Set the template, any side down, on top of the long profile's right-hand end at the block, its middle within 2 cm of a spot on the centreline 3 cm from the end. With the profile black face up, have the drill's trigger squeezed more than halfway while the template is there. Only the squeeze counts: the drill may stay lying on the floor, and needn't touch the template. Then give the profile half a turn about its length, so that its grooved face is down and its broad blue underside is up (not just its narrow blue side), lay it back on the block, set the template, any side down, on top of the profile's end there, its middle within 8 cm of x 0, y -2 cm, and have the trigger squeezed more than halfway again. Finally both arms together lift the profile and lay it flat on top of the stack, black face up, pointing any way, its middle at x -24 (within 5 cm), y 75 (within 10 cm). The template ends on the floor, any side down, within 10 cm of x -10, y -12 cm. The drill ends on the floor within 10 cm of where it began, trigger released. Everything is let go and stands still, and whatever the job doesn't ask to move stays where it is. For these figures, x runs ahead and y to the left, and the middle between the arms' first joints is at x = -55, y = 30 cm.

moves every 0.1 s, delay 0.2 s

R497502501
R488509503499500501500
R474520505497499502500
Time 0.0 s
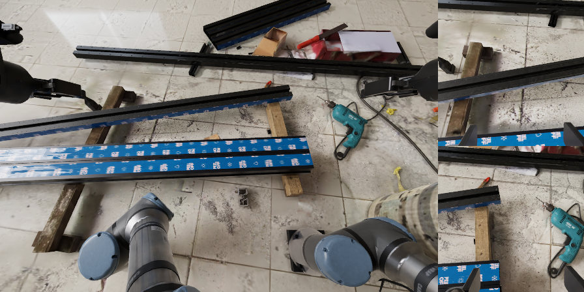C565 R595590326502587548600499499088 L400590329501587550600500498088

R456534506496499504500
R438548506494499505500
R421562503492498506500
R407573496491498505500
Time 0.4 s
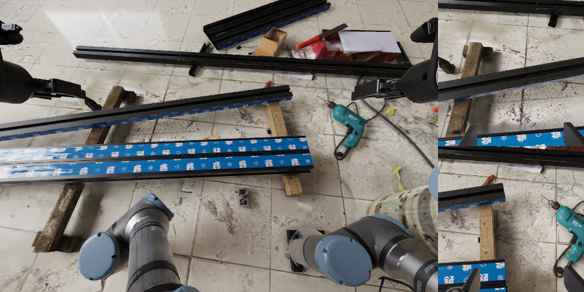C565 R588595327499589546600501500088 L400590329501587550600500498088

R396583487489498505500
R418567486492499503500
R414572476491499502500
R412578465491499501500
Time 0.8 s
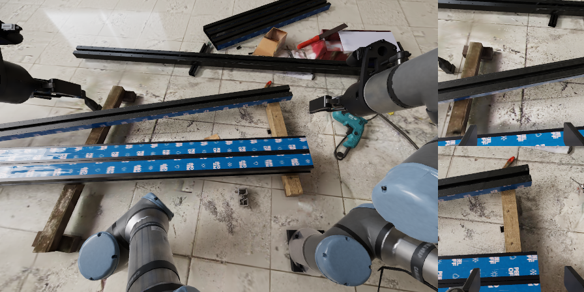C565 R565612326494592539600506501088 L400590329501587550600500498088

R407588452491499500500
R427571458493499500500
R429576449494499499500
R434578441495499498500
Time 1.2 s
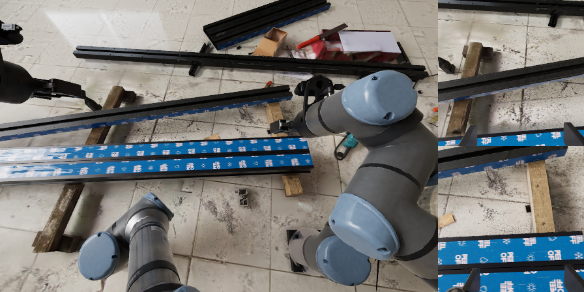C565 R545631317493594532600507501088 L400590329501587550600500498088

R437585431495499497500
R443588424497499496500
R453586421498499496500
R465581424500499496500
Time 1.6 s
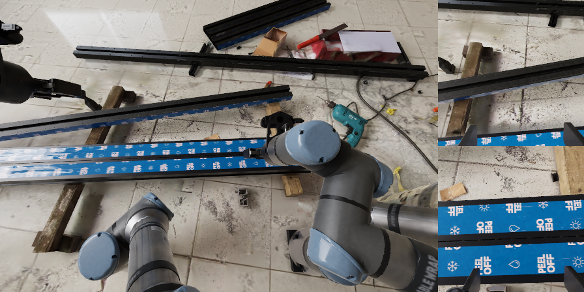C565 R529650303495596528600505502088 L400590329501587550600500498088

R475573431501499496500
R485564440502499497500
R491554450502499497500
R496543461502499498500
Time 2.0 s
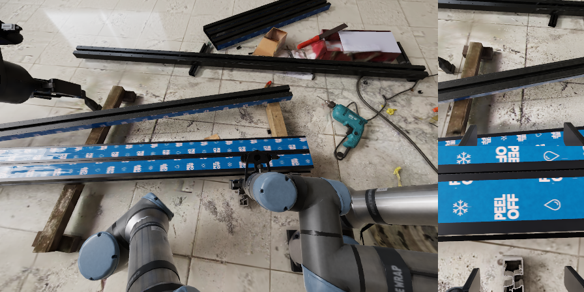C565 R521669284498596528600502503088 L400590329501587550600500498088

R499531473
R500520483
R500511491
R500506495
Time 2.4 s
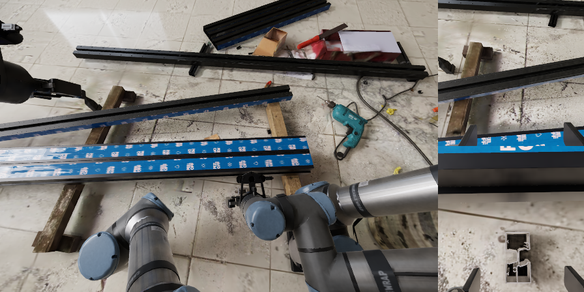C565 R520679275499596529600500504088 L400590329501587550600500498088

R500503498
hold
hold
hold
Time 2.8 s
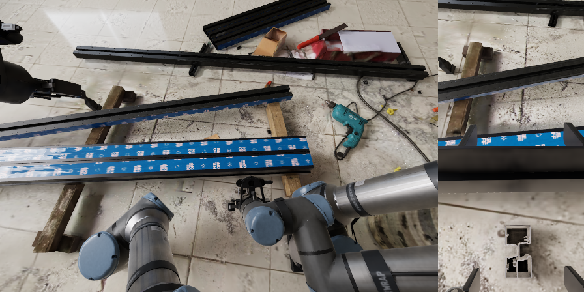C565 R520680274499596529600500504088 L400590329501587550600500498088

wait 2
R500503500501500500474
R500505500500500500474
R499511500500500500474
R499516499
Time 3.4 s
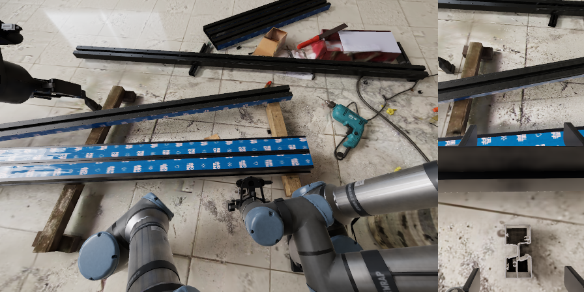C565 R520680274499596529600500504088 L400590329501587550600500498088

R499514499500500500480
R499517499500500500495
R499518499
R499515500
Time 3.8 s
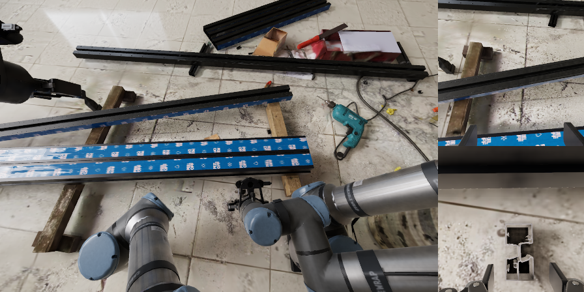C565 R519684274499596530600500504062 L400590329501587550600500498088

R499517500
R499518500
R499514500
R499515500
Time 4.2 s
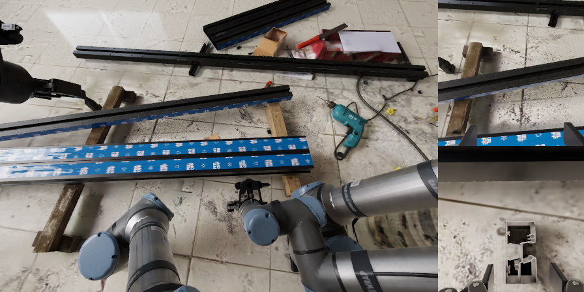C565 R519688274499596530600500504062 L400590329501587550600500498088

R499516500500501500500
R500514500
R500513500
R500509500500501500460
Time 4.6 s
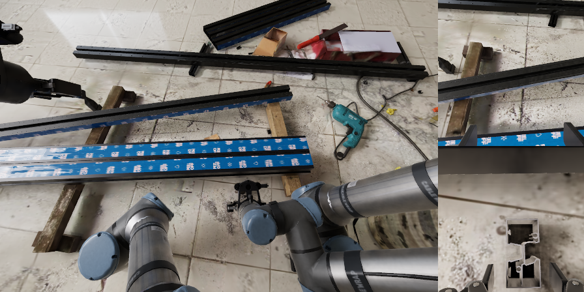C565 R519692274499596530600500503062 L400590329501587550600500498088

R500505500500500500460
R500503500500500500460
hold
R500500500500500500460
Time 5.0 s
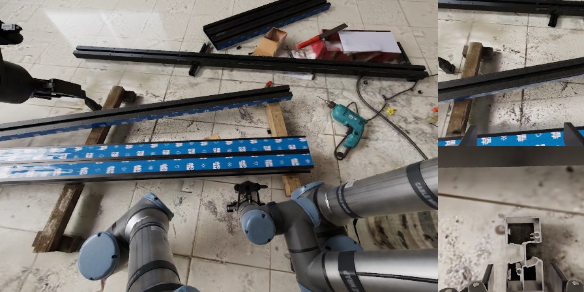C565 R519694274499596530600500503055 L400590329501587550600500498088

R500500500500500500473
R500499500500500500478
R500499500500500500478
R500499500500500500478
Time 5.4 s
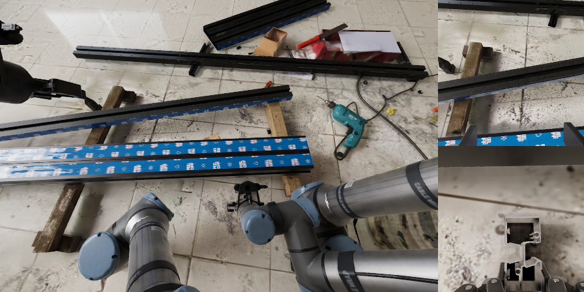C565 R519694274499596530600500503036 L400590329501587550600500498088

hold
hold
hold
hold
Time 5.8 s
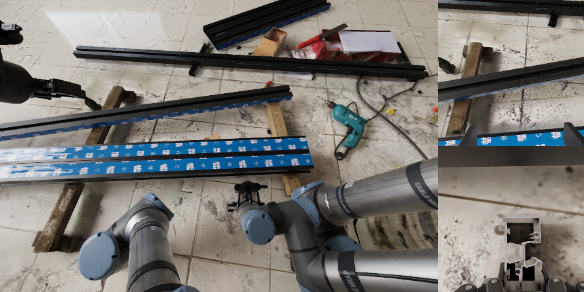C565 R519694274499595530600500503036 L400590329501587550600500498088

R499497500
R500494500
R500489500
R500484500
R500480500
R500478500
R501477500
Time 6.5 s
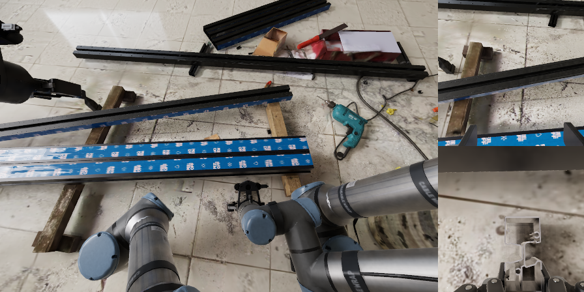C565 R519691274499596530600500503036 L400590329501587550600500498088

R501476500
R501476500
R501476500
R500476500
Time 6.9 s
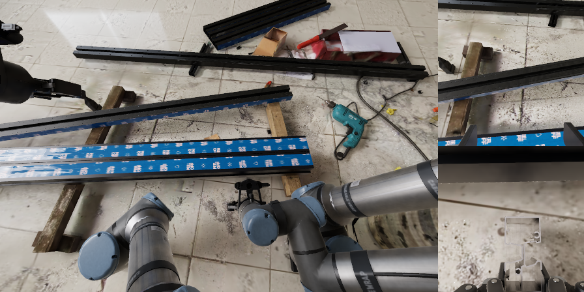C565 R519685274499596530600500503036 L400590329501587550600500498088

R500476500
R500476500
R500476500
R500475500
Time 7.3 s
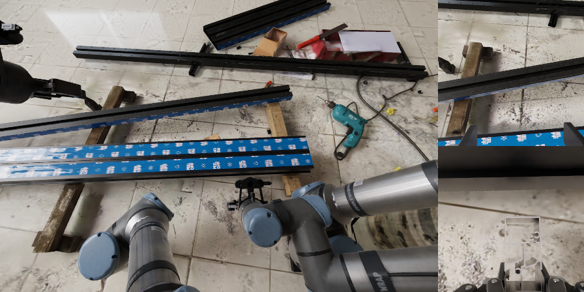C565 R519679274499596530600500503036 L400590329501587550600500498088

R500475500
R501475500
R501476500
R501476500
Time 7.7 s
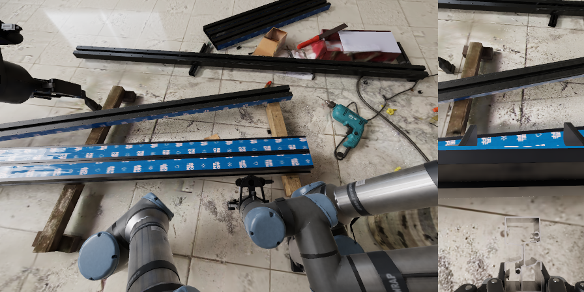C565 R519673274499596530600500503036 L400590329501587550600500498088

R500476500
R500476500
R500476500
R500476500
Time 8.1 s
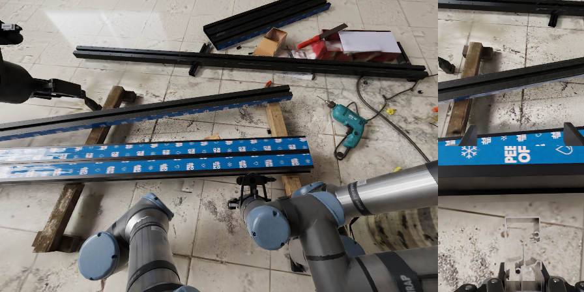C565 R519667274499596530600500503036 L400590329501587550600500498088

R500476500
R500476500
R500476500
R500479500
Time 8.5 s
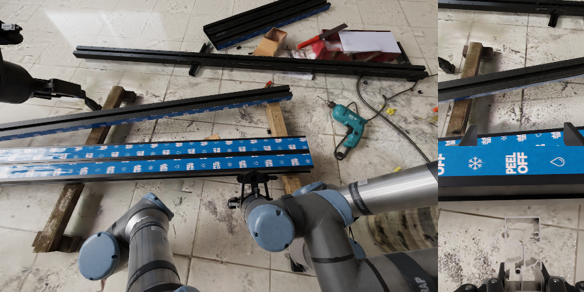C565 R519661274499596530600500503036 L400590329501587550600500498088

R500482500
R500487500
R500492500
R500496500
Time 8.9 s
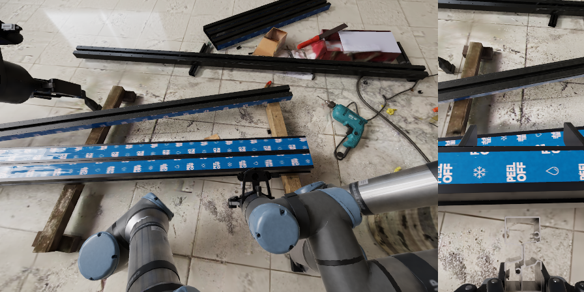C565 R519656274499596530600500503036 L400590329501587550600500498088

hold
hold
hold
hold
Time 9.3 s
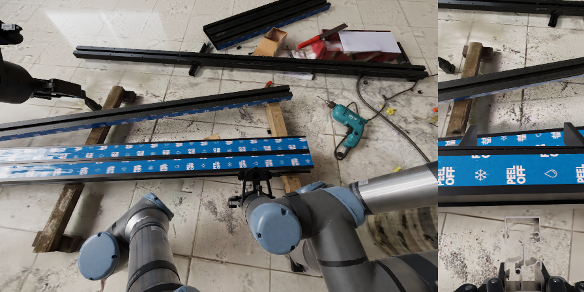C565 R519655274499596530600500503036 L400590329501587550600500498088

R500500501
R499498503
R497495508499500499490
R494492514498500499490
R491489521497499499490
R488487529496499498490
R486486538495499498490
R484485549495498499490
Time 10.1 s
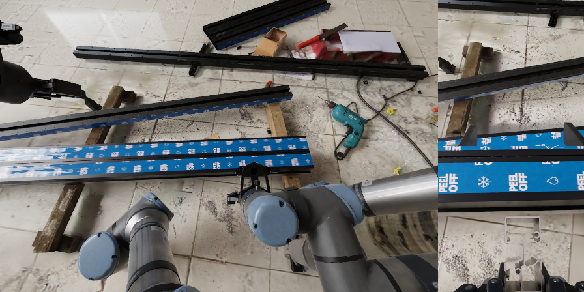C565 R517653278500596528600499503036 L400590329501587550600500498088

R485485560495498499490
R486486572495498500490
R491488585495497501490
R497491598496497501490
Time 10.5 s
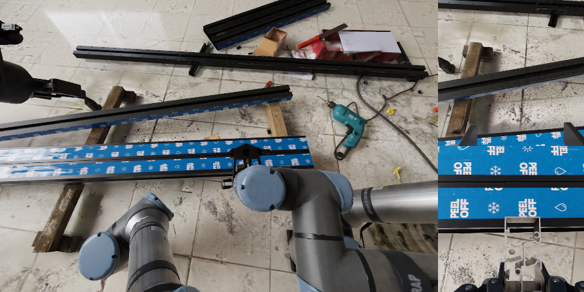C565 R513649290501597524600498505036 L400590329501587550600500498088

R506494610496497502490
R517498620498496502490
R530503628499496503490
R528504600500497502490
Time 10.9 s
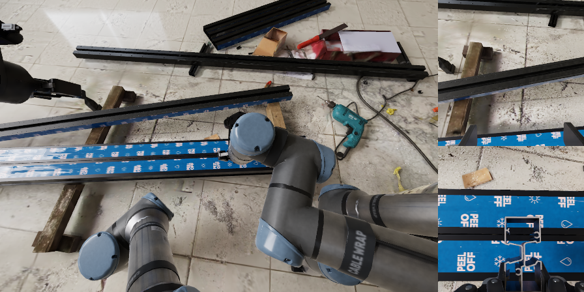C565 R512647313500598520600499507036 L400590329501587550600500498088

R540508604501497502490
R552511607501497502490
R568515615502496502490
R558513591502497502490
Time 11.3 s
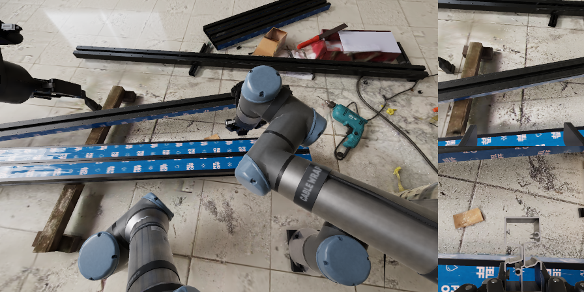C565 R519648340497598520599501510036 L400590329501587550600500498088

R569516592503497501490
R580519590504497501490
R593522591505497500490
R576518571504498500490
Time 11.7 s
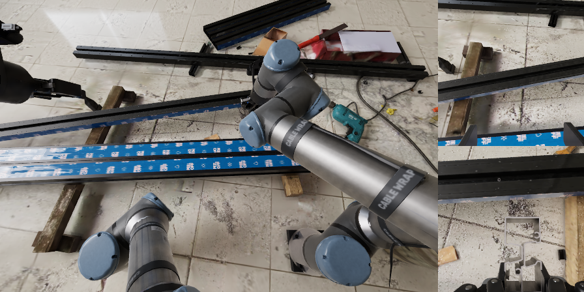C565 R534651364495597522599502513036 L400590329501587550600500498088

R581519566504498500490
R582520559504498499490
R585521555504498499490
R583520549504498499490
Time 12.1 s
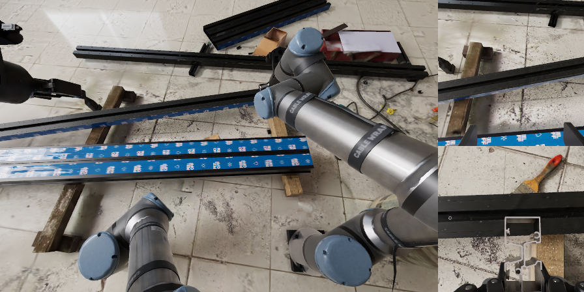C565 R554656383495597525599502515036 L400590329501587550600500498088

R572518540503498499490
R555514528503499499490
R536509518
R521506510
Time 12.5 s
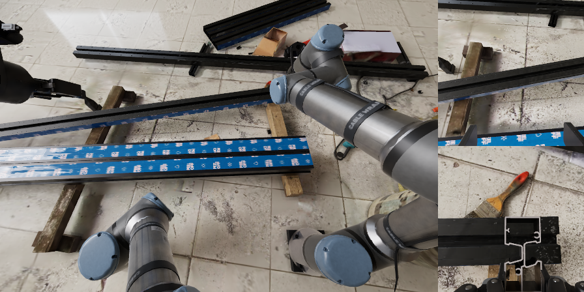C565 R572660395495596528599500516036 L400590329501587550600500498088

R511503505
R505502502
R502502501
hold
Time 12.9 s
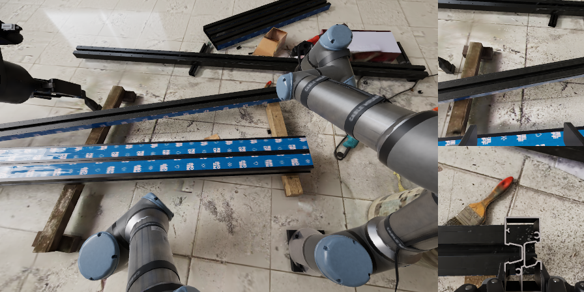C565 R577661397495595529599500516035 L400590329501587550600500498088

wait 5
R500502500
R500505500
R500511500
R500516499
R500518499
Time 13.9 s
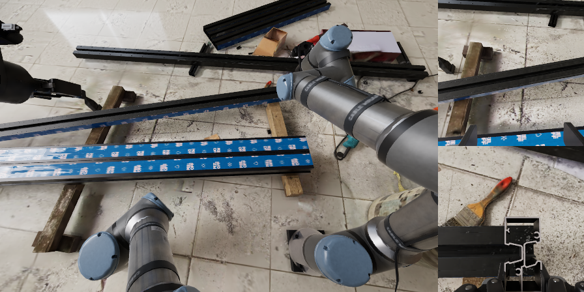C565 R577662397495595530599500516035 L400590329501587550600500498088

R500519499
R500516500
R500513500
R500509500499500500526
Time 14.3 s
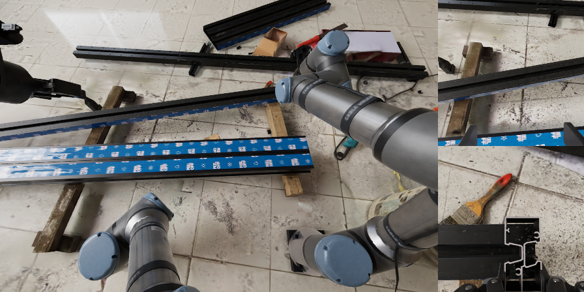C565 R577667397495595530599500516035 L400590329501587550600500498088

R500506500499500500526
R500503500500500500526
R500501500500500500526
R500500500500500500525
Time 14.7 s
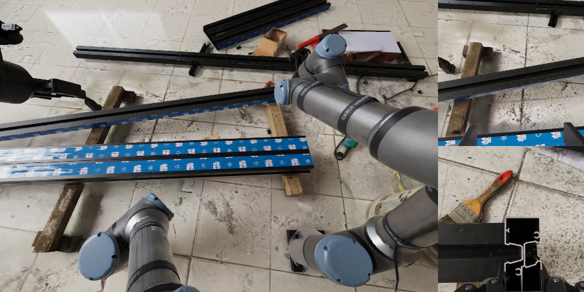C565 R577669397495596529599500516036 L400590329501587550600500498088

R500500500500500500511
hold
hold
hold
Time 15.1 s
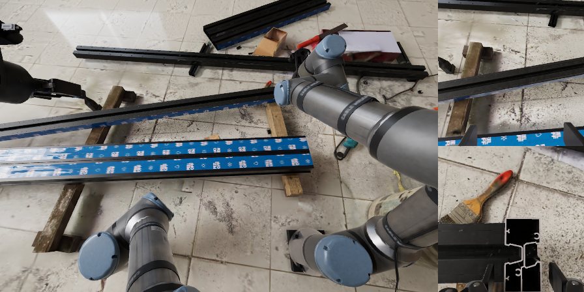C565 R577669397495596529599500516061 L400590329501587550600500498088

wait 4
R500498500
R500495500
R500490500
R500484500
R500479501
R500477501
R500476501501500500527
R500475501501500500527
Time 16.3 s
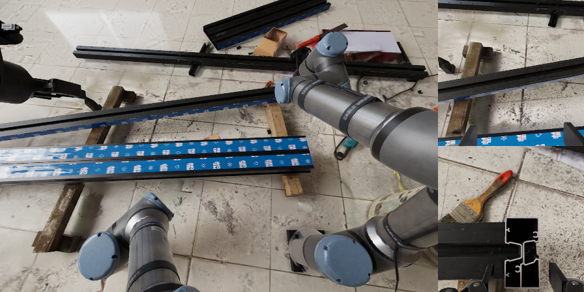C565 R577666397495596529599500516061 L400590329501587550600500498088

R500475501501500500527
R500474501501500500527
R500477502500500500520
R500480502500500500506
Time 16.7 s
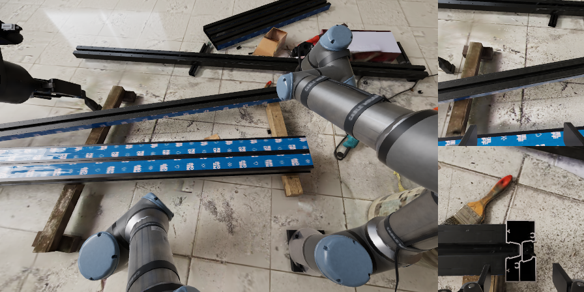C565 R577661397495596529599500516082 L400590329501587550600500498088

R500486501
R500490501
R500493501
R500495501
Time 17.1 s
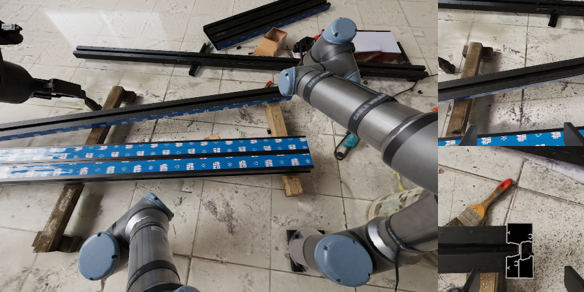C565 R578657397496596528599500516088 L400590329501587550600500498088

R500496501
R500497501
R500497501
R500498501
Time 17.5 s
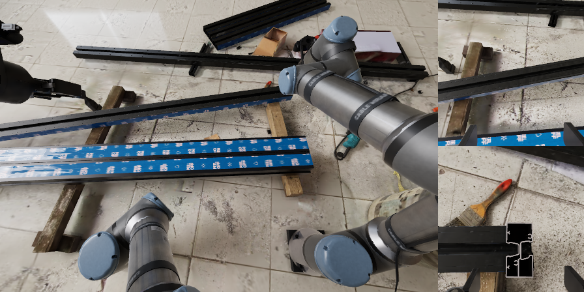C565 R578656397496596528599500516088 L400590329501587550600500498088

hold
hold
hold
hold
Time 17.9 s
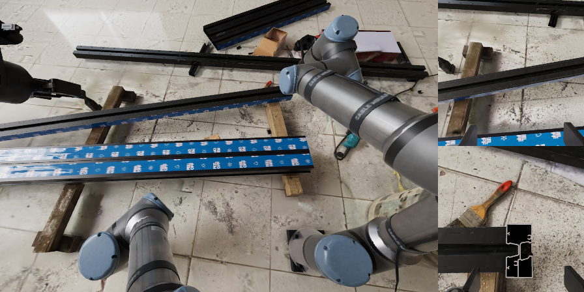C565 R578656397495596529599500516088 L400590329501587550600500498088

R512504497499502500500
R546514488496510500500
R593528471491521501500
R641544446486533502500
R624540450487529502500
R592531459490522501500
R606536441488527502500
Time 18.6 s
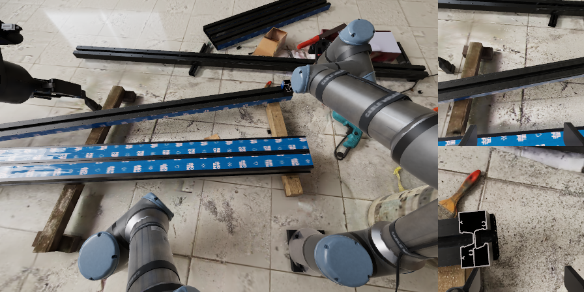C565 R601662391499597523600501498088 L400590329501587550600500498088

R625543418486534503500
R607537427488529503500
R579529443491522503500
R581530432490524503500
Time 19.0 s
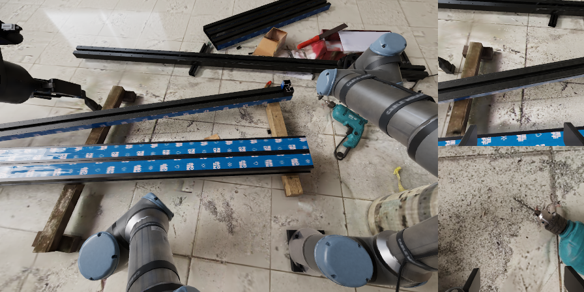C565 R628670377502599513597501475088 L400590329501587550600500498088

R580531424489526504500
R573529426490524504500
R554522442492519503500
R532515462495512502500
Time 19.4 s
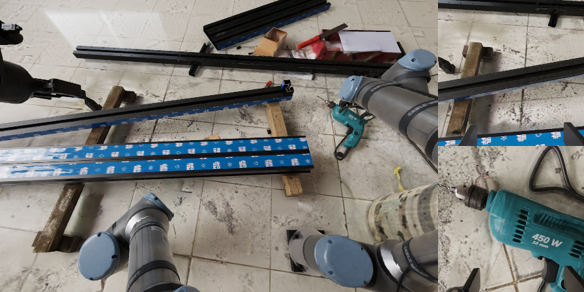C565 R648677362501600505590501456088 L400590329501587550600500498088

R516509479497506501500
R507506489498503501500
R503504494
R501504496
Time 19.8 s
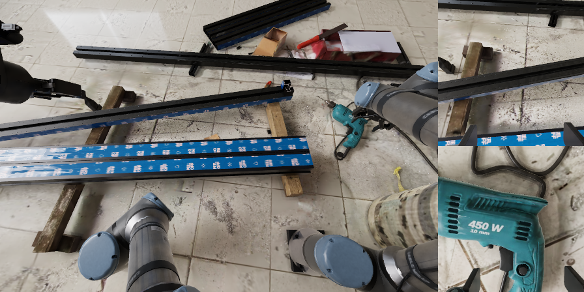C565 R656679353500600501585500447088 L400590329501587550600500498088

R500503498
R500502499
hold
hold
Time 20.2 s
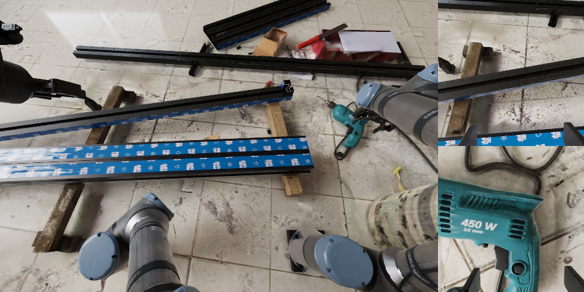C565 R657680352500600500585500447088 L400590329501587550600500498088

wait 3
R498501499
R497503497
R497508497
R498511497
R498511497
R499513498
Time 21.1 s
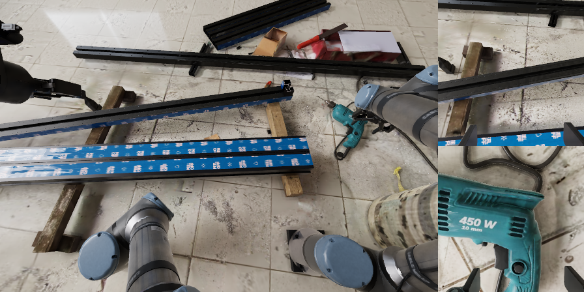C565 R656682352500600500585500447088 L400590329501587550600500498088

R499514499
R500514499
R500513500
R500512500
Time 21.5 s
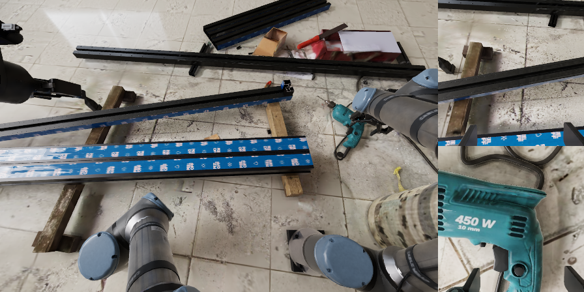C565 R656685351500600500585500447088 L400590329501587550600500498088

R500511500
R500511500
R500510500
R500509500
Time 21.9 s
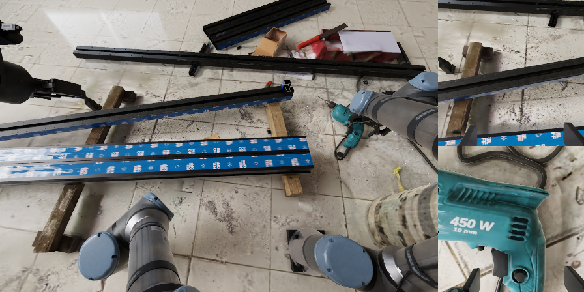C565 R656687351500600500585500447088 L400590329501587550600500498088

R500508499
R500506499
R500506499
R500505500
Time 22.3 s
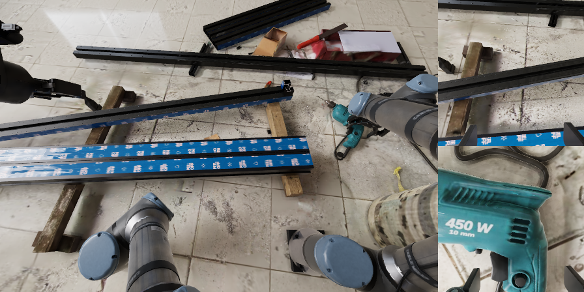C565 R656690351500600500585500447088 L400590329501587550600500498088

R500505500
R500505500
R500505500
R500505500
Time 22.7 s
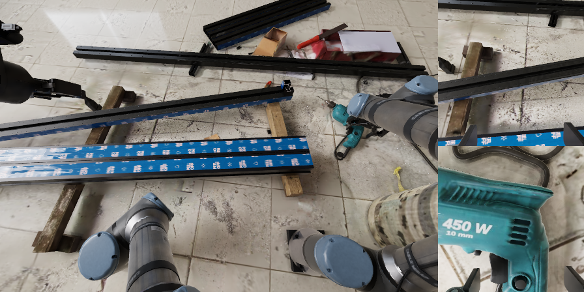C565 R656691351500600500585500447088 L400590329501587550600500498088

R500505500
R500505500
R500504500
R500503499
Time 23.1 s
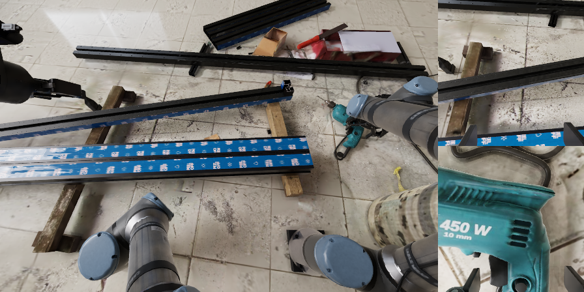C565 R656692351500600500585500447088 L400590329501587550600500498088

R500503499
R500504499
R500504500
R500504500
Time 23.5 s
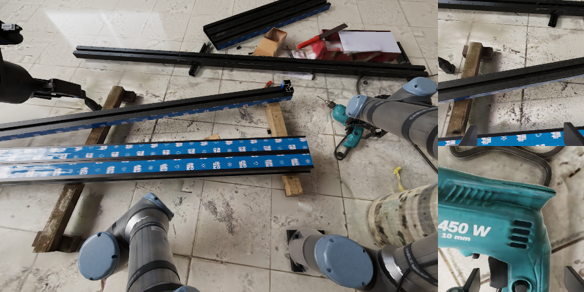C565 R656692351500600500585500447088 L400590329501587550600500498088

R500503500500500500460
R500502500500500500460
R500501500500500500460
hold
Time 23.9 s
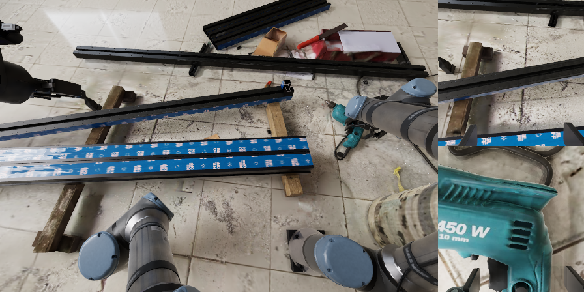C565 R656693351500600500585500447088 L400590329501587550600500498088

R500500500500500500460
R500500500500500500460
R500500500500500500471
R500500500500500500471
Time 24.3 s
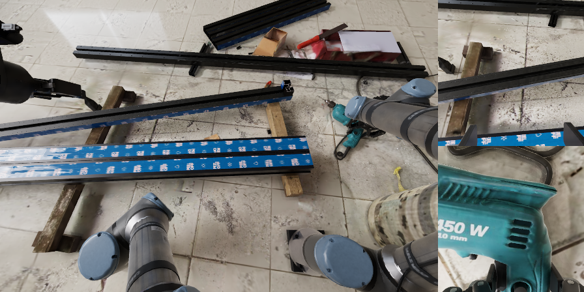C565 R656694351500600500585500447056 L400590329501587550600500498088

R500500500500500500471
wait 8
R500500500500500500532
R500500500500500500532
R500500500500500500532
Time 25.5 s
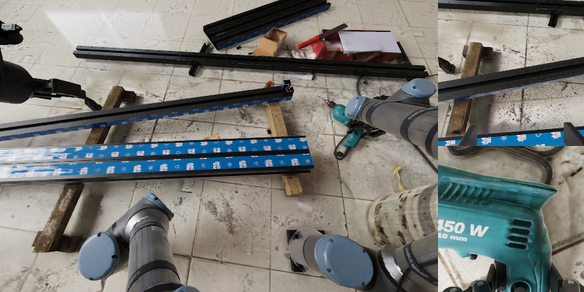C565 R656694351500600500585500447056 L400590329501587550600500498088

R500500500500500500532
R500500500500500500532
R500500500500500500517
hold
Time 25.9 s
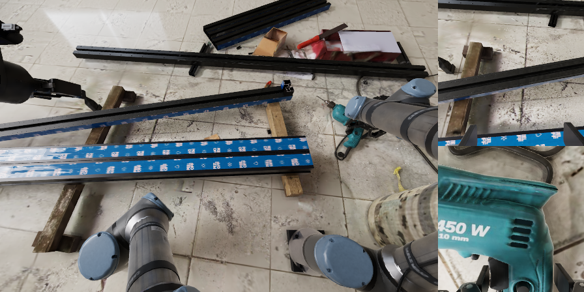C565 R656694351500600500585500447086 L400590329501587550600500498088

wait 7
R500497500
R500494500
R500488500
R500482500
R501483501
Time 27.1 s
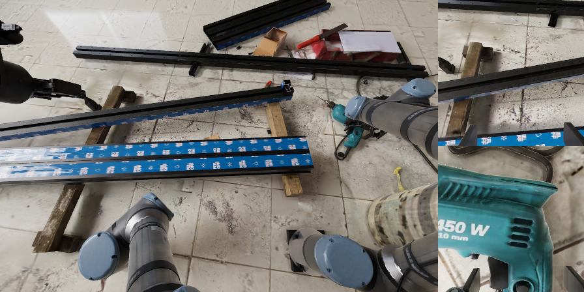C565 R656693351499600500585500447088 L400590329501587550600500498088

R501480501
R501479501
R501482501
R501480501
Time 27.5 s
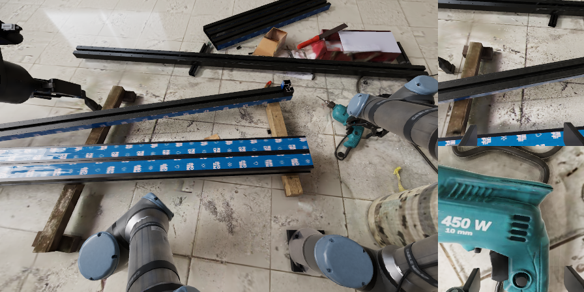C565 R656689351499600500585500447088 L400590329501587550600500498088

R501479501
R501482501
R501481501
R500479501
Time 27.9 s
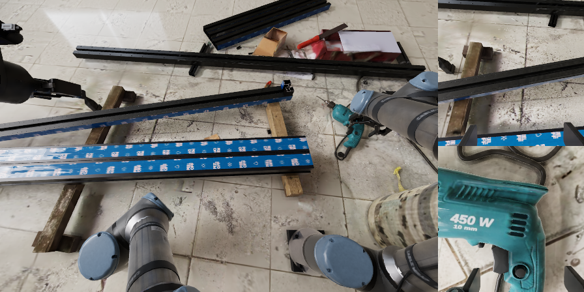C565 R656685351499600500585500447088 L400590329501587550600500498088

R500483501
R500483501
R501485501
R501488501
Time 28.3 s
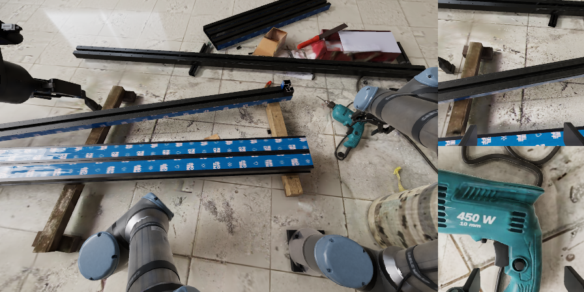C565 R656681351499600500585500447088 L400590329501587550600500498088

R501491501
R501494501
R501496501
R500497501
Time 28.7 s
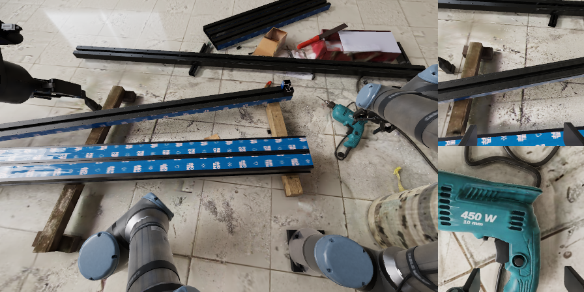C565 R656679351500600500585500447088 L400590329501587550600500498088

R500498501
hold
hold
hold
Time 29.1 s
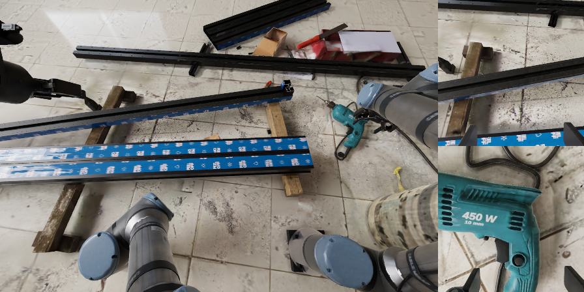C565 R656678351500600500585500447088 L400590329501587550600500498088

hold
R493498511500497500500
R472491540500490500500
R439481578500479500500
R397470615499468500500
R408474599499472500500
R428480573499478500500
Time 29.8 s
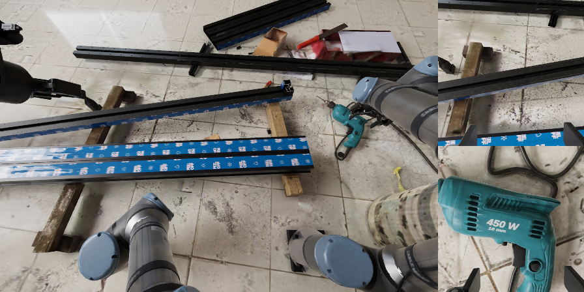C565 R647675363500600501590500456088 L400590329501587550600500498088

R402475581500474500500
R367469591500467500500
R383473577500471500500
R409480556500478500500
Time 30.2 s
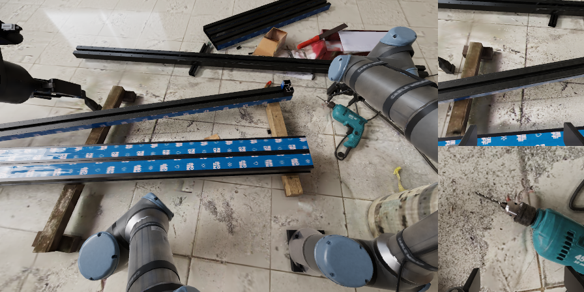C565 R624668385500600500597500478088 L400590329501587550600500498088

R394478553499476500500
R385477549499475500500
R403481539499479499500
R415484530500482499500
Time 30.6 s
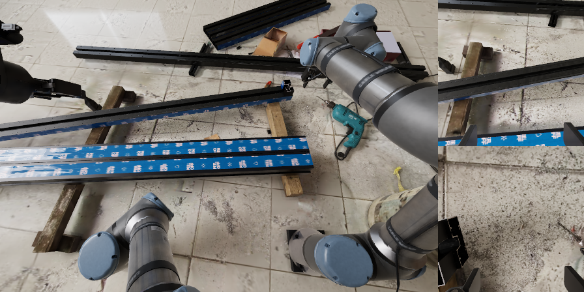C565 R597662400500600500600500499088 L400590329501587550600500498088

R444490518500489500500
R466495510500493500500
R482498505500496500500
R491500502
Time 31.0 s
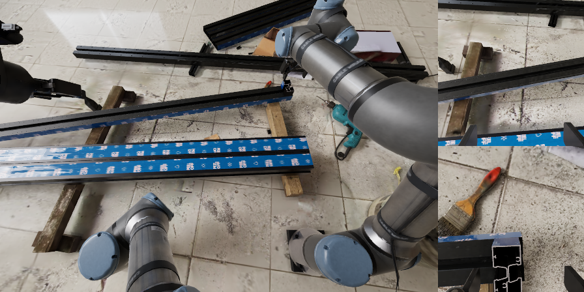C565 R578658406500600500599500513088 L400590329501587550600500498088

R496502501
R498502500
R499502500
hold
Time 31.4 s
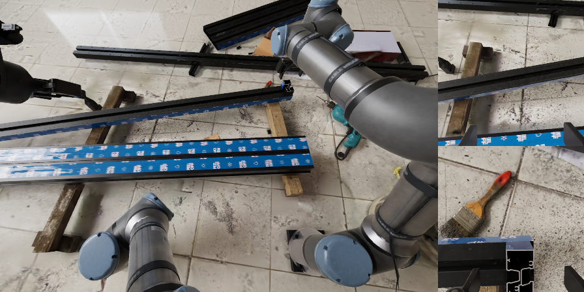C565 R576657407500600501599500515088 L400590329501587550600500498088

hold
hold
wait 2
R501502500500501500474
R501504500500501500474
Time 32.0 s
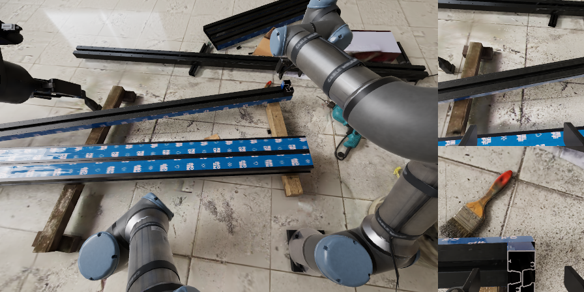C565 R576658407500600500599500515088 L400590329501587550600500498088

R501509500500501500474
R501514500
R501518499500501500480
R501521499500501500495
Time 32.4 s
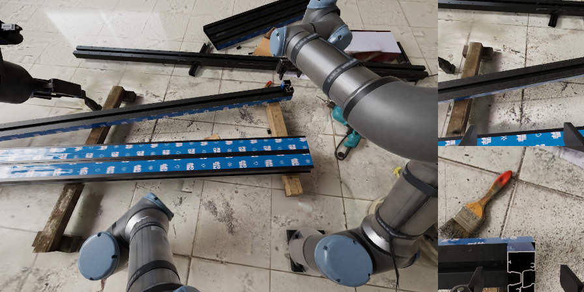C565 R576659407500600500599500515067 L400590329501587550600500498088

R501522499
R501522499
R501521499
R501519500
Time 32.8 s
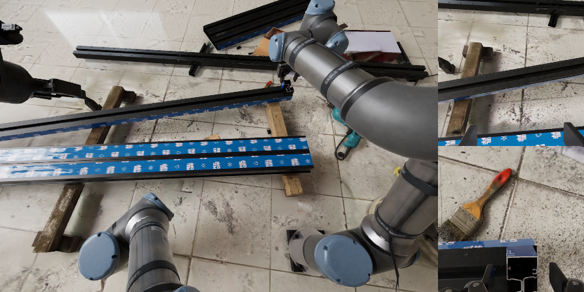C565 R576664407500600500599500514062 L400590329501587550600500498088

R500516500
R500513500
R500509500500500500460
R500505499500500500460
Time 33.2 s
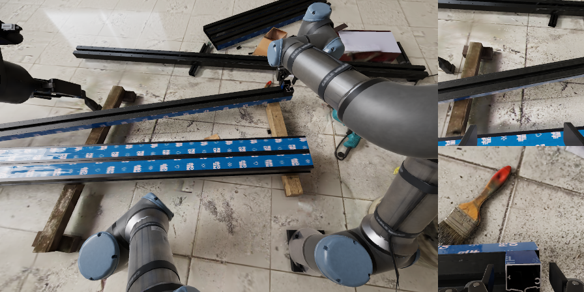C565 R576668407500600500599500514062 L400590329501587550600500498088

R500503499500500500460
hold
R500501500500500500460
R500501500500500500473
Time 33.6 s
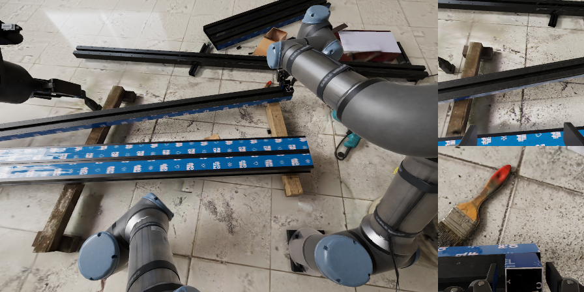C565 R576669407500600500599500514040 L400590329501587550600500498088

R500500500500500500478
R500500500500500500478
R500500500500500500478
hold
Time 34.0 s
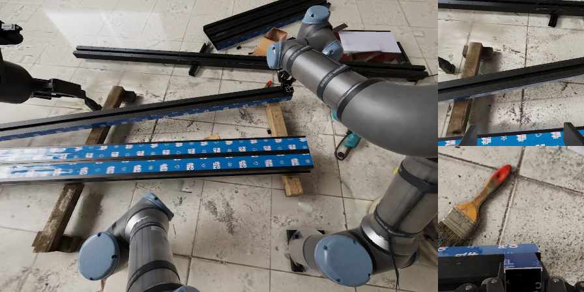C565 R576669407500600500599500514036 L400590329501587550600500498088

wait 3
R500498500
R500496500
R500491500
R500485500
R500479500
R500474501
R500478501
R500479498
R500480496
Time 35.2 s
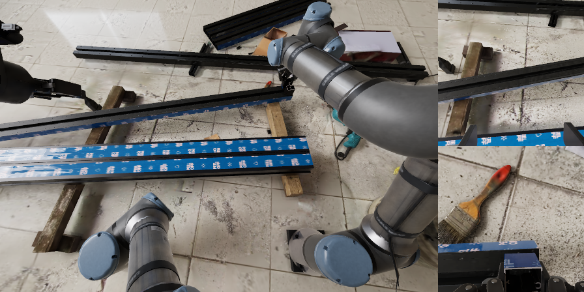C565 R576665407500600500599500514036 L400590329501587550600500498088

R501482490500501500490
R501483486
R501486481
R501488479
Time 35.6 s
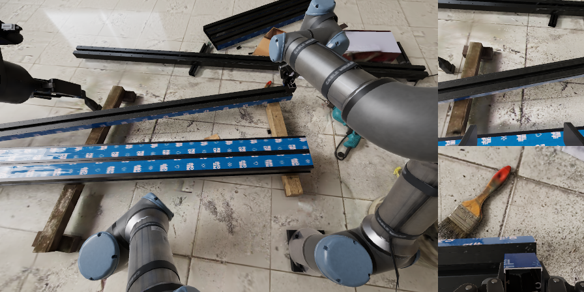C565 R576661405500600500599500514036 L400590329501587550600500498088

R500490483
R500491482500501500490
R500491482
R500492486
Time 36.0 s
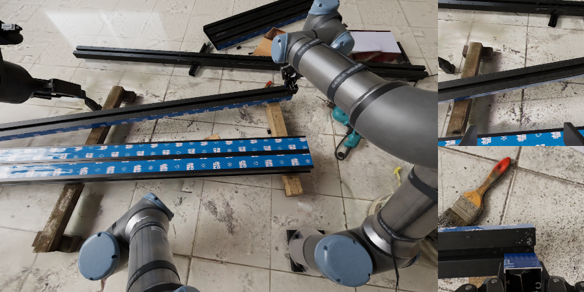C565 R576659400500600499599500513036 L400590329501587550600500498088

R500491484501502500490
R500491483
R500492486
R501492484
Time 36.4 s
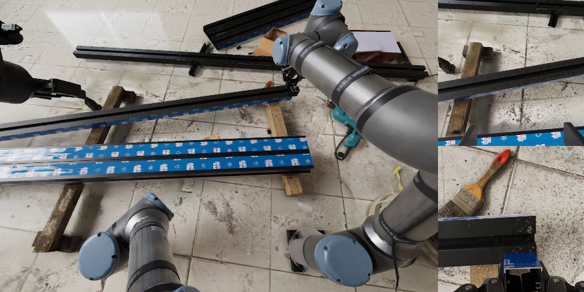C565 R577658397500600499599500512036 L400590329501587550600500498088

R501491483
R501492486
R501491484500501500490
R501491483
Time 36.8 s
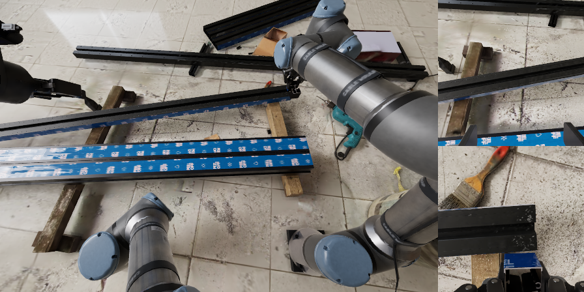C565 R577657393500600500599500511036 L400590329501587550600500498088

R500492486
R500492484500502500490
R500492482
R500493485
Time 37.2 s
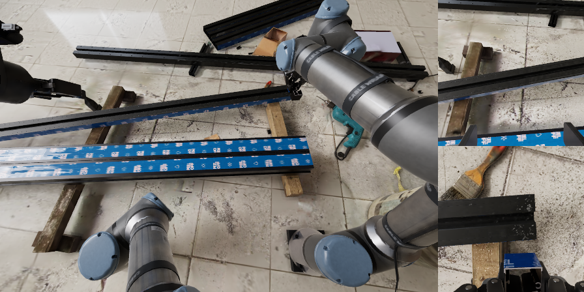C565 R577655389500600500599500511036 L400590329501587550600500498088

R501492483
R501491482
R501492486
R500492484501501500490
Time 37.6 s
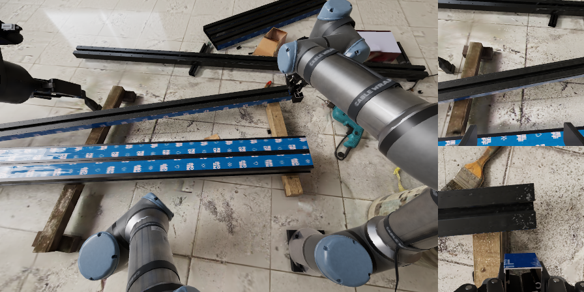C565 R577654385500600499600500509036 L400590329501587550600500498088

R500492483
R500493486
R501492484
R501492483500502500490
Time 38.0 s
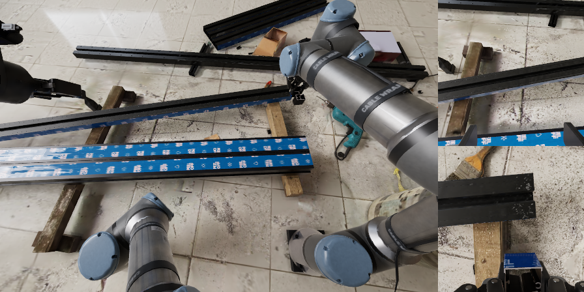C565 R578653381500600500600500509036 L400590329501587550600500498088

R501493486
R501492485
R500492484
R500493485
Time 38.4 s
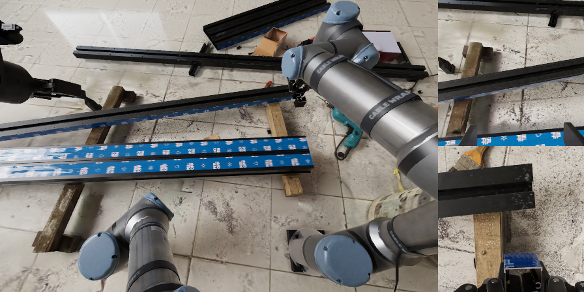C565 R578651377500600500600500507036 L400590329501587550600500498088

R500493485
R500493485
R500493486
R500494488501501500490
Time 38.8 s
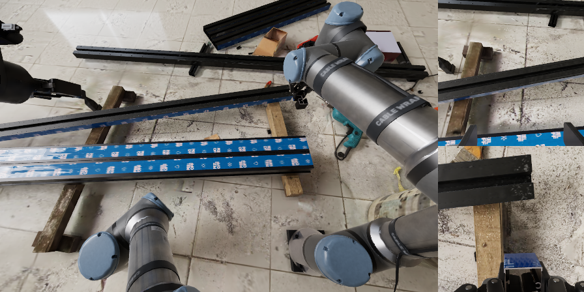C565 R578650374500600500600500507036 L400590329501587550600500498088

R500494489
R500494489
R501494490
R501494491
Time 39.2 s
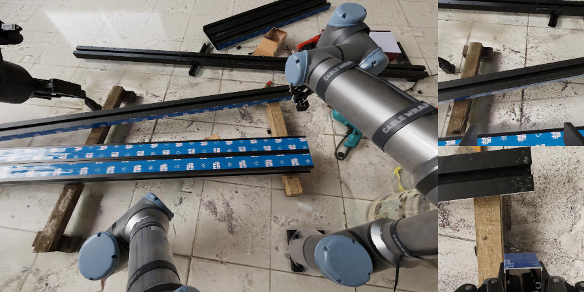C565 R578649371500600500600500506036 L400590329501587550600500498088

R501495492
R500495493
R500496494500501500490
R500496494
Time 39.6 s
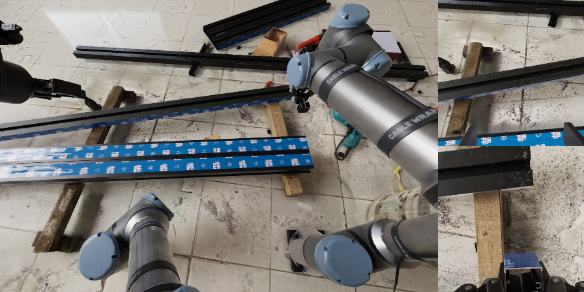C565 R578648369500600500600500506036 L400590329501587550600500498088

R500496494
R500496495
R500496495
R500496495
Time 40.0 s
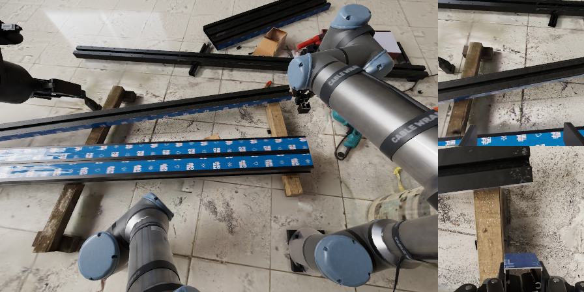C565 R578648367500600500600500505036 L400590329501587550600500498088

R500496495
R500497496
R500497496
R500497496
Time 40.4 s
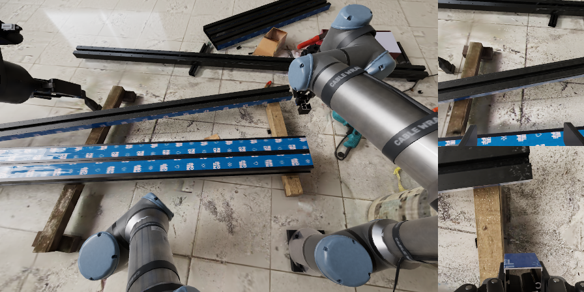C565 R579647366500600500600500505036 L400590329501587550600500498088

R500497496
R500496496
R500496496
R500496496
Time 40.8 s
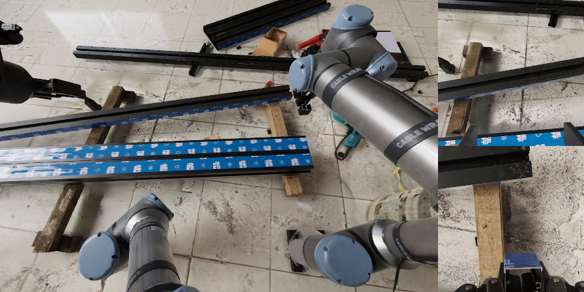C565 R579647365500600500600500505036 L400590329501587550600500498088

R500497496
R500497497
R500498498
R500498499
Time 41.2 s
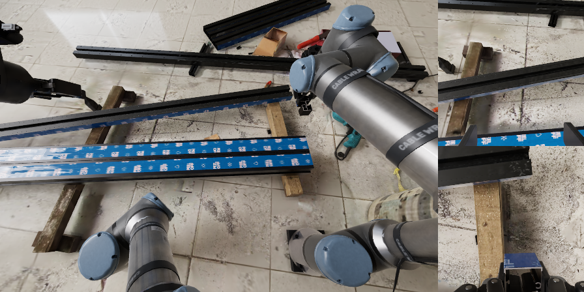C565 R579647364500600500600500505036 L400590329501587550600500498088

R500498500
R500498500
R500498500
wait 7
L498502502499502501500
L494508508498506503500
L487517516495513506500
L480528527492521509500
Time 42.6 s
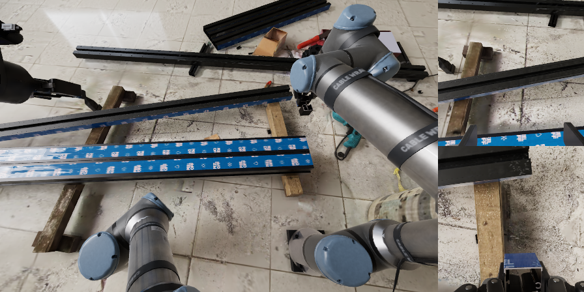C565 R579646364500600500600500505036 L400590329501587550600500497088

L473542538489529512500
L470557549486537515500
L469572557483544517500
L471586563482550518500
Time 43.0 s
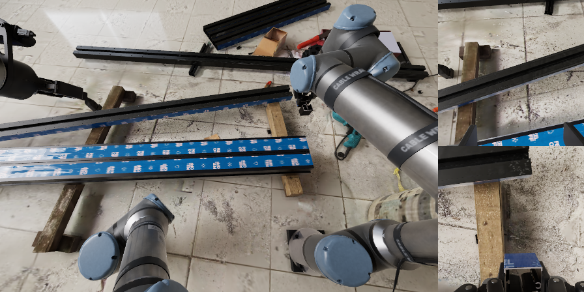C565 R579646364500600500600500505036 L395598336503590543598507479088

L476598566481555518500
L482608566480557517500
L489614562480558515500
L494588546485544511500
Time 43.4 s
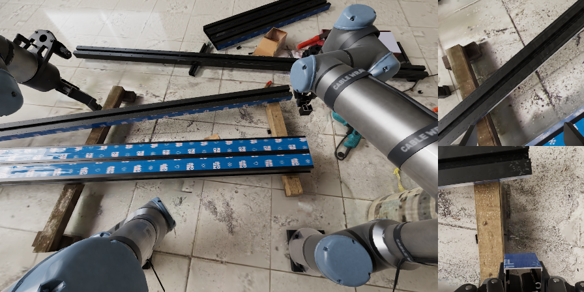C565 R579646364500600500600500505035 L387619351504596526578513439088

L499588541485543509500
L502585536486540508500
L505584532487539507500
L506577527488535506500
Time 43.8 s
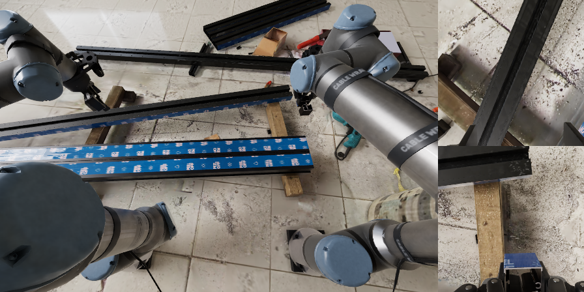C565 R579646364500600500600500505035 L386642362502599511547508412088

L506560520491527505500
L505540513494518503500
L503523507497511502500
L502512504498506501500
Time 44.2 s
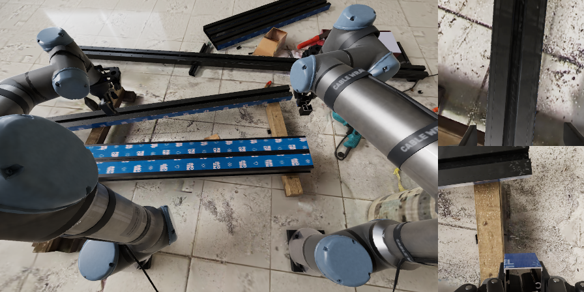C565 R579646364500600500600500505035 L387659368499600501522501402088

L501505502
L500503501
hold
hold
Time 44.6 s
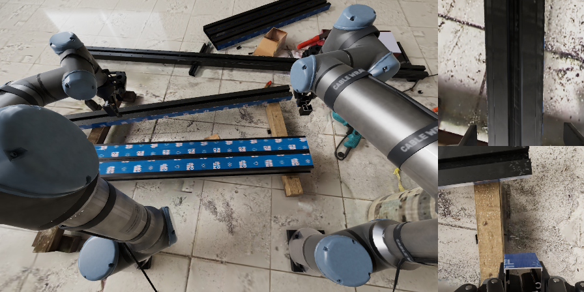C565 R579646364500600500600500505035 L387662369498600500517500401088

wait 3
L500502501
L500505501
L500511501
L500516501
L501521500
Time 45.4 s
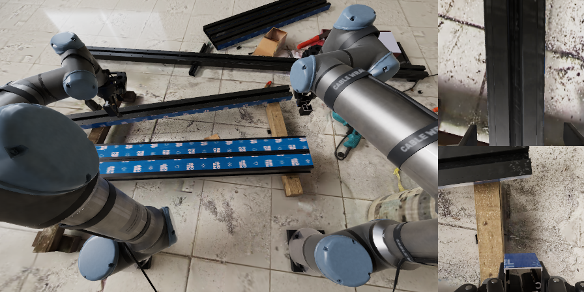C565 R579646364500600500600500505035 L387662370498600500516500401088

L501523500
L501524500
L501525500
L500524500
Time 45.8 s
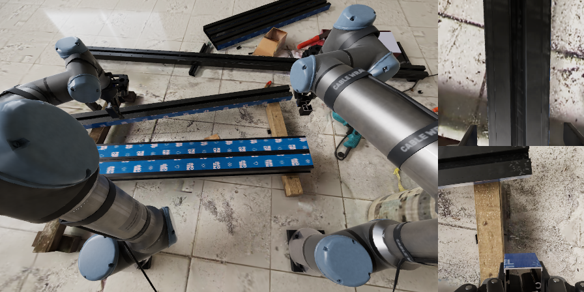C565 R579646364500600500600500505035 L387668370498600500516500401088

L500523500
L500519500
L501516500
L501511499500500500460
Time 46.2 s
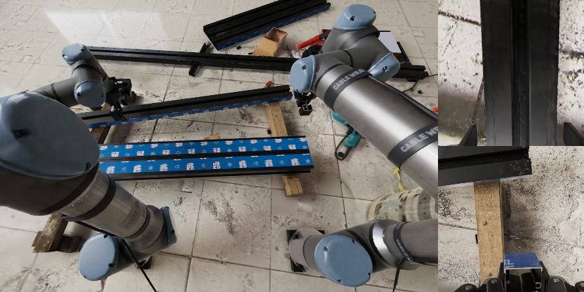C565 R579646364500600500600500505035 L387673370498600500516500401088

L501507499500500500460
L501504499500500500460
L500503499
L500502499500500500466
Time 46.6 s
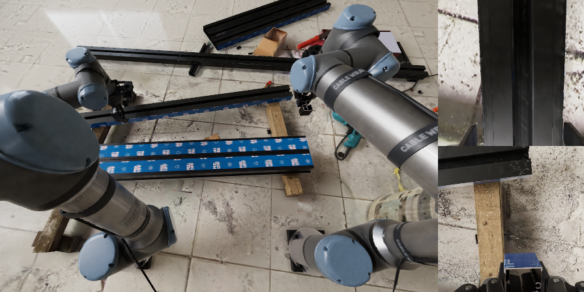C565 R579646364500600500600500505035 L387675370498600500516500401078

L500501499500500500474
L500501499500500500474
L501501499500500500473
hold
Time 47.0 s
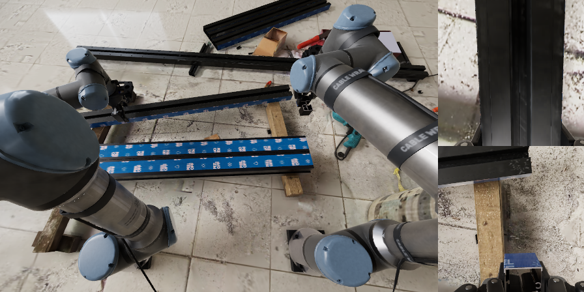C565 R579646364500600500600500505035 L387675370498600500516500401071

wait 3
L500497495495500499490
L500492492490500498490
L499488487483501497490
L498484485479501497490
L498483487480501497490
L498483485477502497490
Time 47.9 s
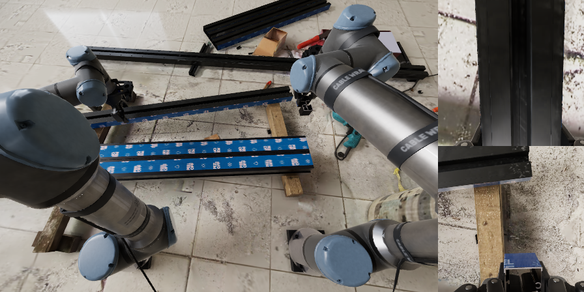C565 R579646364500600500600500505035 L387674368500600490516491402071

L498483483475502497490
L498484482472502497490
L498485480470502497490
L498486479469502497490
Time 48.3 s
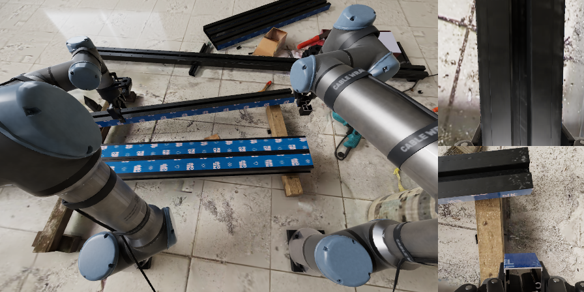C565 R579646364500600500600500505035 L387671364503596471514471405071

L498488479468503497490
L498489479467503497490
L498489479467503497490
L498490479467503498490
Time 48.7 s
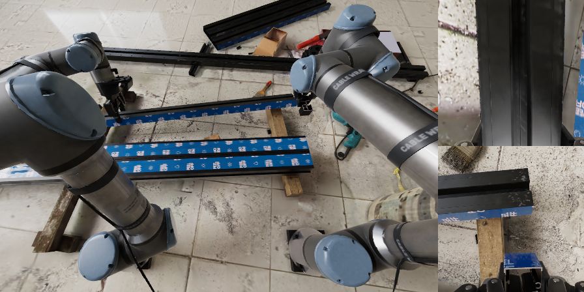C565 R579646364500600500600500505035 L387668359505585447511447416071

L498490479467503498490
L498491479467503498490
L499492479467502498490
L499494479467502498490
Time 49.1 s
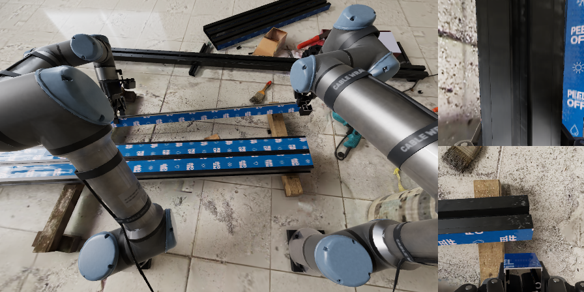C565 R579646364500600500600500505035 L386666354505567426507425434071

L499496479467502499490
L499499481467502499490
L499502484467502499490
L499503489469502499490
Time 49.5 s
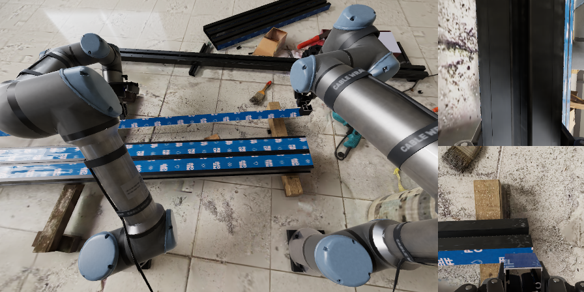C565 R579646364500600500600500505035 L386666349505544410504410457071

L499504493472501499490
L500504496477501499490
L500504498481500499490
L500502499487500500517
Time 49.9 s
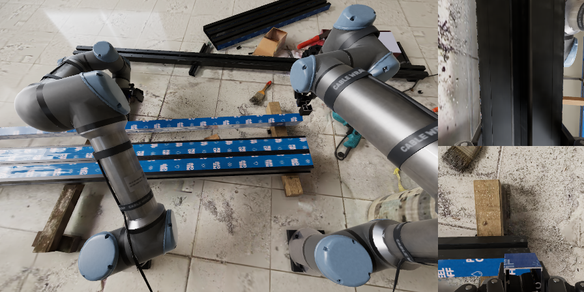C565 R579646364500600500600500505035 L386667346504520402503402480071

L500501500492500500517
L500499500495500500517
L500499500498500500517
L500499500499500500517
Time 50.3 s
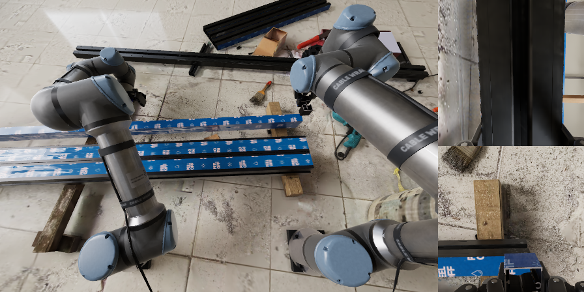C565 R579646364500600500600500505035 L386668346505510401502400490071

hold
hold
hold
hold
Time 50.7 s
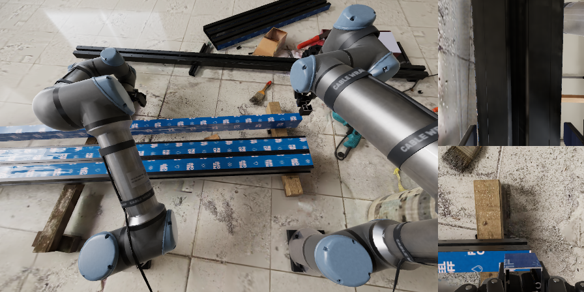C565 R579646364500600500600500505035 L386668346504509400502400491088

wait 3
L500503504505500500500
L500505508509500500500
L500504512517500500500
L500501514522500501500
L500497515527501501500
L500494516529501501500
L500493514531501501500
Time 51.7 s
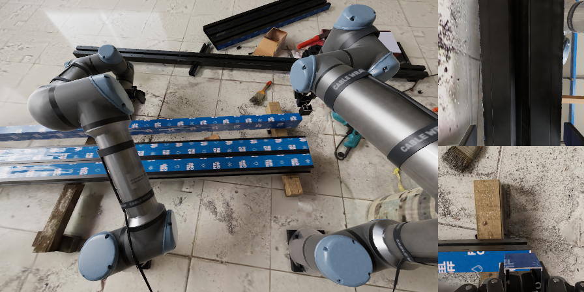C565 R579646364500600500600500505035 L386669348504523403503403477088

L500492511531501501500
L500492507531501501500
L500493503531500500500
L499494500531500500500
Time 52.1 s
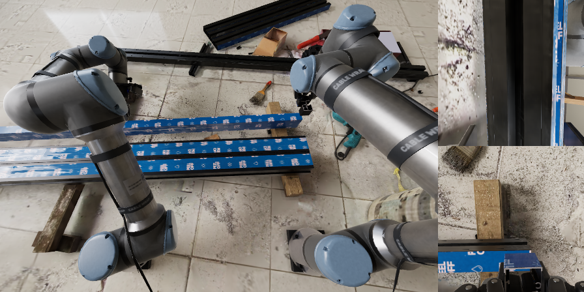C565 R579646364500600500600500505035 L386668352503547412504412453088

L499495498532500500500
L499495497532500501500
L500496497532501501500
L500496496532501501500
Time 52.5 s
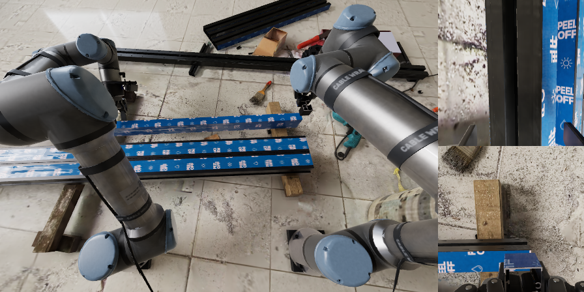C565 R579646364500600500600500505035 L386666352503568427504427432088

L500497495531501501500
L500498496524501501500
L500500496521500501500
L500501496519500500500
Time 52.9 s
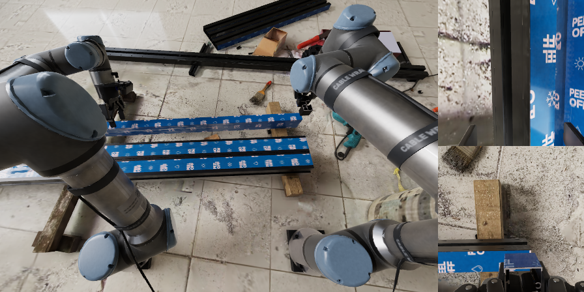C565 R579646364500600500600500505035 L386666351501585447505447415088

L500502496518500500500
L500502496515500500500
L500502497515500500483
L500502497514500500483
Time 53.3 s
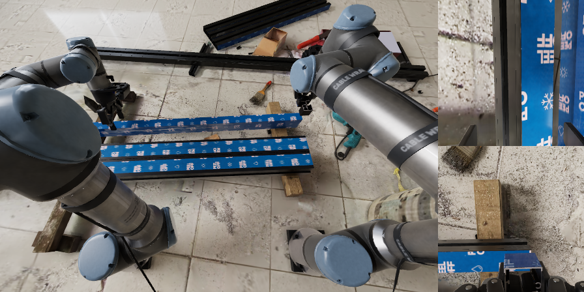C565 R579646364500600500600500505035 L386666350500592461505461408088

L500502497514500501483
L499502497514500501490
L499502498512500501491
L499502498512500500500
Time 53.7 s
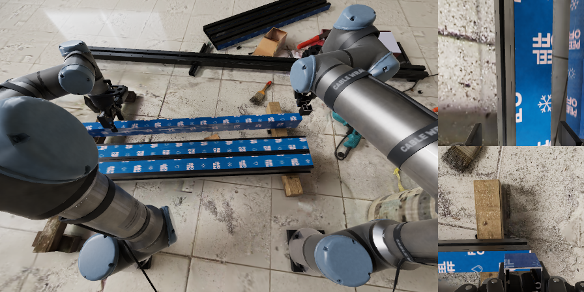C565 R579646364500600500600500505035 L386666350500596471505472404071

L500503498513500500500
L500503498513501500500
L500503498514501500500
L500502498512501500500
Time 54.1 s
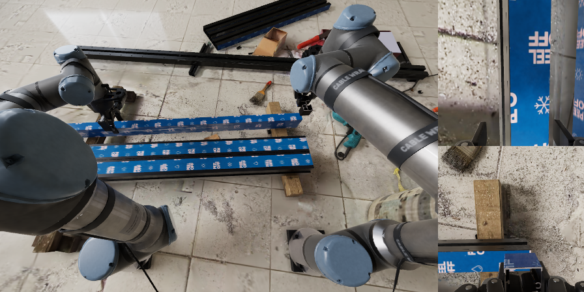C565 R579646364500600500600500505035 L386667349499598482505482402071

L500502498512500500500
L500503499513500501500
L500503499512500501500
L500502499509500501500
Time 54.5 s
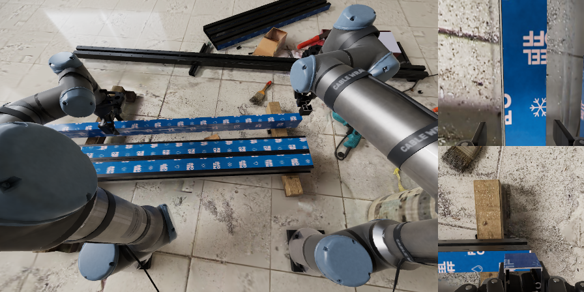C565 R579646364500600500600500505035 L386668349499600492505492400071

L500501499506500500500
L500500499503500500500
hold
hold
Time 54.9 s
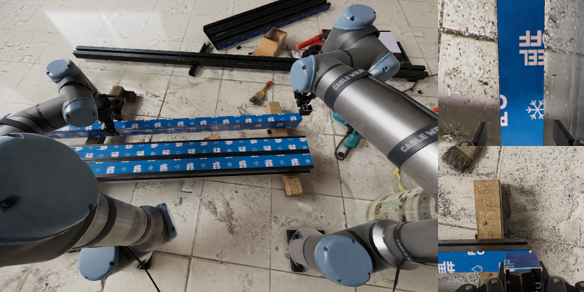C565 R579646364500600500600500505035 L386668349498600499505499400071

hold
hold
hold
hold
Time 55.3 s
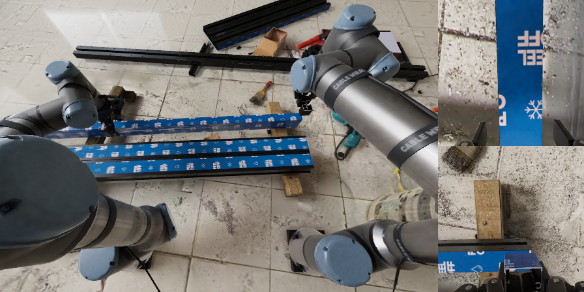C565 R579646364500600500600500505035 L386668349498600500505500400071

hold
L498500501
L496500501
L494500501
L492501501
L493501501500499500460
L495501501500499500460
L497500501500499500460
L498500501
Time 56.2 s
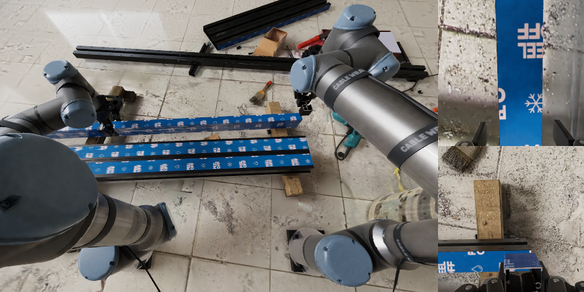C565 R579646364500600500600500505035 L385668349498600500505500400071

L499500501500500500460
L499500501500500500473
L500500501500500500482
L500500500500500500482
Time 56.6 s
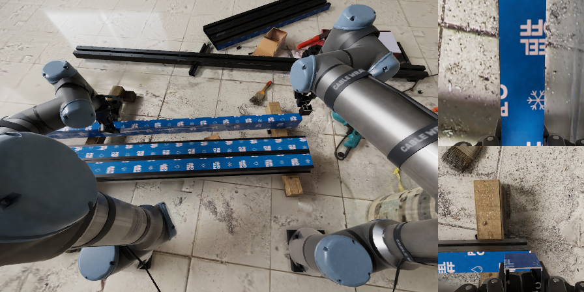C565 R579646364500600500600500505035 L384668349498600500505500400036

L500500500500500500482
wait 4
L500497500496500500490
L501493500491500500490
L501489500484500500490
L502486500478500499490
L502486501474500499490
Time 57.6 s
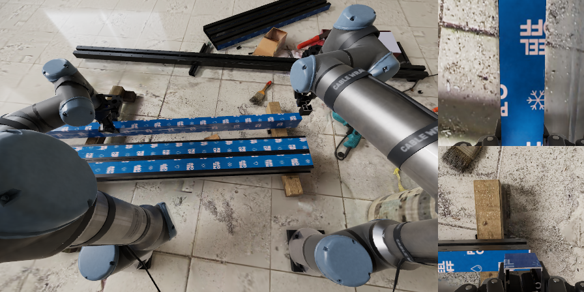C565 R579646364500600500600500505035 L384667349499600493506493400036

L502487500471500499490
L502490500470500499490
L502493500470500500490
L502495500469500500490
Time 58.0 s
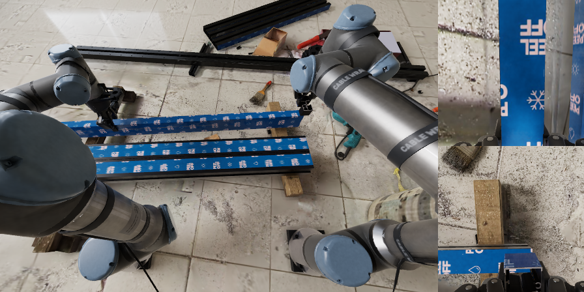C565 R579646364500600500600500505035 L385665349500596473506473404036

L502497500469500500490
L502498500469500499490
L502499500469500499490
L502500500469500499490
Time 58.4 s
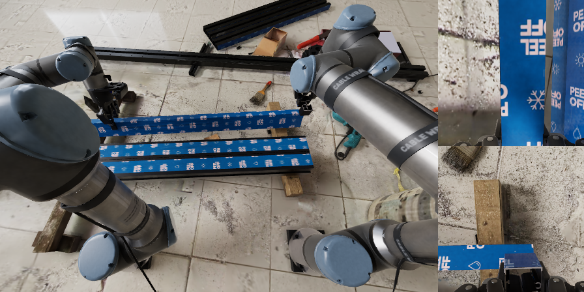C565 R579646364500600500600500505035 L385664349501586449505449414036

L502501500469500499490
L502502500469500499490
L502503500469500500490
L502504500470500500490
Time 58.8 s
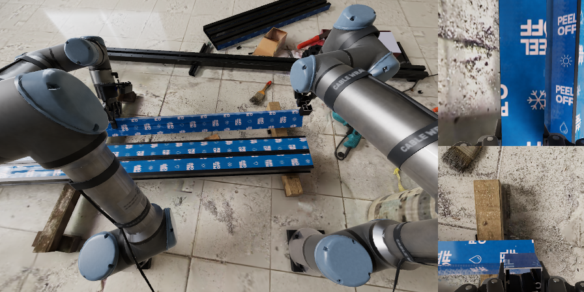C565 R579646364500600500600500505035 L385664349503568427504427432036

L502505500472500500490
L502505500476500500490
L502506500480500499490
L501506499483500499490
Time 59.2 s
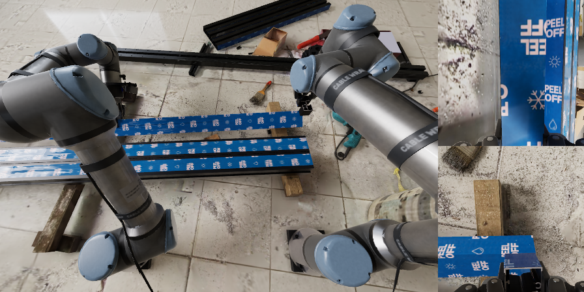C565 R579646364500600500600500505035 L386666349504551414504414449036

L501506499485500499490
L501505499487500500490
L501505500488500500490
L501503500491500500490
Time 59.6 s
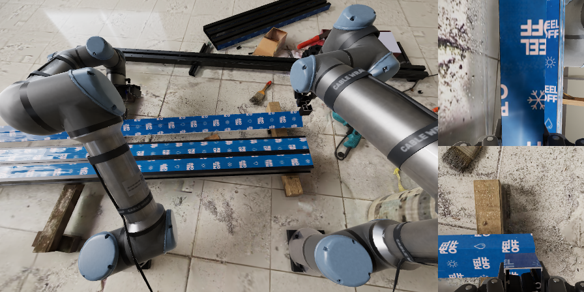C565 R579646364500600500600500505035 L386667348504538408503408462036

L501503500492500500490
L501503500493500500490
L501503500493500500490
L501503500493501500490
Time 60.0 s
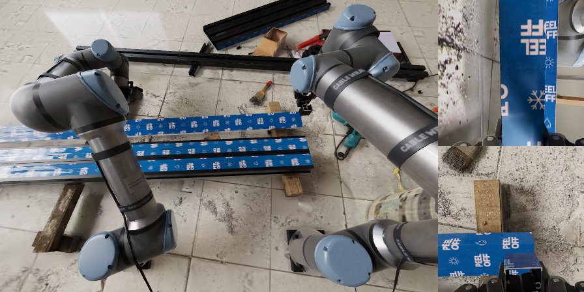C565 R579646364500600500600500505035 L386668348504531405503405469036

L500502500493501499490
L500502500494501499490
L500502500494500499490
L501502500495500500490
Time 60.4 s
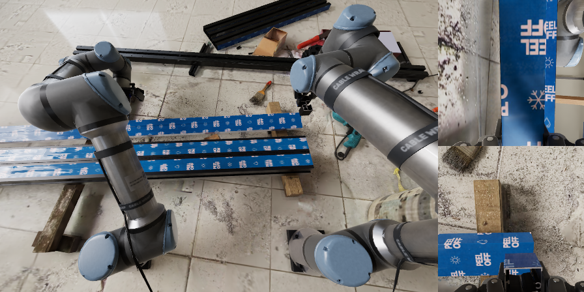C565 R579646364500600500600500505035 L386669349504526404503403474036

L501502500495500500490
L501502499495500500490
L501502499495500500490
L501502499495500500490
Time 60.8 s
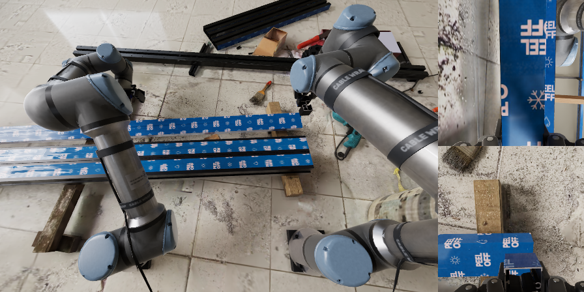C565 R579646364500600500600500505035 L386670349504522403503402478036

L501502500496500500490
L501501500497500500540
L500500500498500500540
L500500500499500500540
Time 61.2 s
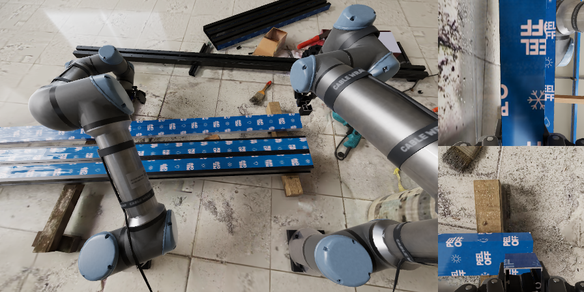C565 R579646364500600500600500505035 L386671348504518402503402482036

L500500500499500500540
L500500500499500500538
L500500500500500500522
L500500500500500500507
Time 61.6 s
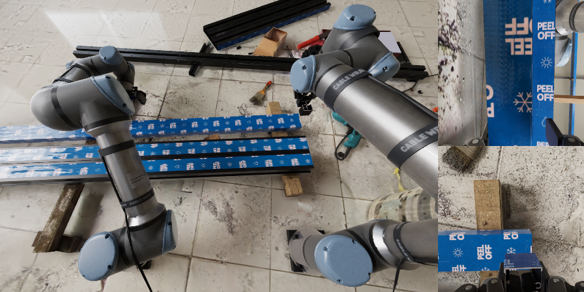C565 R579646364500600500600500505035 L386671348504517402503402483072

hold
hold
hold
hold
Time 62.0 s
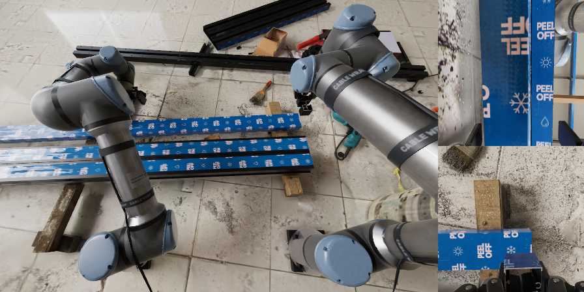C565 R579646364500600500600500505035 L386671348504517402503402483079

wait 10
R500503500
R500506500
R500512500
R500517500
R500515500
R499518501
R499520501
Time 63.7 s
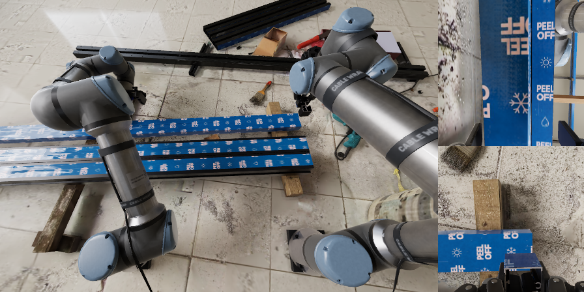C565 R579649364500600500600500505035 L386671348504517402503402483079

R499516501
R499518500
R500519500
R500516500
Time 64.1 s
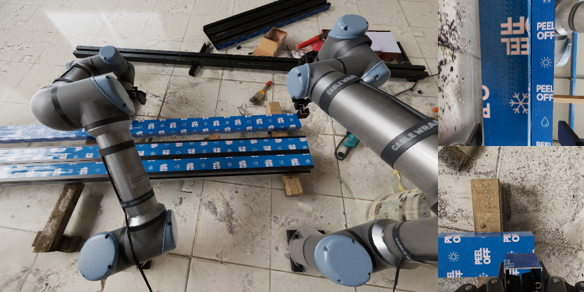C565 R578653364500600500600500505035 L386671348504517402503402483079

R500518500
R500520500
R500516500
R500518500
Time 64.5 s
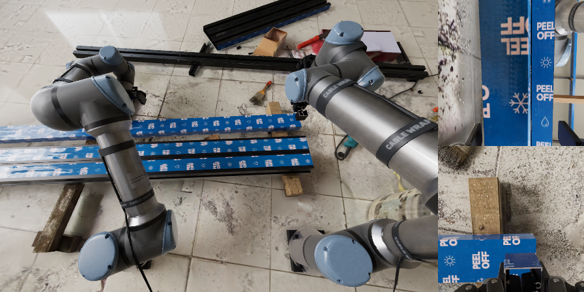C565 R578657365500600500600500505035 L386671348504517402503402483079

R499519500
R499516500
R499518501
R499519501
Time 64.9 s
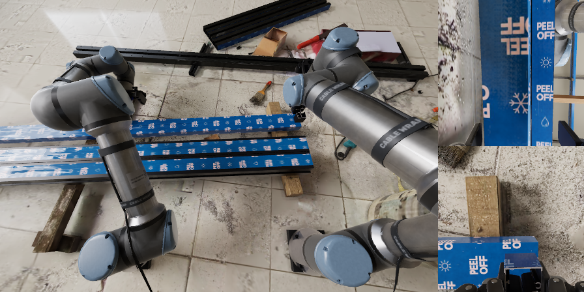C565 R578661365500600500600500505035 L386671348504517402503402483079

R500516501
R500517500
R500517500
R500516500
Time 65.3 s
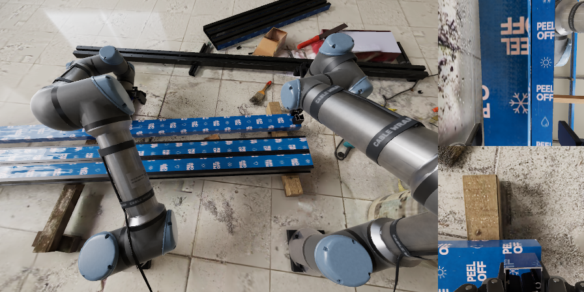C565 R578665365500600500600500505035 L386671348504517402503402483079

R500514500
R500510500500501500526
R500507500500501500526
R500504499500501500526
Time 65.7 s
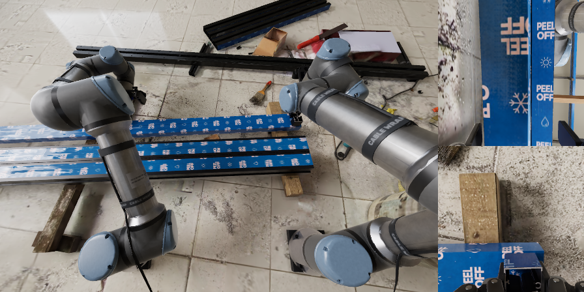C565 R578668365500600500600500505035 L386671348504517402503402483079

R500502499500500500526
R500502499500500500525
R500501500500500500511
hold
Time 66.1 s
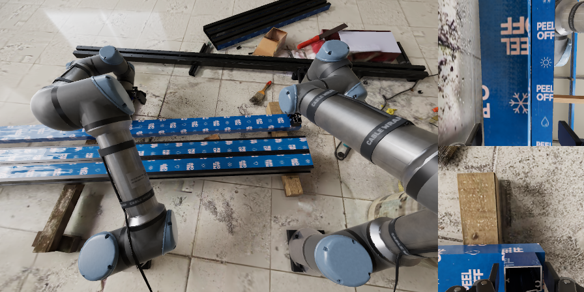C565 R578669365500600500600500505061 L386671348504517402503402483079

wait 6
R500497500
R500495500
R500490500
R500485500
R500480500
R500478500
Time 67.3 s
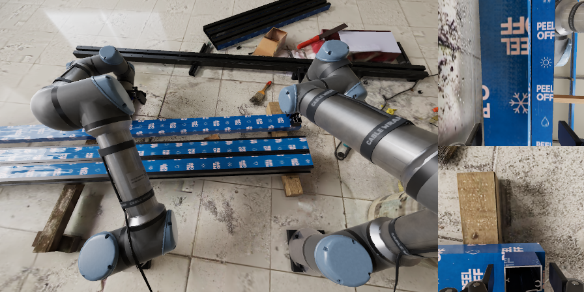C565 R578668365500600500600500505061 L386671348504517402503402483079

R500477500500500500526
R500476500500500500526
R500476500500500500526
R500476500500500500526
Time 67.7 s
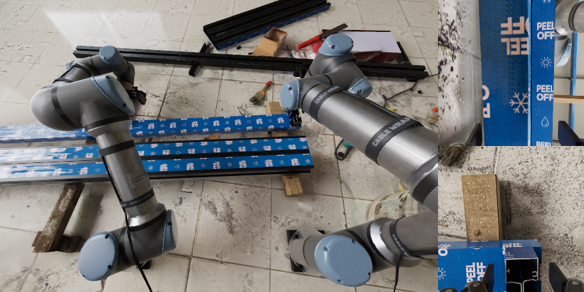C565 R578663365500600500600500505061 L386671348504517402503402483079

R500479500500500500520
R500482500500500500505
R500487500
R500492500
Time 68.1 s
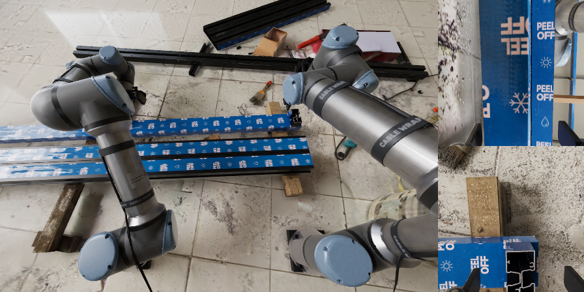C565 R578658365500600500600500505087 L386671348504517402503402483079

R500495500
R500497500
R500498500
R500498500
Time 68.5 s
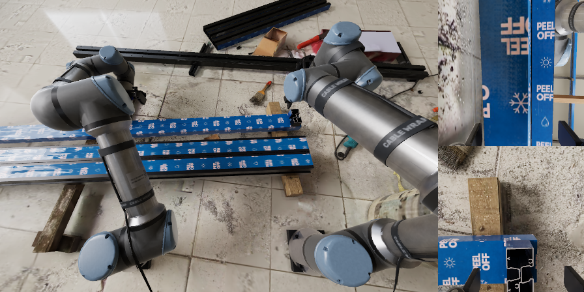C565 R578657365500600500600500505087 L386671348504517402503402483079

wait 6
R511504501500502500500
R539512503500509500500
R580525504500518500500
R625540499500528500500
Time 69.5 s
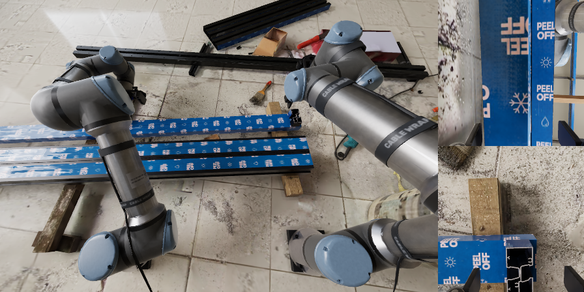C565 R579656365500600500600500504087 L386671348504517402503402483079

R610536497500524500500
R636544485500530500500
R603534485500522500500
R624541471500527500500
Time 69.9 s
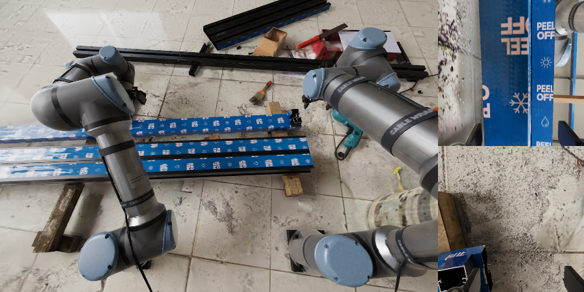C565 R605664366500600500599500484087 L386671348504517402503402483079

R594531475499521500500
R609537463499525500500
R608537456499525500500
R595534457500522500500
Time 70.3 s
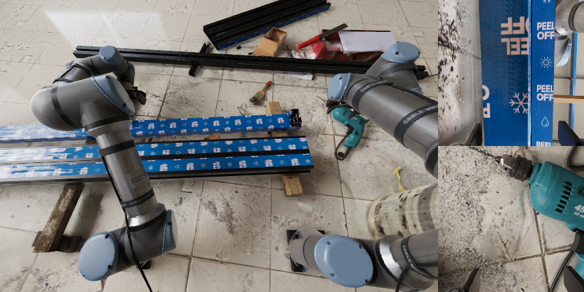C565 R632672361500600500593500464087 L386671348504517402503402483079

R570526466500516500500
R543517477500510500500
R523510487500506500500
R511506493
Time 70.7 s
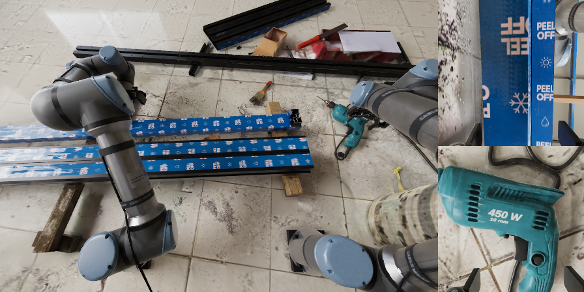C565 R653679353500600500586500449087 L386671348504517402503402483079

R505504496
R502504498
R501503498
R500502499
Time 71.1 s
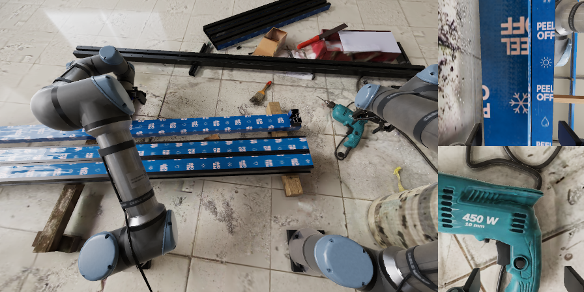C565 R656680351501600501585500447087 L386671348504517402503402483079

hold
hold
hold
hold
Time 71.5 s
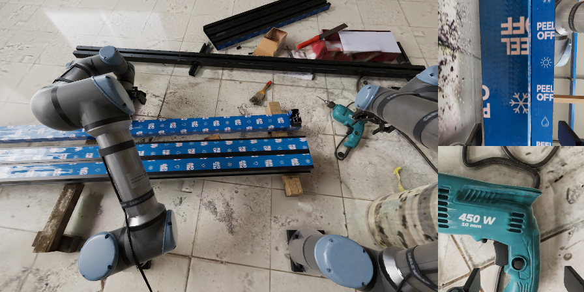C565 R656681351500600500585500447087 L386671348504517402503402483079

R499502501
R500505501
R500510501500499500500
R501513501
R501514501
R501514501
R501514501
R501513501
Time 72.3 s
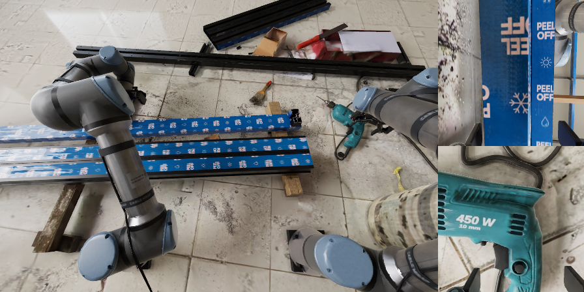C565 R656684351500600500585500447087 L386671348504517402503402483079

R501512500
R501511500500499500500
R501510500
R501510500
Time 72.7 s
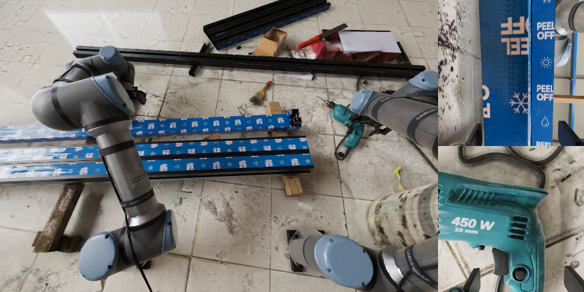C565 R656687352500600500585500447087 L386671348504517402503402483079

R501509500
R501508500
R501507500
R501505500
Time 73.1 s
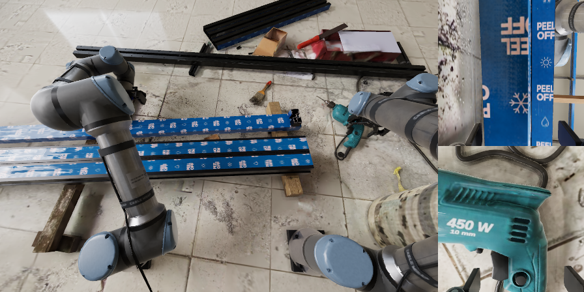C565 R656689352500600500585500448087 L386671348504517402503402483079

R501505500
R501505500
R501505500
R501505500
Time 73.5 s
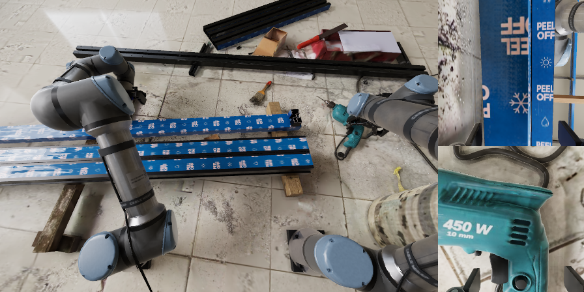C565 R656690352500600500585500448087 L386671348504517402503402483079

R501504500
R500504500
R500504500
R500504500
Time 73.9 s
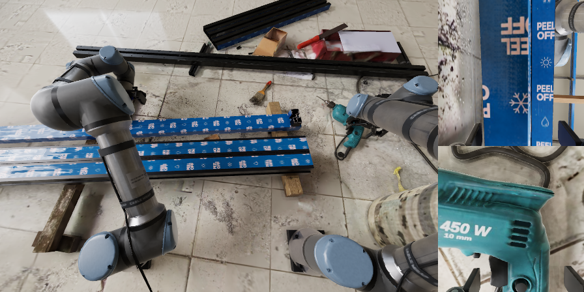C565 R656691352500600500585500448087 L386671348504517402503402483079

R500504500
R501504500
R501504500
R501504500
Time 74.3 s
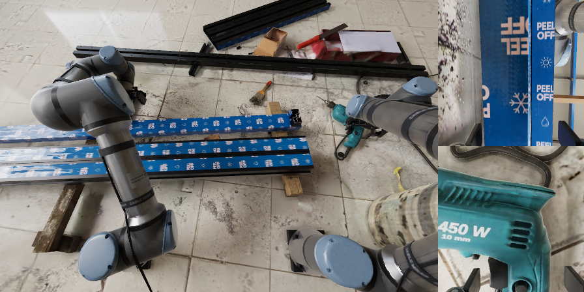C565 R656692352500600500585500448087 L386671348504517402503402483079

R500504500
R500503500500499500460
R500502500500499500460
R500501500500500500460
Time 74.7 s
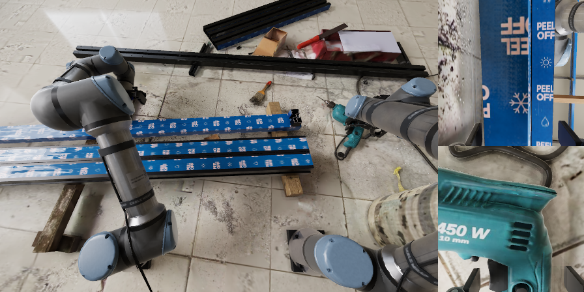C565 R656693352500600500585500448087 L386671348504517402503402483079

hold
R501500500500500500460
R501500500500500500460
R500500500500500501471
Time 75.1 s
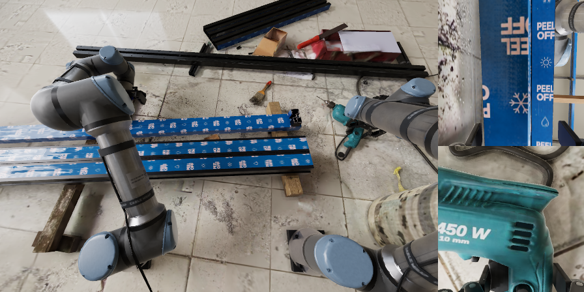C565 R657694352501600500586500448056 L386671348504517402503402483079

R500500500500500501471
R500500500500500501471
hold
hold
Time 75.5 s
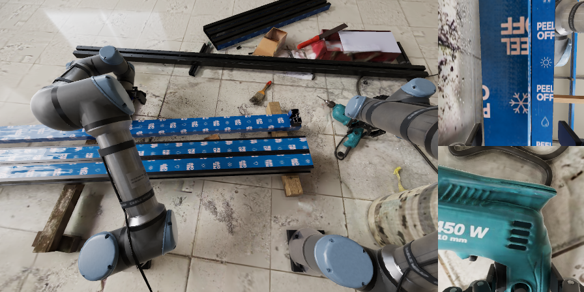C565 R657694352500600500586500448056 L386671348504517402503402483079

hold
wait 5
R500500500500500500532
R500500500500500500532
R500500500500500500532
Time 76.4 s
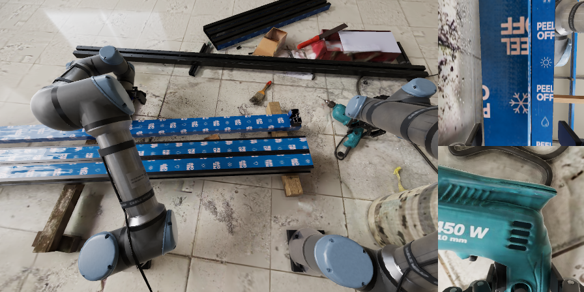C565 R657694352500600500586500448056 L386671348504517402503402483079

R500500500500500500532
R500500500500500500532
R500499500500500499517
hold
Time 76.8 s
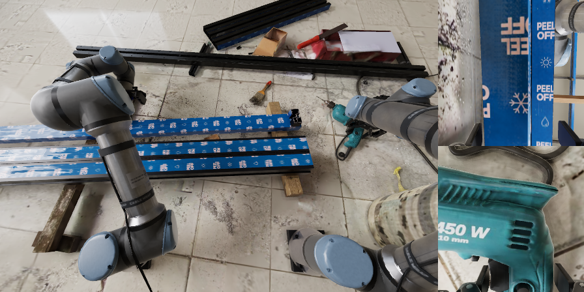C565 R656694352499600500586501448084 L386671348504517402503402483079

hold
hold
hold
hold
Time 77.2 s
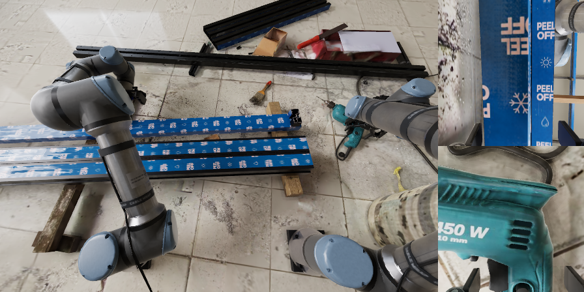C565 R657694352500600500586500448088 L386671348504517402503402483079

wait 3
R500498500
R500496500
R500491500
R500486500
R501482500
R501479500
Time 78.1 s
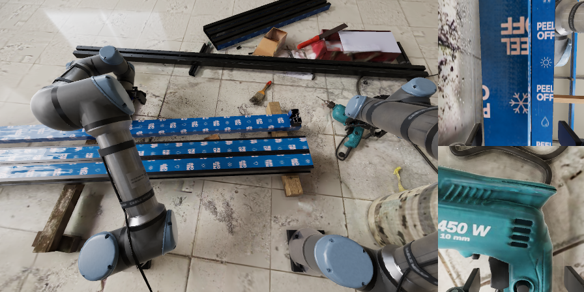C565 R656692352500600500586500448088 L386671348504517402503402483079

R501478500
R501477500
R501477500
R500477500
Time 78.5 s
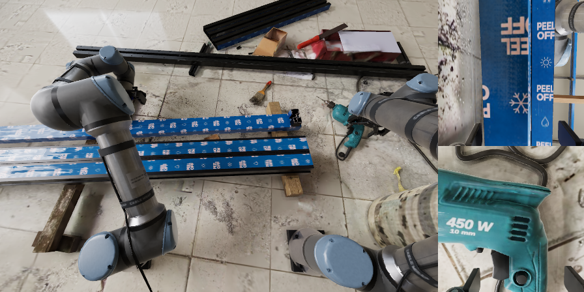C565 R656687352500600500586500448088 L386671348504517402503402483079

R500480500
R500483501
R500488501
R500493501
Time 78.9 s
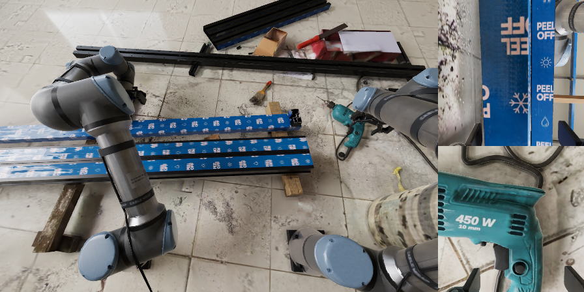C565 R656682352500600500586500448088 L386671348504517402503402483079

R500496501
R500498500
hold
hold
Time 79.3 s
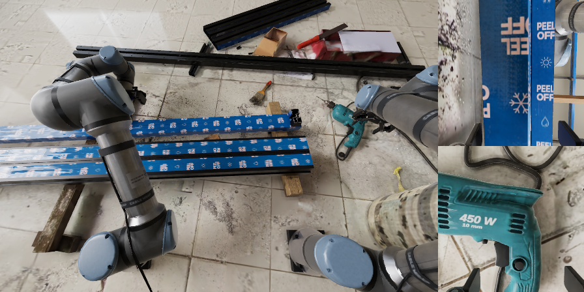C565 R657681352500600500586500448088 L386671348504517402503402483079

hold
R490496506500498500500
R463487520500491500500
R422474536500482500500
R377461548500472500500
R392466540500476500500
R365458538500470500500
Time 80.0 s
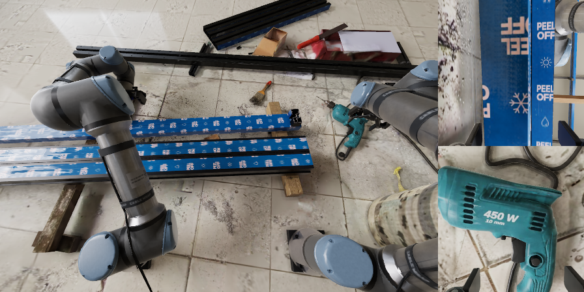C565 R645676357500600500590500456088 L386671348504517402503402483079

R398469525500478500500
R375462520500473500500
R363459511500470500500
R388467506500476500500
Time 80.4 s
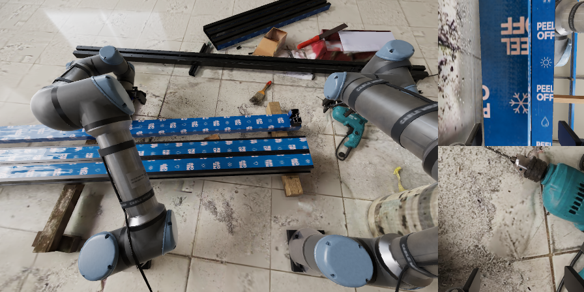C565 R616667365500600500597500477088 L386671348504517402503402483079

R391468499500476500500
R415475496500481500500
R440482496500486500500
R462489497500491500500
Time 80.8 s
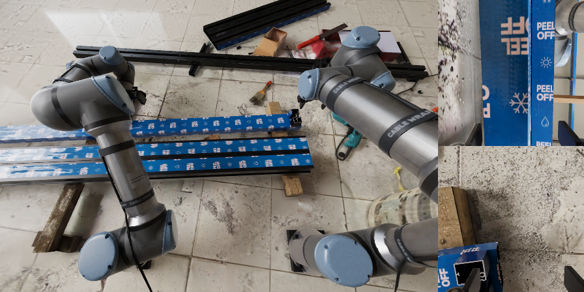C565 R585658366500600500600500500088 L386671348504517402503402483079

R480494498500495500500
R490497499
R495499499
R498500500
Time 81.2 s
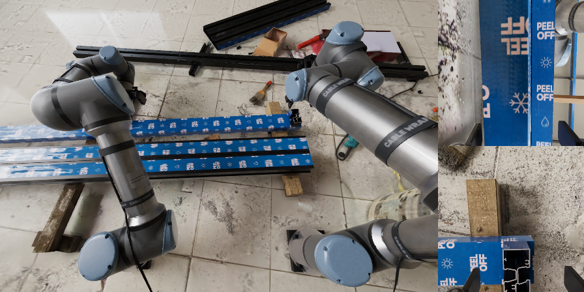C565 R579656365500600500600500506088 L386671348504517402503402483079

hold
hold
hold
hold
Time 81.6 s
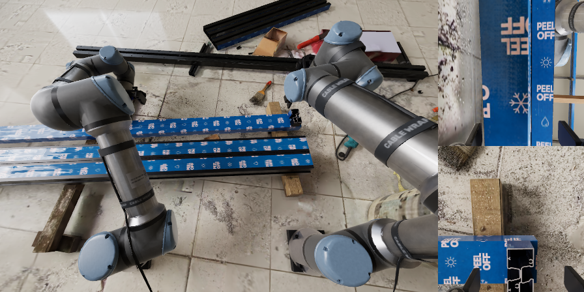C565 R578656365500600500600500506088 L386671348504517402503402483079

R501503500500501500474
R501506500500501500474
R501512500500501500474
R501518499
R501521499499501500481
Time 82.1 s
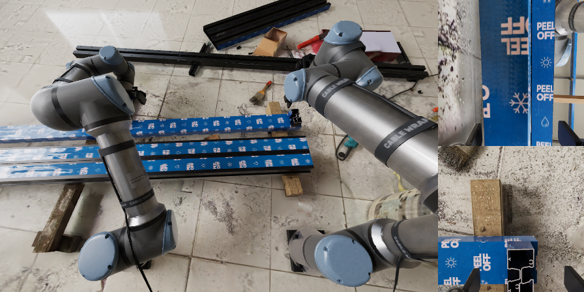C565 R578656365500600501600500506081 L386671348504517402503402483079

R500524499499501500495
R500525499
R500525500
R500524500
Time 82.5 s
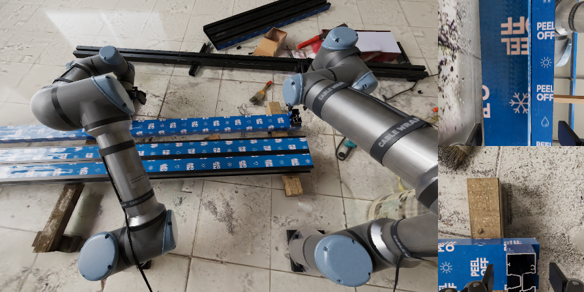C565 R578662365500600500600500505062 L386671348504517402503402483079

R501523500
R501519499
R501516499
R501511499500500500460
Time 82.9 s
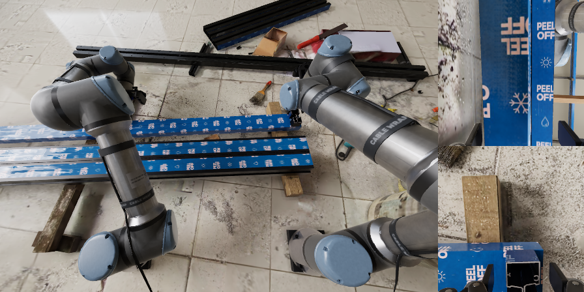C565 R578667365500600500600500505062 L386671348504517402503402483079

R500508499500500500460
R500505499500500500460
R500503499
R500502499500500500460
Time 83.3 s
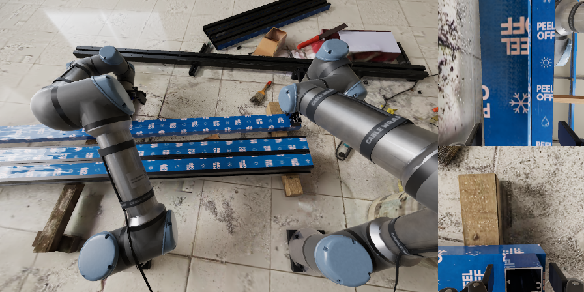C565 R578669365500600500600500505055 L386671348504517402503402483079

R500502499500500500472
R500502499500500500478
R501501499499500500478
R501501499499500500478
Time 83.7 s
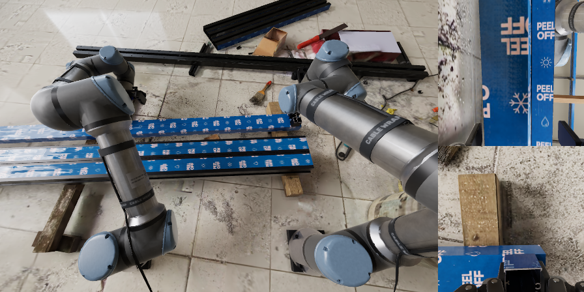C565 R578669365500600501600500505036 L386671348504517402503402483079

hold
hold
hold
hold
R500498499
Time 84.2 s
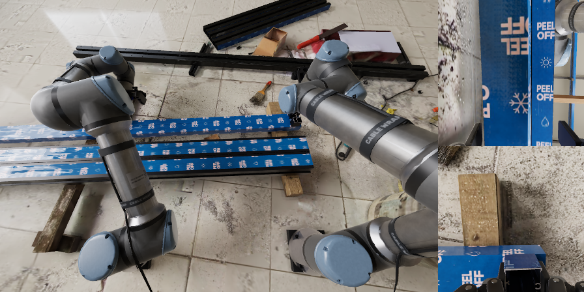C565 R578669365500600500600500505036 L386671348504517402503402483079

R500495499
R500489499
R500484499
R500484500
R500481501
R500479501
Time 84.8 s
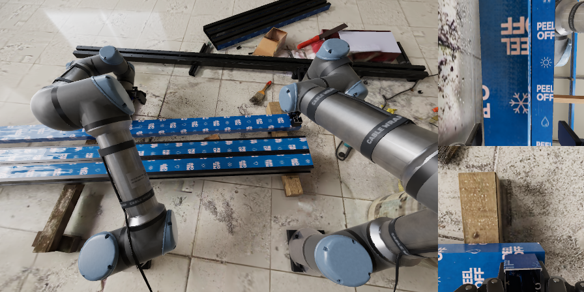C565 R578667365500600499600500505036 L386671348504517402503402483079

R500483501
R500481501
R500479501
R500483501
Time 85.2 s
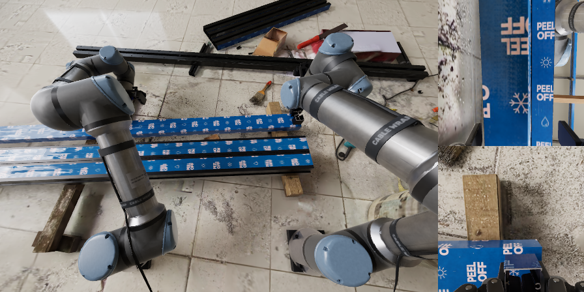C565 R578663365500600499600500505036 L386671348504517402503402483079

R500481500
R500479500
R500483500
R500484501
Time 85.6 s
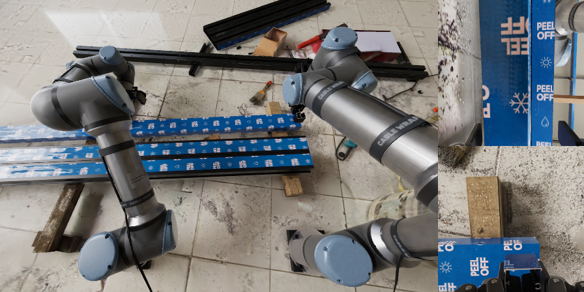C565 R578659365500600499600500505036 L386671348504517402503402483079

R500485501
R500489501
R500491501
R500494500
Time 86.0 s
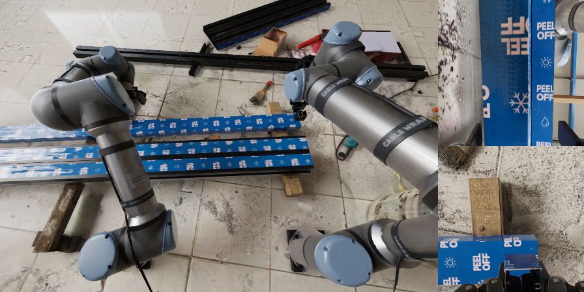C565 R578656365500600499600500505036 L386671348504517402503402483079

R500496500
R500497500
R500497500
R500498501
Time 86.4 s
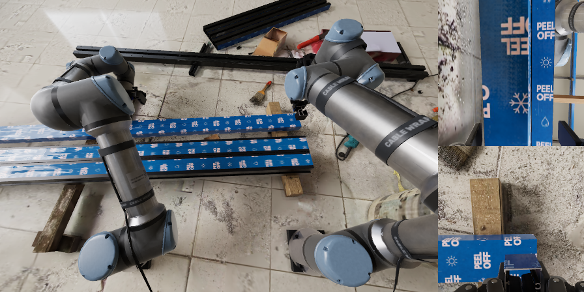C565 R578655365500600499600500505036 L386671348504517402503402483079

R500498501
hold
hold
hold
hold
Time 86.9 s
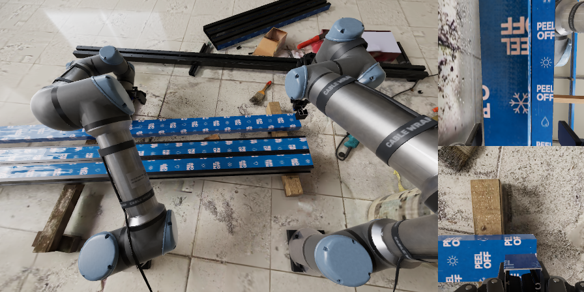C565 R578654365500600500600500505036 L386671348504517402503402483079

hold
R510508495
R533527481500502500490
R561551461500504500490
R583570439500505500490
R570560446500504500490
R569560438500504500490
R555549445500504500490
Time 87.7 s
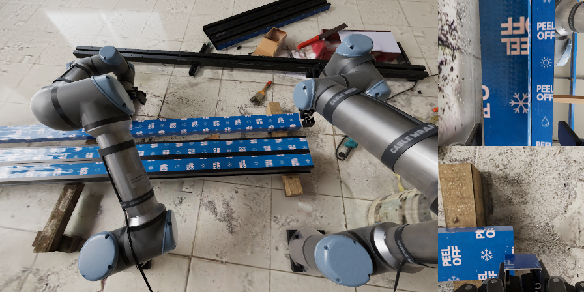C565 R593666356500600500600500502036 L386671348504517402503402483079

R539535458
R525523472
R513512484
R506506492
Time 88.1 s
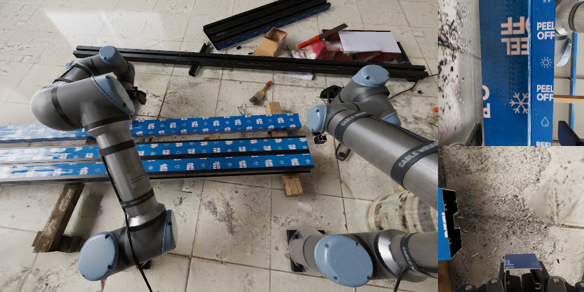C565 R605677345500600500600500499036 L386671348504517402503402483079

R503503496
R501502498
hold
hold
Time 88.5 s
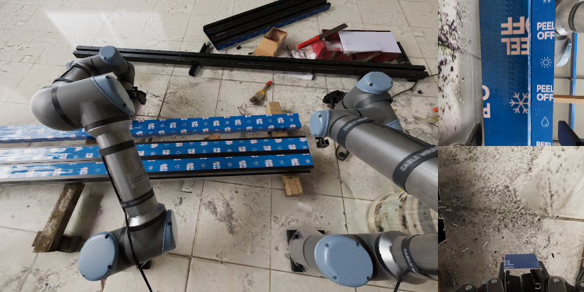C565 R607678343500600500600500498036 L386671348504517402503402483079

hold
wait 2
R500502500 L500500500500500500460
R500505500 L500500500500500500460
R500510500 L500500500500500500460
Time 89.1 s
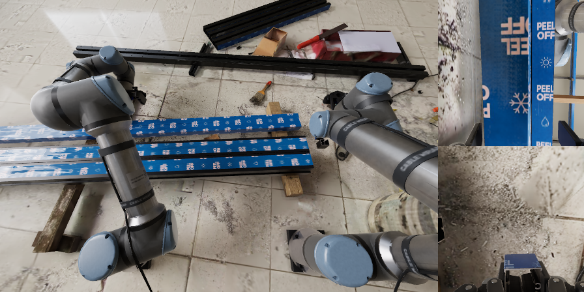C565 R607679343500600500600500498036 L386671348504517402503402483079

R500516500
R500520500 L500500500500500500460
R500522500 L500500500500500500464
R500523500 L500500500500500500479
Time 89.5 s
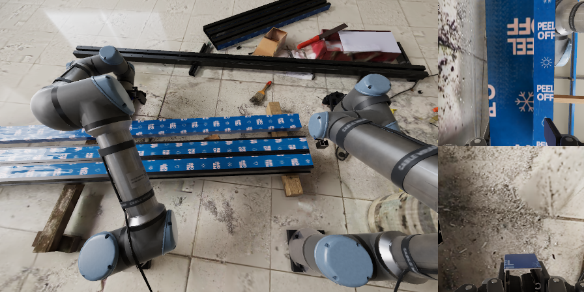C565 R607681343500600500600500498036 L386671348504517402503402483039

R500524500 L500500500500500500479
R500524499 L500496500504500500482
R500524499 L500492500509500500482
R500523499 L500487500516501500482
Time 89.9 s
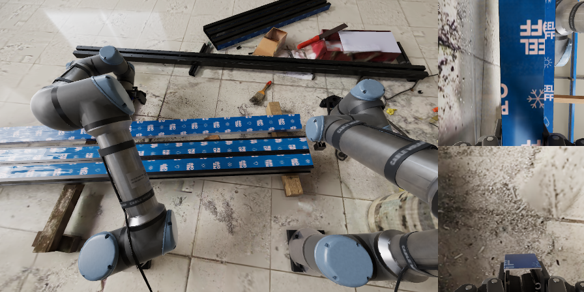C565 R607686343500600500600500498036 L386671348504517402503402483036

R500521500 L501483500522501500490
R500517500 L500482500527501501490
R500514500 L500483500529500501490
R500510500500500500526 L500486501531500501490
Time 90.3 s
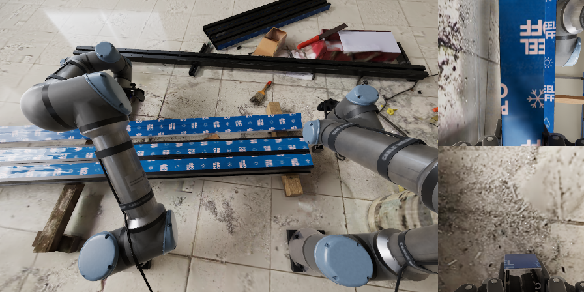C565 R607692343500600500600500498036 L386668348504534406503406466036

R500506499500500500526 L500488501531500501490
R500504499500500500526 L500490501531501501490
R500502499500500500526 L500492501531501501490
R500499499500500500525 L500493500531501501490
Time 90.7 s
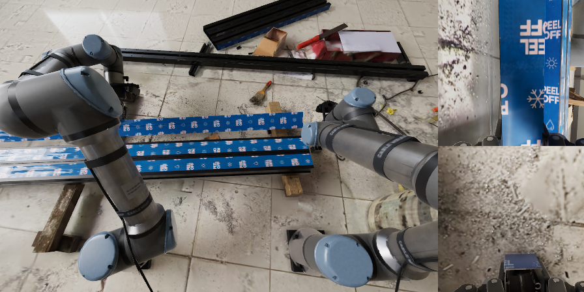C565 R607693343500600500600500498036 L386665349503554416504416446036

R500495500500500500511 L499494500532501501490
R500489500 L499495500531501501490
R500483500 L499496501531501501490
R500484501 L499497501524500500490
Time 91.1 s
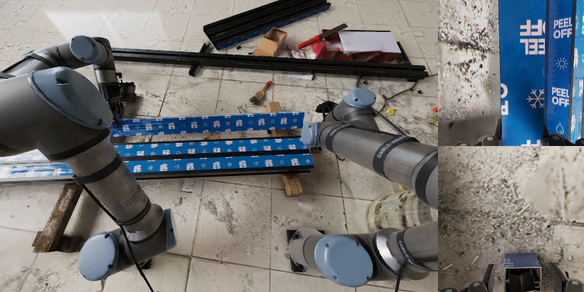C565 R607693343500600500600500498061 L386664349502574432505432426036

R500482501 L500497501524500500490
R500480501 L500498501525500500490
R500484501 L500498500520500501490
R500482501500500500526 L499500500522501501490
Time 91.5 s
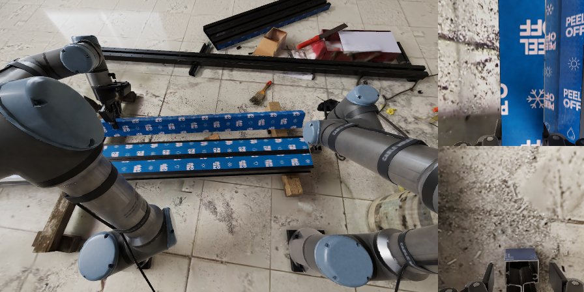C565 R607689343500600500600500498061 L386664349501586450505450414036

R500480501500500500526 L499501500523501501490
R500483501500500500526 L499501501519501501490
R500481501500500500526 L499504501521500501490
R500480501500500500520 L500506501523500501490
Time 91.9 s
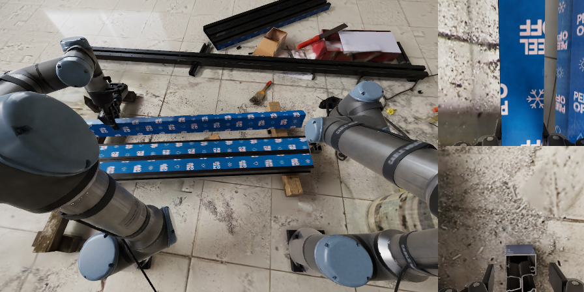C565 R607685343500600500600500498068 L386664349500594466505466406036

R500483500500500500505 L500505501519500501490
R500482500 L500506501520500501490
R500480500 L499506500519501501490
R500483501 L499505501515500501490
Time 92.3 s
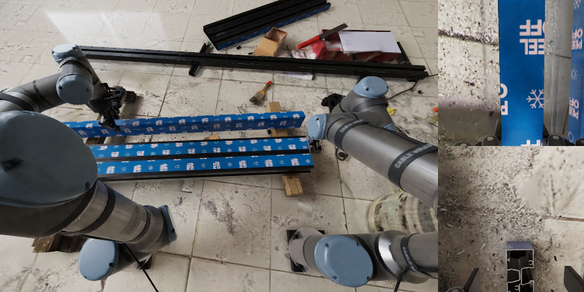C565 R607681343500600500600500498087 L386666349499598482505482402036

R500481501 L499505500513500501490
R500480501 L499505501512500500490
R500483501 L499503501509500500490
R500482501 L499502501506500500540
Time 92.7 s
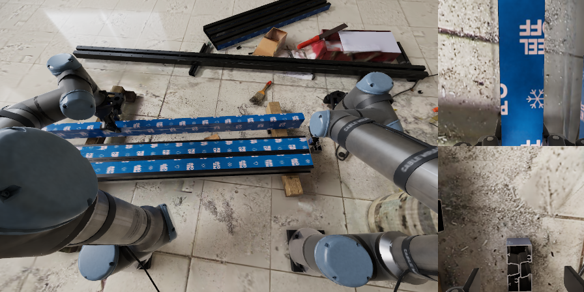C565 R607677343500600500600500498087 L386667348499600494505494400036

R500480501 L500501500504500500540
R500483501 L500501500502500500540
R500481500 L500501500501500500540
R500480500 L500500500501500500540
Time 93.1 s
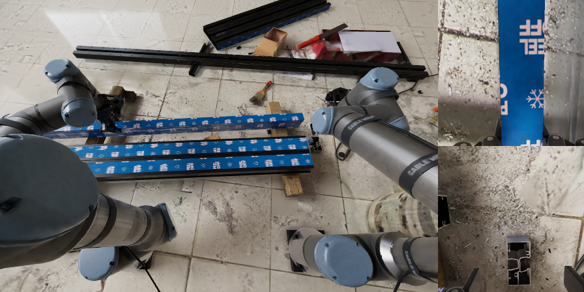C565 R607673343500600500600500498087 L386668349499600499505499400041

R500483500 L500500500501500500531
R500482501 L500499500500500500515
R500480501 L500499500500500500512
R500483501 L500500500500500500509
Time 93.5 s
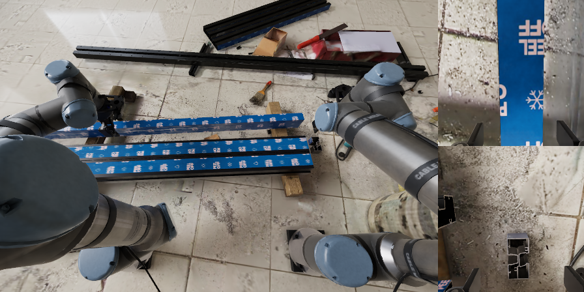C565 R607669343500600500600500498087 L386668349499600500505500400079

R500481501 L500499500495500500500
R500480500 L500499501491500500500
R500483500 L499499501491500500500
R500484500 L500498502485500500500
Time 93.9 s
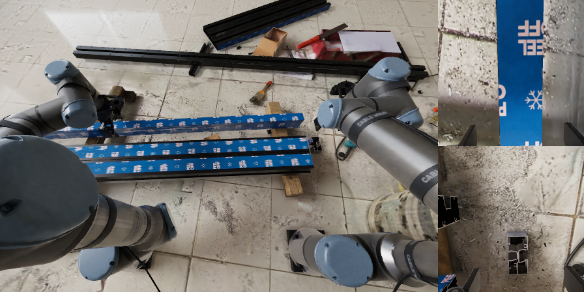C565 R607665343500600500600500498087 L386668349499600498505498400088

R500486500 L500497502480500500500
R500489501 L500495503475500500500
R500492501 L500494504472500499500
R500495501 L500494505470500499500
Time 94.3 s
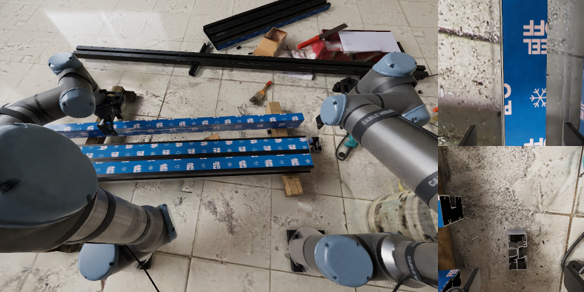C565 R607661343500600500600500498087 L386667349499599485505485401088

R500497501 L500494505469500499500
R500498500 L500496506469500499500
L500497506468500500500
L500500505468500500500
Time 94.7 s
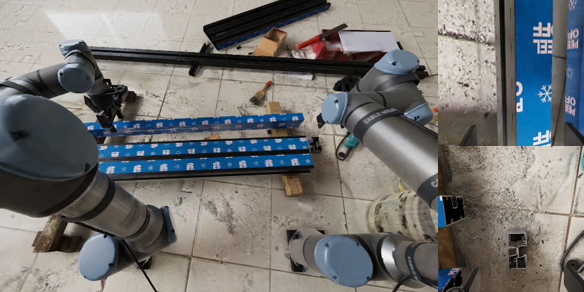C565 R607660343500600500600500498087 L386666350501592461505461408088

L500501505468500500500
L501502504468500500500
L501503504468500499500
L501504504468500499500
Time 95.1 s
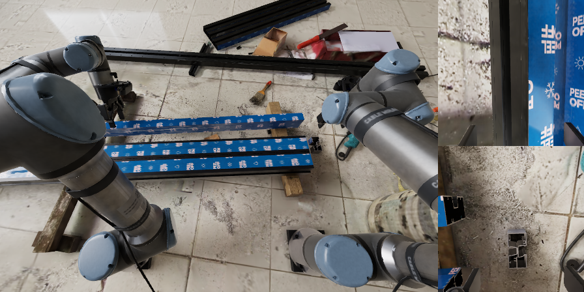C565 R607660343500600500600500498087 L386666351502579438505438421088

L500504504468499499500
L500506501469499500500
L500506499470500500500
L500506498476500500500
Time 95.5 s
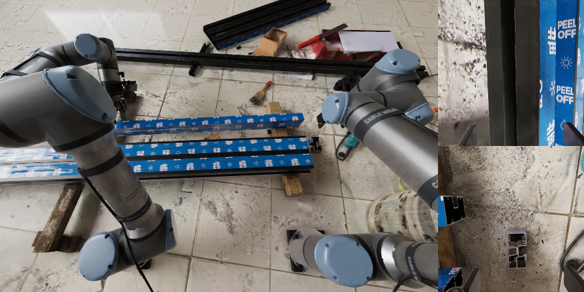C565 R607660343500600500600500498087 L386666352503560420504420441088

L500505497480500500500
L500505496483500500500
L500505495485500500500
L500505495486500500500
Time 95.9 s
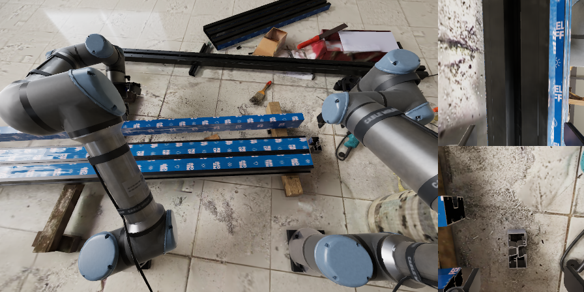C565 R607660343500600500600500498087 L386667351504543410504410458088

L501504495487500500500
L501504495488500499500
L501503495489500499500
L500503495490500499500
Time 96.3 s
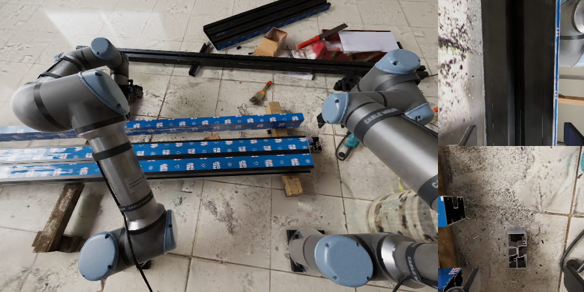C565 R607660343500600500600500498087 L386668350504531405503405469088

L500502496491500500500
L500502496492500500500
L500502496492500500500
L500502496492500500500
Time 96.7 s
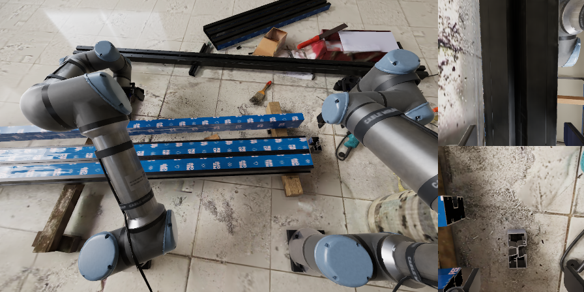C565 R607660343500600500600500498087 L386669349504524403503403476088

L500502496492500500500
L500502497492500500500
L500502497492500500500
L500502496492500500500
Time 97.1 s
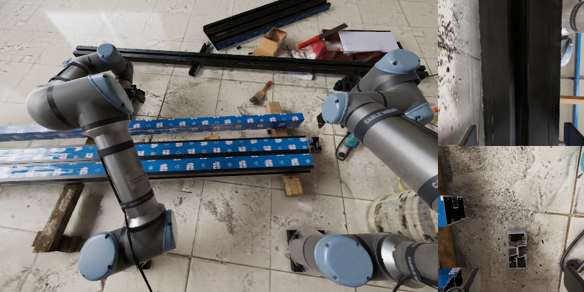C565 R607660343500600500600500498087 L386669348505518402502402482088

L500501496492500500500
L500501496493500500500
L500501497494500500500
L500501498496500500500
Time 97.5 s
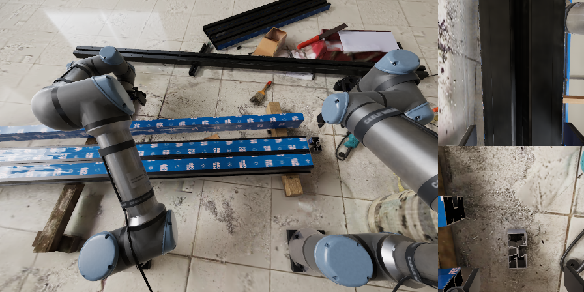C565 R607660343500600500600500498087 L386669347505512401502401488088

hold
hold
hold
hold
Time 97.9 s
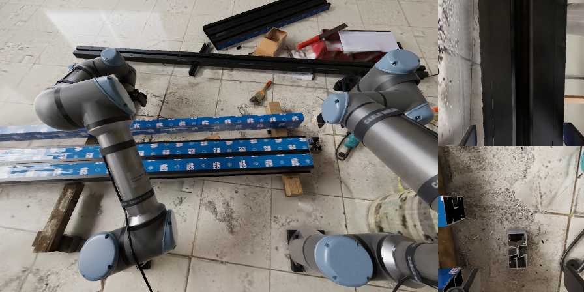C565 R607660343500600500600500498087 L387669346505509401502400491088

hold
hold
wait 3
L499498499500500500460
L499497498500500500460
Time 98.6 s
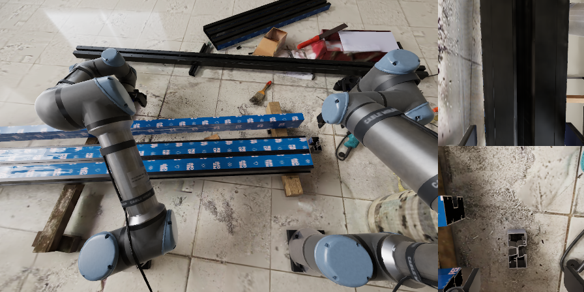C565 R607660343500600500600500498087 L386669346505508400502400492088

L499497498500500500460
L499497498
L499494499505500500466
L499494500510500500473
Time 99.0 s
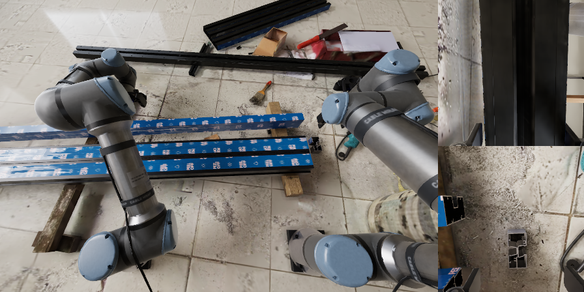C565 R607660343500600500600500498087 L386669346505508400502400492071

L500491500518500500473
L500488501524500501473
L501488501528501501490
L501489501531501501490
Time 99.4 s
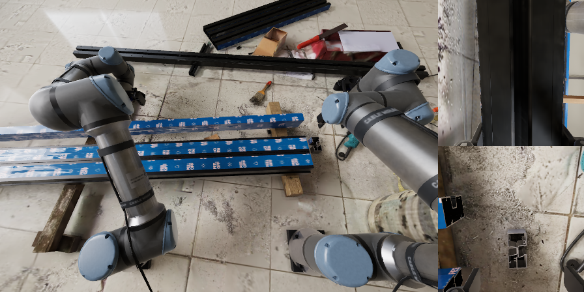C565 R607660343500600500600500498087 L386668346505518402502402482071

L500492501532501501490
L500495501533501501490
L500498501533501501490
L500500501533501501490
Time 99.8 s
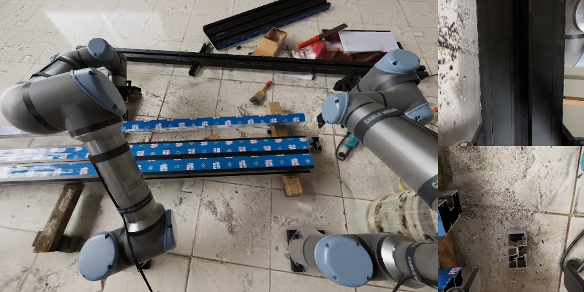C565 R607660343500600500600500498087 L386666346504542409504409458071

L500501501533501501490
L501502502533501501490
L501503502533501501490
L501503502533501501490
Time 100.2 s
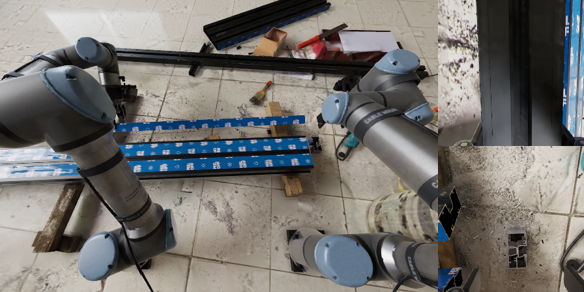C565 R607660343500600500600500498087 L386666347502565424505424435071

L500504502534501500490
L500504502534501500490
L500506502533501500490
L500507502531500501490
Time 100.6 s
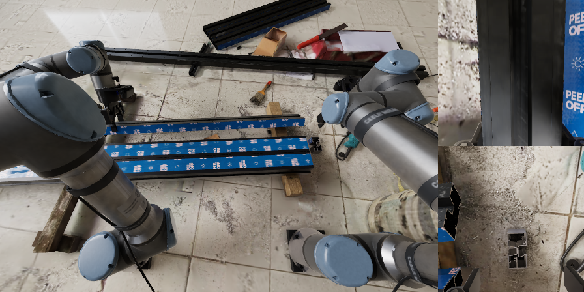C565 R607660343500600500600500498087 L386668347501584445505445416071

L500506502525500501490
L501506502521500501490
L501506502518500501490
L501506501516501501490
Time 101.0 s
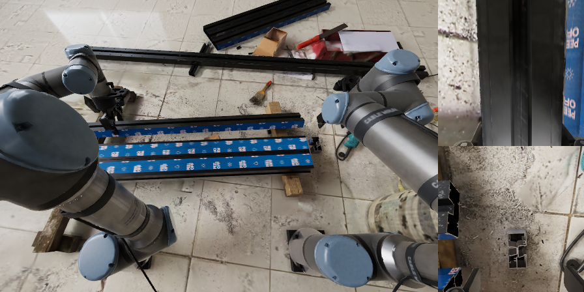C565 R607660343500600500600500498087 L386670348500594467505467406071

L500506501514501501490
L500505501513501500490
L500504501510500500490
L500503501509500500490
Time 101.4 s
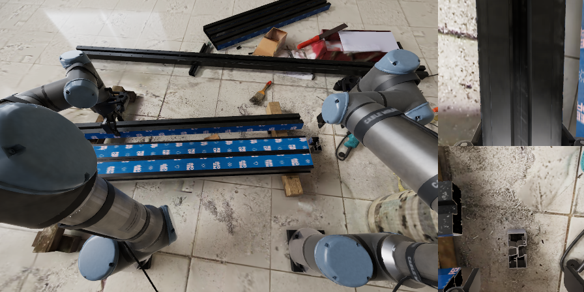C565 R607660343500600500600500498087 L386672348499598479505479402071

L500503501508500500490
L500503501508500500490
L500503501508500500490
L500503501507500500490
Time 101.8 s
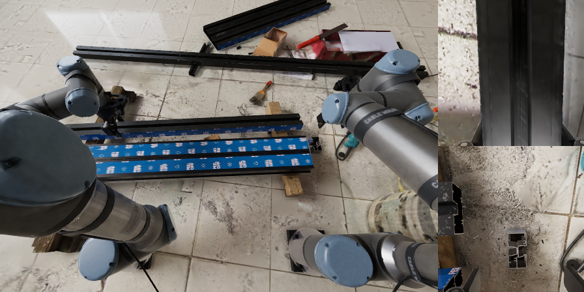C565 R607660343500600500600500498087 L386673348499599486505486401071

L500502501507500501490
L500502501507500501490
L500502501507500501490
L500502501506500500490
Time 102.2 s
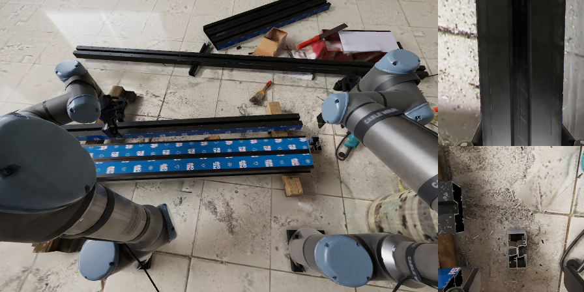C565 R607660343500600500600500498087 L386674348499600492505492400071

L500503500506501500490
L500503500506501500490
L501503500505501500490
L501502500504500500514
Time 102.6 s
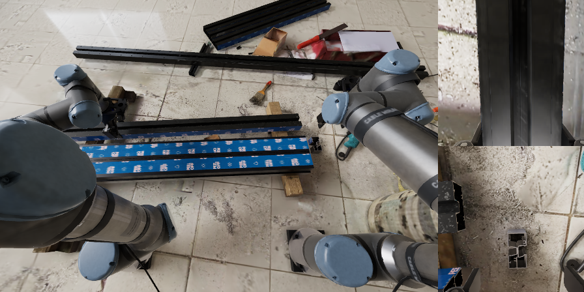C565 R607660343500600500600500498087 L386674349499600497505497400071

L501502499502500500511
L501501499501500500511
L501501499500500500511
L501501499500500500510
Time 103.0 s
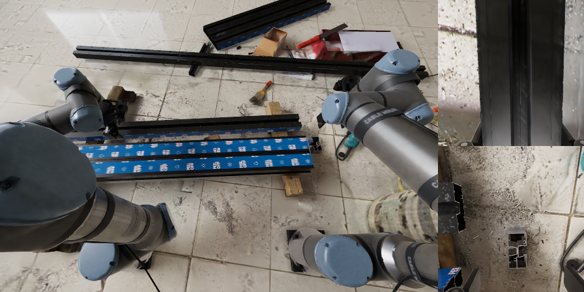C565 R607660343500600500600500498087 L386675349498600500505500400071

hold
hold
hold
hold
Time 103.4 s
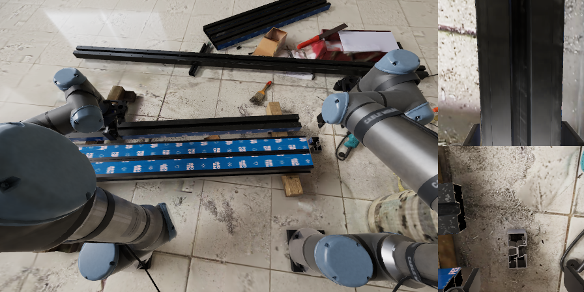C565 R607660343500600500600500498087 L386675349498600500505500400082

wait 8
R498500501500498500500
R493500504500493500500
R485501509500486500500
R475501514500477500500
R464502519500468500500
R453503522500459500500
R444504525500452500500
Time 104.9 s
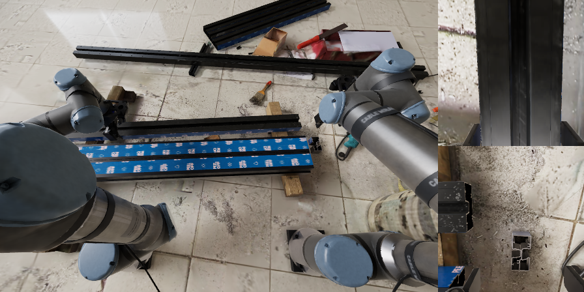C565 R603660345500600500599500512087 L386675349498600500505500400082

R436504526501446500500
R429505526501442501500
R425505524501439501500
R421506522500438501500
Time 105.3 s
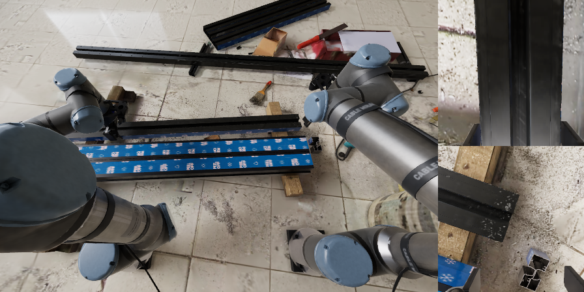C565 R589661351500600500586500550087 L386675349498600500505500400082

R420506519500438501500
R421506515500439500500
R425506512501443500500
R431506508501448500500
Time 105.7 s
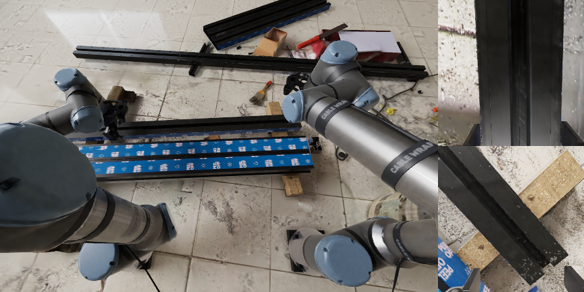C565 R570663355499600500550501587087 L386675349498600500505500400082

R440505506501455500500
R450504503500463500500
R463503502500473500500
R476502501500483500500
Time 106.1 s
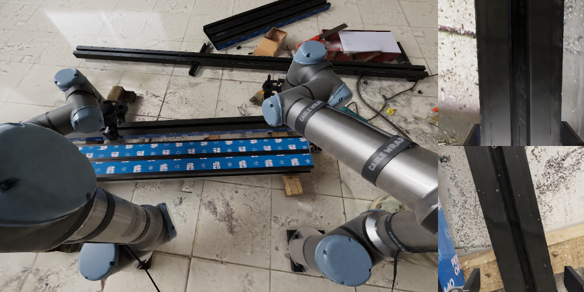C565 R554664357499600500510500599087 L386675349498600500505500400082

R486501500500490500500
R493501500500495500500
R497501500
hold
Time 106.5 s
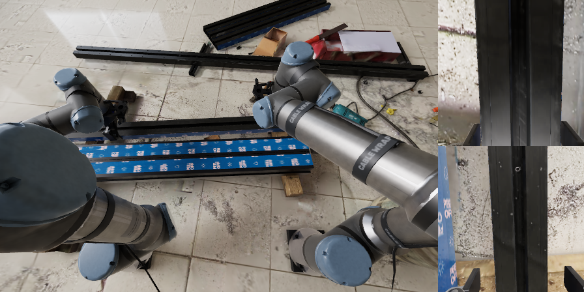C565 R549664357499600500496500600087 L386675349498600500505500400082

hold
hold
hold
R500503500
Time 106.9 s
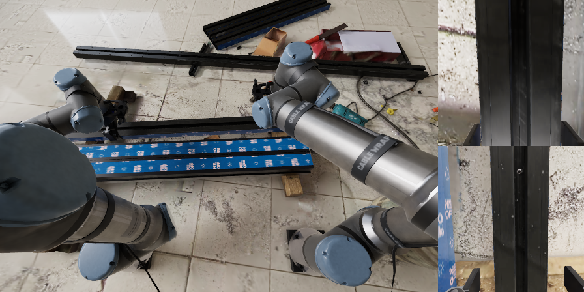C565 R548665357499600500495500600087 L386675349498600500505500400082

R500506500
R500511500
R500517500
R500515500
R500517500
R500519500
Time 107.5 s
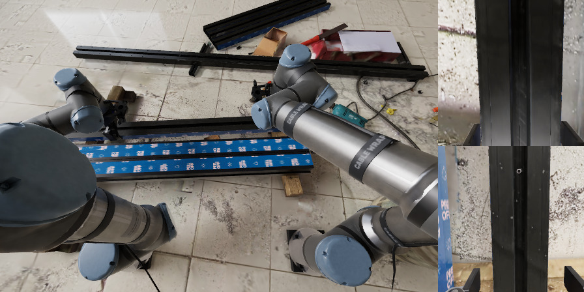C565 R548667357499600500495500600087 L386675349498600500505500400082

R500515499
R501517499
R501519499
R501515499
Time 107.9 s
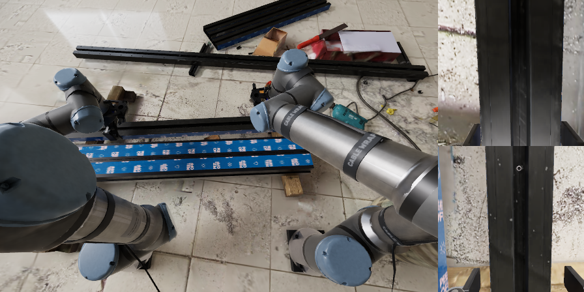C565 R548671358499600500495500600087 L386675349498600500505500400082

R501516499
R501517500
R501515500
R500514500
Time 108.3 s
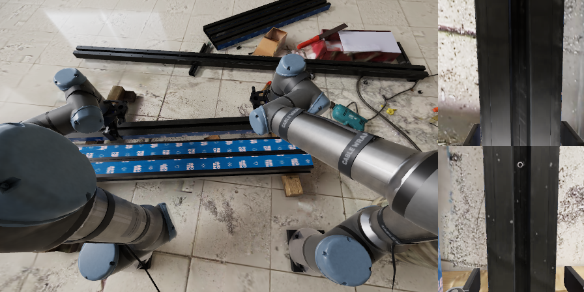C565 R548675358499600500495500600087 L386675349498600500505500400082

R501510499500500500460 L500500500500500500463
R501506499500500500460 L500500500500500500463
R501503499500500500460 L500500500500500500463
R501502499
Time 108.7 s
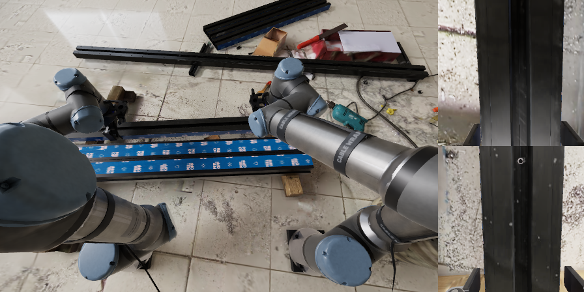C565 R548678358499600500495500600087 L386675349498600500505500400082

R501501499500500500463 L500500500500500500472
R501501499500500500473 L500500500500500500474
R501501499500500500473 L500500500500500500474
R501501499500500500473 L500500500500500500474
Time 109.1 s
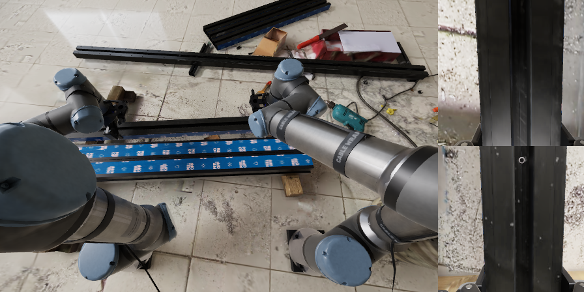C565 R548678358499600500495500600071 L386675349498600500505500400071

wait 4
R501499499 L500498500
R501497499 L500496500
R501491499 L500491500
R501486499 L500485500
R500480500 L499480501
R500477501 L499476501
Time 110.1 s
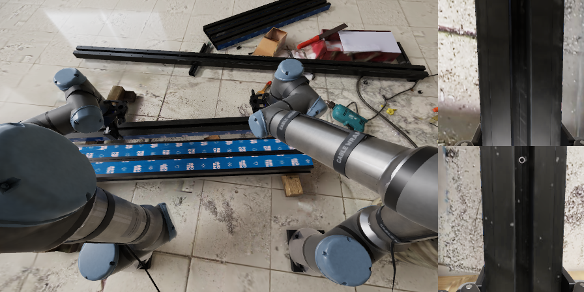C565 R548678357499600500494500600071 L386674348499600499505499400071

R500475501 L499475501
R500475500 L499474501
R500474500 L499473501
R500474500 L499473501
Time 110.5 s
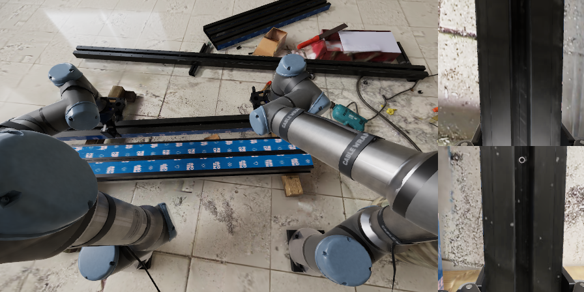C565 R548672357499600500494500600071 L386669348499600499505499400071

R500474499 L499473501
R500474498 L499474500
R500476495 L499475496
R500477492 L499476493
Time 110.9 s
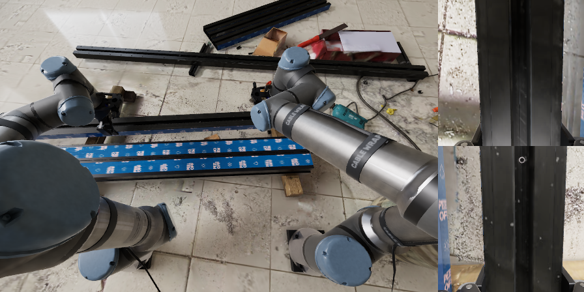C565 R548667357499600500494500600071 L386664348499600499505499400071

R500478489 L499478490
R500479487 L499479487
R499480485 L499480486
R499481484 L499480485
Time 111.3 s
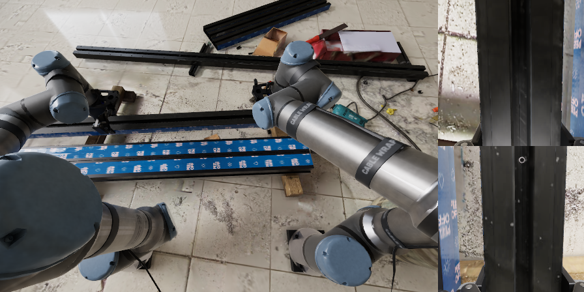C565 R548662355499600500494500600071 L386659346499600499505499400071

R500484482 L499483483
R500486481 L499485482
R500490479 L499489480
R500493478 L499492479
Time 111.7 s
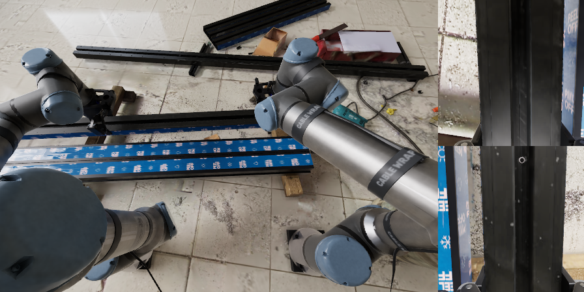C565 R548657352498600500494500600071 L386654342498600499505500400071

R500496477 L499495479
R500497476 L499497478
R500498476 L499498478
R500499476 L499498478
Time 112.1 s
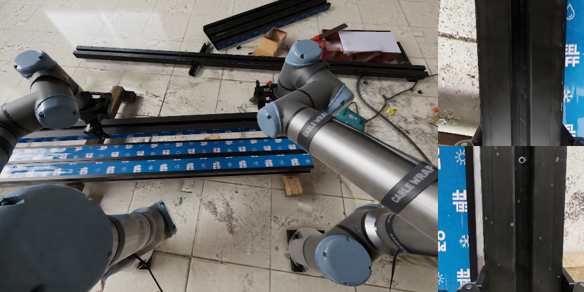C565 R548656346498600500494500600071 L386653337498600499505500400071

R500499476 L499498478
R500499476 L499499478
R500499476 L499499478
R500499476 L499499478
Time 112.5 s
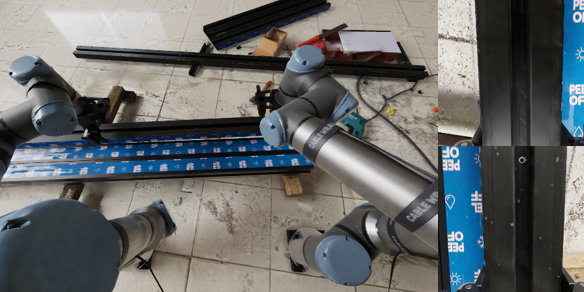C565 R548656341498600500495500600071 L386653332498600499505500400071

R500500476 L499499478
R500500476 L499499478
R500500476 L499499478
R500500476 L499499478
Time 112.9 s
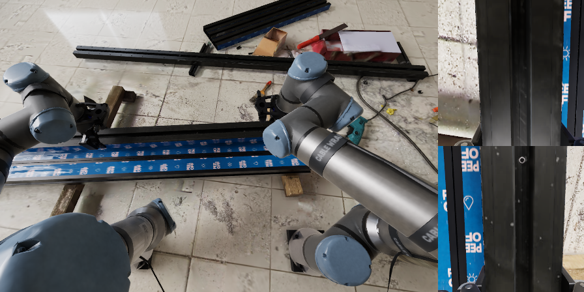C565 R548656335498600500495500600071 L386653327498600499504500400071

R500499482 L499499484
R500499482 L500499484
R500499483 L500499485
R500500485 L500499487
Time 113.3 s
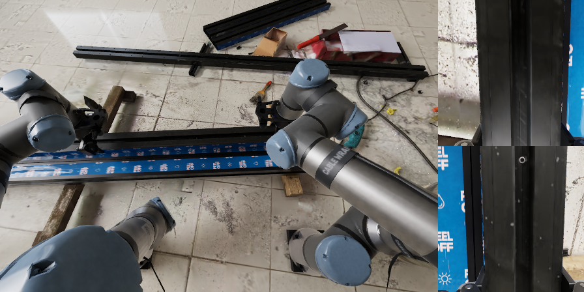C565 R548656330498600500495500600071 L386653322498600499505500400071

R500500485 L499499487
R500500485 L499499487
R500500485 L499499487
R500500488 L500499490
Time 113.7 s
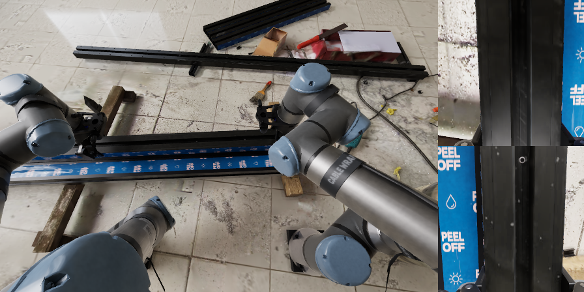C565 R548656327498600500495500600071 L386653318498600499505500400071

R500501489 L500500491
R500502490 L500501492
R500503490 L500502492
R500503490 L500502492
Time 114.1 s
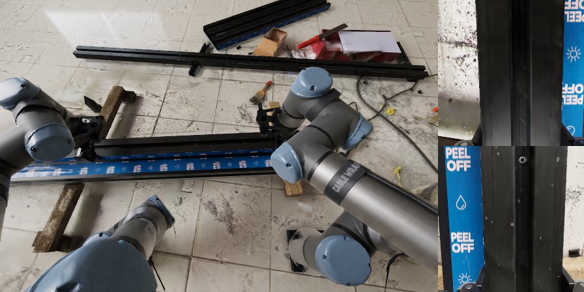C565 R548656324498600500495500600071 L386653316498600499505500400071

R500502492 L500502493
R500502493 L500502494
R500502494 L500502495
R500503495 L500503495
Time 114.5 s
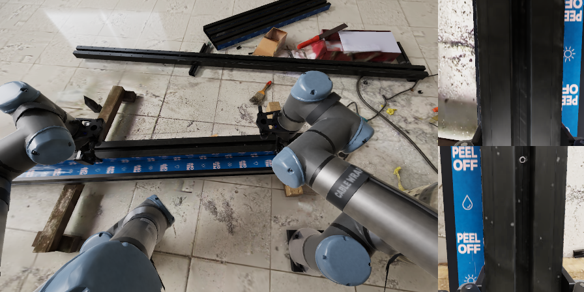C565 R548657322499600500495500600071 L386653314498600499505500400071

R500503495 L500503496
R500503495 L499502496
R500502495 L499502497
R500502496 L499502497
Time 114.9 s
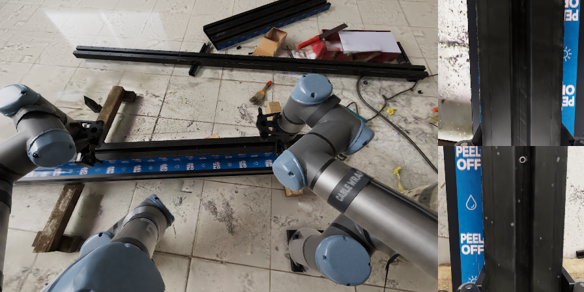C565 R548657321499600500495500600071 L386654313498600499505499400071

R500501497 L500501498
R500502497 L500501498
R500502497 L500501498
R500502497 L499502498
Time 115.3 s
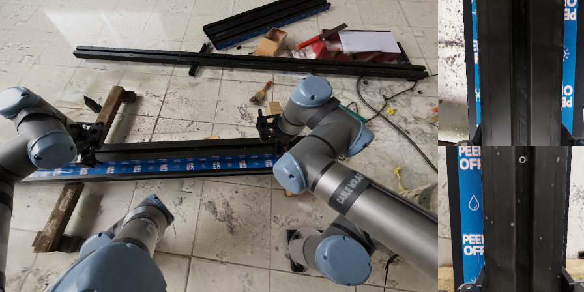C565 R548658320499600500495500600071 L386655312499600499505499400071

R500503497 L499502498
R500503497 L499503499
R500503497 L500503499
R500502498 L500502499
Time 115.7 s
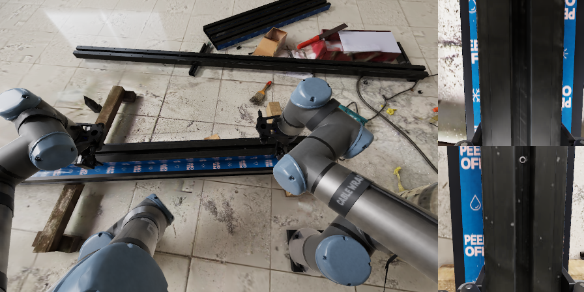C565 R548659319499600500494500600071 L386656311499600499505499400071

R500502498 L500502499
R500502499 L499502500
hold
hold
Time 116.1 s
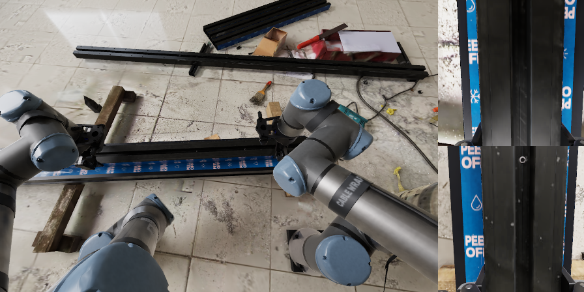C565 R548659319499600500495500600071 L386656311499600499505499400071

hold
hold
hold
R500500499499501500517 L500499500500501500517
R500500499499501500517 L500499500500501500517
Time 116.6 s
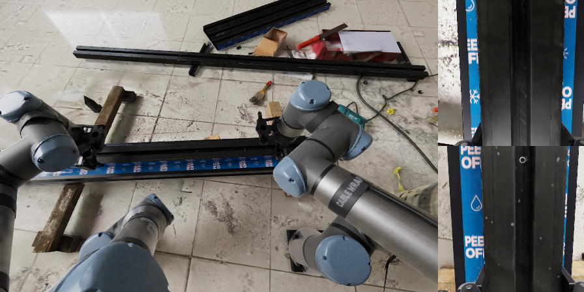C565 R548660319498600500494499600071 L386657311498600500505500400071

R500500499499501500517 L500499500500501500517
R500500500500501500517 L500499500500501500517
R500500501500500500517 L500499500500500500517
hold
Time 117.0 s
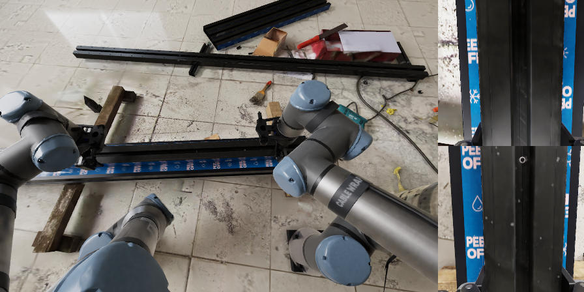C565 R548660318499600500495500600084 L385657311498600500504500400087

hold
hold
hold
hold
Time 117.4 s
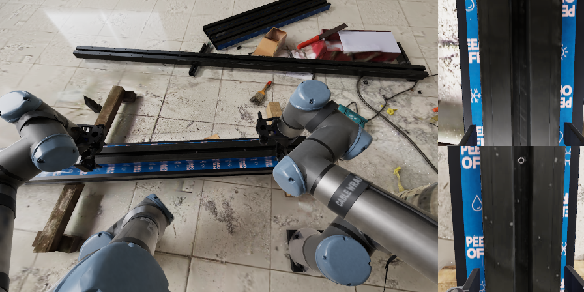C565 R548660319499600500495500600088 L385656311498600500504500400088

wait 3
R501497500 L500498500
R501494500 L500495500
R501489500 L500489500
R500483500 L500484500
R500480500 L500480500
R500477499 L500478500
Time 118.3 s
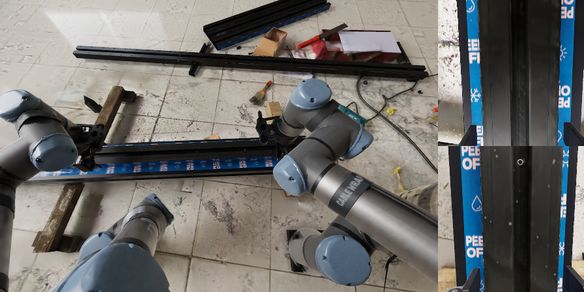C565 R548658319498600500495500600088 L386655311498600500504500400088

R500476499 L500476500
R500475499 L500476501
R500475499 L500475501
R500475500 L500475500
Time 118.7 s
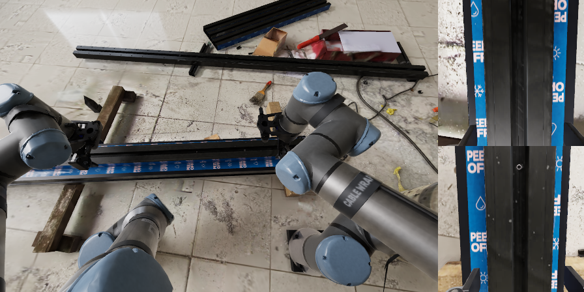C565 R547653319498600500495500600088 L386650311498600500504500400088

R500475500 L500475500
R500475500 L500475500
R500478500 L500479500
R501481499 L500482500
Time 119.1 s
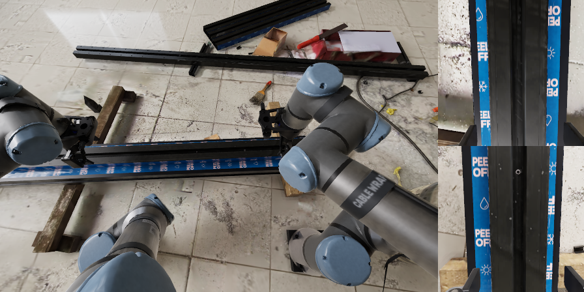C565 R547646319498600500495500600088 L386643311498600500504500400088

R501487499 L500487500
R501492499 L500492500
R500495499 L500495500
R500497500 L500498500
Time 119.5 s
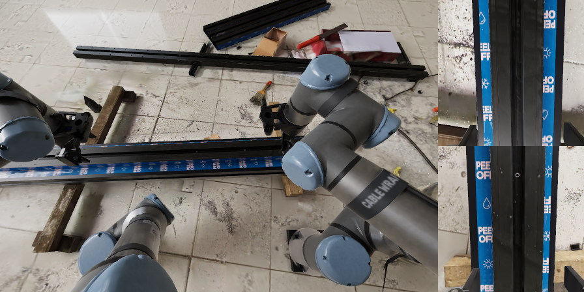C565 R547643319498600500495500600088 L386640311498600500504500400088

hold
hold
hold
hold
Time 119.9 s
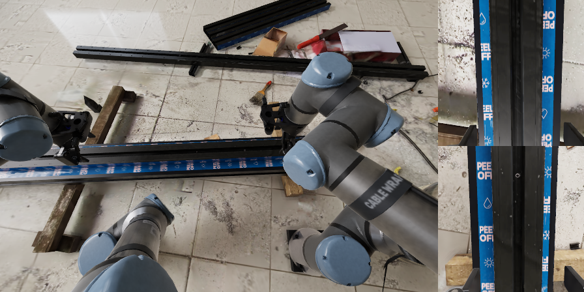C565 R548642319498600500495500600088 L386639311498600500504500400088

hold
hold
hold
hold
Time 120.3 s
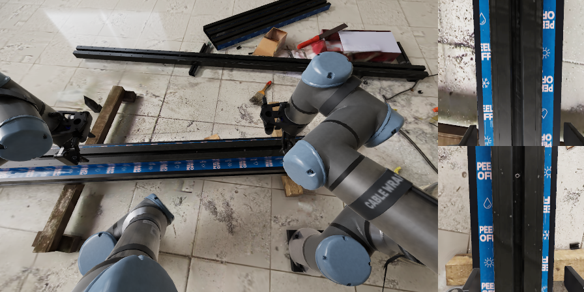C565 R548642319498600500495500600088 L386639311498600500504500400088

hold
hold
hold
hold
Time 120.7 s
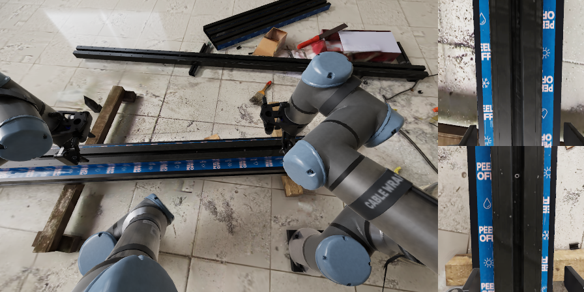C565 R547642319498600500495500600088 L386639311498600500504500400088

hold
hold
hold
hold
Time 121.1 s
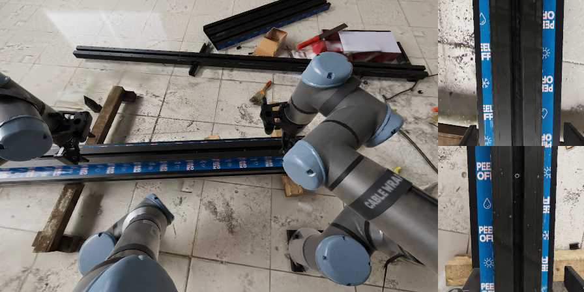C565 R547642319498600500495500600088 L386639311498600500504500400088

done
